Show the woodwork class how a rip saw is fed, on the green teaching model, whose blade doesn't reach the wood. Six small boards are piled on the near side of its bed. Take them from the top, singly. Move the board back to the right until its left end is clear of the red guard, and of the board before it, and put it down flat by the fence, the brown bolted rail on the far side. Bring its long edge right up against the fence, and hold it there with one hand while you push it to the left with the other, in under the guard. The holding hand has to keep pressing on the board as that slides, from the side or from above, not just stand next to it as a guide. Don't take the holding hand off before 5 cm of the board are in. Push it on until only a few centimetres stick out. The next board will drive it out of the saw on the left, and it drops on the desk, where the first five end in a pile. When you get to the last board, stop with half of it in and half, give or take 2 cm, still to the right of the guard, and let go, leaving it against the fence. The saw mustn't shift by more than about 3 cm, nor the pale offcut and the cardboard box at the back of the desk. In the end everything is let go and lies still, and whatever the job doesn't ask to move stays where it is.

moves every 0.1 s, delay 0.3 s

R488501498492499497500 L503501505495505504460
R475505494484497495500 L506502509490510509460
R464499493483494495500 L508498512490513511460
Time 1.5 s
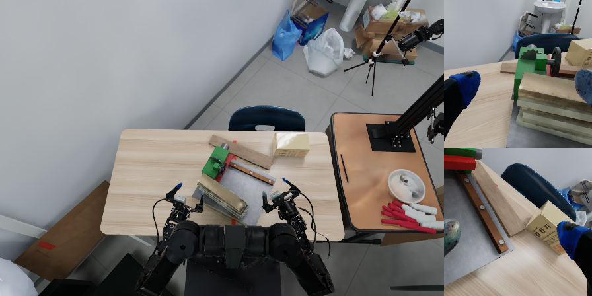C563 R555781352467527591579456542093e582757254 L469778350534504594594498466092e439755253

R464499494483494494500 L509497513491514511460
R464497495484494495500 L509497514491514511460
R464496496484495495500 L508497514491514511471
R464496497485495495500 L508496514491514511488
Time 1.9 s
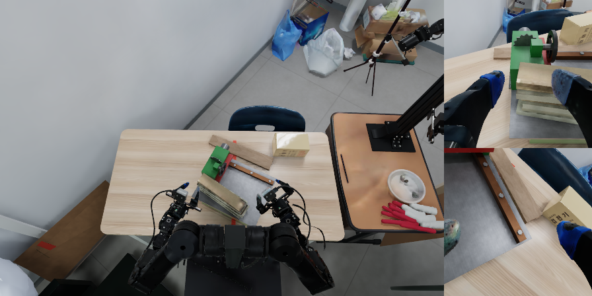C563 R547784350469550581576461553093e583759259 L471781353544523587589503454038e433753258

R462494498485494496500 L507496515491514511500
R462495498485495496500 L507498515491514512500
R462495499485495496500 L506498515491513512500
R462498497483495495500e524446606 L505496516491513512500
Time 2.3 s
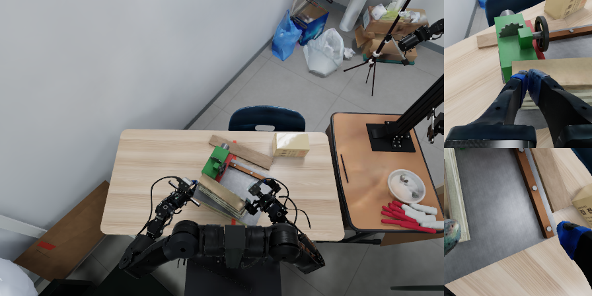C563 R534786347471573562570472566093e581768277 L474781357555542572578506437000e425750270

R475501499484495488500e514433600 L504493518493512511500
R487502502489498489500 L503491516497508507500
R489502504490499489500 L505490516498507505500
R485500504491498492500e483466541 L506494512495508505500
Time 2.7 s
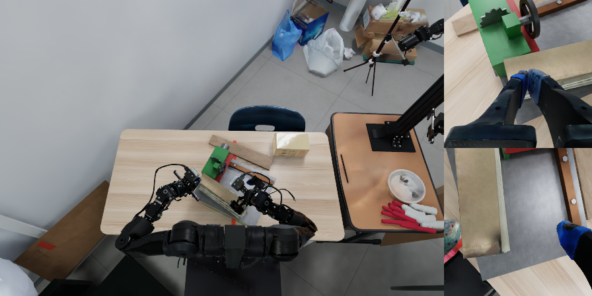C563 R517785344466585541564488576093e578766304 L477783360558563552564505423000e421747285

R483500501492498495500e481476530 L507494512496507504500
R489500503495499496500 L506493511499504502500
R491501501495499497500 L507496509497506503500
R491502498494500497500 L507499508494508505500
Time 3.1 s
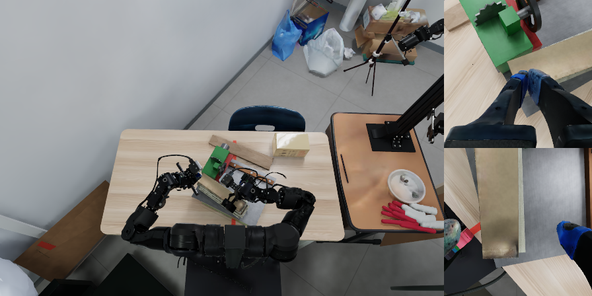C563 R511786343475594525560495580093e576752324 L477783363555573540554505416000e423751295

R492502498495500498500 L508496510495507504500
R495502499497499498500 L507494509497505502500e505495520
R498502499e498490505 L506496508497505503500e504492520
R500502499e501490504 L504498508495507505500
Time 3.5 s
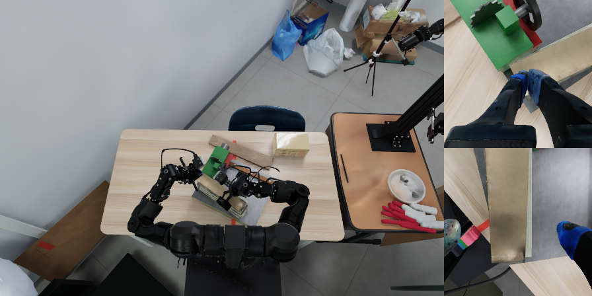C563 R507785343478596518559499580093e571748329 L479783366553579530547502412000e426753303

R502501502 L505497509495507505500
R502501501 L507496509497506503500
R501502500 L506497505499503501500e501491511
R501502500 L503498502e498491505
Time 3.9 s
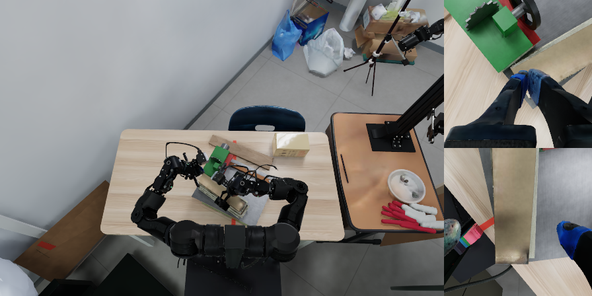C563 R505785343478596516558499581093e570745331 L480783368550584520540498408000e429751310

R501502500 L499499501
L499498501
hold
hold
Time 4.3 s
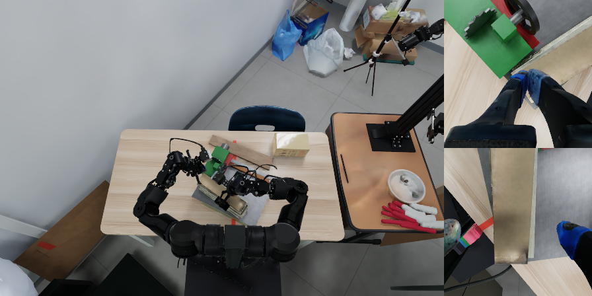C563 R506786343479596516558499581093e570745331 L482783369549586516536497407000e430750314

hold
hold
hold
R501503501500501500486
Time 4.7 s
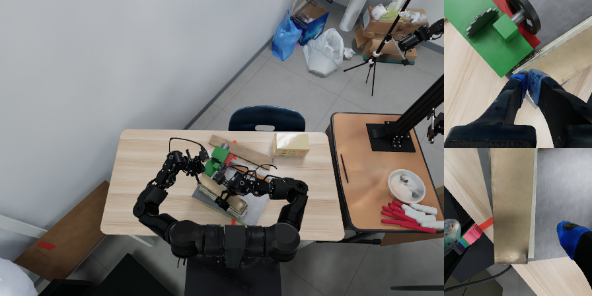C563 R506786343479596516558499581093e570745331 L481782369549586517536497407000e430749314

R501506501500501500486
R501507501500500500492
R501508501
R501506501
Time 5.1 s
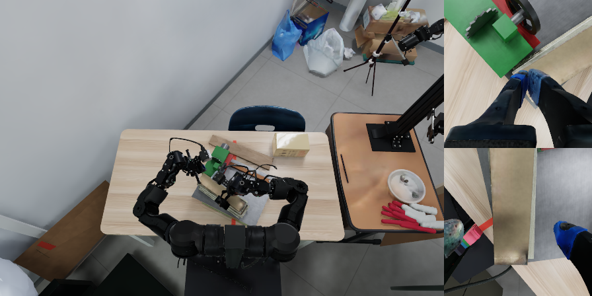C563 R506786343479596516559499581084e570745331 L481782369549586516536497407000e430749314

R501507501
R501507501
R501508500
R501508500
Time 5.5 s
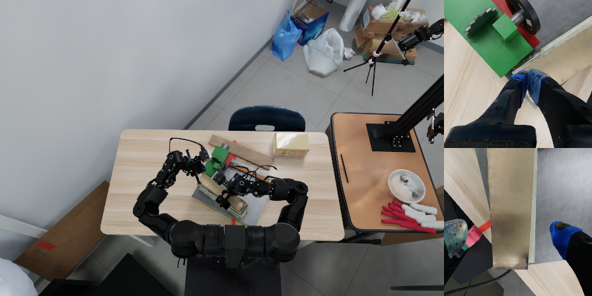C563 R506789344478596516559500581079e570746330 L481782369549586516536497407000e430749314

R501509500
R501509501
R501506500
R501506500
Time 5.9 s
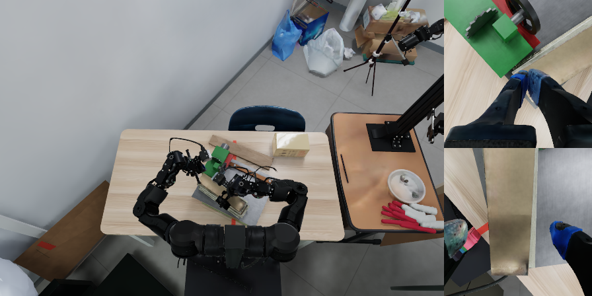C563 R506791344478596516559500581079e570747330 L481782369549586516536497407000e430749314

R500507500e499510495
R501508500e499512494
R500508499
R500506500
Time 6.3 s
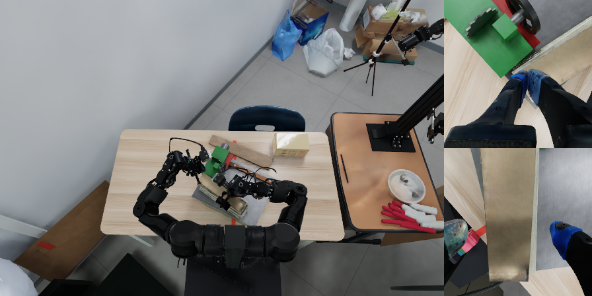C563 R506794344479596516559499581079e570749329 L481782369549586516536497407000e430749314

R499505500
R499506500
R499505500
R500502499
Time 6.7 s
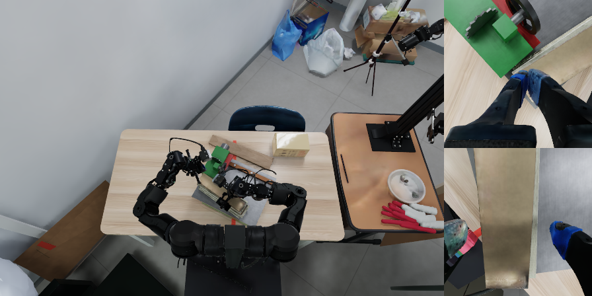C563 R506797344479597516559500581079e570752327 L481782369549586516536497407000e430749314

Re499505497
Re499505497
R498500499
hold
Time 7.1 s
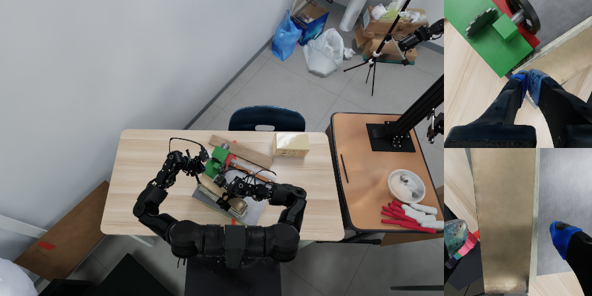C563 R506798344479596516559499580079e570753327 L481782369549586516536497407000e430749314

hold
hold
hold
hold
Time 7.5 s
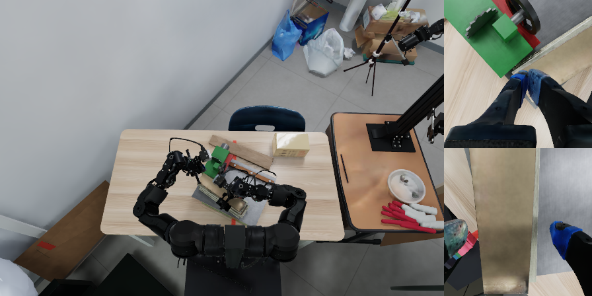C563 R506799344479596516559500581079e570754326 L481782369549586516536497407000e430749314

hold
hold
R501500500500500500460
R501499500500501500460
R500499500500501500460
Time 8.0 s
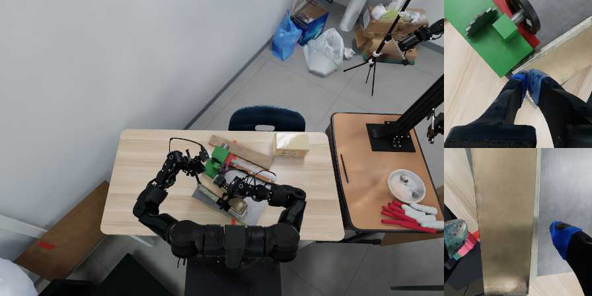C563 R506798344479596516559500581079e570754326 L481782369549586516536497407000e430749314

R500500500500500500460
R512491496500498500460
R523483492500496500460
R531486490
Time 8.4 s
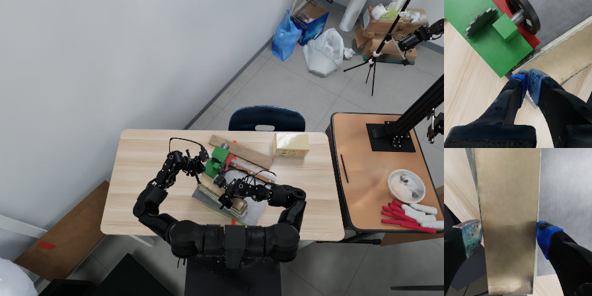C563 R506798344479596516559500581050e571754326 L481782369549586516536497407000e430749314

R534492491501499500490
R534497488500498500490
R535499494
R537500499500498500490
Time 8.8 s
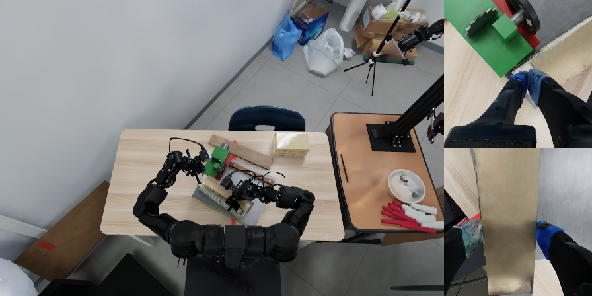C563 R515794340479597515556500583050e578751322 L481782369549586516536497407000e430749314

R536501503
R531502512500500500490
R527503521500499501490
R527503527
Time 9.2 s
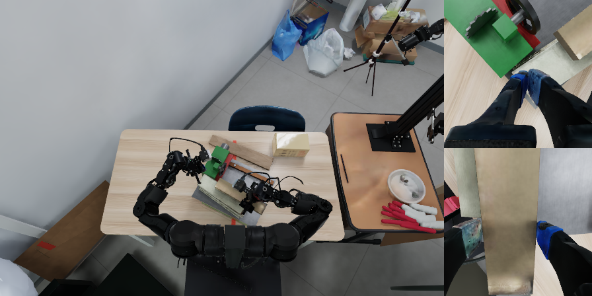C563 R529794338479597514553499585050e590747313 L481782369549586516536497407000e430749314

R525509527501501500490
R521515528501500500490
R519517526
R513524518
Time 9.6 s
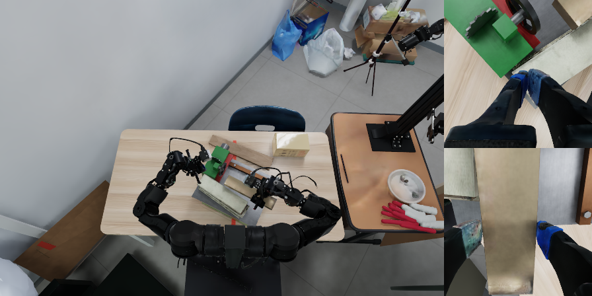C563 R539796345477597512550501587050e595743308 L481782369549586516536497407000e430749314

R506530511e492517501
R503531505e491519500
R500522504
R499517503
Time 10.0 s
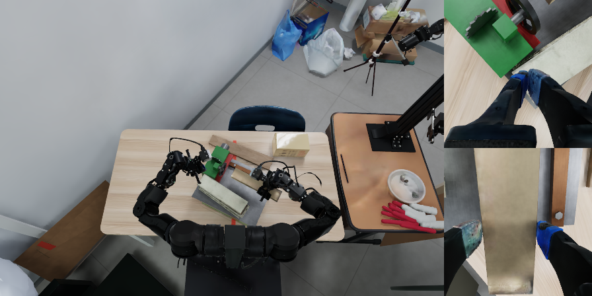C563 R546803355478596515550498586050e594744308 L481782369549586516536497407000e430749314

R499514504
R500514502
R500512501
R500510500
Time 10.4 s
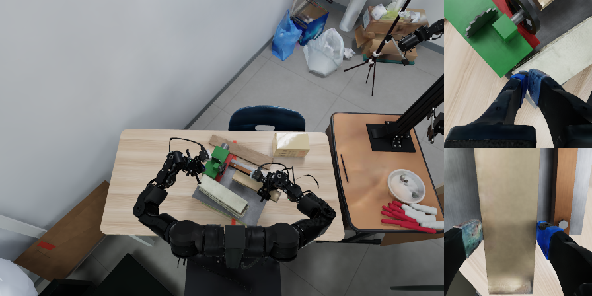C563 R547812357478596514551499586050e592749308 L481782369549586516536497407000e430749314

R499507500
R498507500
R498507500
R498508499
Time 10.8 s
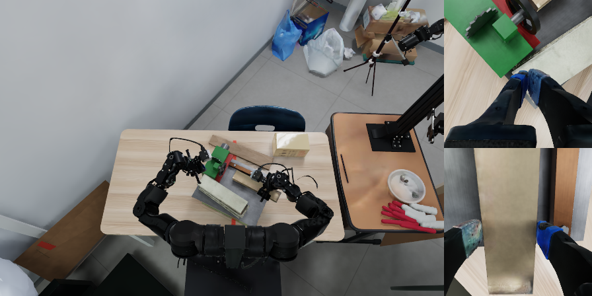C563 R548816358478596514551499586050e591751309 L481782369549586516536497407000e430749314

R499507499e496507498
R498504499e497506498
R498501500
hold
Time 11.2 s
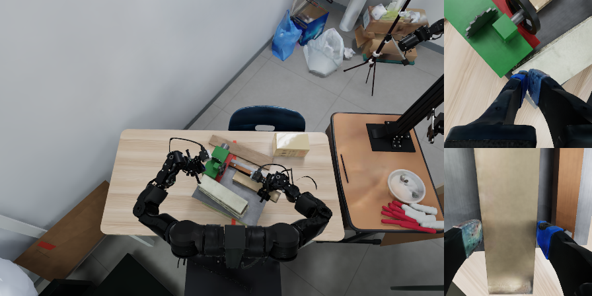C563 R548819358478596514551499586050e590752309 L481782369549586516536497407000e430749314

hold
hold
R500499501504500498514
R501497502508500496513
R500496501511499497510 L515501499500499498500
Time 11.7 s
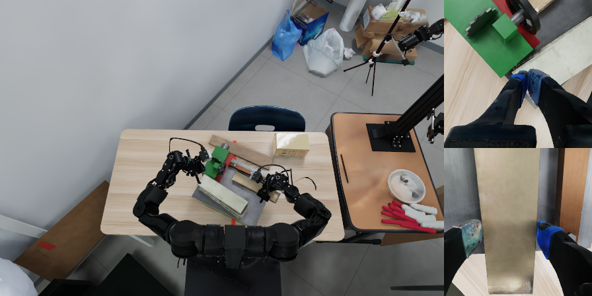C563 R547819358477596514550500586050e589753308 L481782369549586516536497407000e430749314

R501495500514498499500 L530502497500498496500e505501506
R501497497511499500500 L531502495500500496500e504500506
R503500500507498503500 L530502495500500497500
R504500506507497506500 L534501497501498496500
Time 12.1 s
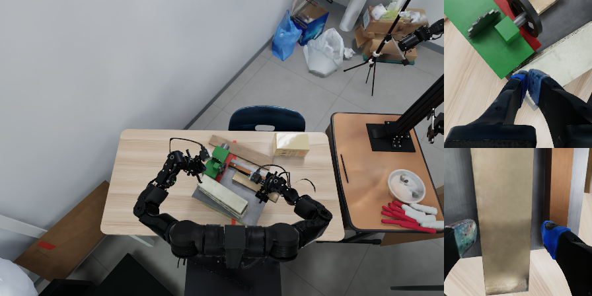C563 R548818360481594527550486585062e590753306 L484782369550585518540496408000e431750315

R508500510508498507500 L541502494500499495500
R509502506505500503500 L527503494499501497500
R509501506503499504500 L527504494500501496500
R506500509504498508500 L532505495500498495500
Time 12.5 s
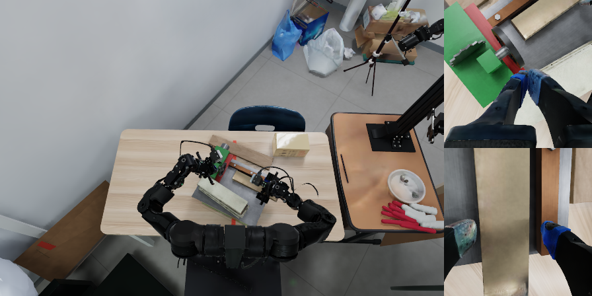C563 R547817362474588539548477585062e593752303 L496783368554582520543494410000e434751318

R511501512504499508500 L541507491499499494500
R509501508502500504500 L528505493499500497500
R509500505503500503500 L527507493499500497500
R508500505504500504500 L531510495500498496500
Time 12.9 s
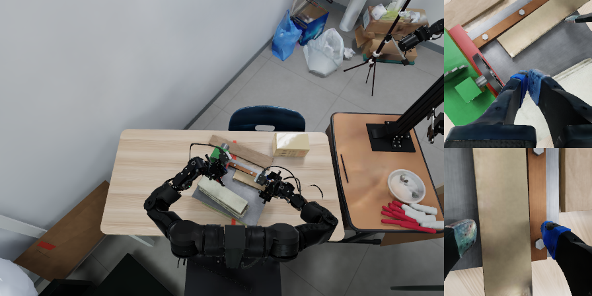C563 R548817365464583542547477585062e594751301 L508784367557579522545491411000e439755320

R509500505504501505500 L539514491499499495500
R509500504503501502500 L525510493499500497500
R512492498504501500500 L524513493499500497500
R514483493507500499500 L527517496500498496500
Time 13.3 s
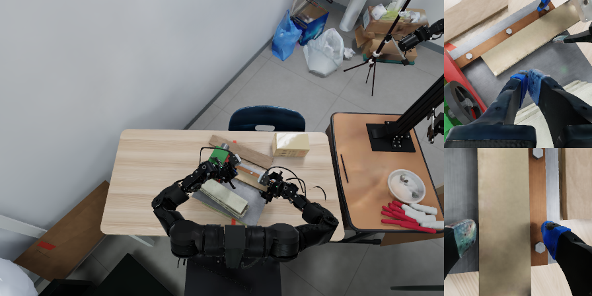C563 R548818365455578543547479586062e594751300 L519787366561576523547489413000e445759322

R515477490508500499500 L534522492498499496500
R508484494505500500500 L523515493
R513492489506498501500 L522515494499500497500
R520497482509497502500 L526519496500498496500
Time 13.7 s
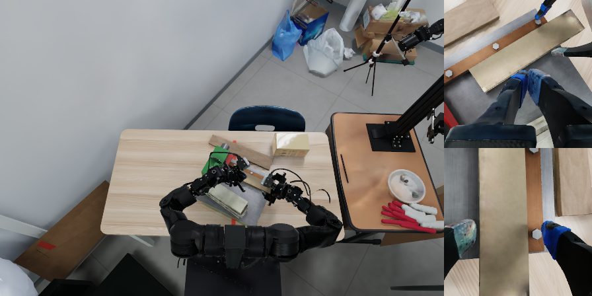C563 R552814363454575548547475584062e597748297 L529792364564573525549487414000e451763322

R530501477510497501500 L531526492498498497500e526516492
R519504482505498500500 L522517492
R522506482504499499500 L523516492498499497500
R524503481508498501500 L525518497500498496500
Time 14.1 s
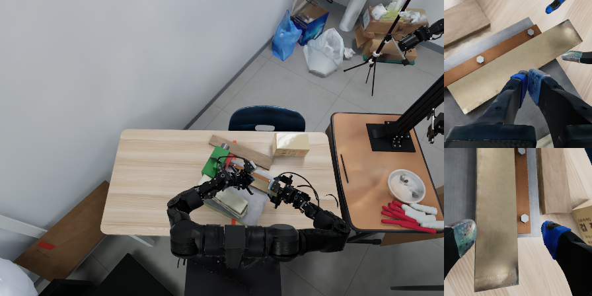C563 R557809360450566557546464581062e600742291 L538799364566571527550485415000e458767321

R530507478507498499500 L527522493499499497500
R522507482504498499500 L521517493499500497500
R516510487504499500500 L516515495
R512511490504499500500 L512515497
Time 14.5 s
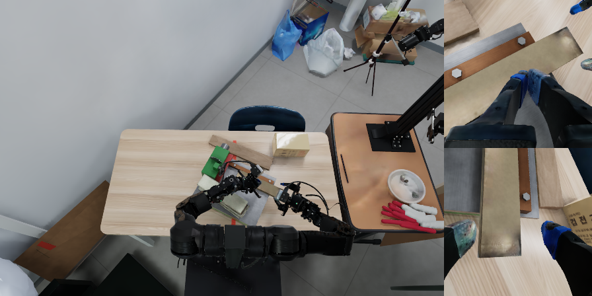C563 R565809354447558562544456578062e602739287 L547806362568568528552483416000e465770319

R510513490503499500500 L511514497
R505510493 L509511497499500499500
R505509494502499500500 L507509498
R503506495e498507496 L506507497
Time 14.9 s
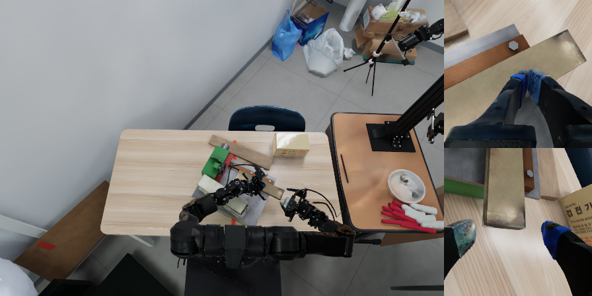C563 R571812349446553565542450575062e602739286 L552812362569567528552481417000e471771318

R502507495 L505506497
R502506498502500501500 L505507498e503498503
R501507497 L504509498e504498503
R501507498 L501510498
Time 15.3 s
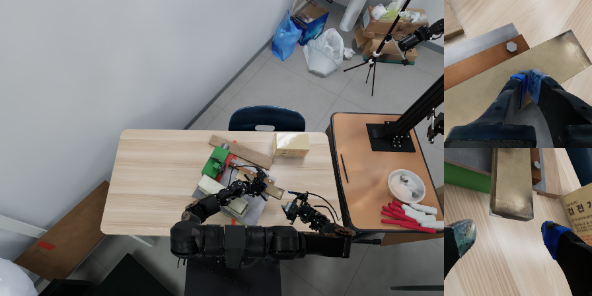C563 R573815347446552566541448575062e601742286 L554815362569567528553480417000e474772318

R500503499 L499508498
L497508497498500503500
L497508496498500503500
L497508496499500503500
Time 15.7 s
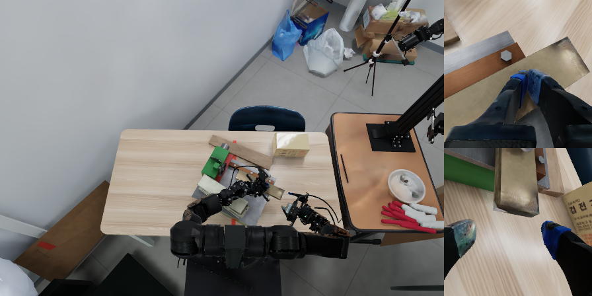C563 R574818347445551567542447574062e600744286 L557815362571564529552480417000e475771319

L496508496
L496508496
L496508496
L497507496
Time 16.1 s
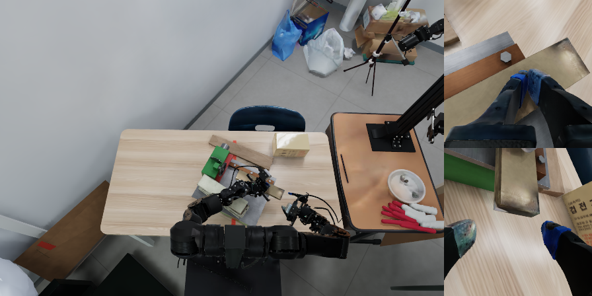C563 R574818347445550567542447574062e600744286 L557815362571564529552480417000e476771319

R504500498501500500460 L497504496
R507500496501500500460 L497502496
R503501498500500500460 L497502496
R497501502499500500471 L497502498
R493500504500500500485 L498500499
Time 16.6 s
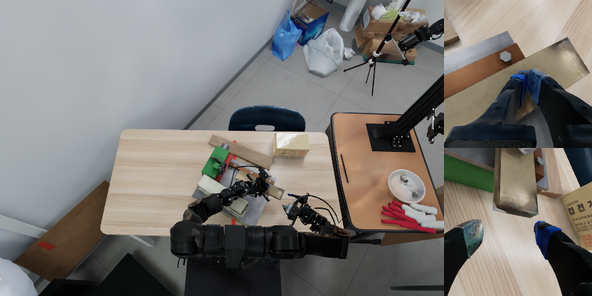C563 R574817346445549567541446573039e600744286 L557815362570565529552480417000e476771319

R490500505 L498499499
R486499506 L498500500
R485498507
R485498507 L495502503501500501500
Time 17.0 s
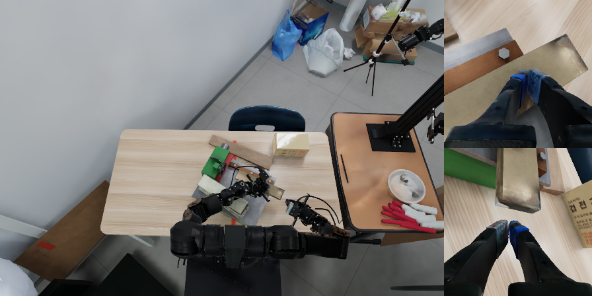C563 R574818346445550567541446574000e600745285 L557815361569566528552481417000e475771319

R485498507 L491503505503499503500
R483497507 L487503507504498505500
R481497507 L485502508504498507500
R481497507 L485502508504499507500
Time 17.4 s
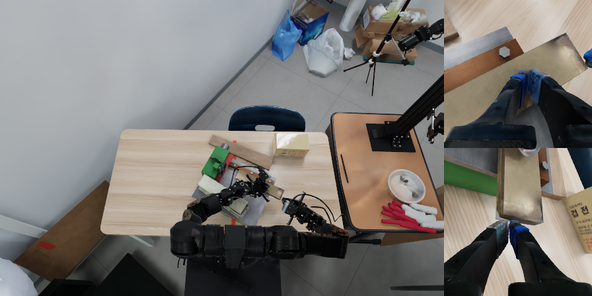C563 R570819348446551567541446574000e600745286 L556815362569566528552482417000e475771319

R481497507 L485502508504499506500
R482497508 L485502508504498506500
R482497507 L485502508505498507500
R482497507 L485502508505499507500
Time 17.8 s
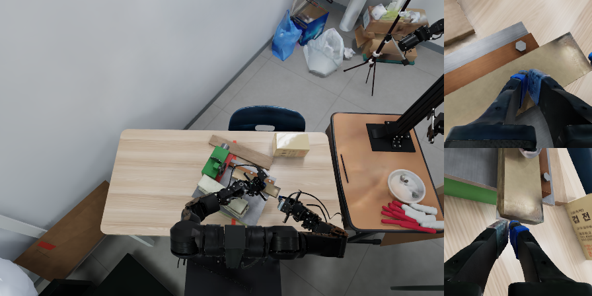C563 R566819350447551567541446574000e599746287 L553815364564569533554489417000e473770320

R482497507 L484502507504499506500
R482497507 L484502507504498506500
R482497507 L484502507504498506500
R482497507 L485502507504498507500e496503496
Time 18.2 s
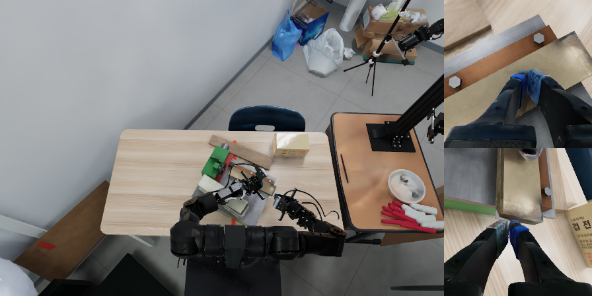C563 R561819353447551567541446574000e598748288 L548815367558572539556499417000e471770320

R481496507 L484502507504498507500e497503495
R482497506 L486502505503498505500
R483497506 L487502504503498505500
R482497506 L486502505504498505500
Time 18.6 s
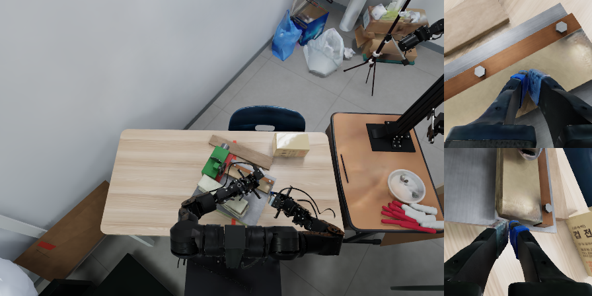C563 R556819356447551567541446573000e597750289 L542816370550574545557510419000e469770320

R482497507 L486502505504499505500
R482497507 L486502505504499506500
R482497506 L486502505504499506500
R481496506 L486502505503499506500
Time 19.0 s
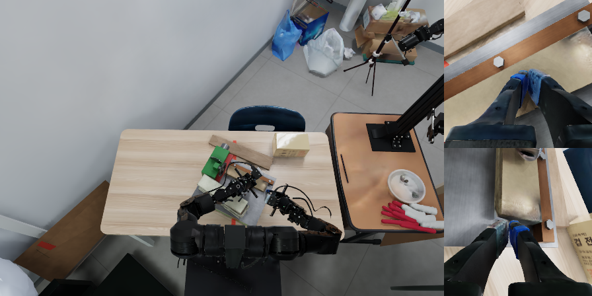C563 R552819358447551568541446573000e596752290 L538816372545574550559518421000e468770320

R481497506 L485502505503499506500e498503495
R484497505498491501500 L488502504502499505500e499505494
R488497503496484499500 L492503501500498502500
R495497506497483498500 L499491506499502503500
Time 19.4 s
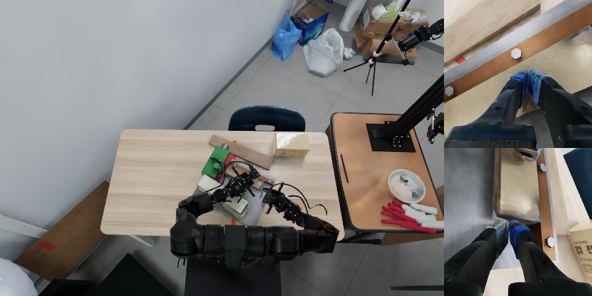C563 R547819361447551568542446573000e595754292 L533816375538574556558528424000e466770320

R494497508497482498500 L502480512498506504500
R494497509497486498500 L496469508499508504500
R495497510498491499500e493505510 L489461504501509503500
R495498507499493500500e493506508 L484460498501510503500
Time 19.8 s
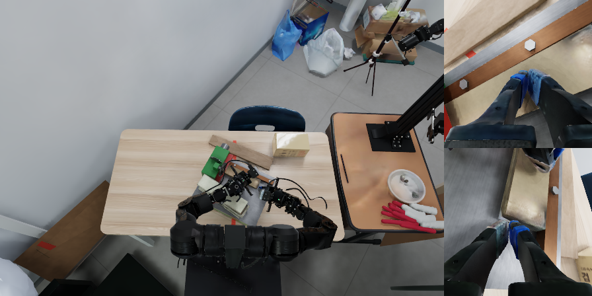C563 R543818361434555551524450583000e593754296 L530815376533577555555532423000e465769320

R496498507499497501500 L487472502502506502500
R493500508 L485475499501503498500
R487499511 L480475491497502496500
R485499511 L476473491497501496500
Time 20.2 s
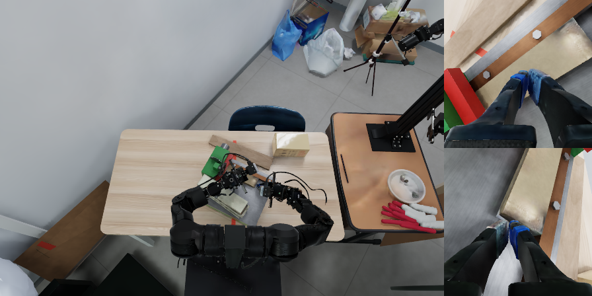C563 R541818363428557540512453587000e591756301 L525805376533581548543533416000e460765324

R481500511 L475473492498501496500
R478500513 L475472491498502496500
R475499512 L475473492498502497500
R475499513 L472475495498502496500
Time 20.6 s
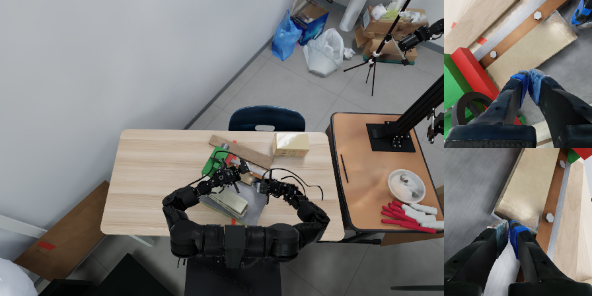C563 R536818367428557540511453588000e588758304 L517798371536583542541526413000e451762323

R475499514 L469476497497502496500
R476499513 L468479500497501497500
R475499512 L467482504496501496500
R475499513 L465485507494501495500
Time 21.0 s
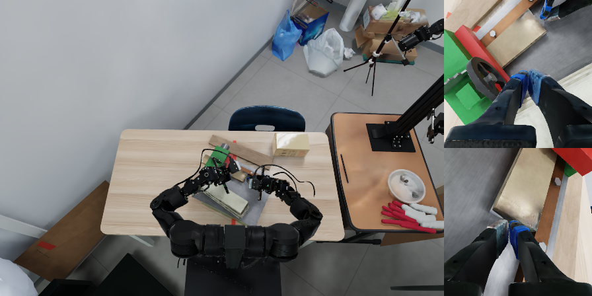C563 R529818371428557540511453588000e584760308 L508791367540585535539518410000e442759320

R475499512 L465488510495499496500
R479499511 L468489511496499497500
R481499509 L470490510495500497500
R495487500497502497500 L479491509497500497500
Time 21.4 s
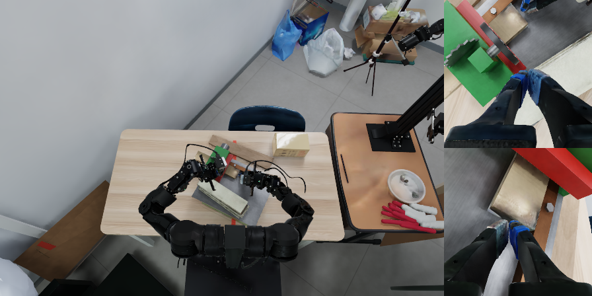C563 R518818377428557540511453587000e577762313 L494786366546586523536505407000e433753316

R507474492494505496500 L488492508e494487500
R514464490494507496500 L494493505501500498500e495488501
R511475493496504497500 L495493504
R504477488497505496500 L499493504
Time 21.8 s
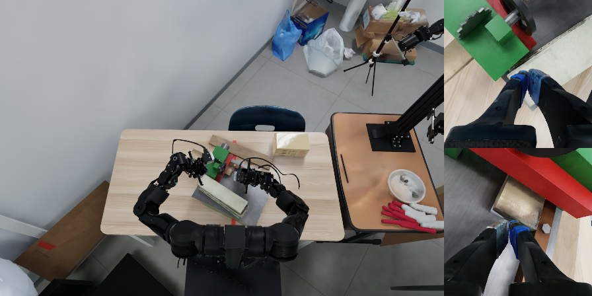C563 R513815379431561539512456589000e574763315 L483784368548586516536497407000e430749315

R503474483495509493500 L502495502
R499470482496507495500e514488498 L503496502
R498471481496508493500e510488502 L503496502
R499472478496510490500 L503496502e498493501
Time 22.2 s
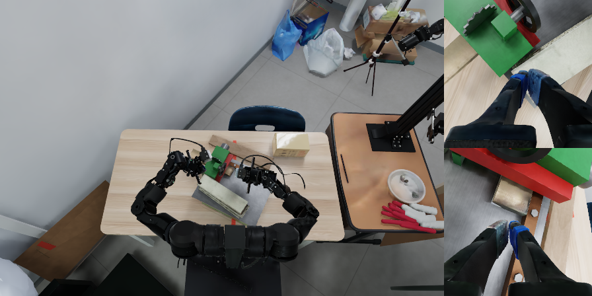C563 R518805375440569541518462591000e581760312 L481783369548586516537496407000e429746315

R493474480497506494500 L503496501e498493501
R491481480494507495500 L499497501
R491485479490510494500 L500498501
R483486475487509497500
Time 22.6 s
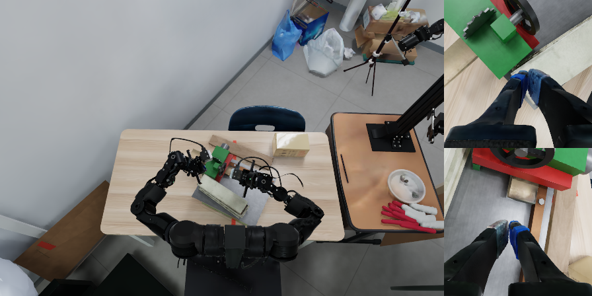C563 R517796366454578542528467590000e583758312 L482783369549586516536497407000e429746315

R483489476486510497500
R484494478487509497500
R484496480490506498500e486492518
R488498483492505498500e491487517
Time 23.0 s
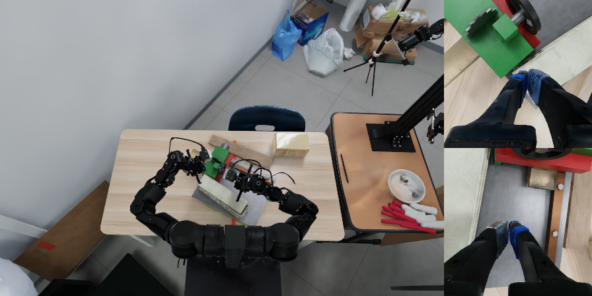C563 R515792357468588534540480589000e579758316 L482783369549586516536497407000e429745315

R495498492496502497500
R495498493496502498500
R495499491495503498500
R495500491495502498500e497487511
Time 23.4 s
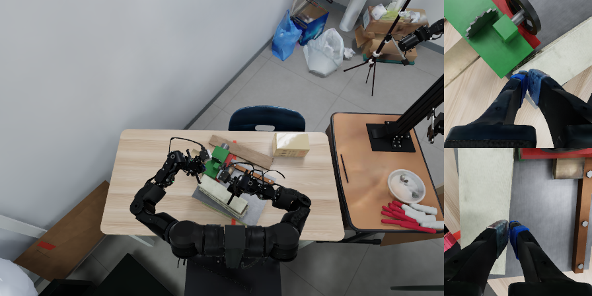C563 R510791350473593524550492586000e573757322 L482782369549586516536497407000e428745315

R496500493496502498500e499484512 Le499495501
R498500497498502497500 Le498494501
R497500495497503498500
R496500492496502498500
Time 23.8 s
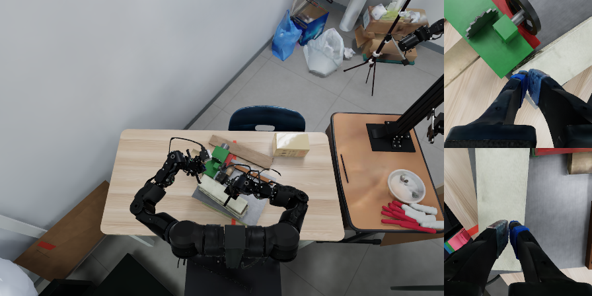C563 R507790347475595518553497585000e571755325 L482783369549586516536497407000e428745315

R498500495497501499500e499488508
R499500498e502488506
R502499503
R503500502
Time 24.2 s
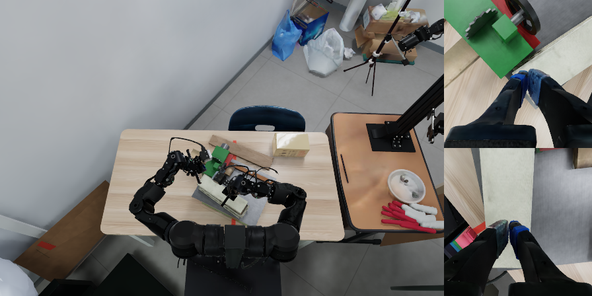C563 R506790344477596515556500583000e569753327 L482783369549586516536497407000e428744315

R503501501
R502501501
hold
hold
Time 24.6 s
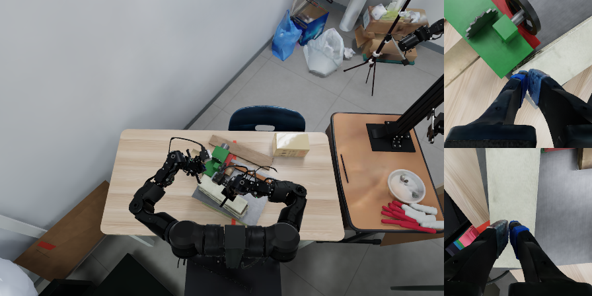C563 R505790344478596514556501583000e569750329 L482782369549586516536497407000e428743315

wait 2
R501502500500500500540
R501504500500500500540
R501506500500500500540
R501508500500500500540
R501509499499500499540
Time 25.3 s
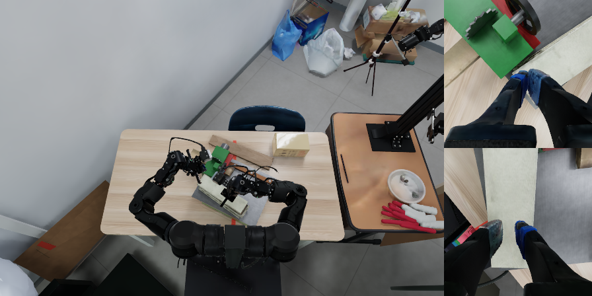C563 R506791345478596515556500583021e570750329 L482782369549586516536497407000e428743315

R501507498499500499530
R500506499500500500514
R499507499
R500509498
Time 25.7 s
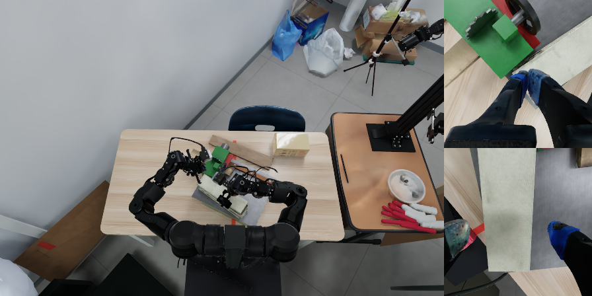C563 R506793345478596515556500583080e570751328 L482782369549586516536497407000e428743315

R500509498
R500507498
R501507499
R500508499
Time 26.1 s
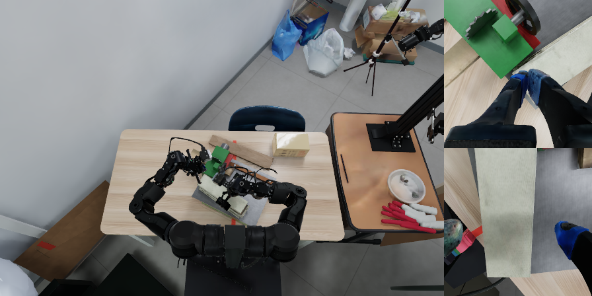C563 R506795345478596516556499583089e570752327 L482782369549586516536497407000e428743315

R501509499
R501509498
R500506498
R500506498
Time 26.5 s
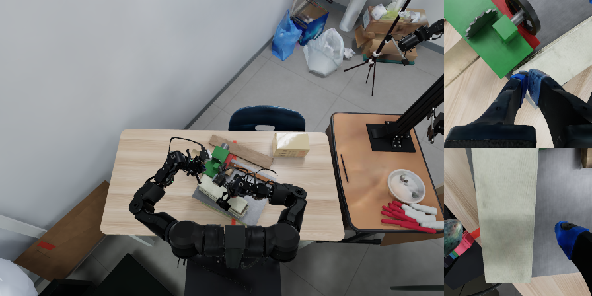C563 R506798345478596516556499583089e570753327 L482782369549586516536497407000e428743315

R500507499
R500509499e498510494
R500508498e498511493
R499506497
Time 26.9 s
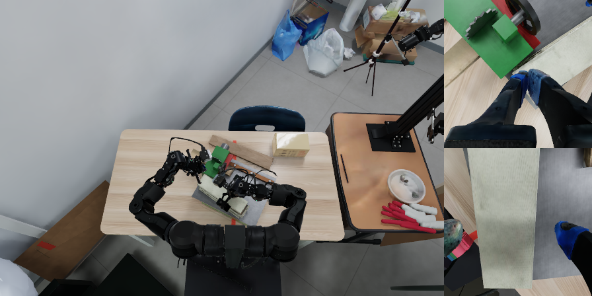C563 R506800345478596516556499583089e570754326 L482782369549586516536497407000e428743315

R499503498
hold
R498499499
R498499499
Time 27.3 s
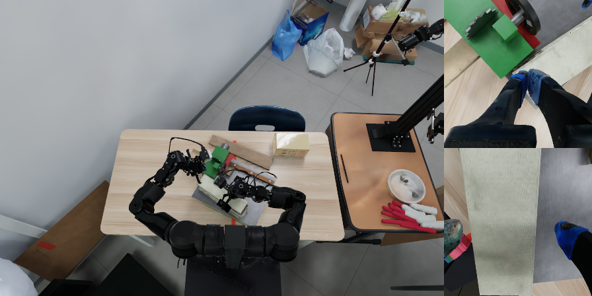C563 R507803345479597515556499583089e570756324 L482782369549586516536497407000e428743315

R498499500
R498500499
hold
hold
hold
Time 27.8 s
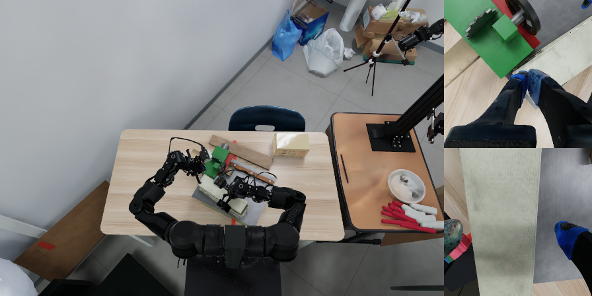C563 R507803345479596515557499582089e570756324 L482782369549586516536497407000e428743315

hold
R500499500500500500460
R500499500500500500460
R500499500500500500460
R500499500500500500460
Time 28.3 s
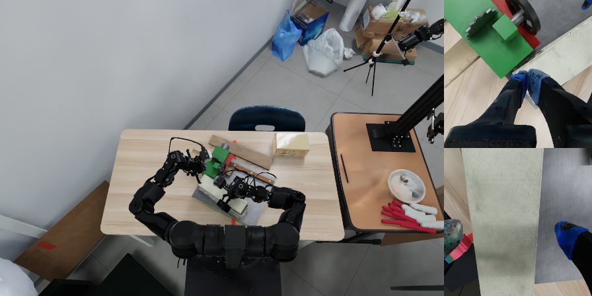C563 R506803345478596515556500583082e570757324 L482782369549586516536497407000e428743315

R512491495500498500460
R525483489500497500460
R534486487
R535493488501498500490
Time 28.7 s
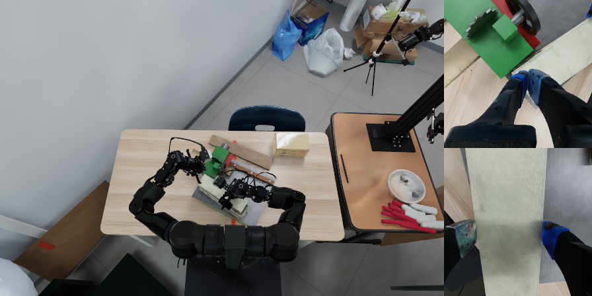C563 R507803344478597515556500583060e571756323 L482782369549586516536497407000e428743315

R535497486
R523499489
R524500499
R529500507500498501490
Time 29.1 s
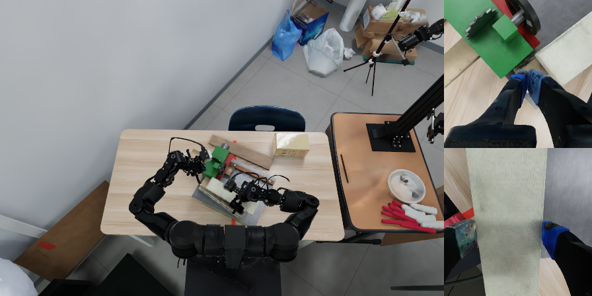C563 R519799339478597514553499585060e582753318 L482782369549586516536497407000e428743315

R539501510
R533503518
R528506527500501500490
R525506531e502499496
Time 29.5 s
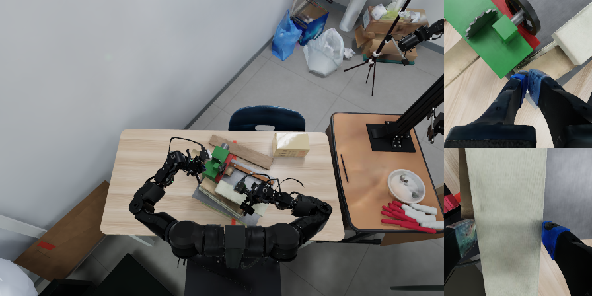C563 R529798338477597513550500587060e590749311 L482782369549586516536497407000e428743315

R518503522e501501497
R512512518
R511523516
R512527517
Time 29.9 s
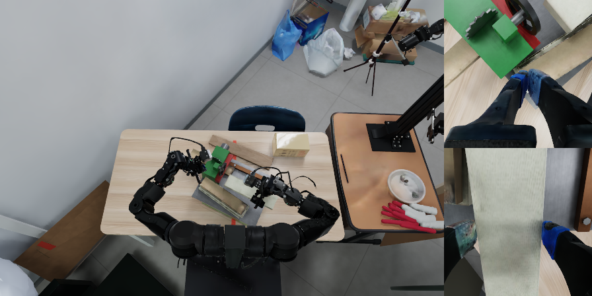C563 R540801347477597513550500587060e594746308 L482782369549586516536497407000e428743315

R507520510499500499490
R503517506
R501517504
R502517502
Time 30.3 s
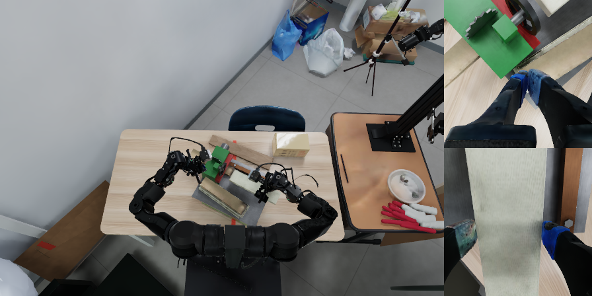C563 R545808354478597514551499586060e593748308 L482782369549586516536497407000e428743315

R501514501e495510498
R500511502e495510497
R499508501
R500507501
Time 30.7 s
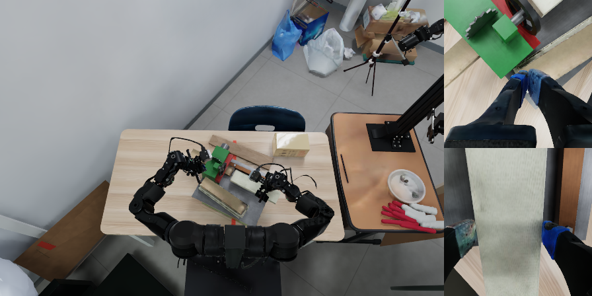C563 R546814356479597514550499587060e591750309 L482782369549586516536497407000e428743315

R499506501
R499507501
R499508500
R499505499
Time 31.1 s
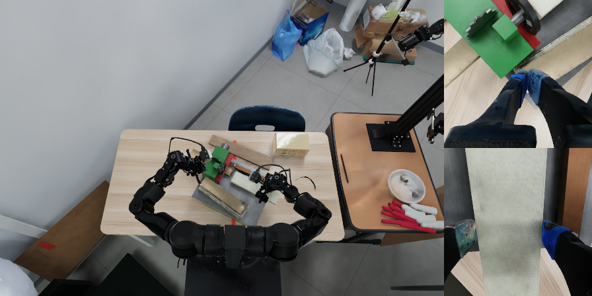C563 R546817357479597513550499587060e589753308 L482782369549586516536497407000e428743315

R499502499
hold
hold
R499499501504500499514
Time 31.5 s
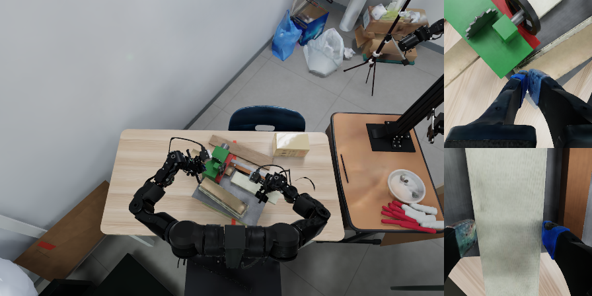C563 R546819357478597514551499586060e589754309 L482782369549586516536497407000e428743315

R500497502508500497513
R500495500512499498510 L515501498499499498500
R502496498514499499500 L530502497499497496500
R503498496510499499500 L530502495500500496500
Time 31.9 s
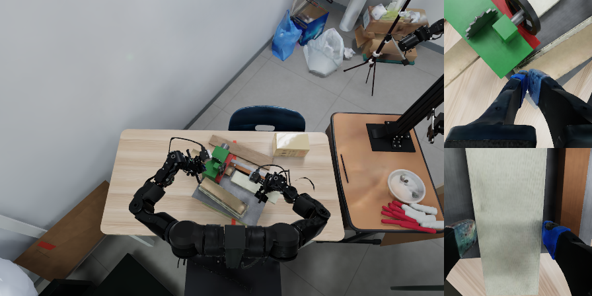C563 R546819358480596518551495586066e589754308 L482782369549586516536497407000e428743315

R504500500507498502500 L531504493500501496500
R506500507507498506500 L535505494499498496500
R510500509508498507500 L541505492499499495500
R510501506505500503500 L527503493499501497500
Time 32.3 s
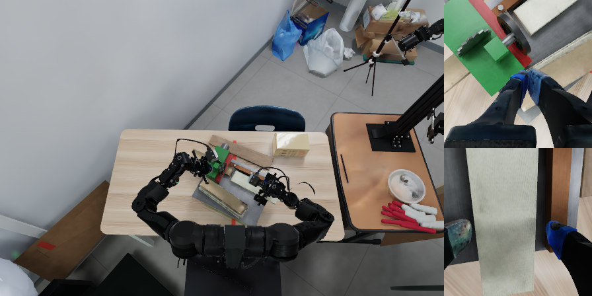C563 R546817359480592534549479585071e592753304 L490782369552583518540495408000e430745317

R511502507503500503500 L526504494499500497500e514516504
R509501510504499507500 L532506495500498496500e518520505
R513501512504499508500 L543506491499499493500
R512501508504499507500 L542509491499499493500
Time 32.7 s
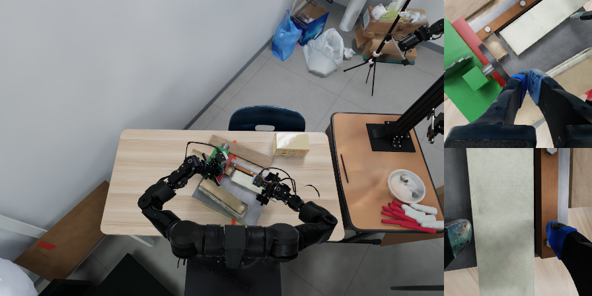C563 R546817362470586541548476585071e594752301 L502783368555581520543493410000e435749320

R511501505504500505500 L540512492499499494500
R511501504504501504500 L539515490498499495500
R513493498505501502500 L537517491499499496500
R516484493506500500500 L536520491499499496500
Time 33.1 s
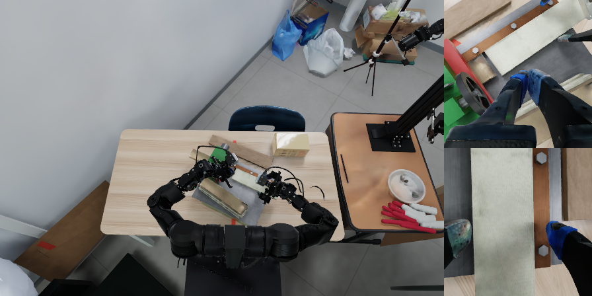C563 R547817364458580543547478586072e594751301 L513785367559577523546491412000e440755322

R517478489507500499500 L535522491498498496500
R520485485509499500500 L534524491498498496500
R524495478510497501500 L533525491498499496500
R531502475509497501500 L532526490498499496500
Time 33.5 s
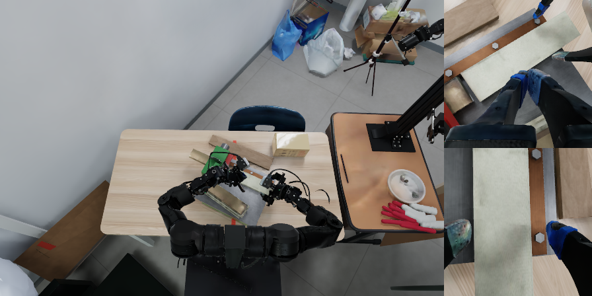C563 R550813363454574549547474584072e597748296 L529792364564573525549487414000e450761323

R520504481504498500500 L520516492
R523507482504499499500 L521516492498499498500
R525504482509498500500 L525519496500498497500
R532508478507499499500 L527523492499499497500e525513491
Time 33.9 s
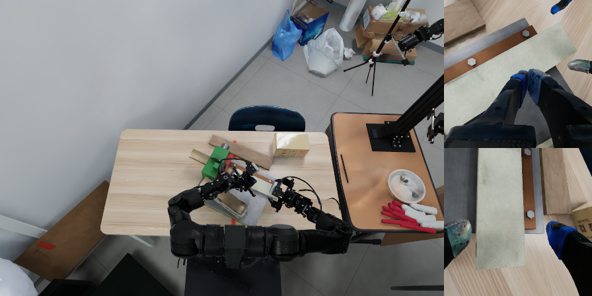C563 R558809356449564558545463581072e601740289 L540800362567570526550484415000e458766322

R523507482504499499500 L521517492498500498500e520511491
R517510487503499499500 L516515494498500498500
R513512490504499500500 L513513498
R512513491503499499500 L509514498499499499500
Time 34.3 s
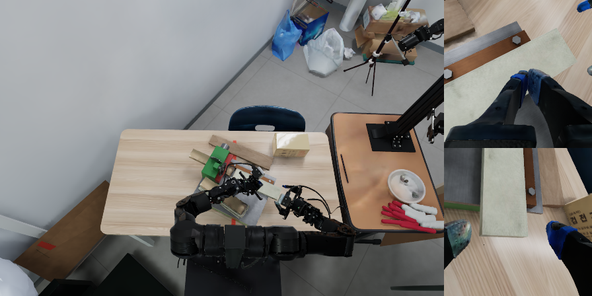C563 R566810350447556563544454577072e602738286 L548808361568568528552483416000e465769320

R507512492502499500500 L508511497
R506508494502500500500e498509495 L507510496
R504507495 L506507497
R504506497501500501500 L505507498
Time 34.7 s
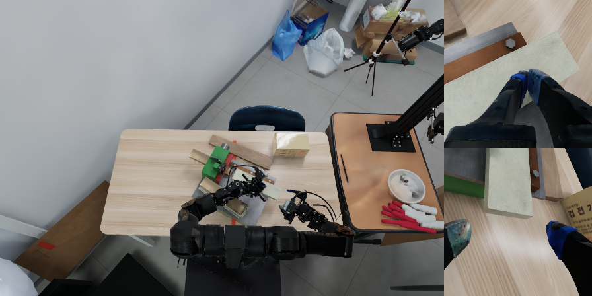C563 R571813347446552566542449575072e602739286 L552812361569567529553481417000e470771319

R503507497502499500500 L505508498
R503508498 L505508498
R502507499501500500500 L504507498
R501504499 L502505497
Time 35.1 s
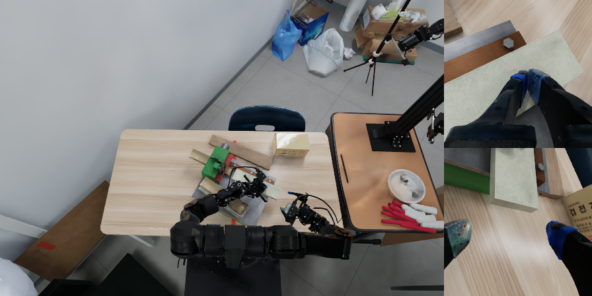C563 R572816346445551566542448574072e601742285 L554815361569567529553481417000e472771318

R501502499 L500505497
L499505497
L499505496
L499505496
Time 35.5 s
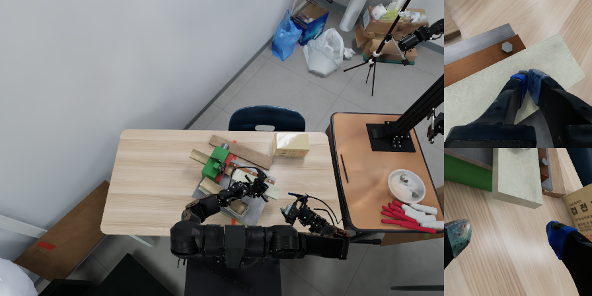C563 R573818345445550567542447574072e600744285 L555815361570565529553480417000e473771318

L499505497
L499505497
L499505497
L499505497
R497500502500500500460 L498503497
R494500503500500500460 L498501497
R492499504500500500460 L499500496
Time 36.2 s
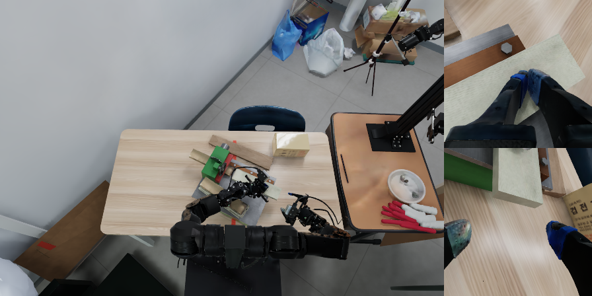C563 R573818345445550567542447574072e600744285 L556815361570565529553481417000e474771318

R490498504501500501461 L499500498
R489498505501500501474 L498501499
R488499506500500501492 L497501500500500502500
R487498507 L492501503502499504500
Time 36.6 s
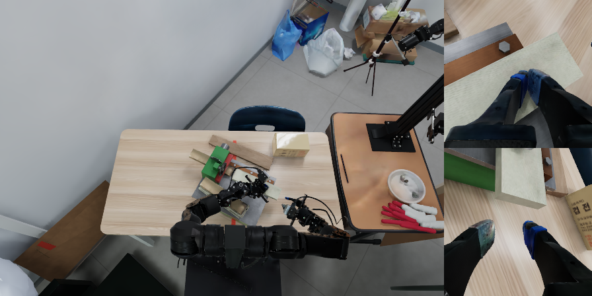C563 R572819345446551567541447574017e600745285 L556815361570566528552481417000e474771318

R486497508 L489501505504499505500
R486497507 L487501508504499505500
R486496507 L486501509504498506500
R485496507 L485501510505497507500
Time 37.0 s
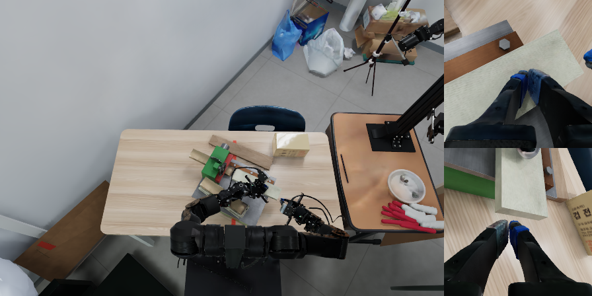C563 R568819347446551567542447574000e600746285 L555815360568567529553483417000e473771319

R483496508 L485501509505498506500
R482497508 L485501508504498506500
R481496508 L486501508504498506500
R481496508 L486501507504498506500
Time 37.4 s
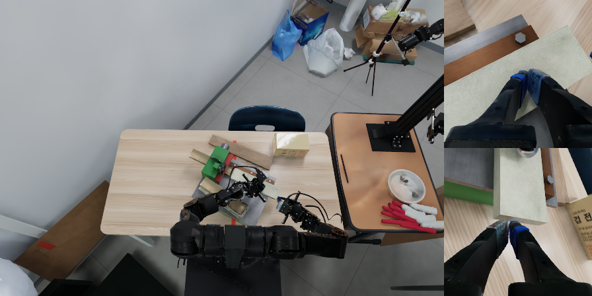C563 R565819349447552567542447574000e599746286 L551816363563570534555492417000e471771319

R481495508 L486500507504499506500e496502497
R481496507 L487500507504499506500e496503496
R482496507 L488500506504498504500
R483496507 L488500505504498504500
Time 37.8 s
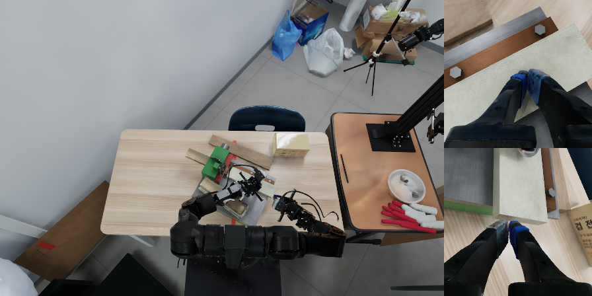C563 R561819351447552567542447574000e599748287 L547816365557572539557499418000e469770320

R481495507 L487501505504498505500
R482495508 L488501505503498505500
R481495507 L488500505503499505500
R480495507 L487500506504499506500
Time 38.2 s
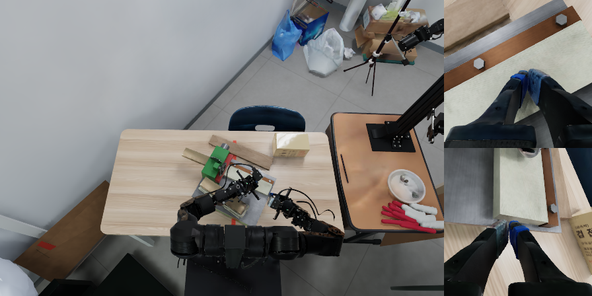C563 R555819354447552567542447574000e597750288 L541816369550574545558510419000e468771319

R480495507501498502500 L487500506504498506500e497502496
R481495507 L488500506504498505500e498503495
R482495508 L489500504503498504500
R482496507 L488500504503499504500
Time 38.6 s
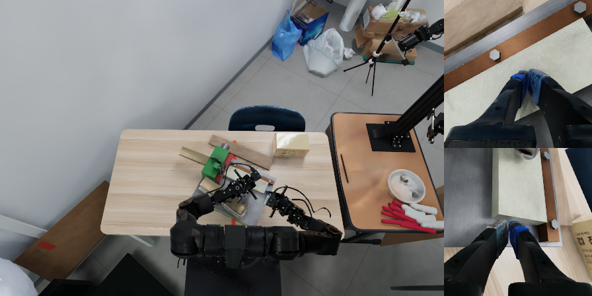C563 R552819356447552567542447574000e596752289 L537816370545575549558518421000e466770319

R481495507 L488500505504498505500
R485496505499491501500 L490500504503499504500
R487496503497483500500 L493501502502500502500
R491496506497482499500 L498489509500502503500e502498504
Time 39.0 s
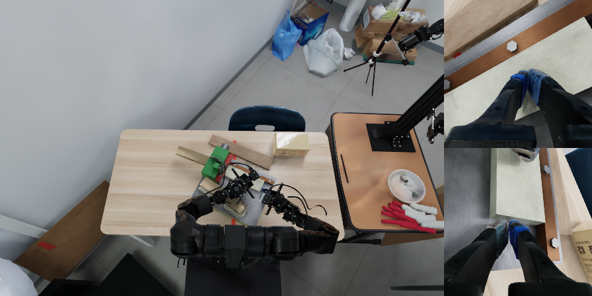C563 R546819359447552568542447573000e595754291 L532816373537574555558528423000e465771319

R492496507497482498500 L502478515499505504500e506492511
R492497508497486499500 L495469510499507504500
R494497509498491500500 L488462502500509504500
R494498507499492500500 L481462497500509504500
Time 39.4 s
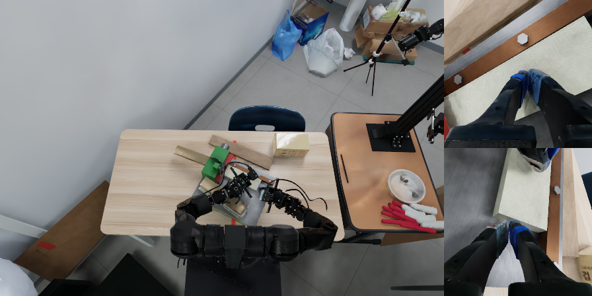C563 R542818360435555552524450583000e594754296 L530815375534576555554532422000e464770319

R495499505499495499500 L486474501501505502500
R493499507 L483477499500502499500
R490500508e493508503 L478476492496502497500
R489500508e492509504 L474474494497501497500
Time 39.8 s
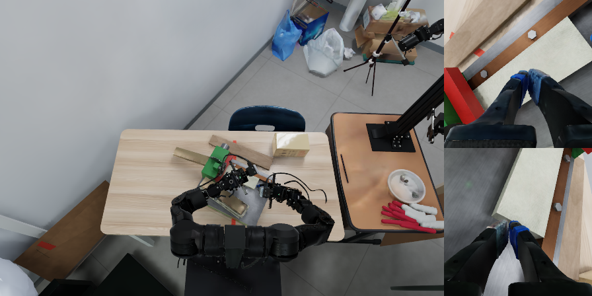C563 R540818362428556541513452587000e592755301 L526805374534581548543532416000e460766323

R485500510 L472475494498500497500
R482501511 L472475492497501497500
R479500511 L473476493497501497500
R476501512 L470477497497501497500
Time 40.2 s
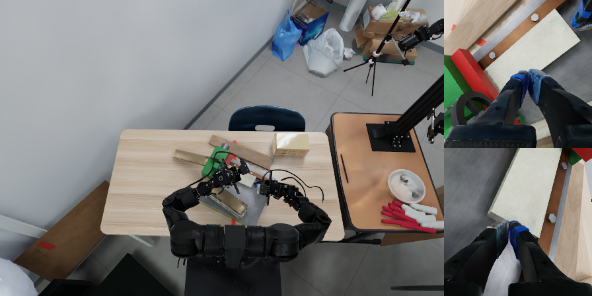C563 R537817365428557540510452587000e590757303 L518798371536583543541527413000e452764322

R474501514 L467479498496501497500
R473501513 L466481500496500497500
R472500513 L465485504495501497500
R471500514 L463488507493501497500
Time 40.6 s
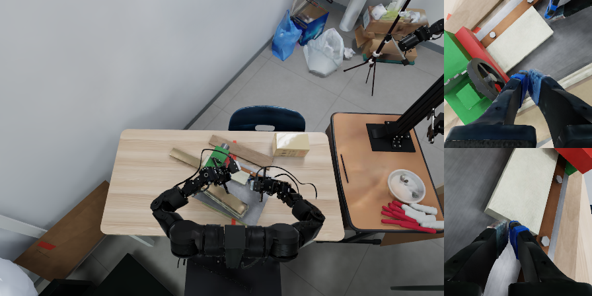C563 R529817370428557540512452587000e585760307 L507789366542584534539517410000e442759319

R472500513 L463490510494499497500
R476499511 L467490510495499497500
R480499511 L469492509495499497500e488481498
R494487502497502498500 L477493508497499498500e490483500
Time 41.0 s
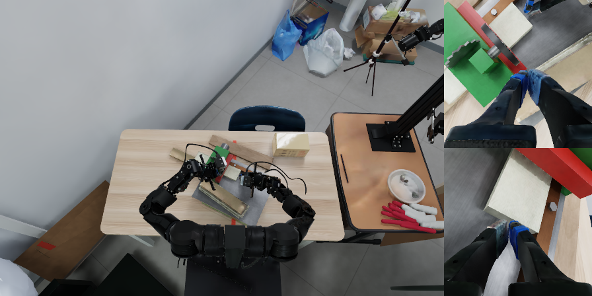C563 R518818376428557540512453587000e577763312 L494785366546586523536505407000e434753316

R508474494494505496500 L483494507498499500500
R512472493495505497500 L492494504
R511472489496508495500 L497496503
R508471482494511492500 L500497501
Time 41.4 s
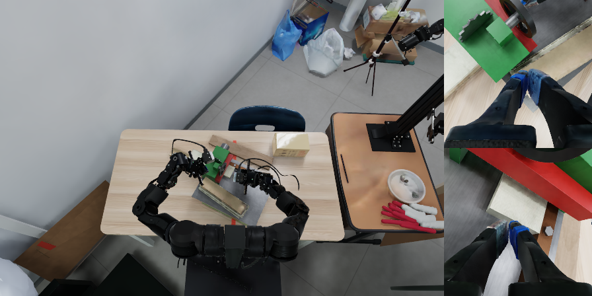C563 R513815378431560539512456589000e574763315 L483784368548586516536497407000e430748315

R503475485496506495500e515489496 L501497501
R500476484496507495500e511490500 L501497501e497492501
R504475480494512489500 L501497501e497491501
R494473476493511491500 L499496502
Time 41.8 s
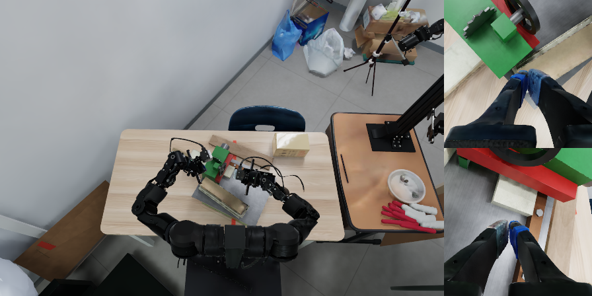C563 R516805373441569542520463591000e581761310 L482783369548586516536497407000e429747315

R490476476492511493500 L501497502
R487485476490511495500 L501498501
R483488476488509497500
R484494476486509497500
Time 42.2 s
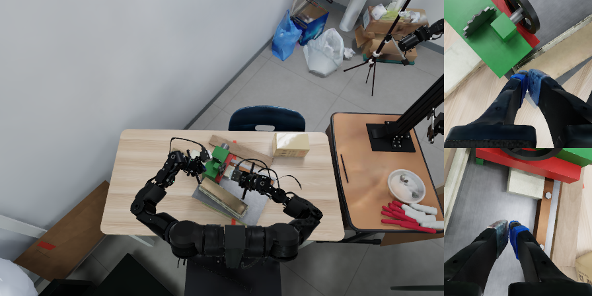C563 R518798364459581542533470590000e582760311 L482783369548586516536497407000e429746315

R484495479488509498500
R488497486493505499500
R490497487494504499500e494490515
R492499486493505497500e496486517
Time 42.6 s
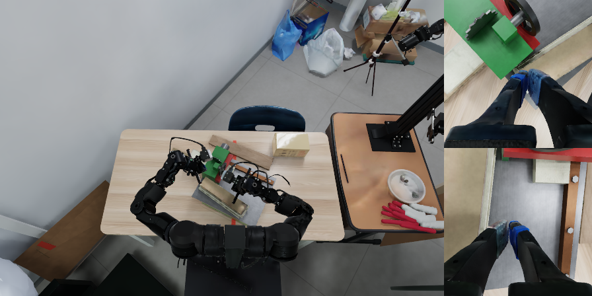C563 R513796355471590531546485587000e576761315 L482782369549586516536497407000e429745315

R494498490495503496500
R494498492495502498500
R496499493496502499500 Le498494500
R497500494497502499500e500487511 Le498494500
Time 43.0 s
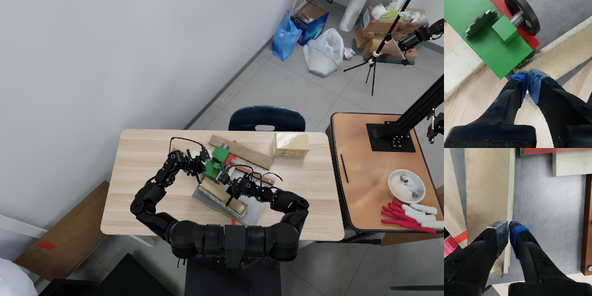C563 R509795349475594524553493584000e572760320 L482782369549586516536497407000e429745315

R497500493496502498500e500484513
R500499497498503497500
R499499497497503498500
R498500496497501499500
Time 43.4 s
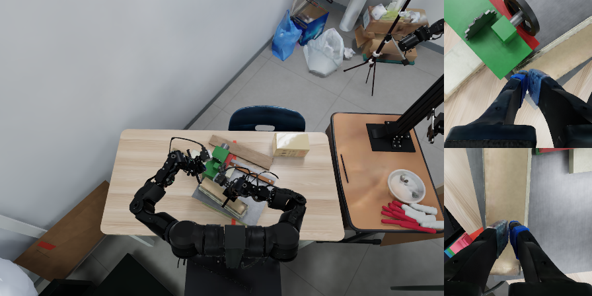C563 R506795346476595518556499583000e570758323 L482782369549586516536497407000e428744315

Re500492506
Re502491505
R503499502
R503500501
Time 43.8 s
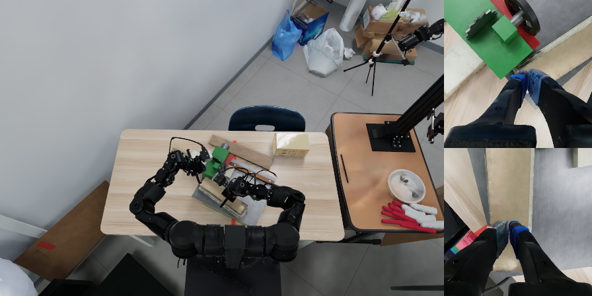C563 R505795344478596515559501581000e569756325 L482782369549586516536497407000e428744315

R503500500
hold
hold
hold
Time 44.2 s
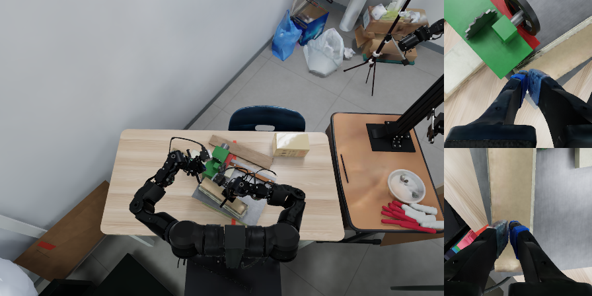C563 R505795344478596515559501581000e569754326 L482782369549586516536497407000e428744315

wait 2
R500502499500500500540
R499504499500500500540
R499506499500500500540
R499507499500500500540
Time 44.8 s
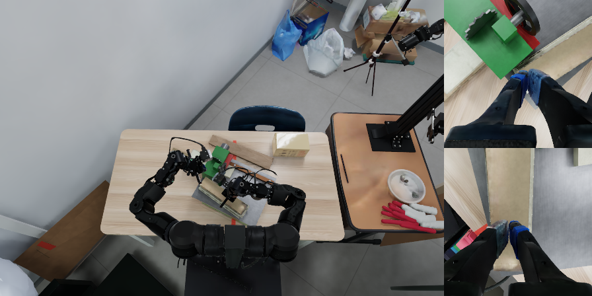C563 R506795345479596515559500581005e569754326 L482782369549586516536497407000e428744315

R499509498500499500534
R499509498500500500518
R500509499500500500505
R500509500
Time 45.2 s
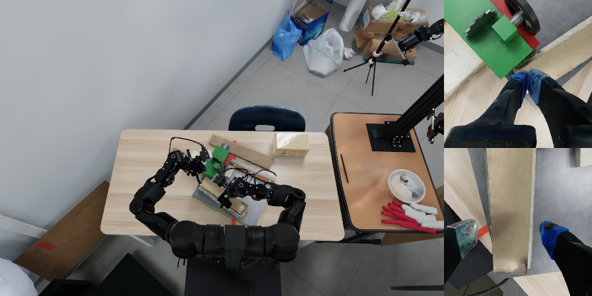C563 R505796344478596516559500581066e569755326 L482782369549586516536497407000e428744315

R500510499
R501508499
R501507499
R500508501
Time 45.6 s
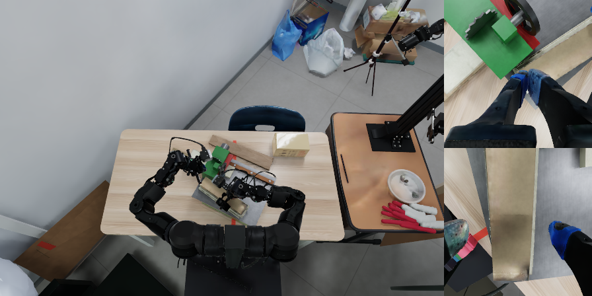C563 R505799344478596516559500581077e569756325 L482782369549586516536497407000e428744315

R500509500
R500509499
R500509499
R500509500
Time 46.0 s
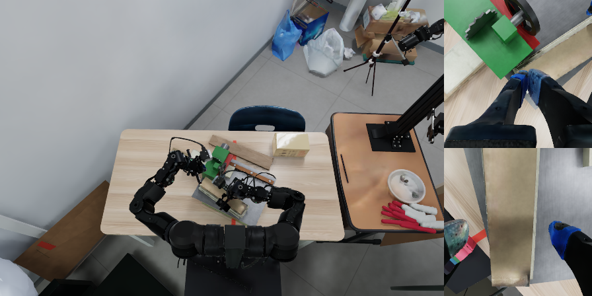C563 R505802344478596516559500581077e569757324 L482782369549586516536497407000e428744315

R500509500
R500508499e497509493
R500507499e497510493
R499504498
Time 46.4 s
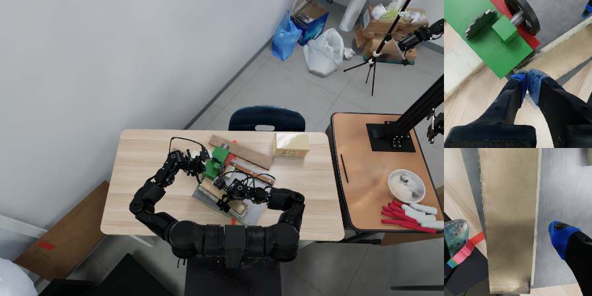C563 R505805344478596516559500581077e569758323 L482782369549586516536497407000e428744315

R498501499
R498500500
R498500500
R498500500
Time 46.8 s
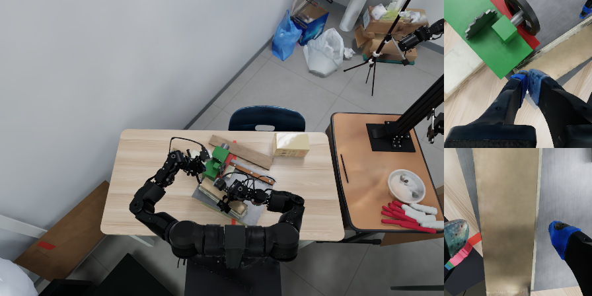C563 R506807344479596516559500581077e569760321 L482782369549586516536497407000e428744315

hold
hold
hold
hold
R500499500500500500460
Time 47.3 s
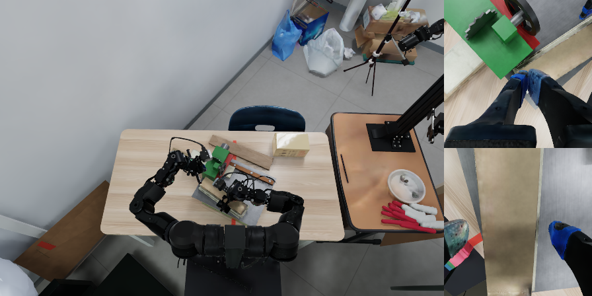C563 R506807344478596516559500581077e569760321 L482782369549586516536497407000e428744315

R500499500500500500460
R500499500500500500460
R500499501500500500460
R511491496500498500460
R522482491500495500460
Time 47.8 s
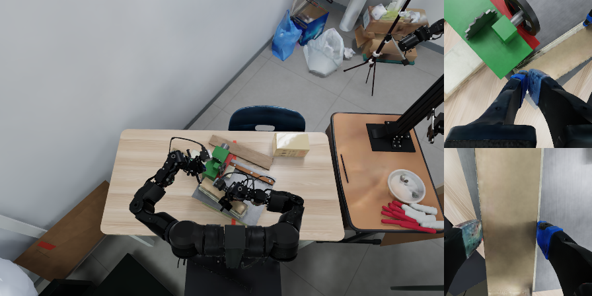C563 R506807344478596516559500581050e569760321 L482782369549586516536497407000e428744315

R532486488500496500490
R535493490
R536498489501499500490
R536500496500498500490
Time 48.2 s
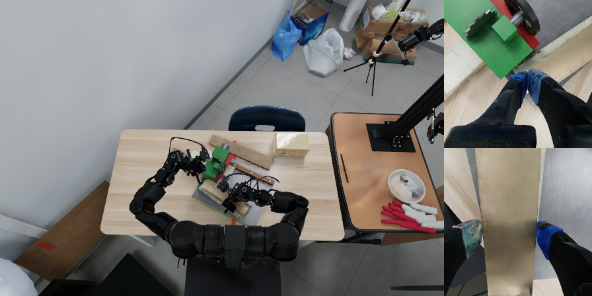C563 R511804341478597514555501583050e574759319 L482782369549586516536497407000e428744315

R536501505
R536501511501500499490
R531503518500499499490
R527504526
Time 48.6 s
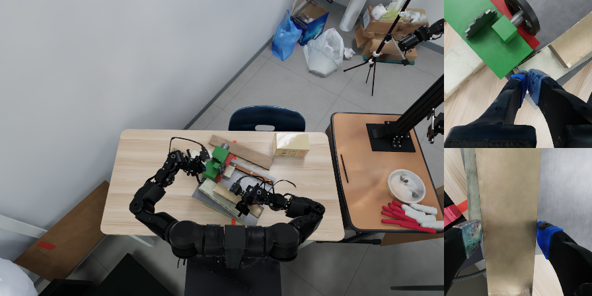C563 R524803338477596514552500585050e586754312 L482782369549586516536497407000e428744315

R525504531
R522510531
R518516528501501500490
R515518522
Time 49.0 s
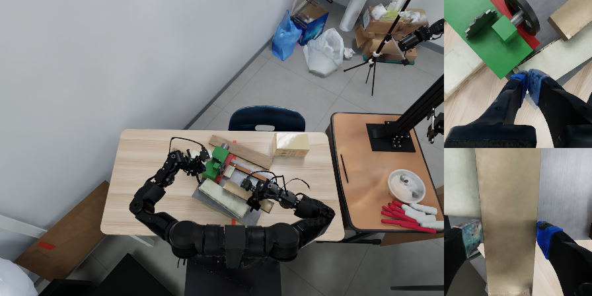C563 R535805345478597512550501587050e591750308 L482782369549586516536497407000e428744315

R508512515e495508501
R504512509e494509500
R501513506
R501514504
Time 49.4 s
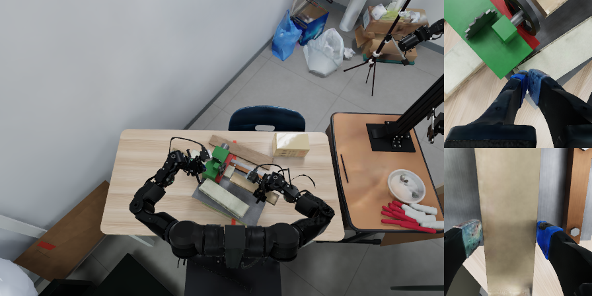C563 R543810355478597513550500586050e591750309 L482782369549586516536497407000e428744315

R501511503
R501509502
R501507501
R500507500
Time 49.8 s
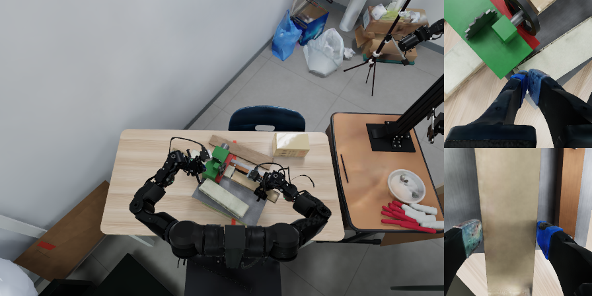C563 R544815358478597514551499586050e589752310 L482782369549586516536497407000e428744315

R499508500
R499509499
R499508499
R499504499
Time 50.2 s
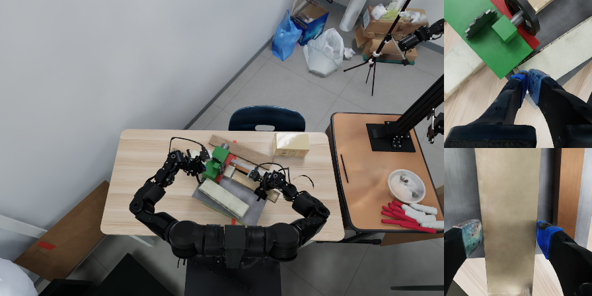C563 R544817359478597514551499586050e588753310 L482782369549586516536497407000e428744315

R499502499
hold
hold
hold
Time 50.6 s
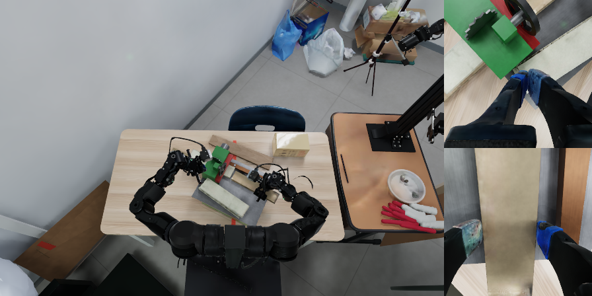C563 R544819359478596514551499586050e587754310 L482782369549586516536497407000e428744315

hold
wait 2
R501499500504499498514
R502497501508499496513
R501496500512499497510 L515501498500499498500
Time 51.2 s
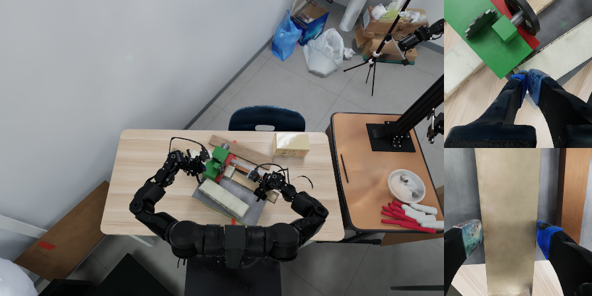C563 R544819359477596514551499586050e588754310 L482782369549586516536497407000e428744315

R501494501514500499500 L530502496500497496500
R501496498510500500500 L531503494500500496500
R503498503508498504500 L532504493499501496500
R506498510508498507500 L535504494499498496500
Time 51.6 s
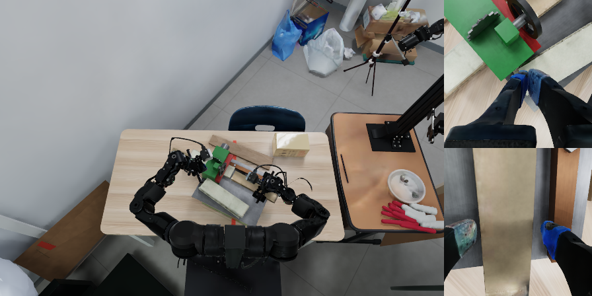C563 R544818360481595527550485586061e589754308 L484782370550585518540497408000e429744316

R511498512508499507500e507499488 L541503492499499495500
R511499509505500503500e504501491 L527503493500501496500
R510500508504500504500 L527504494500501496500e514516504
R508499511505499508500 L532506495499498496500e518520505
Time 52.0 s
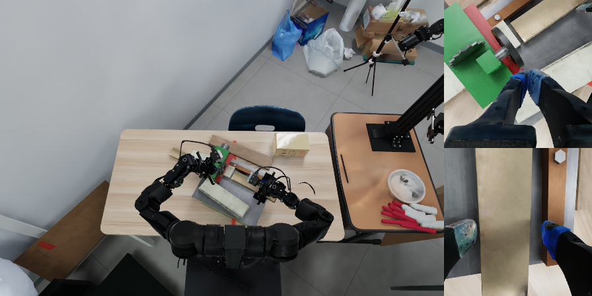C563 R544817362474589538548478585061e591753304 L497783368554582520543494410000e432747318

R512499514505499509500 L543505492499499494500
R511499510503501504500 L528503493500500496500
R509499506502501503500 L526506493500500496500
R508498506504500505500 L530511495499498496500
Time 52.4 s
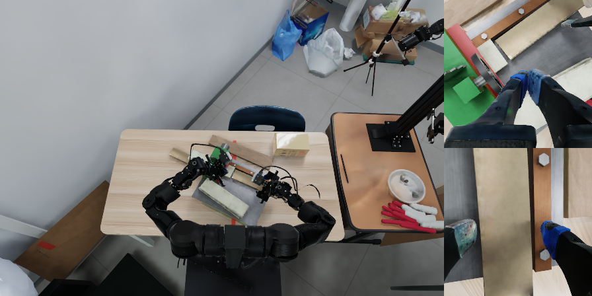C563 R545818365463583542547477585062e592753302 L508785367557579521545491411000e438753321

R508498506505500506500 L539514491498499495500
R509498506503502502500 L526509493499500497500
R512490499504502500500 L524512493499500497500
R514481494507501500500 L528516496500498497500
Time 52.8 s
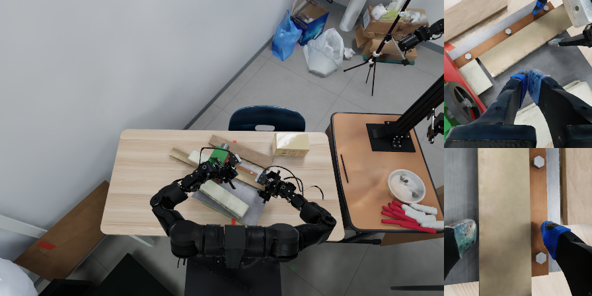C563 R546818366455578543547479586062e593753301 L519787366561576523547489413000e443757322

R515475491508500500500 L535521492498499496500
R509483495505500500500 L524513493498500497500
R514492490507498501500 L522515494499500498500
R523495484511497502500 L526519496500498497500
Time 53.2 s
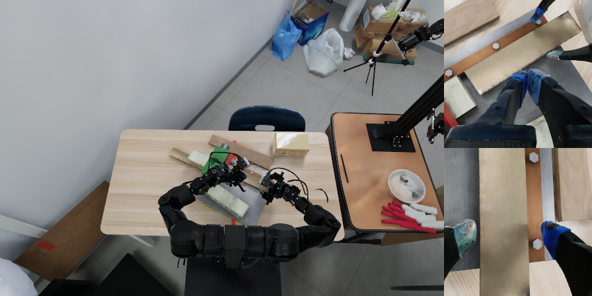C563 R549814364454574548547475584062e596750297 L529792364564573525549487414000e450761323

R533498478510498500500 L532524492498499496500
R521501484504499499500 L522515492
R521503484505499500500 L521515493499499498500e519511494
R524500484510498502500 L526518496500498497500e523512493
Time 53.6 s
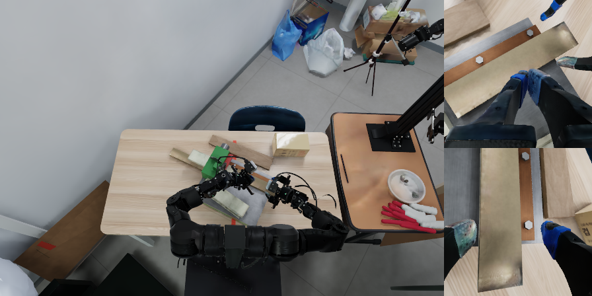C563 R555810360450566556546465582062e600744291 L539798363566570526550484415000e457765323

R533506480508499499500 L529521492498498496500
R525505484505499499500 L522515494499499497500
R517507489504499499500 L516514495
R513509493504499499500 L512514498
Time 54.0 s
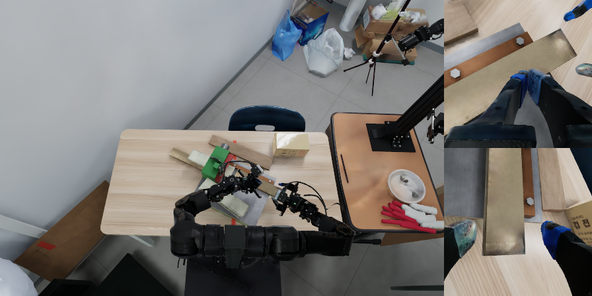C563 R563810354447558562544456578062e602740287 L547805362568568528552482416000e464769321

R512510494504500500500 L511513497
R507508495504499501500 L509511497
R506507495 L508508497
R505505498502500500500 L506506498499500499500
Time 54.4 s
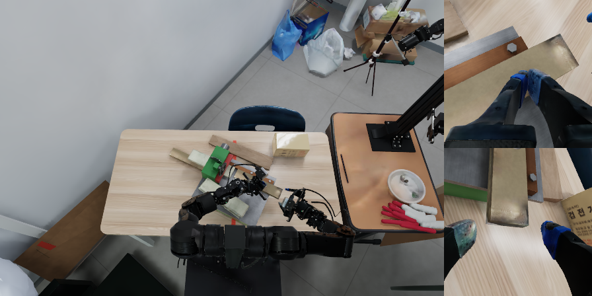C563 R570813349446554565542451576062e602739286 L553811362568567528553481417000e470770320

R503505499 L506506498
R502506499502500500500 L505507498
R502506499503500500500 L505508498
R502506499 L504507498
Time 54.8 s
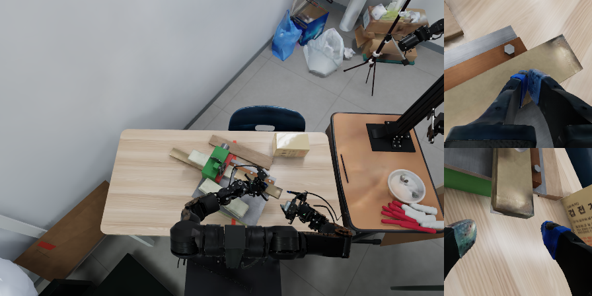C563 R572815348445552566542449575062e601742286 L555814362569567528553480418000e473770320

R501504499 L502505497
L500505496
L499505496
L499505496
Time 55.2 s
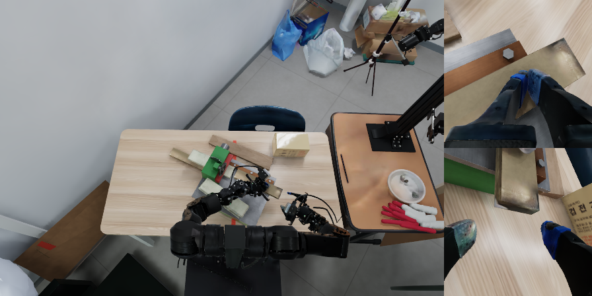C563 R572818347445550567542447574062e600744286 L557815363570565529553480418000e475770319

L499505496
L499505496
L499505496
L499505497
R501499500500499500460 L499503497
R503499499500499500460 L499501497
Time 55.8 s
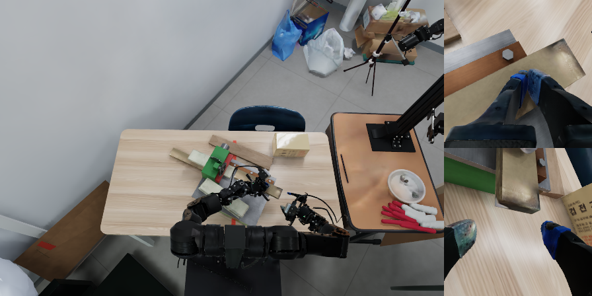C563 R572818347445550567542447573062e600744286 L557815363570565529553480417000e475770319

R500499502500500500460 L499501497
R495500503500500500471 L499501497
R492500504500500500485 L498501499500500501500
R488499505 L497501500501500502500
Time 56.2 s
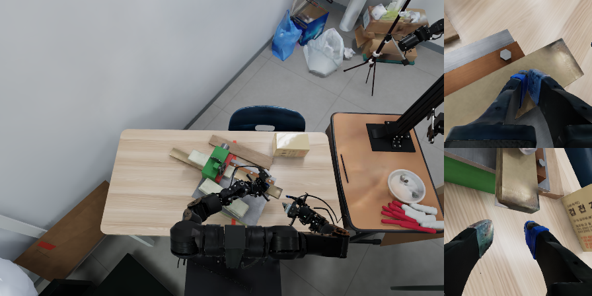C563 R573818347445550567541446573022e600744286 L557815362570566528552480417000e475770319

R486497506 L493501502502500503500
R486497507 L489501505503499505500
R486497507 L486501508504498506500
R486497507 L485501509504498506500
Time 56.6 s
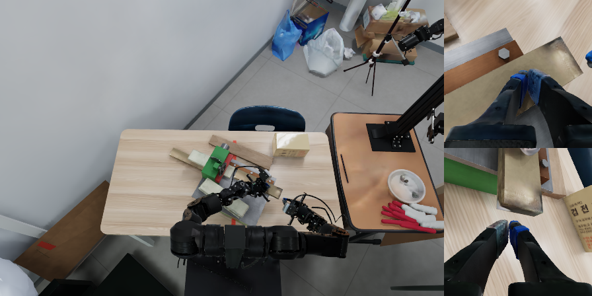C563 R571819348446551567541447574000e600745286 L557815362569566528552481417000e475770319

R485496507 L485501510504498506500
R483496507 L485501510504498506500
R483496508 L485501510505498506500
R483496507 L485501510505498506500
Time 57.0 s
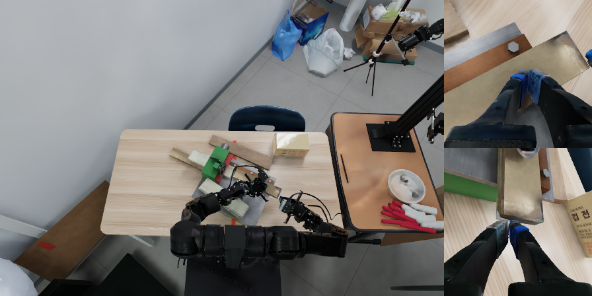C563 R567819350447552567541447574000e600746287 L554815363565569532554488416000e473770320

R482496507 L485501509504498506500
R481496507501499503500 L485501508504497506500e496502497
R480496507501499503500 L485500508504497506500e496503496
R481496507 L487501506503497504500
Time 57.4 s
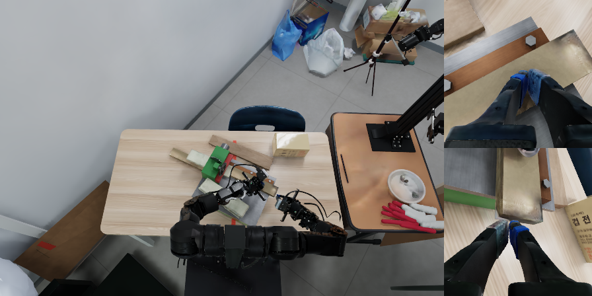C563 R564819352447552567541446574000e599747288 L550815366560571537555497417000e471770320

R482496507 L487500506503498504500
R481496507 L487501506503498505500
R481496507 L487500506503499505500
R480495507501498502500 L487500506503499505500
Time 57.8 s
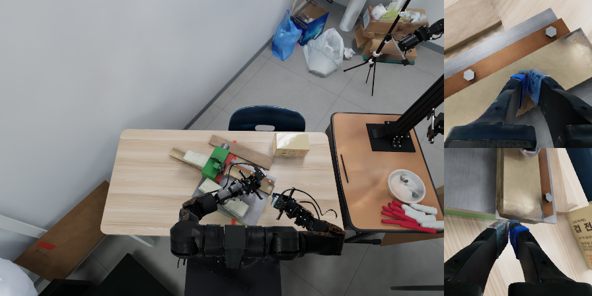C563 R559819354448552567542447574000e598749289 L545816368553573543557506418000e470770320

R480494507501498503500 L486500507504498505500
R480494507501498503500e495509500 L487501507504498505500e497502496
R480495507501498502500e495509500 L487501507504498506500e498503496
R481494507501499503500 L488501505503498504500
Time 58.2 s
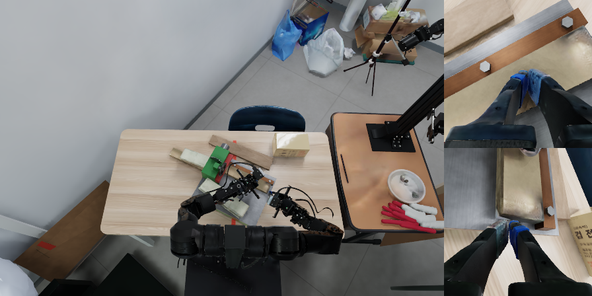C563 R555819356448552567542447574000e597751290 L541816370548574547558513420000e468770320

R482495506 L489501504502499504500
R480495506 L487500505503498505500
R480494507501499502500 L486501505503498506500
R480494507502499502500 L486501505503498505500
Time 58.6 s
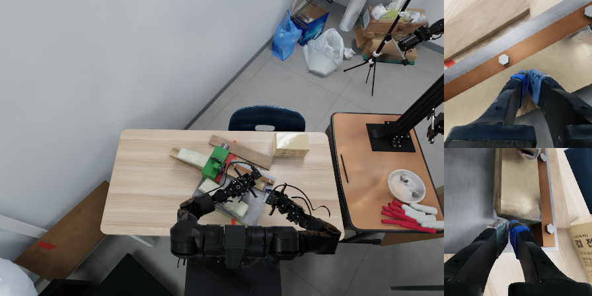C563 R551819359447552567541447574000e596753290 L537816373542574552558522422000e468770320

R483494506500491502500 L489501505502499504500
R485494504497483501500 L492501503501499503500e499503496
R488494506497480500500 L496490509500502504500e502498503
R489494506498481499500 L501480514498505503500
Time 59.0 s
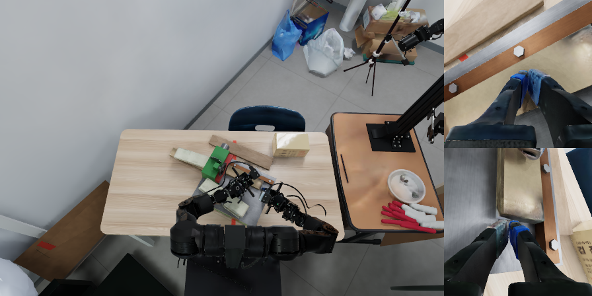C563 R546819360446553566540447575000e594755292 L533816375536574557558530424000e466770320

R490495506498486499500 L495469510499507503500
R491495507498490500500 L488459505501508503500
R491496506499492501500 L483459499501509504500
R494497505500495500500 L487471502502506502500
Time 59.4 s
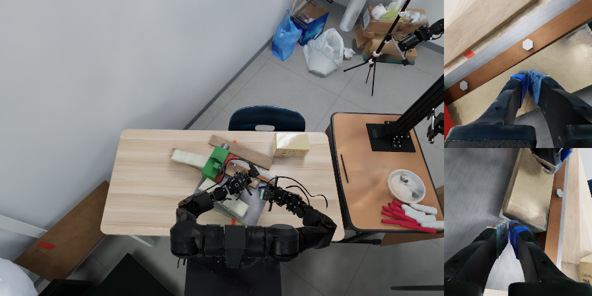C563 R542819361433557547519451585000e593755297 L530814376533578553552532420000e466769321

R492499505 L484475499500503498500
R489499505 L478475492497502496500
R487500505 L474472494498501496500
R484500507 L473473494498501497500
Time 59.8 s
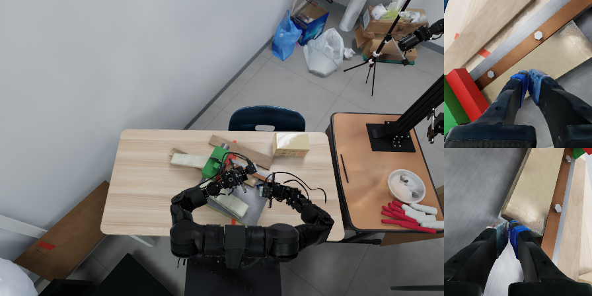C563 R540817363428557540511452587000e591755301 L525803374534581547542532415000e459765324

R480500510 L473472492498501497500
R479500511e487511507 L474473493498501497500
R477499515e484512510 L471475496498501496500
R475498521 L467476498497501496500
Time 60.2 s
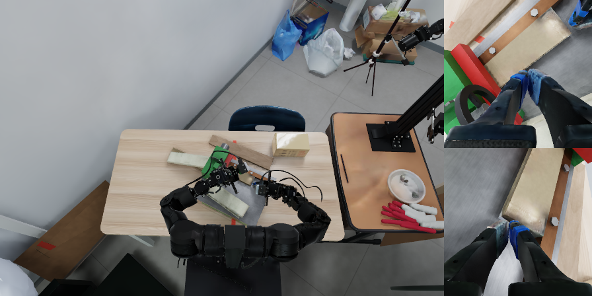C563 R535818365428557540511452587000e589757304 L515796369538584540540524412000e449762322

R476499519 L466479500497500497500
R474496520 L466482504496500497500
R473497520 L464485507494501496500
R473497518 L464487510494500496500
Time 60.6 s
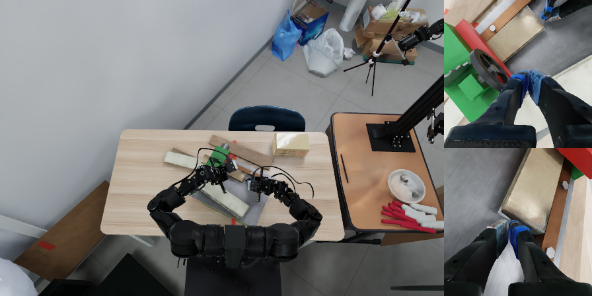C563 R526819371428558539510453588000e583761308 L504789366542585532539515409000e439757318

R476497515 L466489511495499497500
R480498513 L469489511495499497500
R494486502496503498500 L478490510498499497500e491484500
R507473492493506496500 L487491509500499498500e492485500
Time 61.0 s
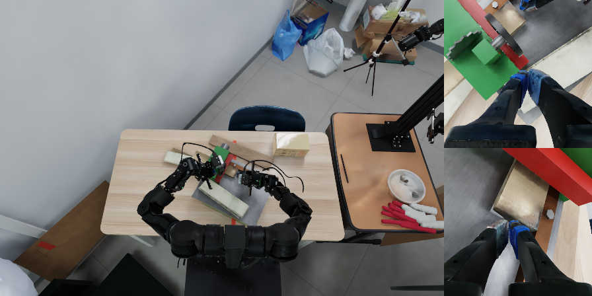C563 R516818378428557540511453587000e575763314 L491785366547586520536502407000e433752315

R514464489494507496500 L491493505
R511476493497504497500 L495492505
R505481486497506495500e516491494 L500493503
R504480479493512491500e515491493 L502494502
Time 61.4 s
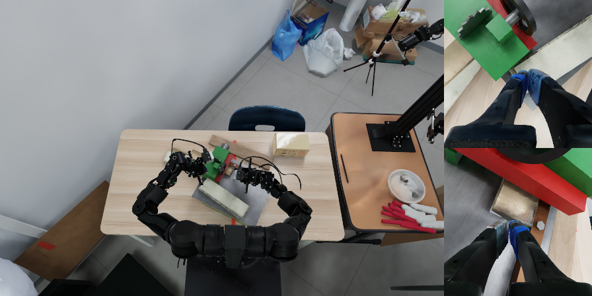C563 R515812378433563540514459590000e576762314 L483784368548586515536496407000e430748315

R499477472493512489500 L502495502
R495477472494512490500 L502495502
R491483472491512493500 L502495502e497492501
R489488473488511495500 L502496502e497492501
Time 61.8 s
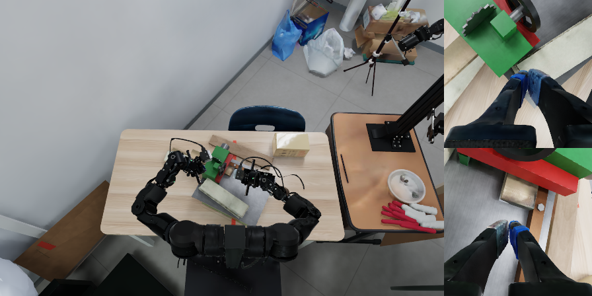C563 R518805372447573542524465591000e582760311 L481784369548587515536496407000e429747315

R484492472487510496500 L499497502
R482494473487510497500 L501498501
R481496475487509498500
R484496480489507498500
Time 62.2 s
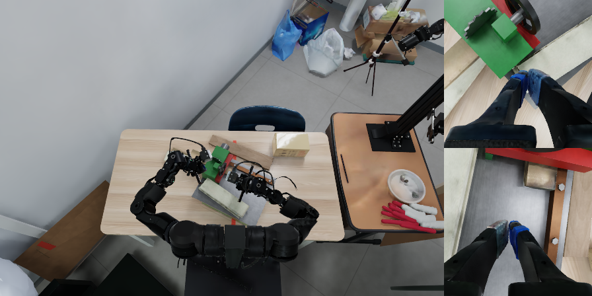C563 R516801360465586538538476589000e579762311 L482783369549586516536497407000e429745315

R487497483491505498500
R492498491496502499500e498490513
R494498493497502499500e501486515
R499498495497503497500
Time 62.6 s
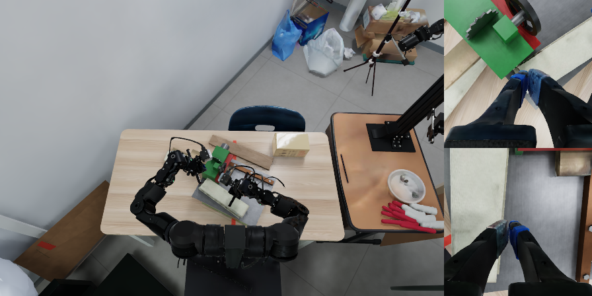C563 R511800351473593526550490586000e572764315 L482783370549586516536497407000e429745315

R498498494496503498500
R495499493496502499500
R496500494497502499500e498490511
R496500494496502499500e499487513
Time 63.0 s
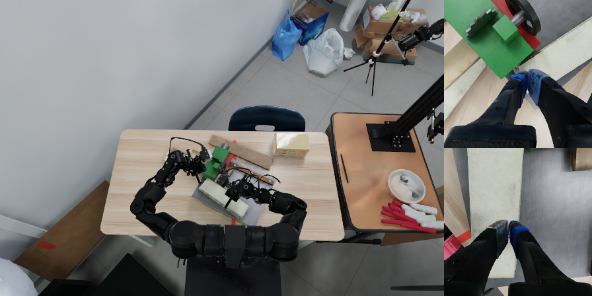C563 R508800347476595521554495584000e571761319 L482783369549586516536497407000e429745315

R498498497498502498500 Le498495500
R499498499499502498500 Le498495500
R499499499
hold
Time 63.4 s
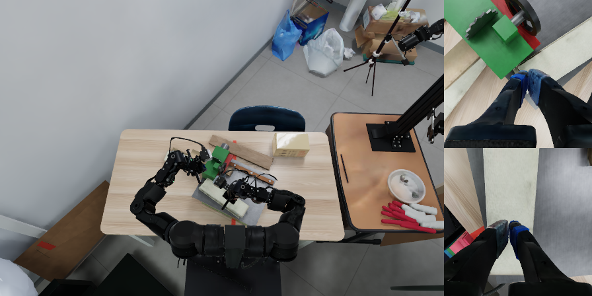C563 R506800344477596516557500582000e569759322 L482783369549586516536497407000e429745315

hold
hold
hold
hold
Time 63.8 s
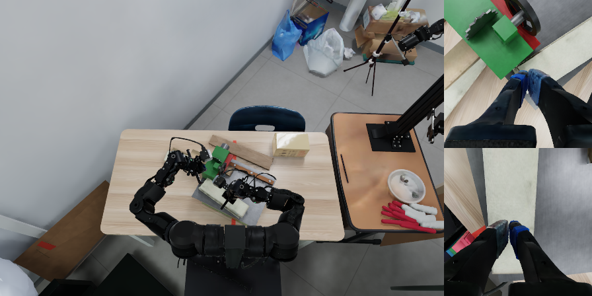C563 R506800344478596515558500582000e569759323 L482783369549586516536497407000e428744315

hold
hold
R500502499500500500540
R500504499500500500540
R500506499500500500540
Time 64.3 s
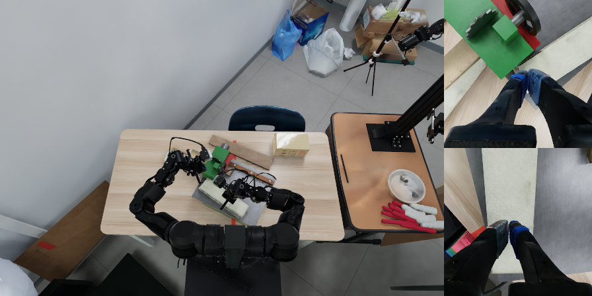C563 R506799344479596515558500582000e569759323 L482783369549586516536497407000e428744315

R499508500500500500540
R500509500500500500540e502498501
R500509499500500501530e502498501
R501508500500500500514
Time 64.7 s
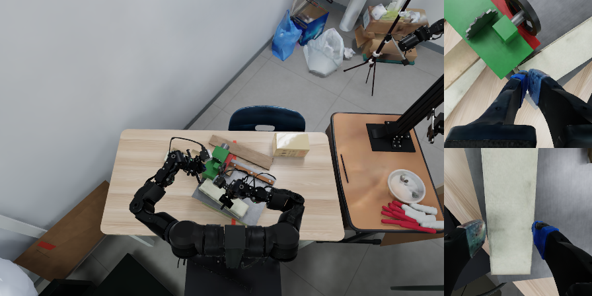C563 R506801344479597515558500581052e569759323 L482783369549586516536497407000e428744315

R502508502
R501508501
R501506500
R501507499
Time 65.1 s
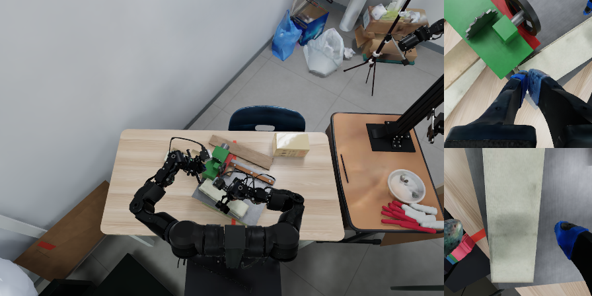C563 R505804344478596515557500582089e569759323 L482783369549586516536497407000e428744315

R501508500
R501509499
R501509500
R501509499
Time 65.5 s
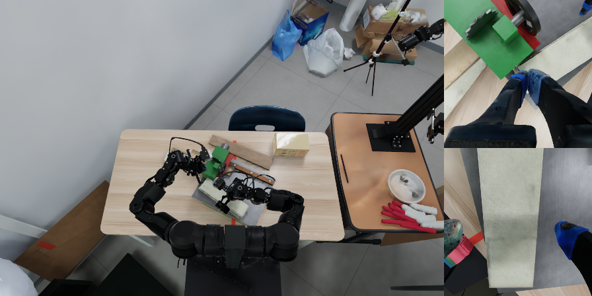C563 R505806344478596515558500582089e569759322 L482783369549586516536497407000e428744315

R501509500e498509492
R500508499e498510491
R499507498
R499505499
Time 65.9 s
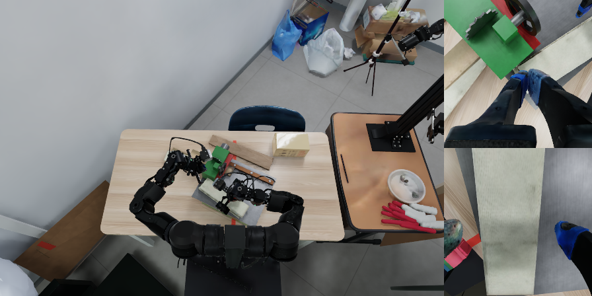C563 R506809344479596516557500582089e569761321 L482783369549586516536497407000e428744315

R500503501
hold
hold
hold
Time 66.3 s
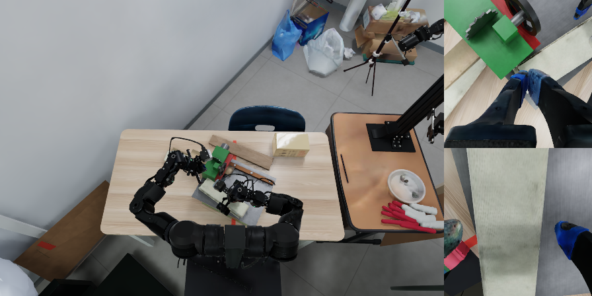C563 R506812344479597515558500582089e568763319 L482783369549586516536497407000e428744315

R499500500501500501460
R499499500500500500460
R500499500500500500460
R500499500500500500460
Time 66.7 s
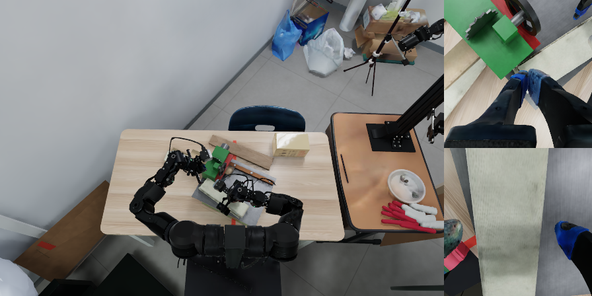C563 R506812344479597515558500582082e568763319 L482783369549586516536497407000e428744315

R513490494500498500460
R526482488500496500460
R535487488501496500490
R536494490
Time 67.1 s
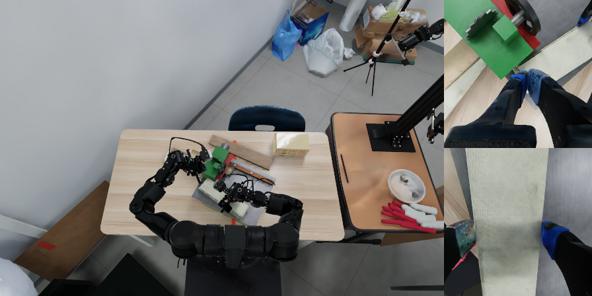C563 R506811343479597515557500582060e570763318 L482783369549586516536497407000e428744315

R537498489500498500490
R526499491
R525501504e517493486
R526502515e515491488
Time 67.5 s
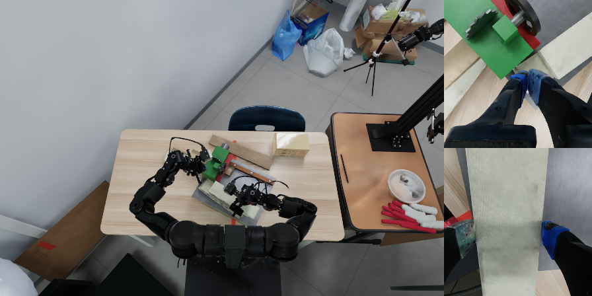C563 R519807339478596514553499585060e581759313 L482783369549586516536497407000e428744315

R533503522500500500490
R524503516
R520503520
R518504527
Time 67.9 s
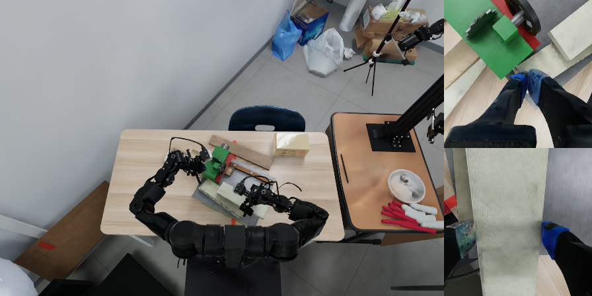C563 R529808340476596513550501587060e588755308 L482783369549586516536497407000e428744315

R521505533502501499490
R516503525
R510508518
R505511514
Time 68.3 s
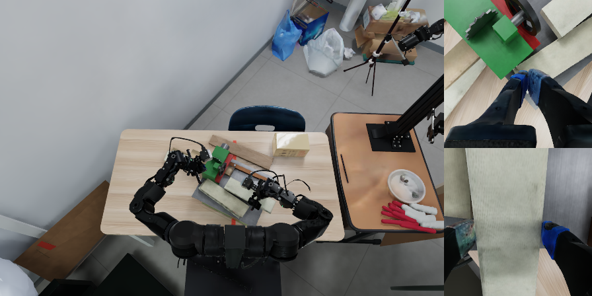C563 R537810348477597512550501587060e590753307 L482783369549586516536497407000e428744315

R504512512
R503511509
R503509507
R502507505
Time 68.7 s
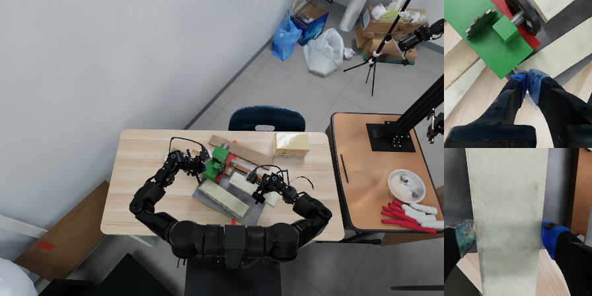C563 R542814355478597513551500586060e589753309 L482783369549586516536497407000e428744315

R501506503
R499507502
R499508501
R499508500
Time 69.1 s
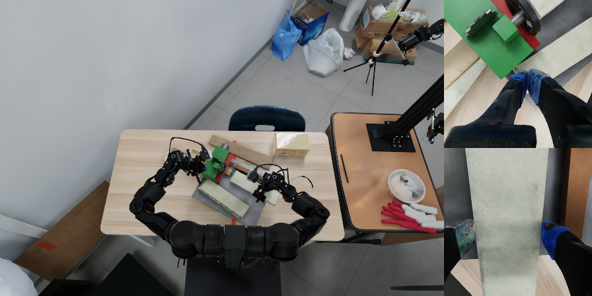C563 R543817357478597514551500586060e588754310 L482783369549586516536497407000e428744315

R499506499
R499504499
R499502499
hold
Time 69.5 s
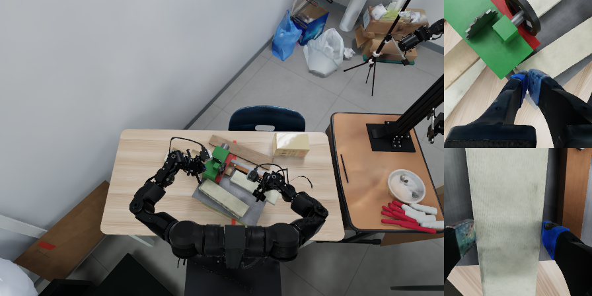C563 R543819359478596515551499586060e587754310 L482783369549586516536497407000e428744315

hold
R500499500503499498514
R501497502507499496513
R500494501512499498510 L514501498499498498500
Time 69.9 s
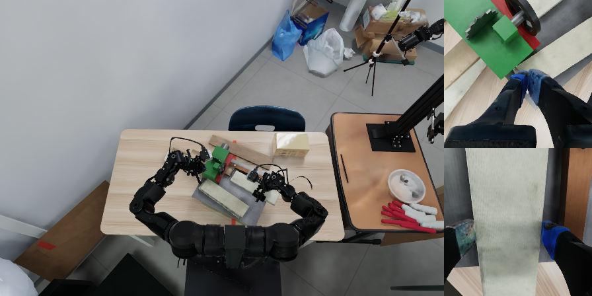C563 R543820359478596514551499586060e587755310 L482783369549586516536497407000e428744315

R502495499515499499500 L529502497499497496500
R503498496510499499500 L529502495500500496500
R505500500506499502500 L531504494500500496500
R506499508508498506500 L535505494499498496500
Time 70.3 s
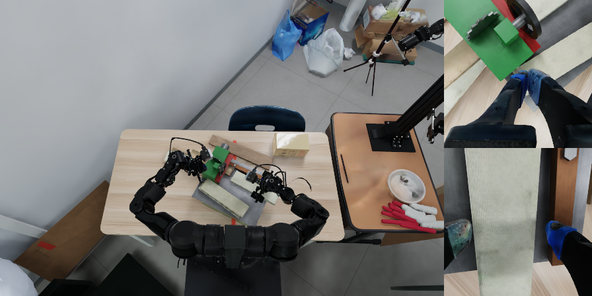C563 R543818361480594528550485586071e588754308 L485782370550585518540496408000e429744316

R511499511508498506500 L541505492499499495500
R511501507504500503500 L527503494499501497500
R511501508503501504500e502501493 L526504494499501497500e514516504
R509501511504499507500 L531506495500498496500e518520505
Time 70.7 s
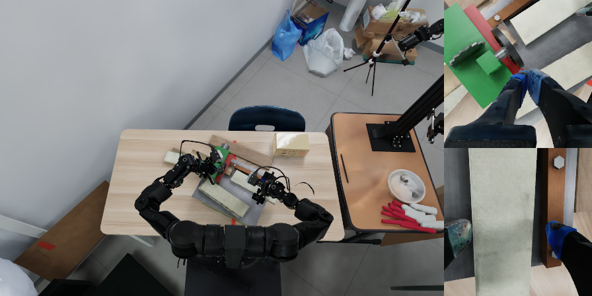C563 R543817362473588538548478585071e591754304 L497783368554582520543494410000e432747318

R513502512504499508500 L542507491499498493500
R512502508503501504500 L528504493499500495500
R511501505503502502500 L526507494499500496500
R510500505504501503500 L530512495499498496500
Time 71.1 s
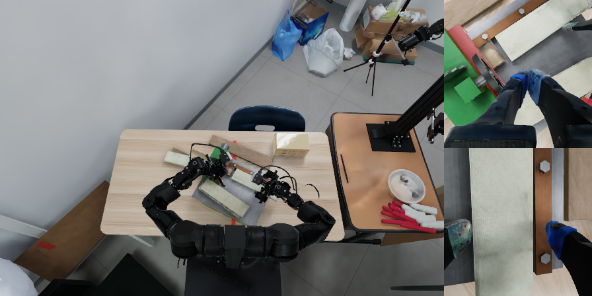C563 R544817365463583542547478585071e592754302 L508784367557579522545492411000e438752321

R510500505504500504500 L538515491498499495500
R510501504502501502500 L524510493498499497500
R513493498504501499500 L523513493499499498500
R516483492507501499500 L527517496500498497500
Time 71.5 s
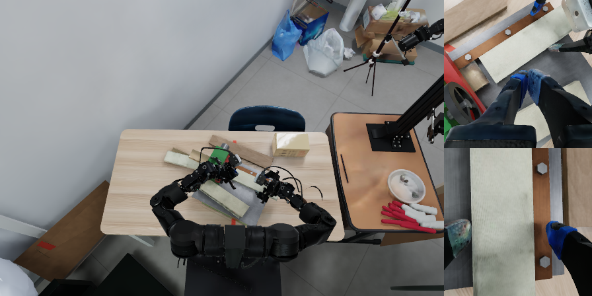C563 R544817365454577544547479586072e593753301 L519787365561576523547489412000e443757322

R518477490508501499500 L535522491498499496500
R511486493504500499500 L522515492498500498500
R515495487505498500500 L521516492498500498500
R524498482510497501500 L526520495499498497500
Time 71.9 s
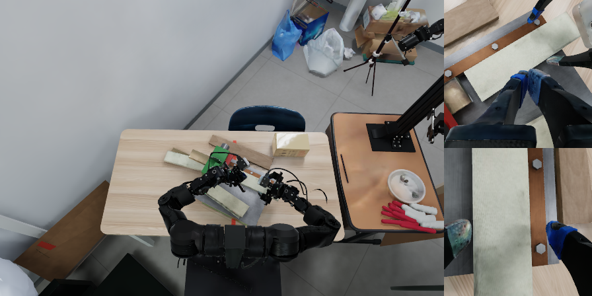C563 R548813364453574549547474584072e596750297 L529792364564573525549487414000e450761323

R535502476510498500500 L532525491498498496500
R522505482504499499500 L521516492498500497500
R523507482503499499500 L520517493498500498500
R526504481508498501500 L524520496500498497500e522512492
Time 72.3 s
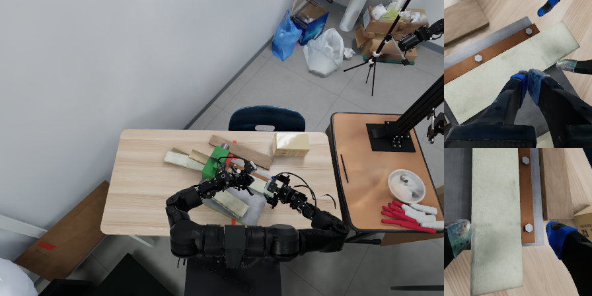C563 R554809360450565557546464581072e600744291 L538798363566570526551485415000e456765322

R534508478507499498500 L527523491499499497500e525513491
R526508482504499498500 L522518490497499498500
R518510487503499499500 L516515495
R515512490504499499500 L513514497499500499500
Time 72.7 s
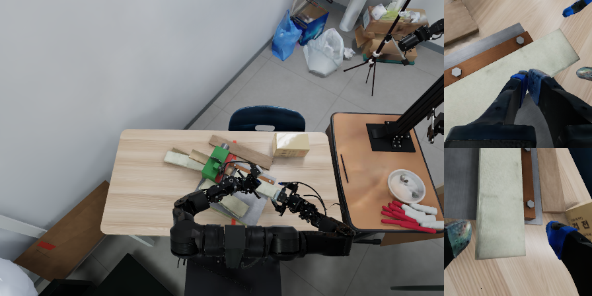C563 R562809353447557562544456578072e602739287 L547805361568568528552483416000e463769321

R513513491503500499500 L510514498
R508511492502500500500 L508513497
R506509494502499500500 L507510497
R505507495 L505508497
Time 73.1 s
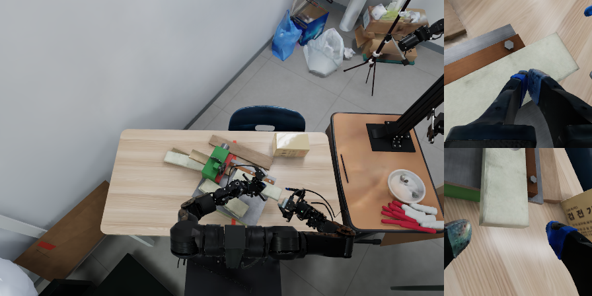C563 R569812349446553565542450576072e602739286 L552811361569567528553480417000e469771319

R504507497501500500500 L504507498
R503508497502500500500 L504508498
R502509497 L504509498
R502509497501500500500 L504508498
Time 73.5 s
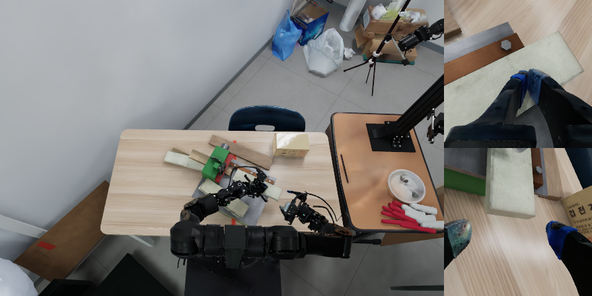C563 R571815347445551566542448575072e601741286 L554814361569567528553480417000e472771319

R501505498 L503506498
R501504498 L501505497
R501502499 L499505497
L499505497
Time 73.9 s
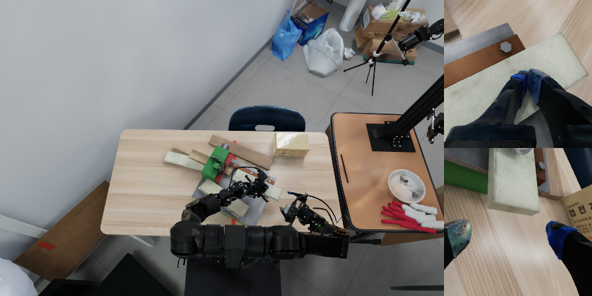C563 R572817346445549568542447573072e600744286 L556815361570566528553480417000e474771319

L499505497
L498505497
L498504497
L499504497
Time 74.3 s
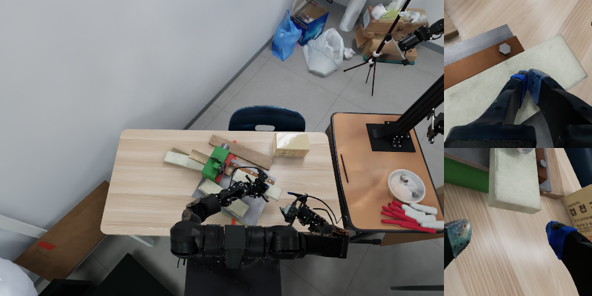C563 R572818346445549568542447573072e600744286 L556815361570566528552480417000e474771319

L499504497
L499504497
R500500499500500500460 L498502497
R501500499500500500460 L498501497
R498500501500500500460 L499500497
R494499503500500500462 L500500498
R491499504500500500474 L498500500
R488498505500499501493 L497500500501499501500
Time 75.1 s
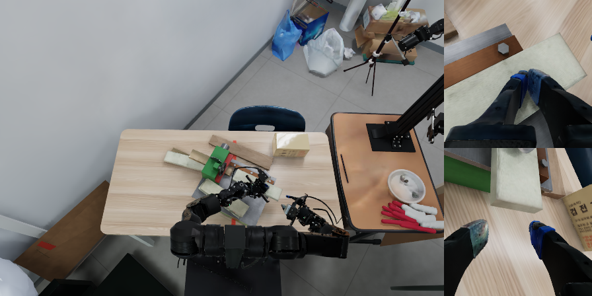C563 R572818346445549567542447573032e600745286 L556815361569566528552480417000e474771319

R487498506 L493501503502499503500
R487497508 L490501505503499504500
R486497507 L487500507504498505500
R486496507 L485500509505498506500
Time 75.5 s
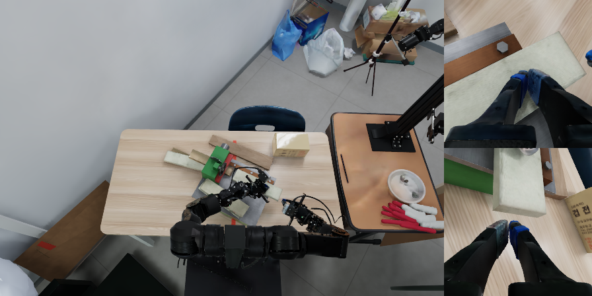C563 R570819347446551567541447574000e600745286 L556815360569567528552481417000e474771319

R484496507 L485500510505498506500
R483496507 L486501511504497506500
R482496508 L486500510504497505500
R481495508 L485500510505498505500
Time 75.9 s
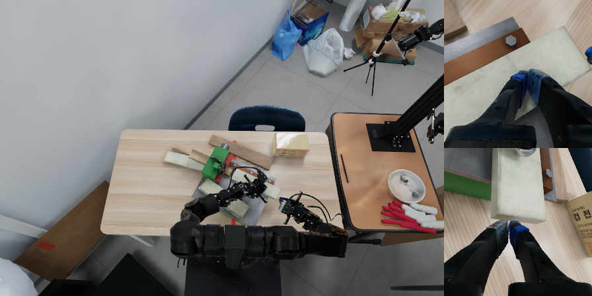C563 R567819348447551567541447574000e600746287 L553816361565569531553487416000e472771319

R480495508 L485500509505498505500
R481495508 L486500508504498506500e496502497
R481495508 L487500508504498506500e497503496
R481495507 L488500506503497504500
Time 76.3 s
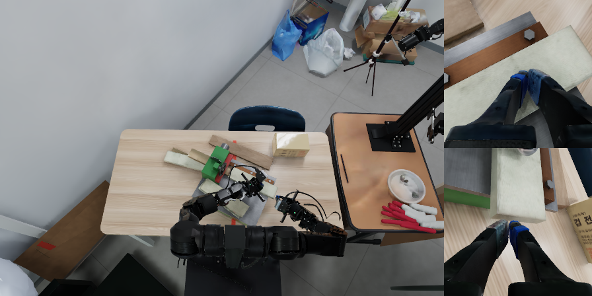C563 R563819351447552567541447574000e599747288 L549816364559571537556496417000e470770320

R481495507 L488500505503498504500
R480495508 L487500506503498504500
R481495508 L487500506504498504500
R480494508501499502500 L487500506504498505500
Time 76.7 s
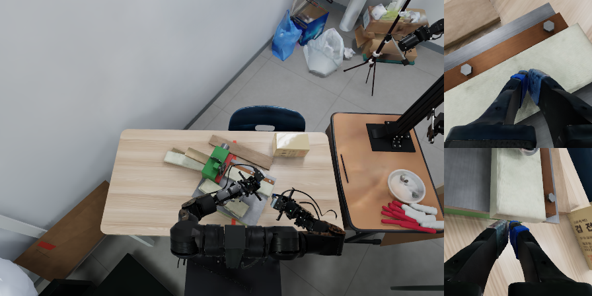C563 R559819353447552567541447574000e598749289 L544816367553573542557506418000e469771319

R480494507e496509499 L487500506504499505500
R479494507502498503500e495510499 L487500507504499505500
R480494507502499504500 L487500507503498505500e498503496
R481495506501499503500 L488500506503498505500e498503495
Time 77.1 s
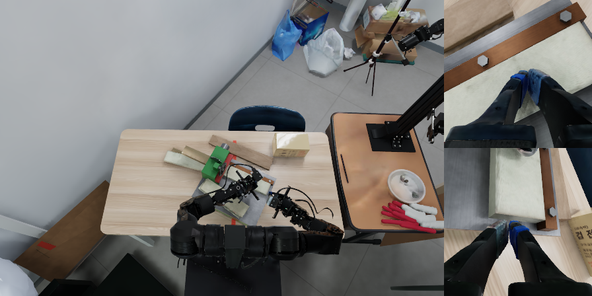C563 R555819355448552567541447574000e597750290 L541816369548574547558512420000e468771319

R482496506 L489500504503498504500
R481495507 L488500504503498504500
R481495507 L488500505503498504500
R482495507 L488500505504499505500
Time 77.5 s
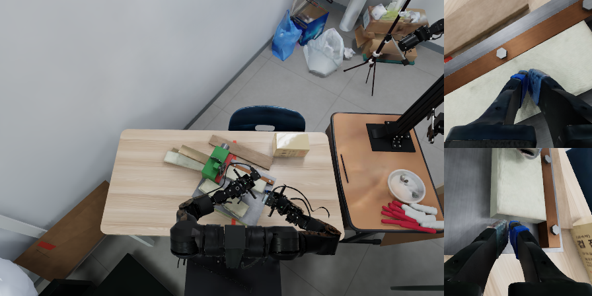C563 R550819357447552567541446574000e595753290 L536816372542575552558522422000e467771319

R484494505499491501500 L490500504503499504500
R486494504497483500500 L492500503501499502500e499503496
R489494507497481500500 L497489509500502503500e502498503
R491495509497482499500 L502479515498504503500
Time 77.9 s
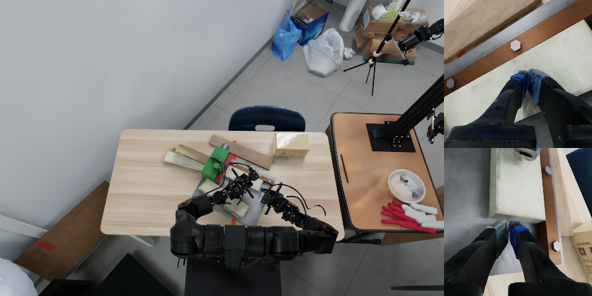C563 R545819359446552566540447575000e594755292 L532816373536574557558530424000e465771319

R492495510498487500500 L495468510499507504500
R494495511499491500500 L489459504501509503500
R494496509499492500500 L482460499501509503500
R496497506500495500500 L486471503502505501500
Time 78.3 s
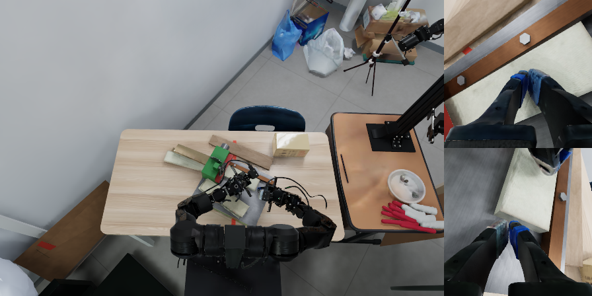C563 R541819360432556547519452586000e593755297 L529814375533579552552531421000e465769320

R494498508 L484474500501502498500
R490499509 L479474493497502496500
R488499509 L475473494498501496500
R485500510 L473472496498501497500
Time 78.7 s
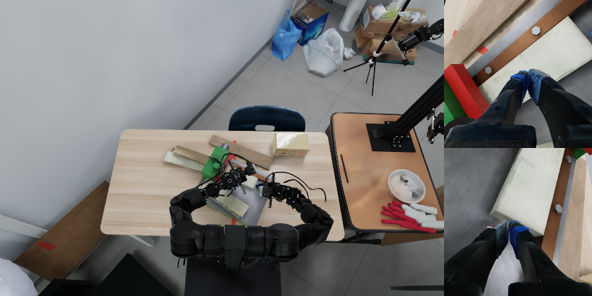C563 R540818363428557540511453588000e591755302 L524803373534581547542532415000e458765323

R481501511 L474471493497502496500
R480500511 L474472495499501496500
R476499512 L471475498498500496500
R473499516 L468477499496501496500
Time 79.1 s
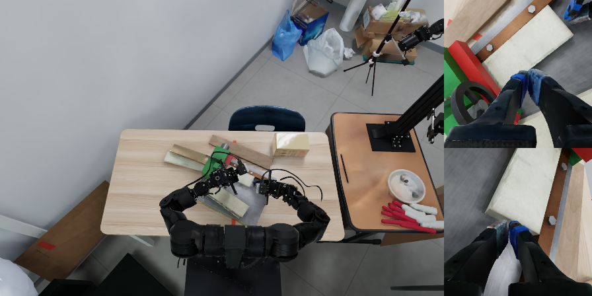C563 R535818367428557540511453587000e588757305 L514796368538584539540523411000e449762321

R472498515 L467478502497500497500
R471497515 L466482505496500497500
R472498516 L465485507494501496500
R472498515 L465487510495499496500
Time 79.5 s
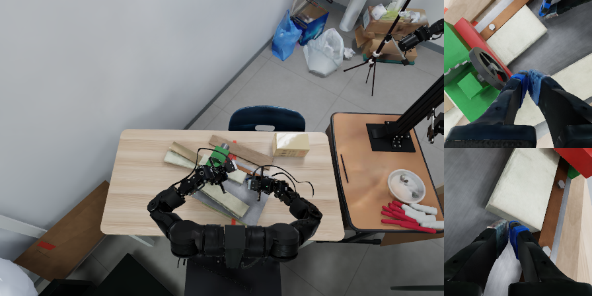C563 R526818371428557539510453588000e583760309 L503789366542585531539514409000e439758318

R475497513 L467489511496499497500
R478497512 L470490510495500497500e488481498
R493485502497503498500 L479490510497499497500e490482500
R507473492493507496500 L486491508
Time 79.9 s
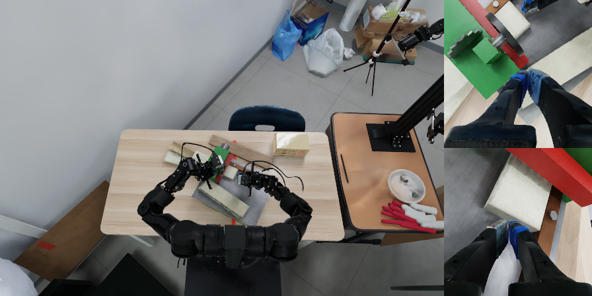C563 R516819377428557539510453588000e576762314 L491785366546586520536502407000e433752315

R515464488493508497500 L492492505501500498500
R511476492497504498500 L497494504
R505485488497506495500 L499494504
R505487483494512491500 L502494502
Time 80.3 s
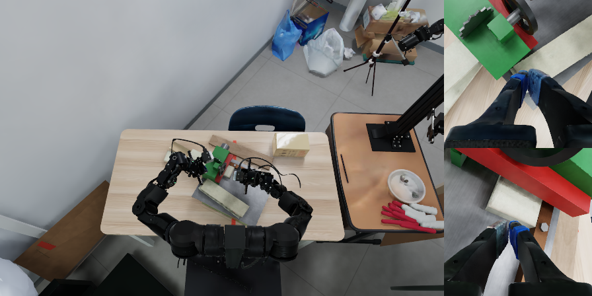C563 R514812377433563540514459590000e577762314 L483784368548587515536496407000e430748315

R500483478493513491500 L502495502
R498484476493514490500 L502495502e497491501
R493488474491512492500 L502495502e496491501
R488490473488511495500 L500495502
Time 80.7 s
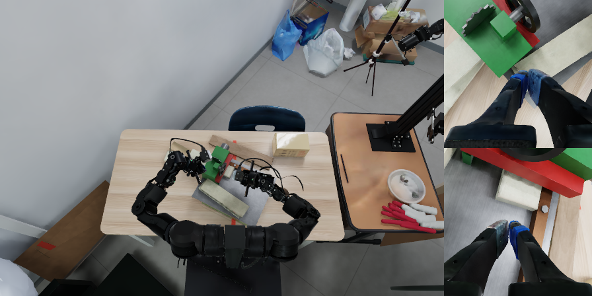C563 R517807371447573542523464591000e581761310 L482784369548586515536496407000e429747315

R484493473487511497500 L501497501
R482495474486510497500 L502498501
R482497475487509498500
R484497480489508499500
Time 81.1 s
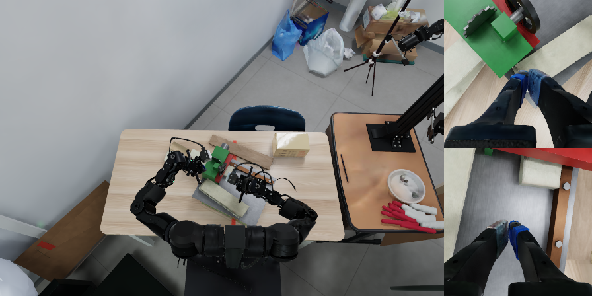C563 R516804361465586538537475589000e579763310 L482783369548586515536497407000e429745315

R488498483491506499500
R492498490495503499500e496494511
R494499492496502499500e499491513
R496498495497503498500
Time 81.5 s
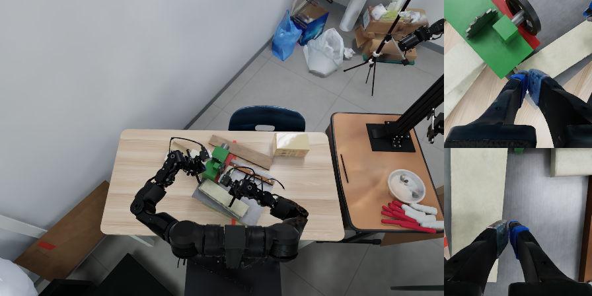C563 R511804352473593526549490586000e572766313 L482783369549586516536497407000e429745315

R497498494496503498500
R495498493496503499500 Le498495500
R496499494496503499500e499490511 Le498494500
R496499494496502499500e500488513
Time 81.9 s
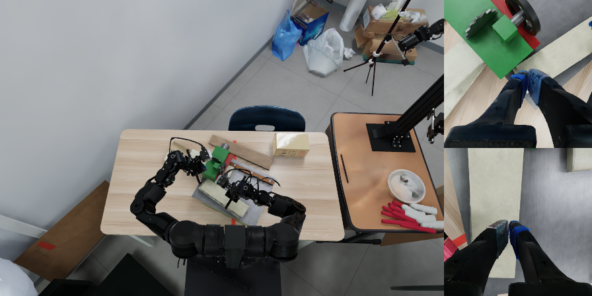C563 R508804348476595521553495584000e570764316 L482783369549586516536497407000e429745315

R498499498498502498500
R499499499
R499499498
Re501495504
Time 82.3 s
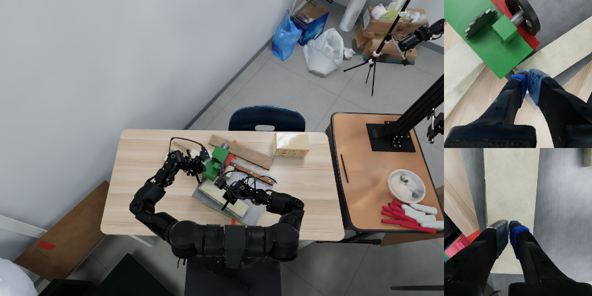C563 R506804345478596516556500583000e569762319 L482783369549586516536497407000e428744315

Re501495504
R501498502
hold
hold
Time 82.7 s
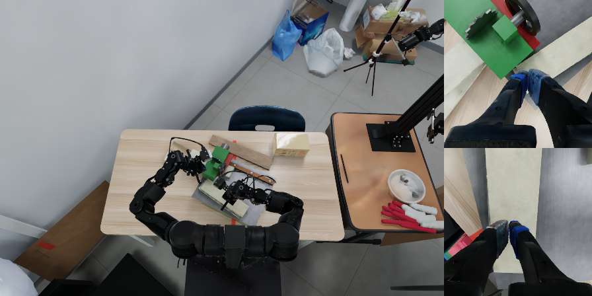C563 R506804344478596515557500582000e568762320 L482783369549586516536497407000e428744315

R501502501500501500540
R501504500500501500540
R501506499500500499540
R501509499499500499540
R501509500500501500540
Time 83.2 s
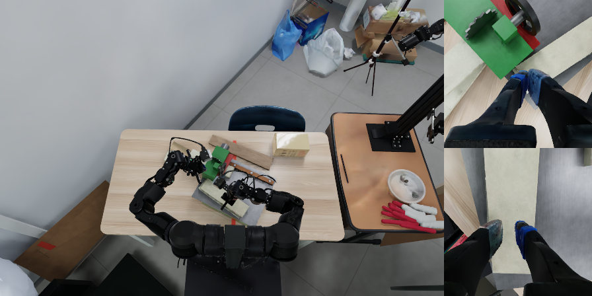C563 R506804345478596515557500582021e568761321 L482783369549586516536497407000e428744315

R501509499500501500530
R501510498499500499514
R501510498
R500510498
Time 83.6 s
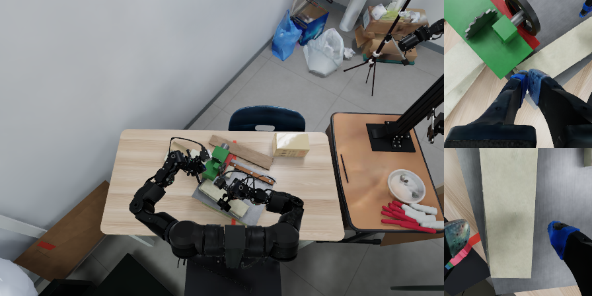C563 R506806345478596516558500581080e568762320 L482783369549586516536497407000e428744315

R500507498
R501507498
R500508499
R500509498
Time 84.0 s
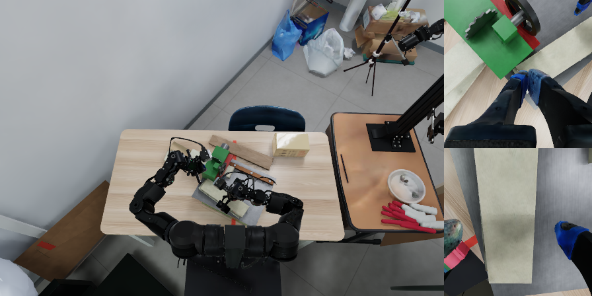C563 R506809345479596516559499581089e568763319 L482783369549586516536497407000e428744315

R500509498
R500509498
R499509498
R499509498
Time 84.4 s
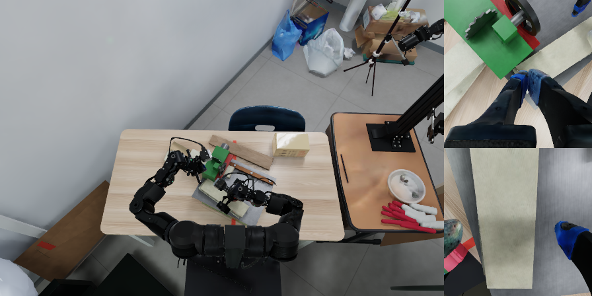C563 R506811345479596516559499581089e568763319 L482783369549586516536497407000e428744315

R499507498
R499506498e497507493
R499504498e497507494
R498502497
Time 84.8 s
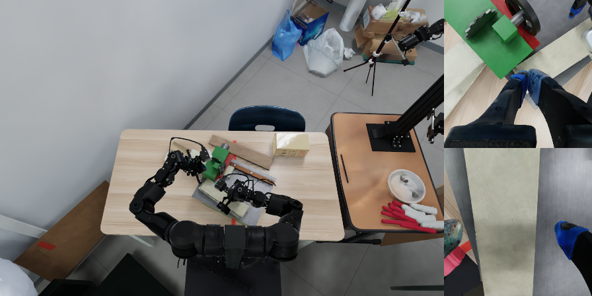C563 R507814345479596516559499581089e568764318 L482783369549586516536497407000e428744315

R498501499
R498500499
hold
hold
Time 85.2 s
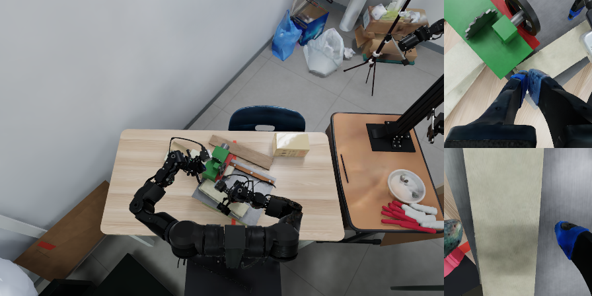C563 R507815345479596516558499581089e568765316 L482783369549586516536497407000e428744315

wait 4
R500500500500500500460
R500500500500500500460
R500500500500500500460
R500500500500500500460
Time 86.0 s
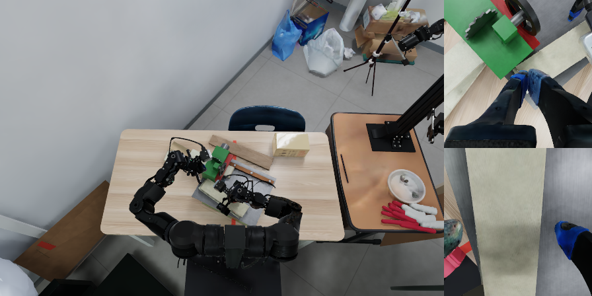C563 R506815345479597516558500581089e567766316 L482783369549586516536497407000e428744315

R513491495500498500460
R525483489500495500460
R534486489501496500490
R535494490
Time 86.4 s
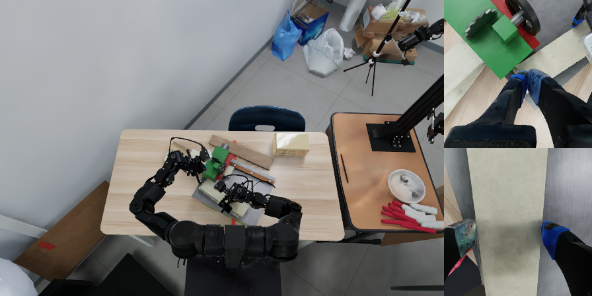C563 R506815345479597515558500581061e567766316 L482783369549586516536497407000e428744315

R536498488500498501490
R523499491
R523500504
R525500514
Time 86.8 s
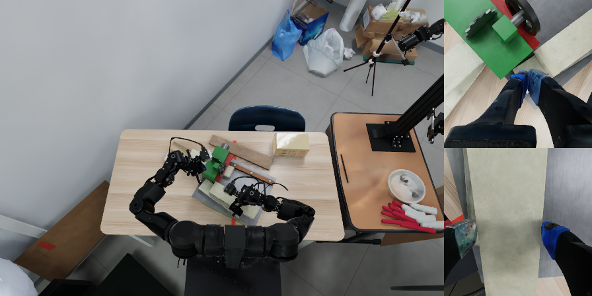C563 R519811340479597515554499584061e579762311 L482783369549586516536497407000e428744315

R535502520501500499490
R532504526
R526503531
R521501532
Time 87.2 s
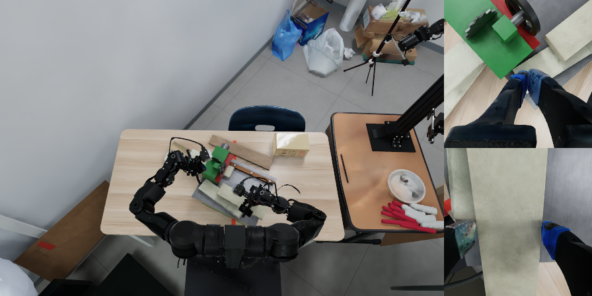C563 R529812340477596513551501586061e587757307 L482783369549586516536497407000e428744315

R515500524501501500490
R511503520
R507505517
R506505515
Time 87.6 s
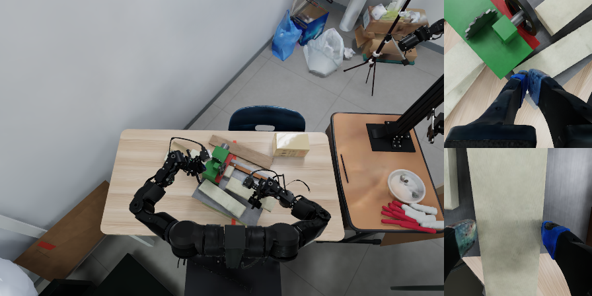C563 R538814350478597512551500586061e589755307 L482783369549586516536497407000e428744315

R503504513
R503503511
R502501508
R501503506
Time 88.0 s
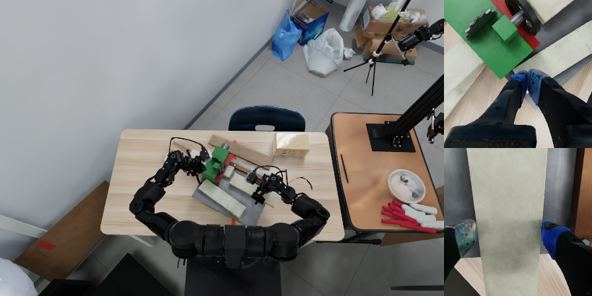C563 R542817355478597512551501586061e588754309 L482783369549586516536497407000e428744315

R499505504
R499506503
R499506501
R499504500
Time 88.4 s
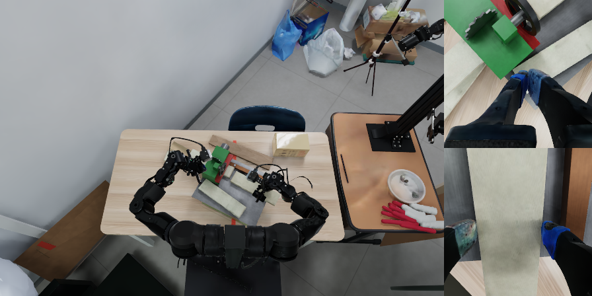C563 R543818358478597513552500586061e587755310 L482783369549586516536497407000e428744315

R498501500
hold
hold
hold
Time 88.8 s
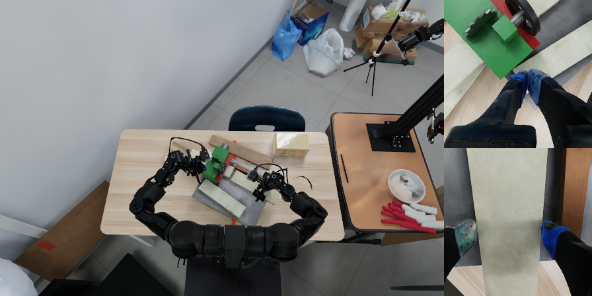C563 R544819359478597514552499586061e587755310 L482783369549586516536497407000e428744315

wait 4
R500499501504499498514
R501497502508499496513
R501495501512499497510 L515501498500498498500
R503495499514499499500 L530502496500497496500
R503498496510500499500 L529503494499500496500
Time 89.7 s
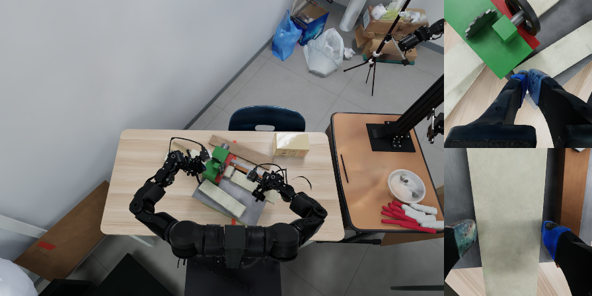C563 R543819359479597516551497586062e587755310 L482783369549586516536497407000e428744315

R505500500507499502500 L531504493499500496500
R506499507508498506500 L535504495499498496500
R512499510508498506500 L541505492499500495500
R511501507504500503500 L527504494499501497500
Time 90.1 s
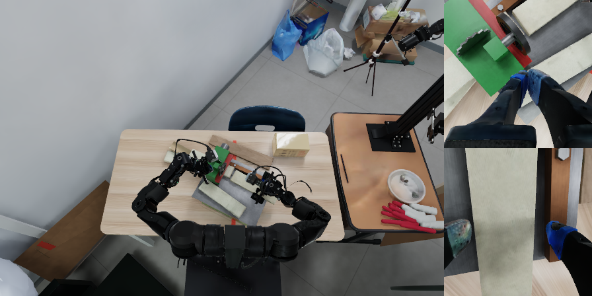C563 R543817361480592534550480584072e589755306 L490782369552583519541495409000e430745317

R512501509503501503500 L527505493499500497500e514517504
R511501511504499507500 L532506495500497496500e518520505
R514501513505499508500 L543506491499499493500
R513501509503501503500 L528504492499500496500
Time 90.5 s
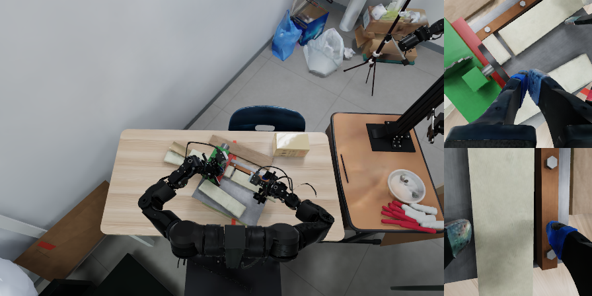C563 R543817363470586540548477585072e592754303 L502784368555581520543493410000e435749320

R511501506503502502500 L526507493499500496500
R511500505504501503500 L531511494500498496500
R511500506505501504500 L538514491499499495500
R511501504503501501500 L525510492498500497500
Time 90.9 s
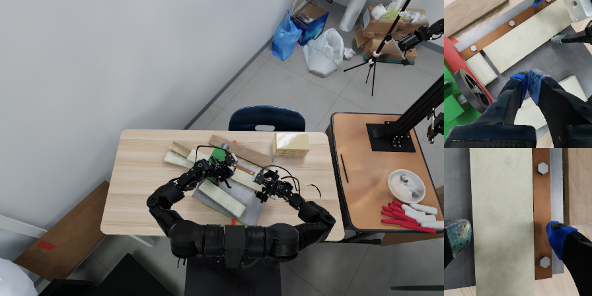C563 R544817366459581542547479586072e592753302 L513785366559578522546490412000e441755322

R514492498504501499500 L523513493498500498500
R517482493506501499500 L528518495499498497500
R519477490508501499500 L535522491498499496500
R512486493505500499500 L523515492498500497500
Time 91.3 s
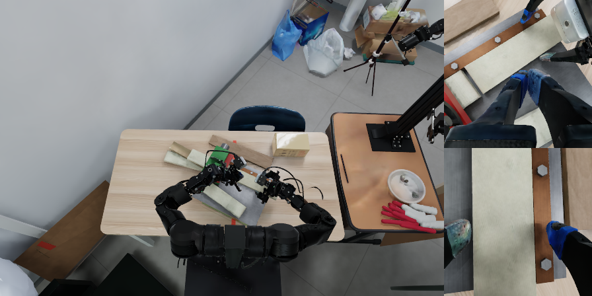C563 R544817365452576545547479586072e593753300 L524789364562575523547488413000e447759323

R516496486505498500500 L521516493499499497500
R524498482509497501500 L525521495500498497500
R536502476510498499500 L531526490498499497500
R523504482505499499500 L521516492
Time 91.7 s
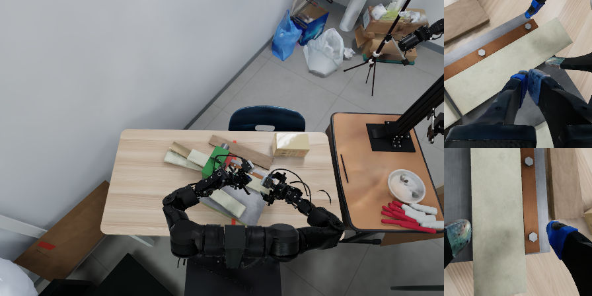C563 R549811363452571552548471583073e598747295 L534795363565572525549485414000e453763323

R523506481503499499500 L521516493498499498500e519512493
R527503482508498500500 L525520495499498497500e523513492
R534507478507499498500 L528522491498498496500
R526508482504500498500 L521516492499499497500
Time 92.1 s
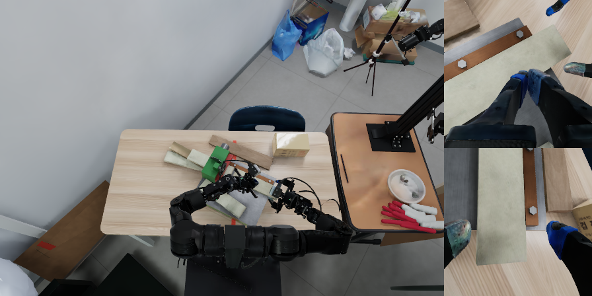C563 R557809356449563559545462580073e601741289 L542802361567570526551484415000e460767322

R519510487504499499500 L516515494
R515512490504499500500 L512515497
R514514491503500499500 L510514497
R508511492503499500500 L509512497
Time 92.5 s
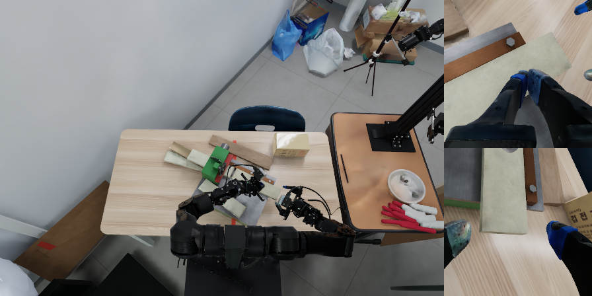C563 R566810350447555564544453577073e602738286 L550809360569567528553481417000e467770319

R507509494 L508510497
R506507496501500499500 L506507497
R504506497e498507495 L505507497
R503507497502499500500e497509496 L504508498
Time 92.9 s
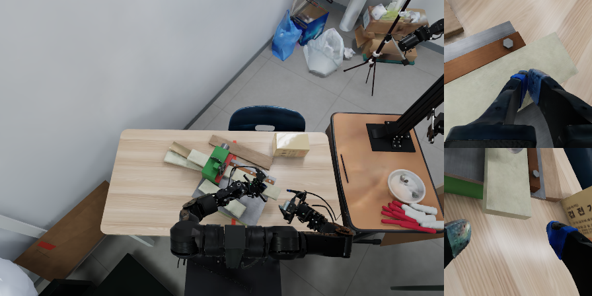C563 R571814347446551566543450575073e601741286 L553813361569567528553481417000e471771319

R503508498 L504508498
R504509498 L504507498
R502505498 L503506497
R501502499 L501505497
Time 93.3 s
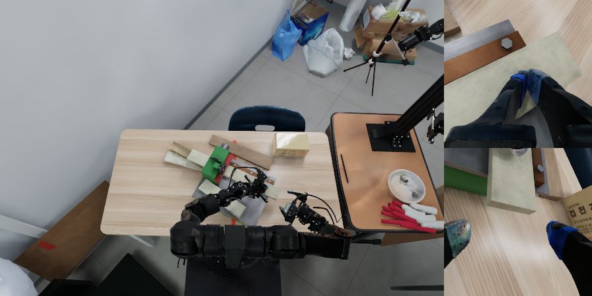C563 R572816347445550567543448574073e601743285 L555816361569567528553481417000e473771319

L499505496
L499505496
L499505496
L499505496
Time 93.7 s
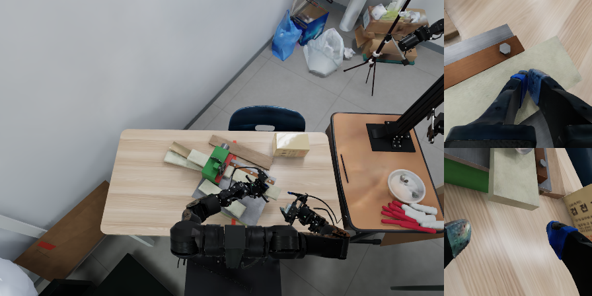C563 R572818346445550567543448574073e600745285 L556816361570566529553481417000e474771319

L499505496
L499505497
R498501501501500500460 L499503497
R496501502501500500460 L499501496
R493500503500500500460 L499501496
R492500504500500500461 L500501497
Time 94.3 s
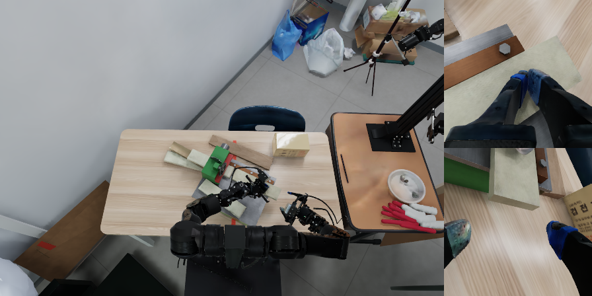C563 R572818346445549567542447574066e600745285 L556816361570566529553481417000e474771319

R490499504500500500474 L498501499
R489498505500500500492 L497501500
R488497507 L493501502502499503500
R487497508 L489501505503498505500
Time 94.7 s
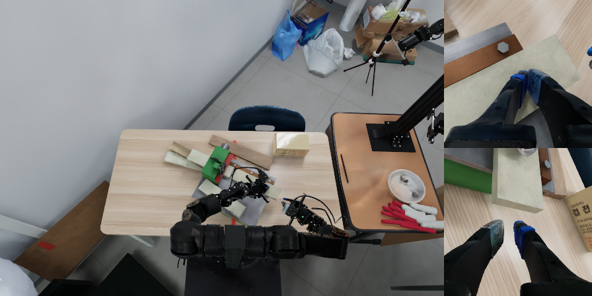C563 R570819346446551567542447574004e600745285 L556816361569567528552481417000e474771319

R486497508 L487501507504498506500
R486496507 L486501508505498506500
R484496508 L484501509505498506500
R482495508502499502500 L484501509504498506500
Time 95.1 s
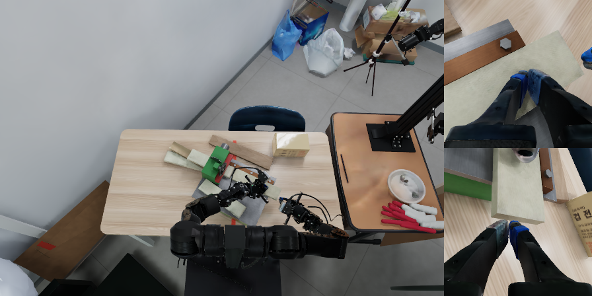C563 R567819348446551567542447574000e600746286 L555816361567568529553483417000e473771319

R482495508502499503500 L485501509504498506500
R482495508501499503500 L486501509504498506500e496502497
R481495508 L485501508505498506500e496502496
R481495508 L486501507504497505500
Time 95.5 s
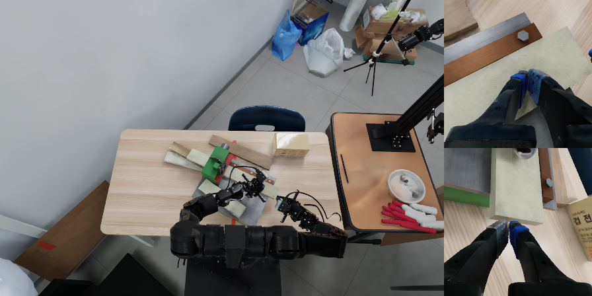C563 R564819351448552567542447574000e599747286 L550816363561571535555493417000e471771319

R482496508 L487501506503498505500
R482496508 L488500506504499505500
R480495508501499502500 L486500507504498505500
R480495508501499503500 L486500507504498505500
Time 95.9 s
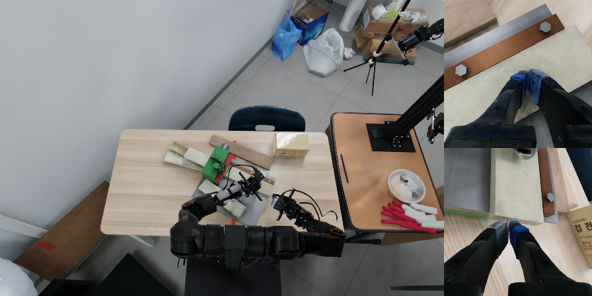C563 R559819353447552568542447574000e598749287 L545816366555573541557503418000e469771319

R480494508502498503500 L486500506504498506500
R480495507501498502500 L486501506504499506500e497503496
R480495507 L487500506504499505500e497503495
R481495507501499503500 L487501505503498504500
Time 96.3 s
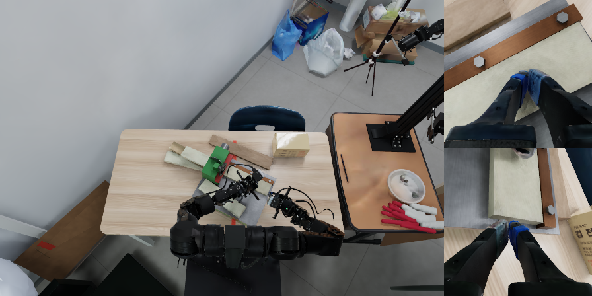C563 R555819355448552568542447573000e597751289 L541816369549574546559512420000e468771319

R481495507501499503500 L488501505503498505500
R481495507 L487500506504498505500
R481495507 L487500506504498505500
R480495507501498502500 L486501506504498505500
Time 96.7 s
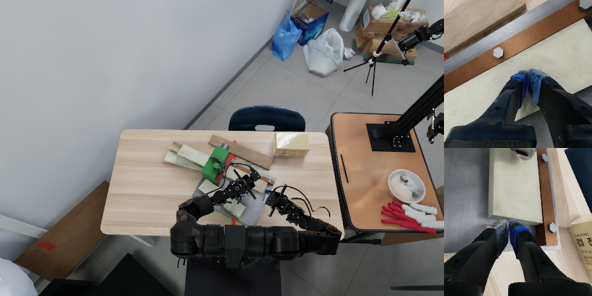C563 R550819358448552568542447573000e596753290 L536816371542575551558521421000e466771319

R482495506500491501500 L489501505503499504500
R484495504498483501500 L492501503502499503500e500503495
R489495506497481500500 L497490509500502504500e503499502
R491495508496482499500 L502480513497505504500
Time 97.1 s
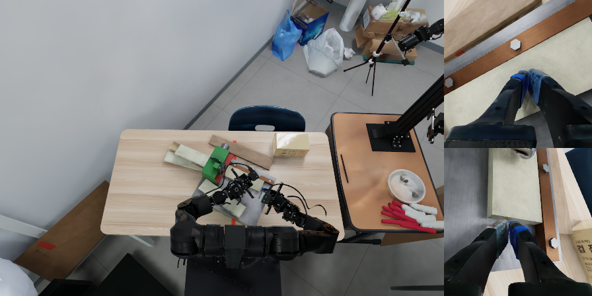C563 R546819360447553566540447575000e595754292 L532816373537574557558529424000e465770319

R491496509497486500500 L495469509498507504500
R494496510499491500500 L488461504501508503500
R494498509499492500500 L481462498501509504500
R496499506499495500500 L485474501501505502500
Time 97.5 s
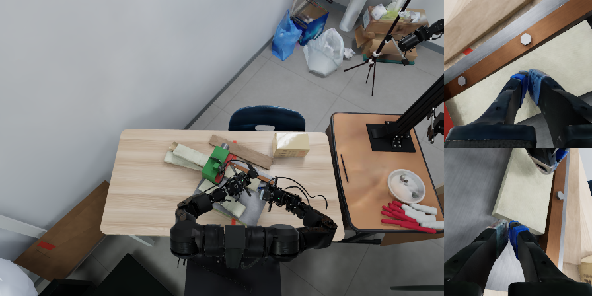C563 R542818360432556547520452585000e593754297 L529814375533578553552532421000e465769320

R493499508 L484476499500502498500
R490499509 L478475492497502497500
R488499510e492509504 L474474493497501497500
R484499511e490510505 L473474494497501497500
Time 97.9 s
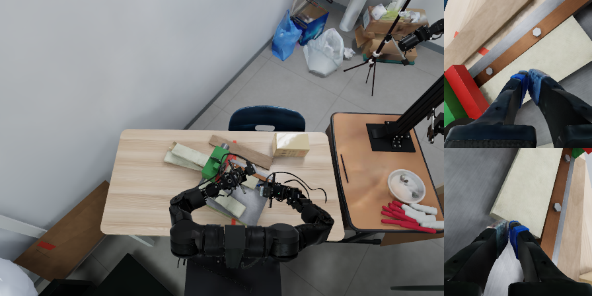C563 R540817363428557540512453588000e591755302 L524803373534581548542532415000e458765323

R480499513 L473474492497502497500
R480500511 L473474494498501497500
R476500513 L470477497497500497500
R473500515 L467479498496501497500
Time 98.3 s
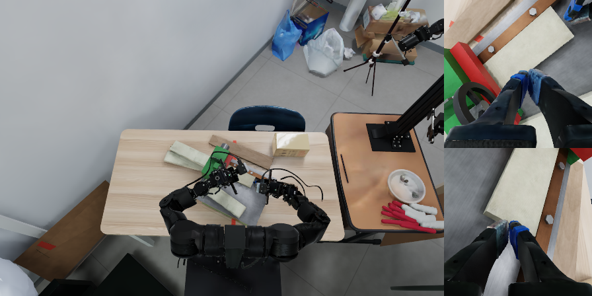C563 R535817367428557540511453587000e588757304 L515795369538583540541524412000e449762321

R471499515 L467480500496501497500
R471499514 L465484504495500497500
R471499515 L463487508494500497500
R472500514 L463490510494499497500
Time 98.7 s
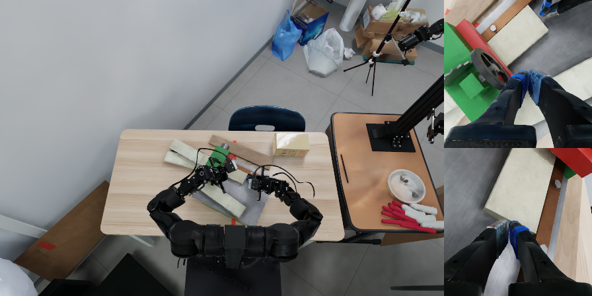C563 R526818372428557540512453588000e583761308 L503788365543585532539514409000e439758318

R476500512 L467491510495499497500
R479499511 L469492509495500497500e488482498
R494487502497503497500 L477493508496499498500e491483500
R508475493494506496500 L483493508498498499500
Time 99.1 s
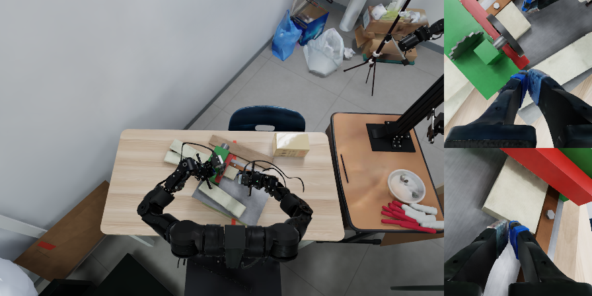C563 R516818377428556540512453588000e576763313 L491785366547586521536503407000e433752315

R512471493495505498500 L492494505
R511478488495508495500 L497496503
R507481482493512492500 L500497501
R502484476493513491500e512495492 L501496501
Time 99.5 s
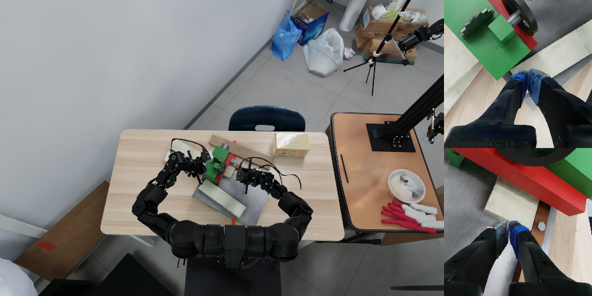C563 R514813378432561540514457589000e576763314 L483784368549586516537496407000e430748315

R500487477494513491500e507497496 L501496501e497492501
R497492474491511491500 L501497501e497491501
R493492474490512493500 L499498501
R487496473488511495500
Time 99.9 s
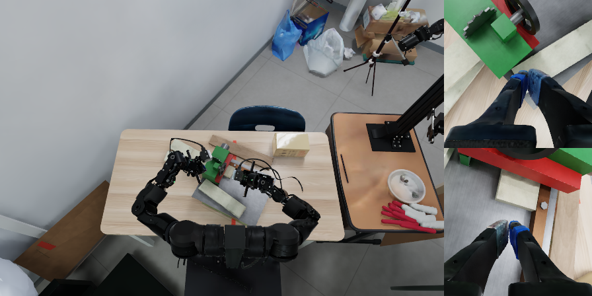C563 R518806370449574544527465590000e581762309 L482783369549586516537496407000e429747315

R482497472487510498500
R482499473486510498500
R483500474487510498500
R486499483492506499500
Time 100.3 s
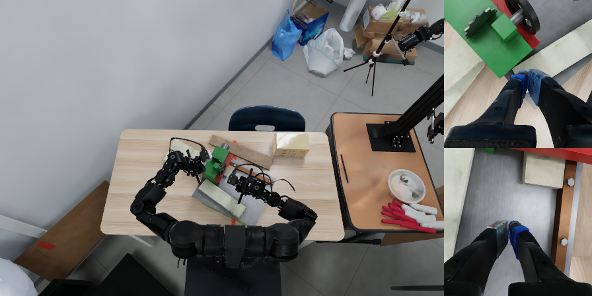C563 R516806360467586538540476588000e578764310 L482783369549586516536497407000e429746315

R489500485493504499500
R492501486492505499500
R491501487493504499500e494497510
R493501489495504499500e497493512
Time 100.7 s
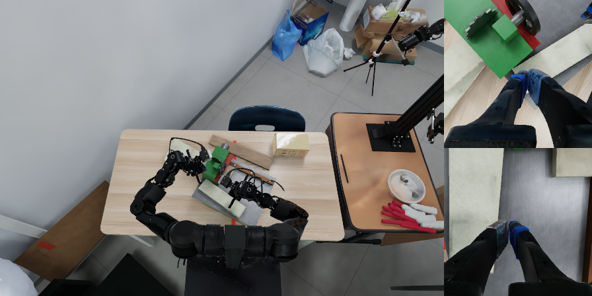C563 R511806352474592529551488585000e572767312 L482783369549586516537497407000e429745315

R496499494497502498500 Le498495501
R497499496497502499500 Le498494501
R496499495496503499500
R496500494496503499500e497493510
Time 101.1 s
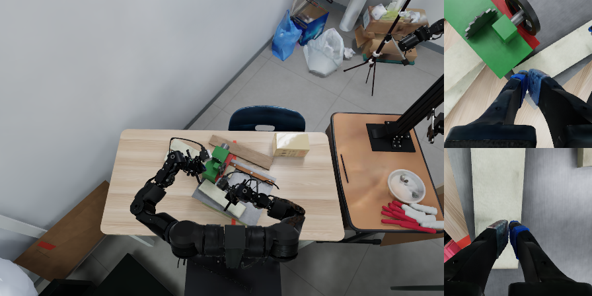C563 R508807346476595521556496583000e570766314 L482783369549586516537496407000e428745315

R495500494497502499500e498492511
hold
R500499502
hold
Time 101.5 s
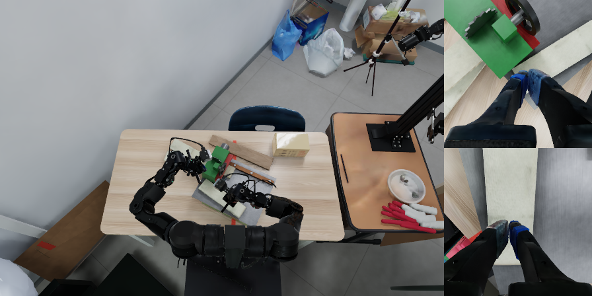C563 R506807343478596516559500581000e568765316 L482783369549586516537497407000e428744315

hold
hold
R500501500499501500540
R500504500499500500540
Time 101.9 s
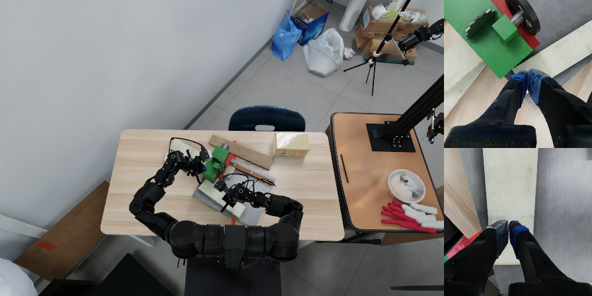C563 R506807343479596516560499580000e568764317 L482783369549586516537497407000e428744315

R499506500500500500540
R499507500500500500540
R499508499500500500540
R500506499500500500530e502498502
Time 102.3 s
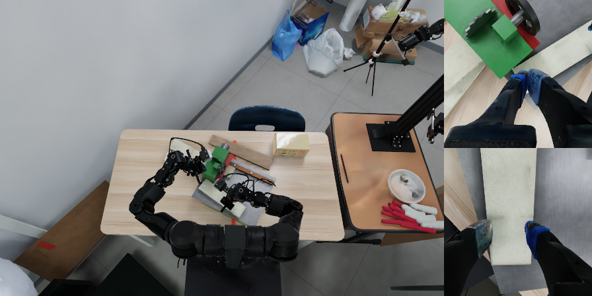C563 R507808343480597516560500580037e568764318 L482783369549586516537497407000e428744315

R499506499500500501514e502498502
R501506501
R503507502
R503509500
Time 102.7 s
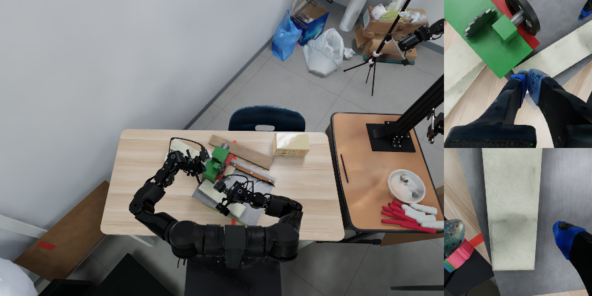C563 R505810342479596515560500580087e568765317 L482783369549586516537497407000e428744315

R502507500
R502507500
R502508501
R501509500
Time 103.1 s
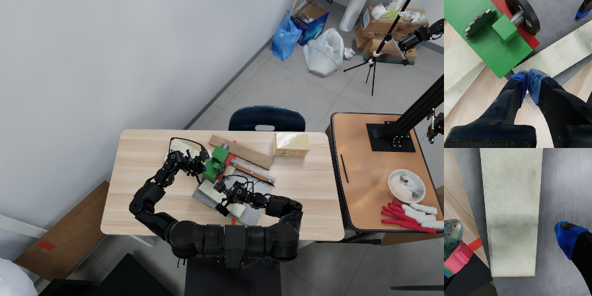C563 R505812343478596516560500580089e568765317 L482783369549586516537497407000e428744315

R501509499
R501509499
R501509499e497508492
R501508499e497508491
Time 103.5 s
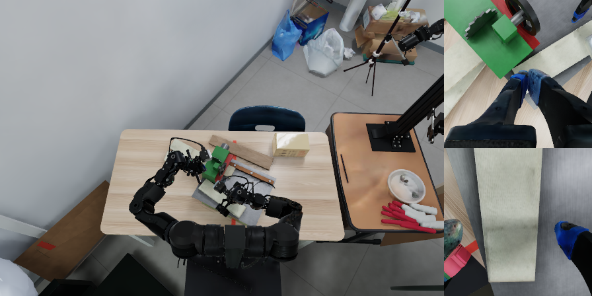C563 R506815343479596516561500580089e568765316 L482783369549586516537497407000e428744315

R499506498
R499505500
R499503501
hold
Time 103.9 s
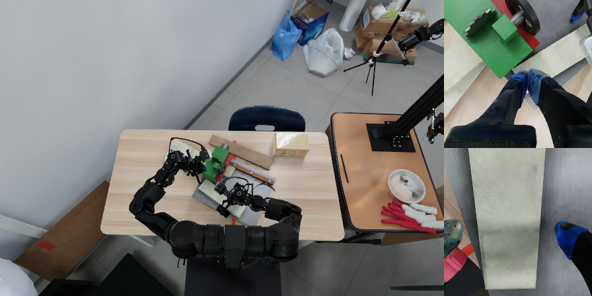C563 R506818343479596516560500580089e567767314 L482783369549586516537497407000e428744315

hold
hold
hold
hold
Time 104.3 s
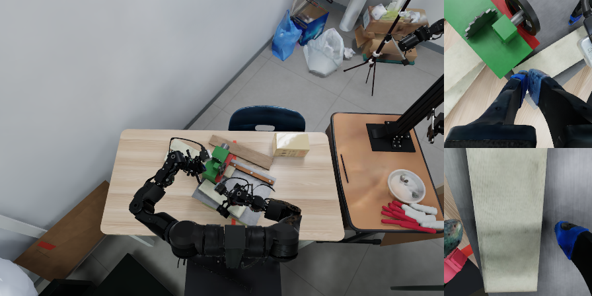C563 R506819343479597516560500580089e567768314 L482783369549586516537497407000e428744315

R500500500500500500460
R500499500500500500460
R500499500500500500460
R500499500500500500460
R513491495500497500460
R527482489500494500460
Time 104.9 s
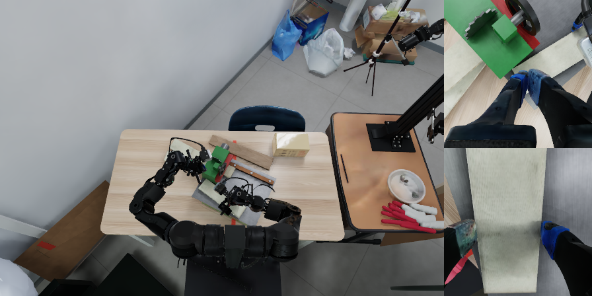C563 R506819343479596516560500580060e568768314 L482783369549586516537497407000e428744315

R537486488500496499490
R537494489
R537499487500498500490
R526499491
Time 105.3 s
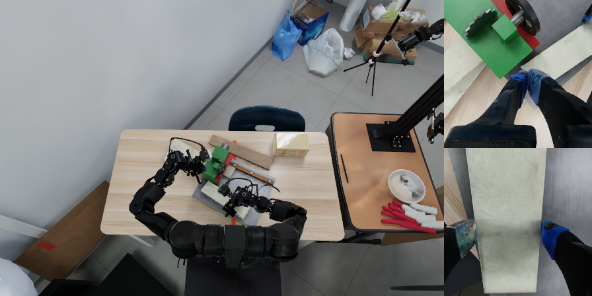C563 R512816340478597515556500583060e573766312 L482783369549586516537497407000e428744315

R527499501
R529498509500498501490
R538499514
R527500511
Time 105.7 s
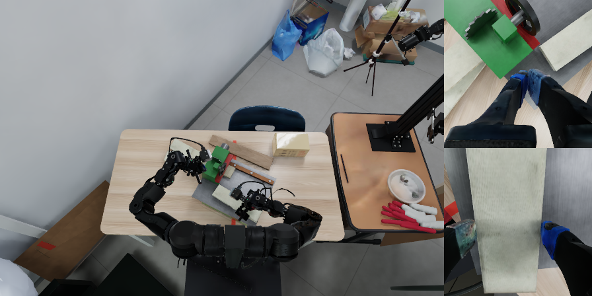C563 R525815336478597514554500584060e585761306 L482783369549586516537497407000e428744315

R522500518501501499490
R519499526501499500490e501497501
R524499533e500498504
R518499526501501499490
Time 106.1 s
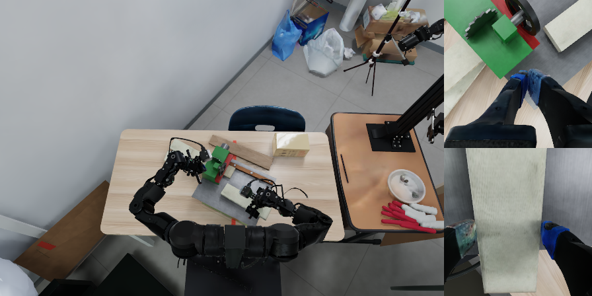C563 R535815339478597512552501585060e591756302 L482783369549586516537497407000e428744315

R513500520
R509501519
R508501518
R506500516
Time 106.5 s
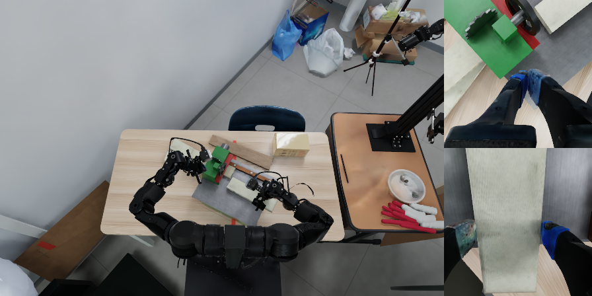C563 R543816348479597512551500586060e591755304 L482783369549586516537497407000e428744315

R504499513
R503499510
R501501507
R500504505
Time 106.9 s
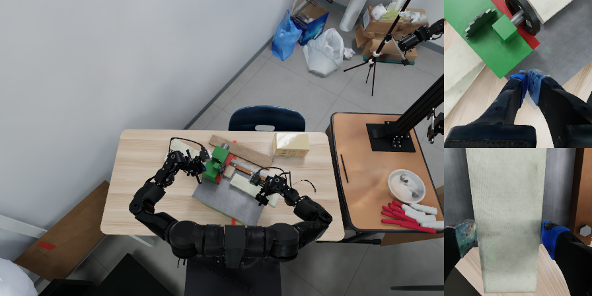C563 R546817354479597512551500586060e590755306 L482783369549586516537497407000e428744315

R499505504
R500507502
R500505501
R500502500
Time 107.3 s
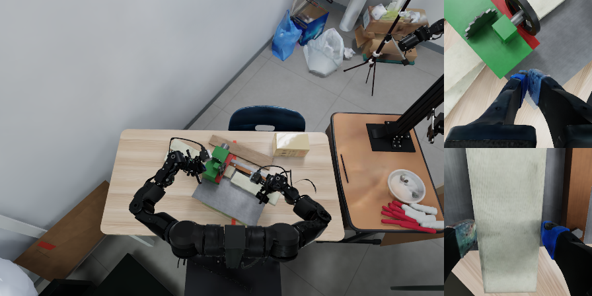C563 R547818356478597513552500586060e589755306 L482783369549586516537497407000e428744315

hold
hold
hold
R500499500504499498514
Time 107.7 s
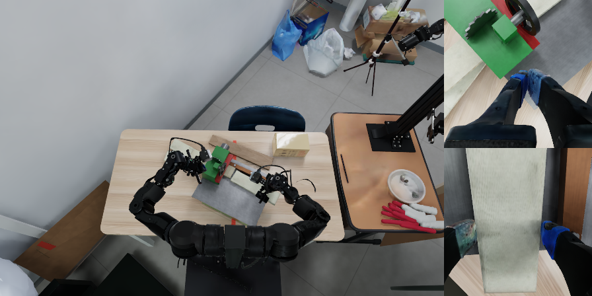C563 R547819357478597514552500586060e589756307 L482783369549586516537497407000e428744315

R501497501508499496513
R500495501512499498510 L515501498500499498500
R502495500514499499500 L530502497500498496500
R503497497510499499500 L530503495500500496500
R505499501507499502500 L531504494499500496500
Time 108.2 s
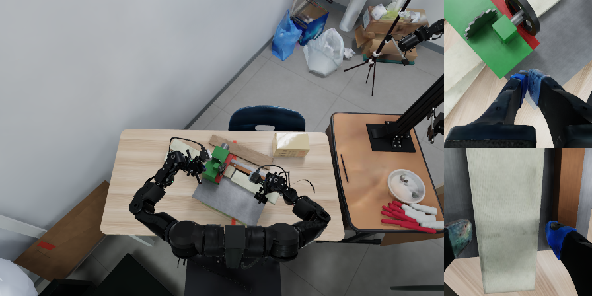C563 R546818358480596522551491586071e589755306 L482782369549585517538497408000e428744315

R507499508508498506500 L534504494499498496500
R510499511509498507500 L541504492499499495500
R511500507505500503500 L527504493499501497500
R511501507503501503500 L526505494500501497500e514516505
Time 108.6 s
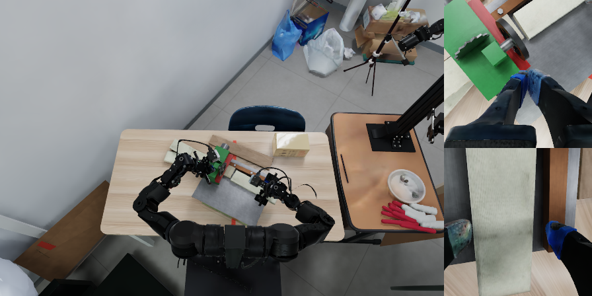C563 R546817360477590536549479585071e592754302 L493783369553583519542494409000e431746317

R509500511504499507500 L531506496500498496500e518520505
R513501513505499508500 L542505491499498494500
R512501509503501503500 L528504492499500496500
R511501506502502502500 L527506493499500496500
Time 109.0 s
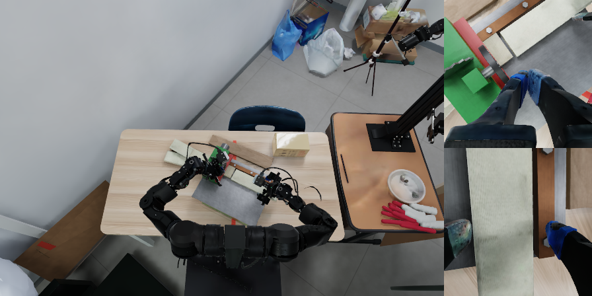C563 R547817363467585542548477585071e593753300 L504784367556580521544493411000e436751320

R510500506504501504500 L530512495499498496500
R511499506505501504500 L539514491499499495500
R511500505503501501500 L524510493499500497500
R513491499504501499500 L523512493499500497500
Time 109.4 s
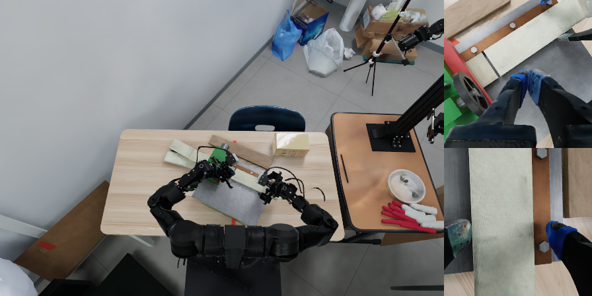C563 R547817364457579543548480586072e594753299 L516786366560577523547490412000e441756322

R516482494507501499500 L527517496499498497500
R517477491508500499500 L535522491498499496500
R511486494504500499500 L523514492498500497500
R514494488506499500500 L521515492498499498500
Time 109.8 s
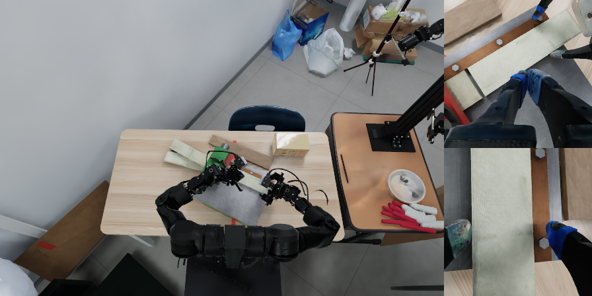C563 R549816363453575546548478585072e595751297 L526790364563574525549488413000e448760323

R521497483510498501500 L525520495500498497500
R531501477510497500500 L532525491499499496500
R520503483505498499500 L521517492498499498500
R522506483504499499500 L520516493498499498500
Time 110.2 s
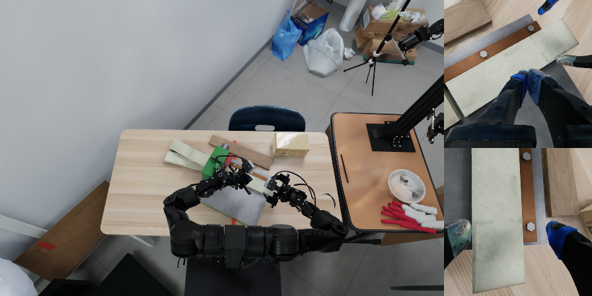C563 R554810360452568555547468582072e599745291 L535796363565571526550485415000e454764323

R524503483508498501500 L524519495499498497500
R531508479507499499500 L527523492498499497500e524513491
R524507483505499498500 L521517492
R517510488504499499500 L516514494498500498500
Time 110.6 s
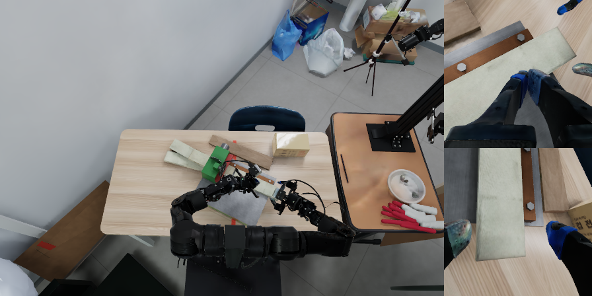C563 R561809354447559561545459579072e601740287 L544803362567569528552483416000e461768321

R513511492504499499500 L512513498
R511512492503500499500 L510514498500499499500
R506510493503499500500 L509512497
R506508495502499500500 L507510497
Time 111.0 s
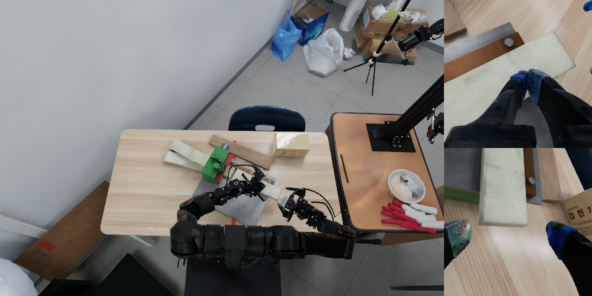C563 R569811349446554565543452576072e602738285 L551810360569567528552481417000e468771319

R504506496 L505507497
R504506498502500500500 L505507498
R503507498 L505508498
R502509497502500500500 L504508498
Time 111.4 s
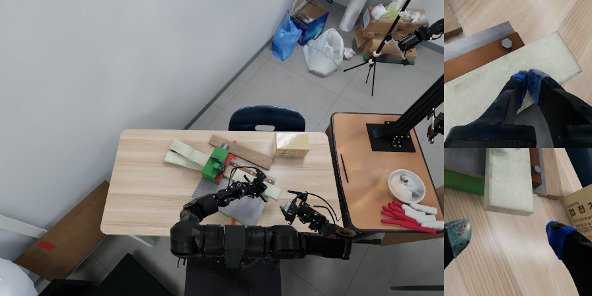C563 R572815347446552566543449575072e601741285 L554813360569567529553480418000e471771319

R502507498 L504507498
R501505498 L503505498
R501502499 L500505497
L499505497
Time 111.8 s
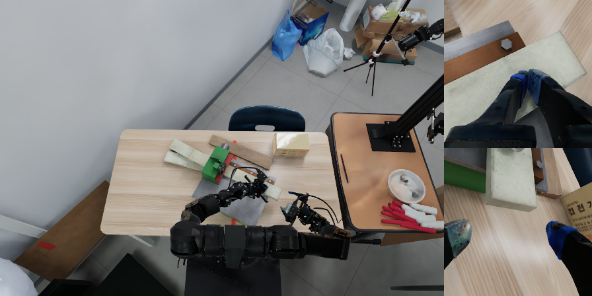C563 R573817346445549568543447573072e600744285 L555815361569566529553480418000e473771318

L499505497
L499505497
L499505497
L498504497
L498504497
L499504497
R499500500500500500460 L499503496
R498499501500500500460 L499502497
R495499503500500500460 L499502497
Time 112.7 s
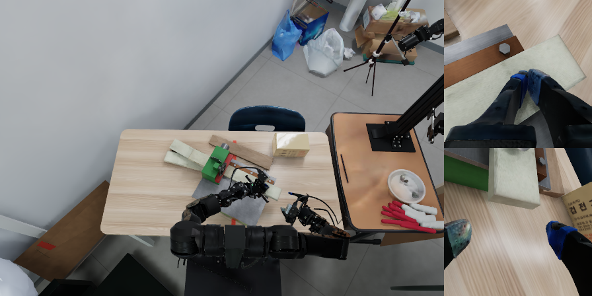C563 R573818346445549568543447573072e600745285 L556815361570565529553480417000e474771318

R492500504500500500462 L499501497
R489499505500499500475 L498501498
R489498505500499500493 L497501500500500501500
R488497507 L493502502502499503500
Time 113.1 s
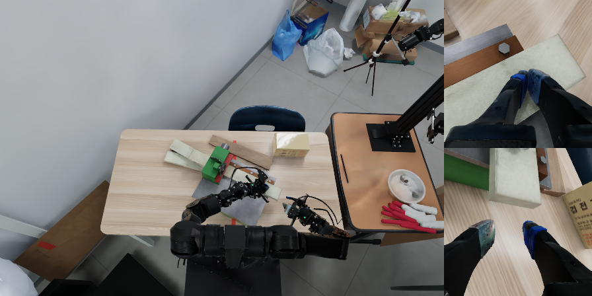C563 R573818346446550567543447573017e600745285 L556815361570566529553481417000e474771318

R487497507 L489502505503499505500
R486497507 L487501507503499506500
R487497507 L485501509504498506500
R486496507 L484501511505497506500
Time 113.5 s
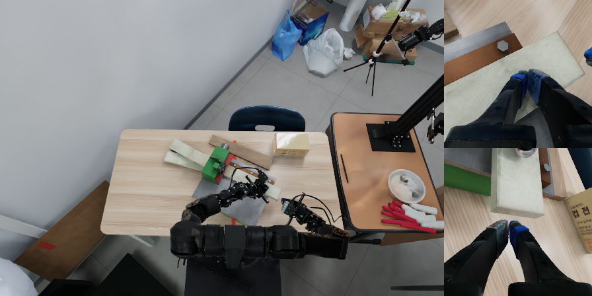C563 R569818347446551567542447574000e600745285 L555815360569567529552482417000e473771319

R484496507 L485501511505497506500
R484496507 L485501511505497506500
R483496508 L485501511504497506500
R481496508501499503500 L484501510504498506500
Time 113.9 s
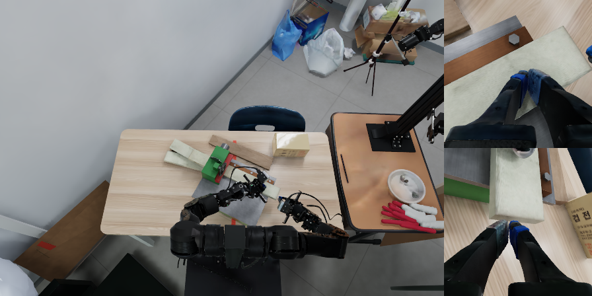C563 R566819349447552567542447574000e599746286 L552816362564570533554490416000e472771319

R480495508502499503500 L484501510505498506500e495502497
R481495507501499503500 L484501509505498505500e495503496
R482495507 L486501507503497504500
R482495507 L486501507503497504500
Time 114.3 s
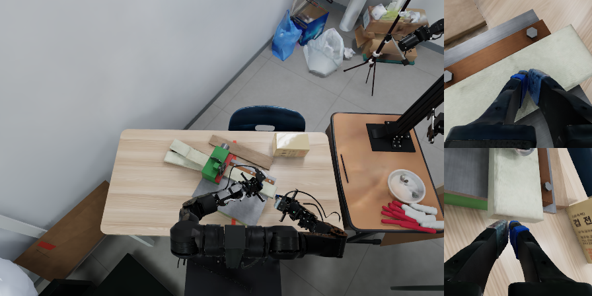C563 R562819352448552567542447574000e599748287 L548816365558572538556499417000e470770320

R482495507 L486501507504497505500
R481495507502498502500 L486501507504498505500
R480495507501498502500 L486501507503498505500
R480495507 L486501507504498506500
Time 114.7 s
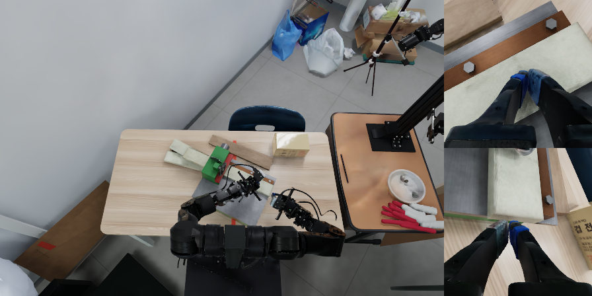C563 R558819354448552568542447573000e598749288 L543816367552573543558507419000e468771319

R479494507501499503500 L486501507504498506500e497502497
R479495507501499503500 L486501507504498505500e497503496
R480494507502498503500 L487501506503498504500
R481494507502498502500 L487501505503498504500
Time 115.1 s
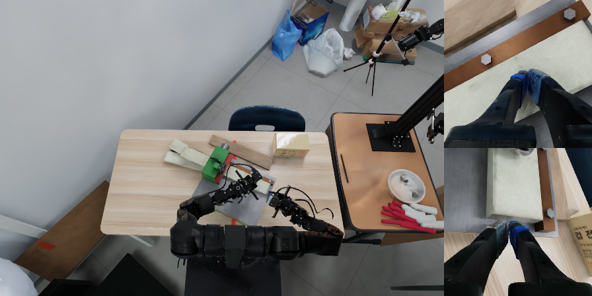C563 R554819356448552568542447573000e597751289 L539816370546574549558516420000e467770319

R480495506 L487501506503498505500
R480494506501498503500 L487501506503498505500
R479493507501498503500 L486501506503498505500
R482494506499491502500 L488501505503499504500e498503496
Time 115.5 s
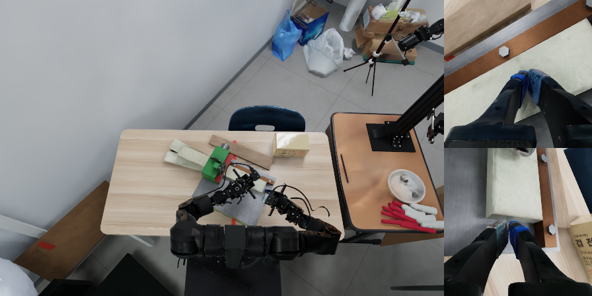C563 R551819358448552568542446573000e596753290 L535816372542574553558523422000e466771319

R484494504497483501500 L490501504502499503500e499504495
R490494507497481499500 L498491508499502502500
R492494509497482499500 L502480514498505504500
R491494510498486500500e493504514 L495469510499507504500
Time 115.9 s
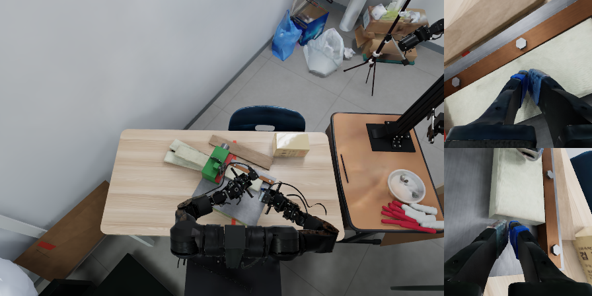C563 R545819359442553562536448578000e594754293 L531816374535574558558532425000e465771319

R493495511499491500500 L489459504501508503500
R495496510499493500500 L482459499501509503500
R496497507500496500500 L487471503502506501500
R495497509 L484474501501502498500
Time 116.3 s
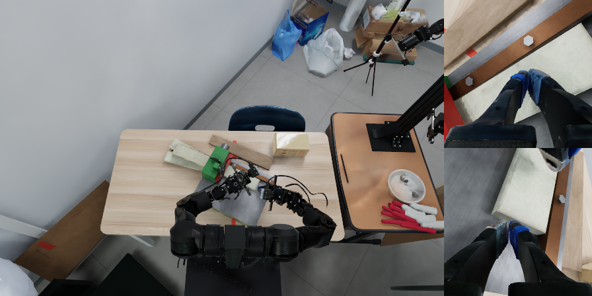C563 R542818361430557543515453587000e593755298 L528811375533580551549532419000e464768321

R494499509 L479474493497501496500
R493498510 L476472494498501496500
R490499510 L474472496499501496500
R487499510 L474471494498502496500
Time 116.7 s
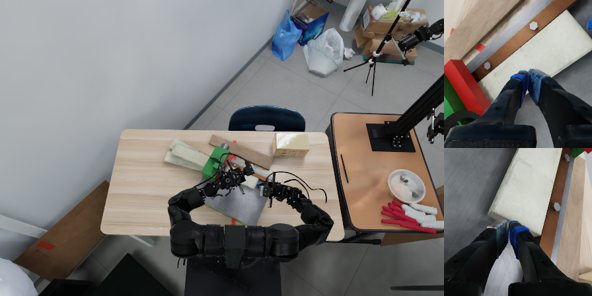C563 R540817363428557540512453588000e591756301 L522802372534582545541530414000e456765323

R485499510 L474472495498501496500
R486499508 L471474498498501496500
R488499508 L468476499496501496500
R490499507 L468478502497500497500
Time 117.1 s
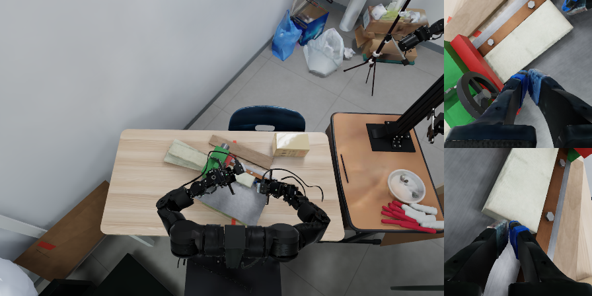C563 R536817367428557540512453588000e589757304 L512794367539584538540522411000e446761320

R500495501 L467482506496500496500
R509490496 L465485508494501495500
R514488494 L464488511495499496500
R514480494 L470489511497498497500
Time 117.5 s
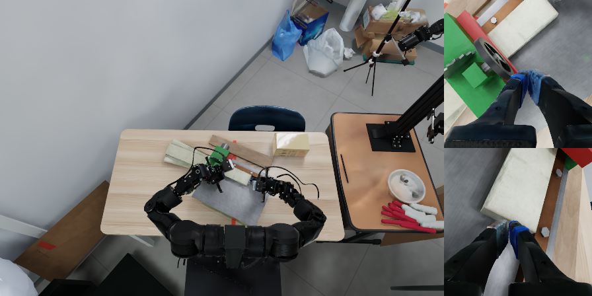C563 R532817369428557540512453588000e587758305 L500787365543586528537511408000e437756317

R512474493 L477490510497499497500e489484499
R510473495 L482491509498499497500e491484500
R507484497 L488492507
R505487497 L495492505
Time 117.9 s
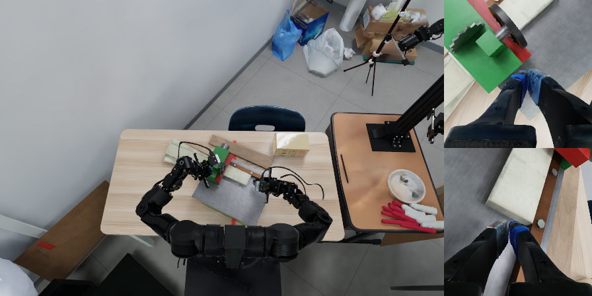C563 R536812366428557540511453588000e591755303 L488785367547586519536500407000e432751315

R505487497 L499493504501501498500
R506486498 L499494504
R505488498 L499494504
R504489499 L500494503501500498500
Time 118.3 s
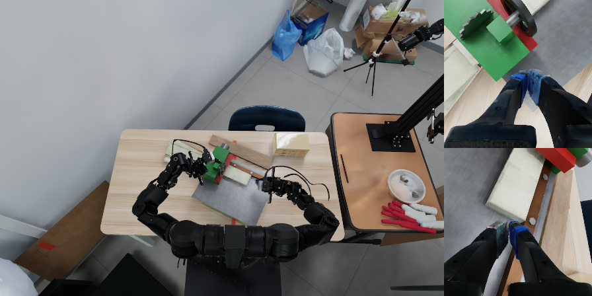C563 R538806365428557540511453588000e595751300 L484784368547586517537498407000e430748315

R504490499 L500495503e497491501
R504491499 L499495503e496490501
R504491499e505489500 L498493503501500499500
R503492500e504489501 L499493504
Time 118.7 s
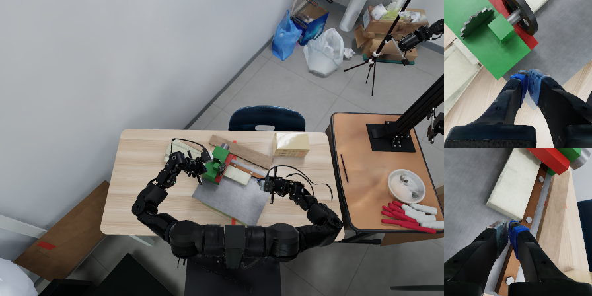C563 R540802363428557540511453588000e596748298 L483784368548586515536497407000e430747315

R503494501 L501494504
R501495502 L502495503
R501497501 L503494502
R501498500 L503494502
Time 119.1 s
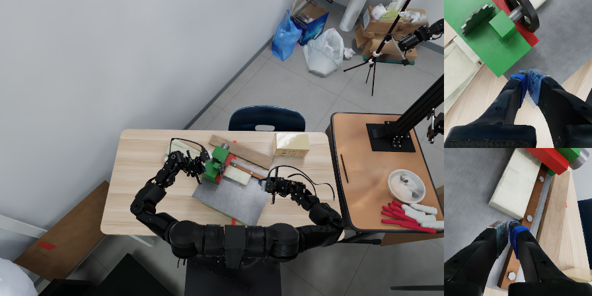C563 R541800362428557539511454588000e598746298 L482784369548587515536496407000e429745315

R501498500 L502496502
R501498501 L501497501
L501498501
hold
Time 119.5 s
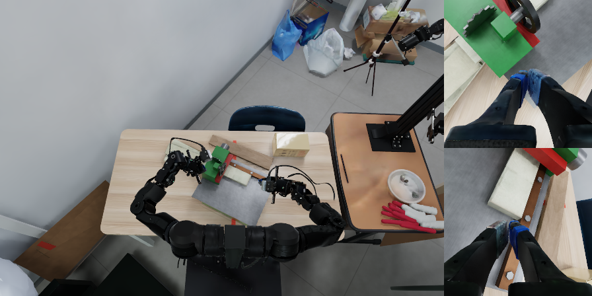C563 R541800362428557539511454588000e598745298 L482783369548586515536496407000e429745315

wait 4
R504489492500500500540 L498495501500500500540
R507480486500500500540 L496491502500500500540
R507483488500499500540 L496492502500500500540
R506485491500499500540 L495494503500499500540
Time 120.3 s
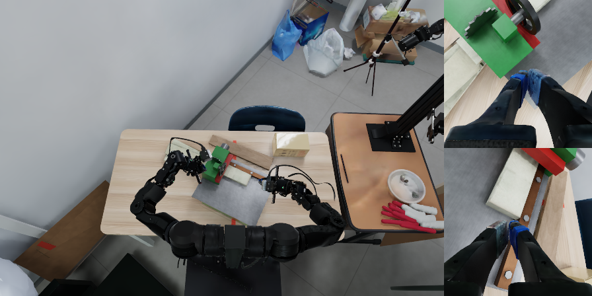C563 R541798362428557540511453588005e598744297 L482782369549586516536496407005e429745315

R504486490500500500540 L495496502500499500540
R504486491501500500533 L496496502501499501532
R503490493500500500517 L496497502500500501516
R503492495500500500506 L497498501500500500505
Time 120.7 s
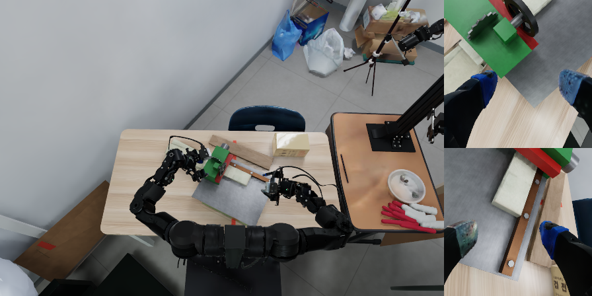C563 R544792358428557539511453588067e601739293 L482780370550585515536496407068e429744316

R502493495 L497498501e497492500
R502493496 L498498501e497492500
R502493496 L496498501
R501493495 L497498501
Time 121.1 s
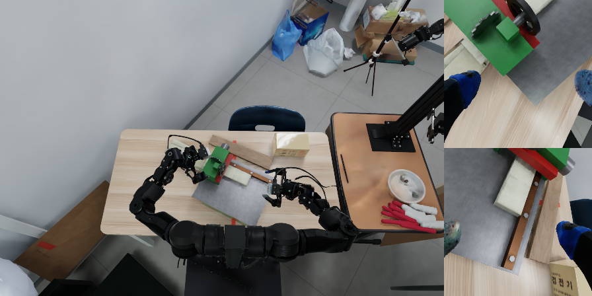C563 R545788355429557540511453588092e602735290 L481778370550585516536496407092e428743316

R501495496 L497500501
R500497498 L497501500
R499498499 L498502500
R498499499 L498502499
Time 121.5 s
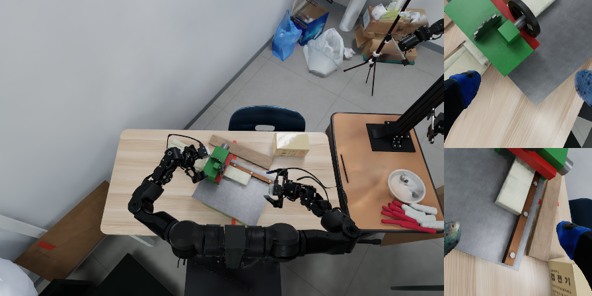C563 R546786354429558540511453588092e603732288 L481777370550585516536497407092e428741316

L498502500
L498502500
hold
hold
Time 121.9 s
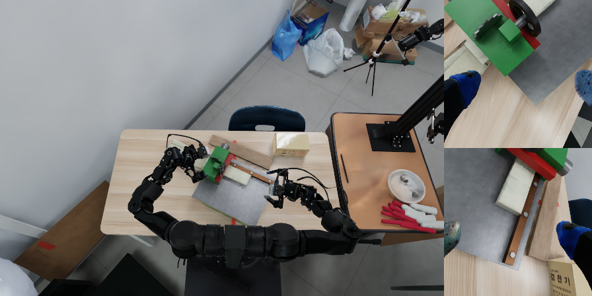C563 R547785353429558540511453588092e603732288 L480777370550585516536497407092e428741316

hold
hold
hold
hold
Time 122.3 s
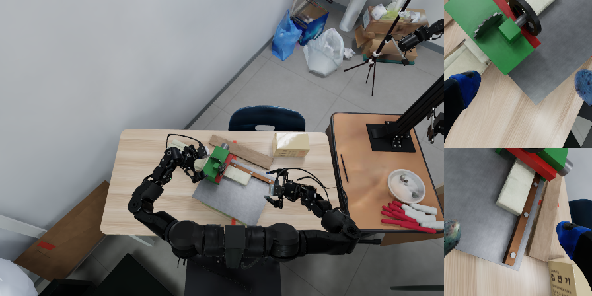C563 R546785353429557540511453588092e603732288 L480777370550585516536496407092e428741316

hold
hold
hold
hold
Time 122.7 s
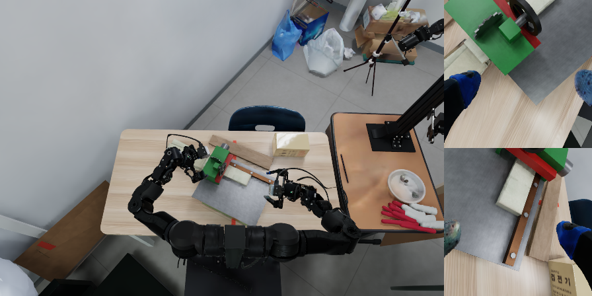C563 R546785353428557540511453588092e603732288 L480777370550585516536496407092e428741316

hold
hold
hold
hold
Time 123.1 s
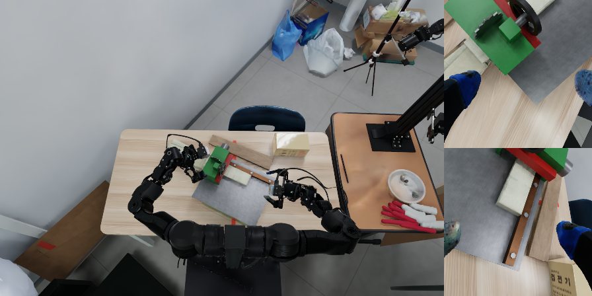C563 R546785353428557540511453588092e603732288 L480777370550585516536496407092e428741316

done
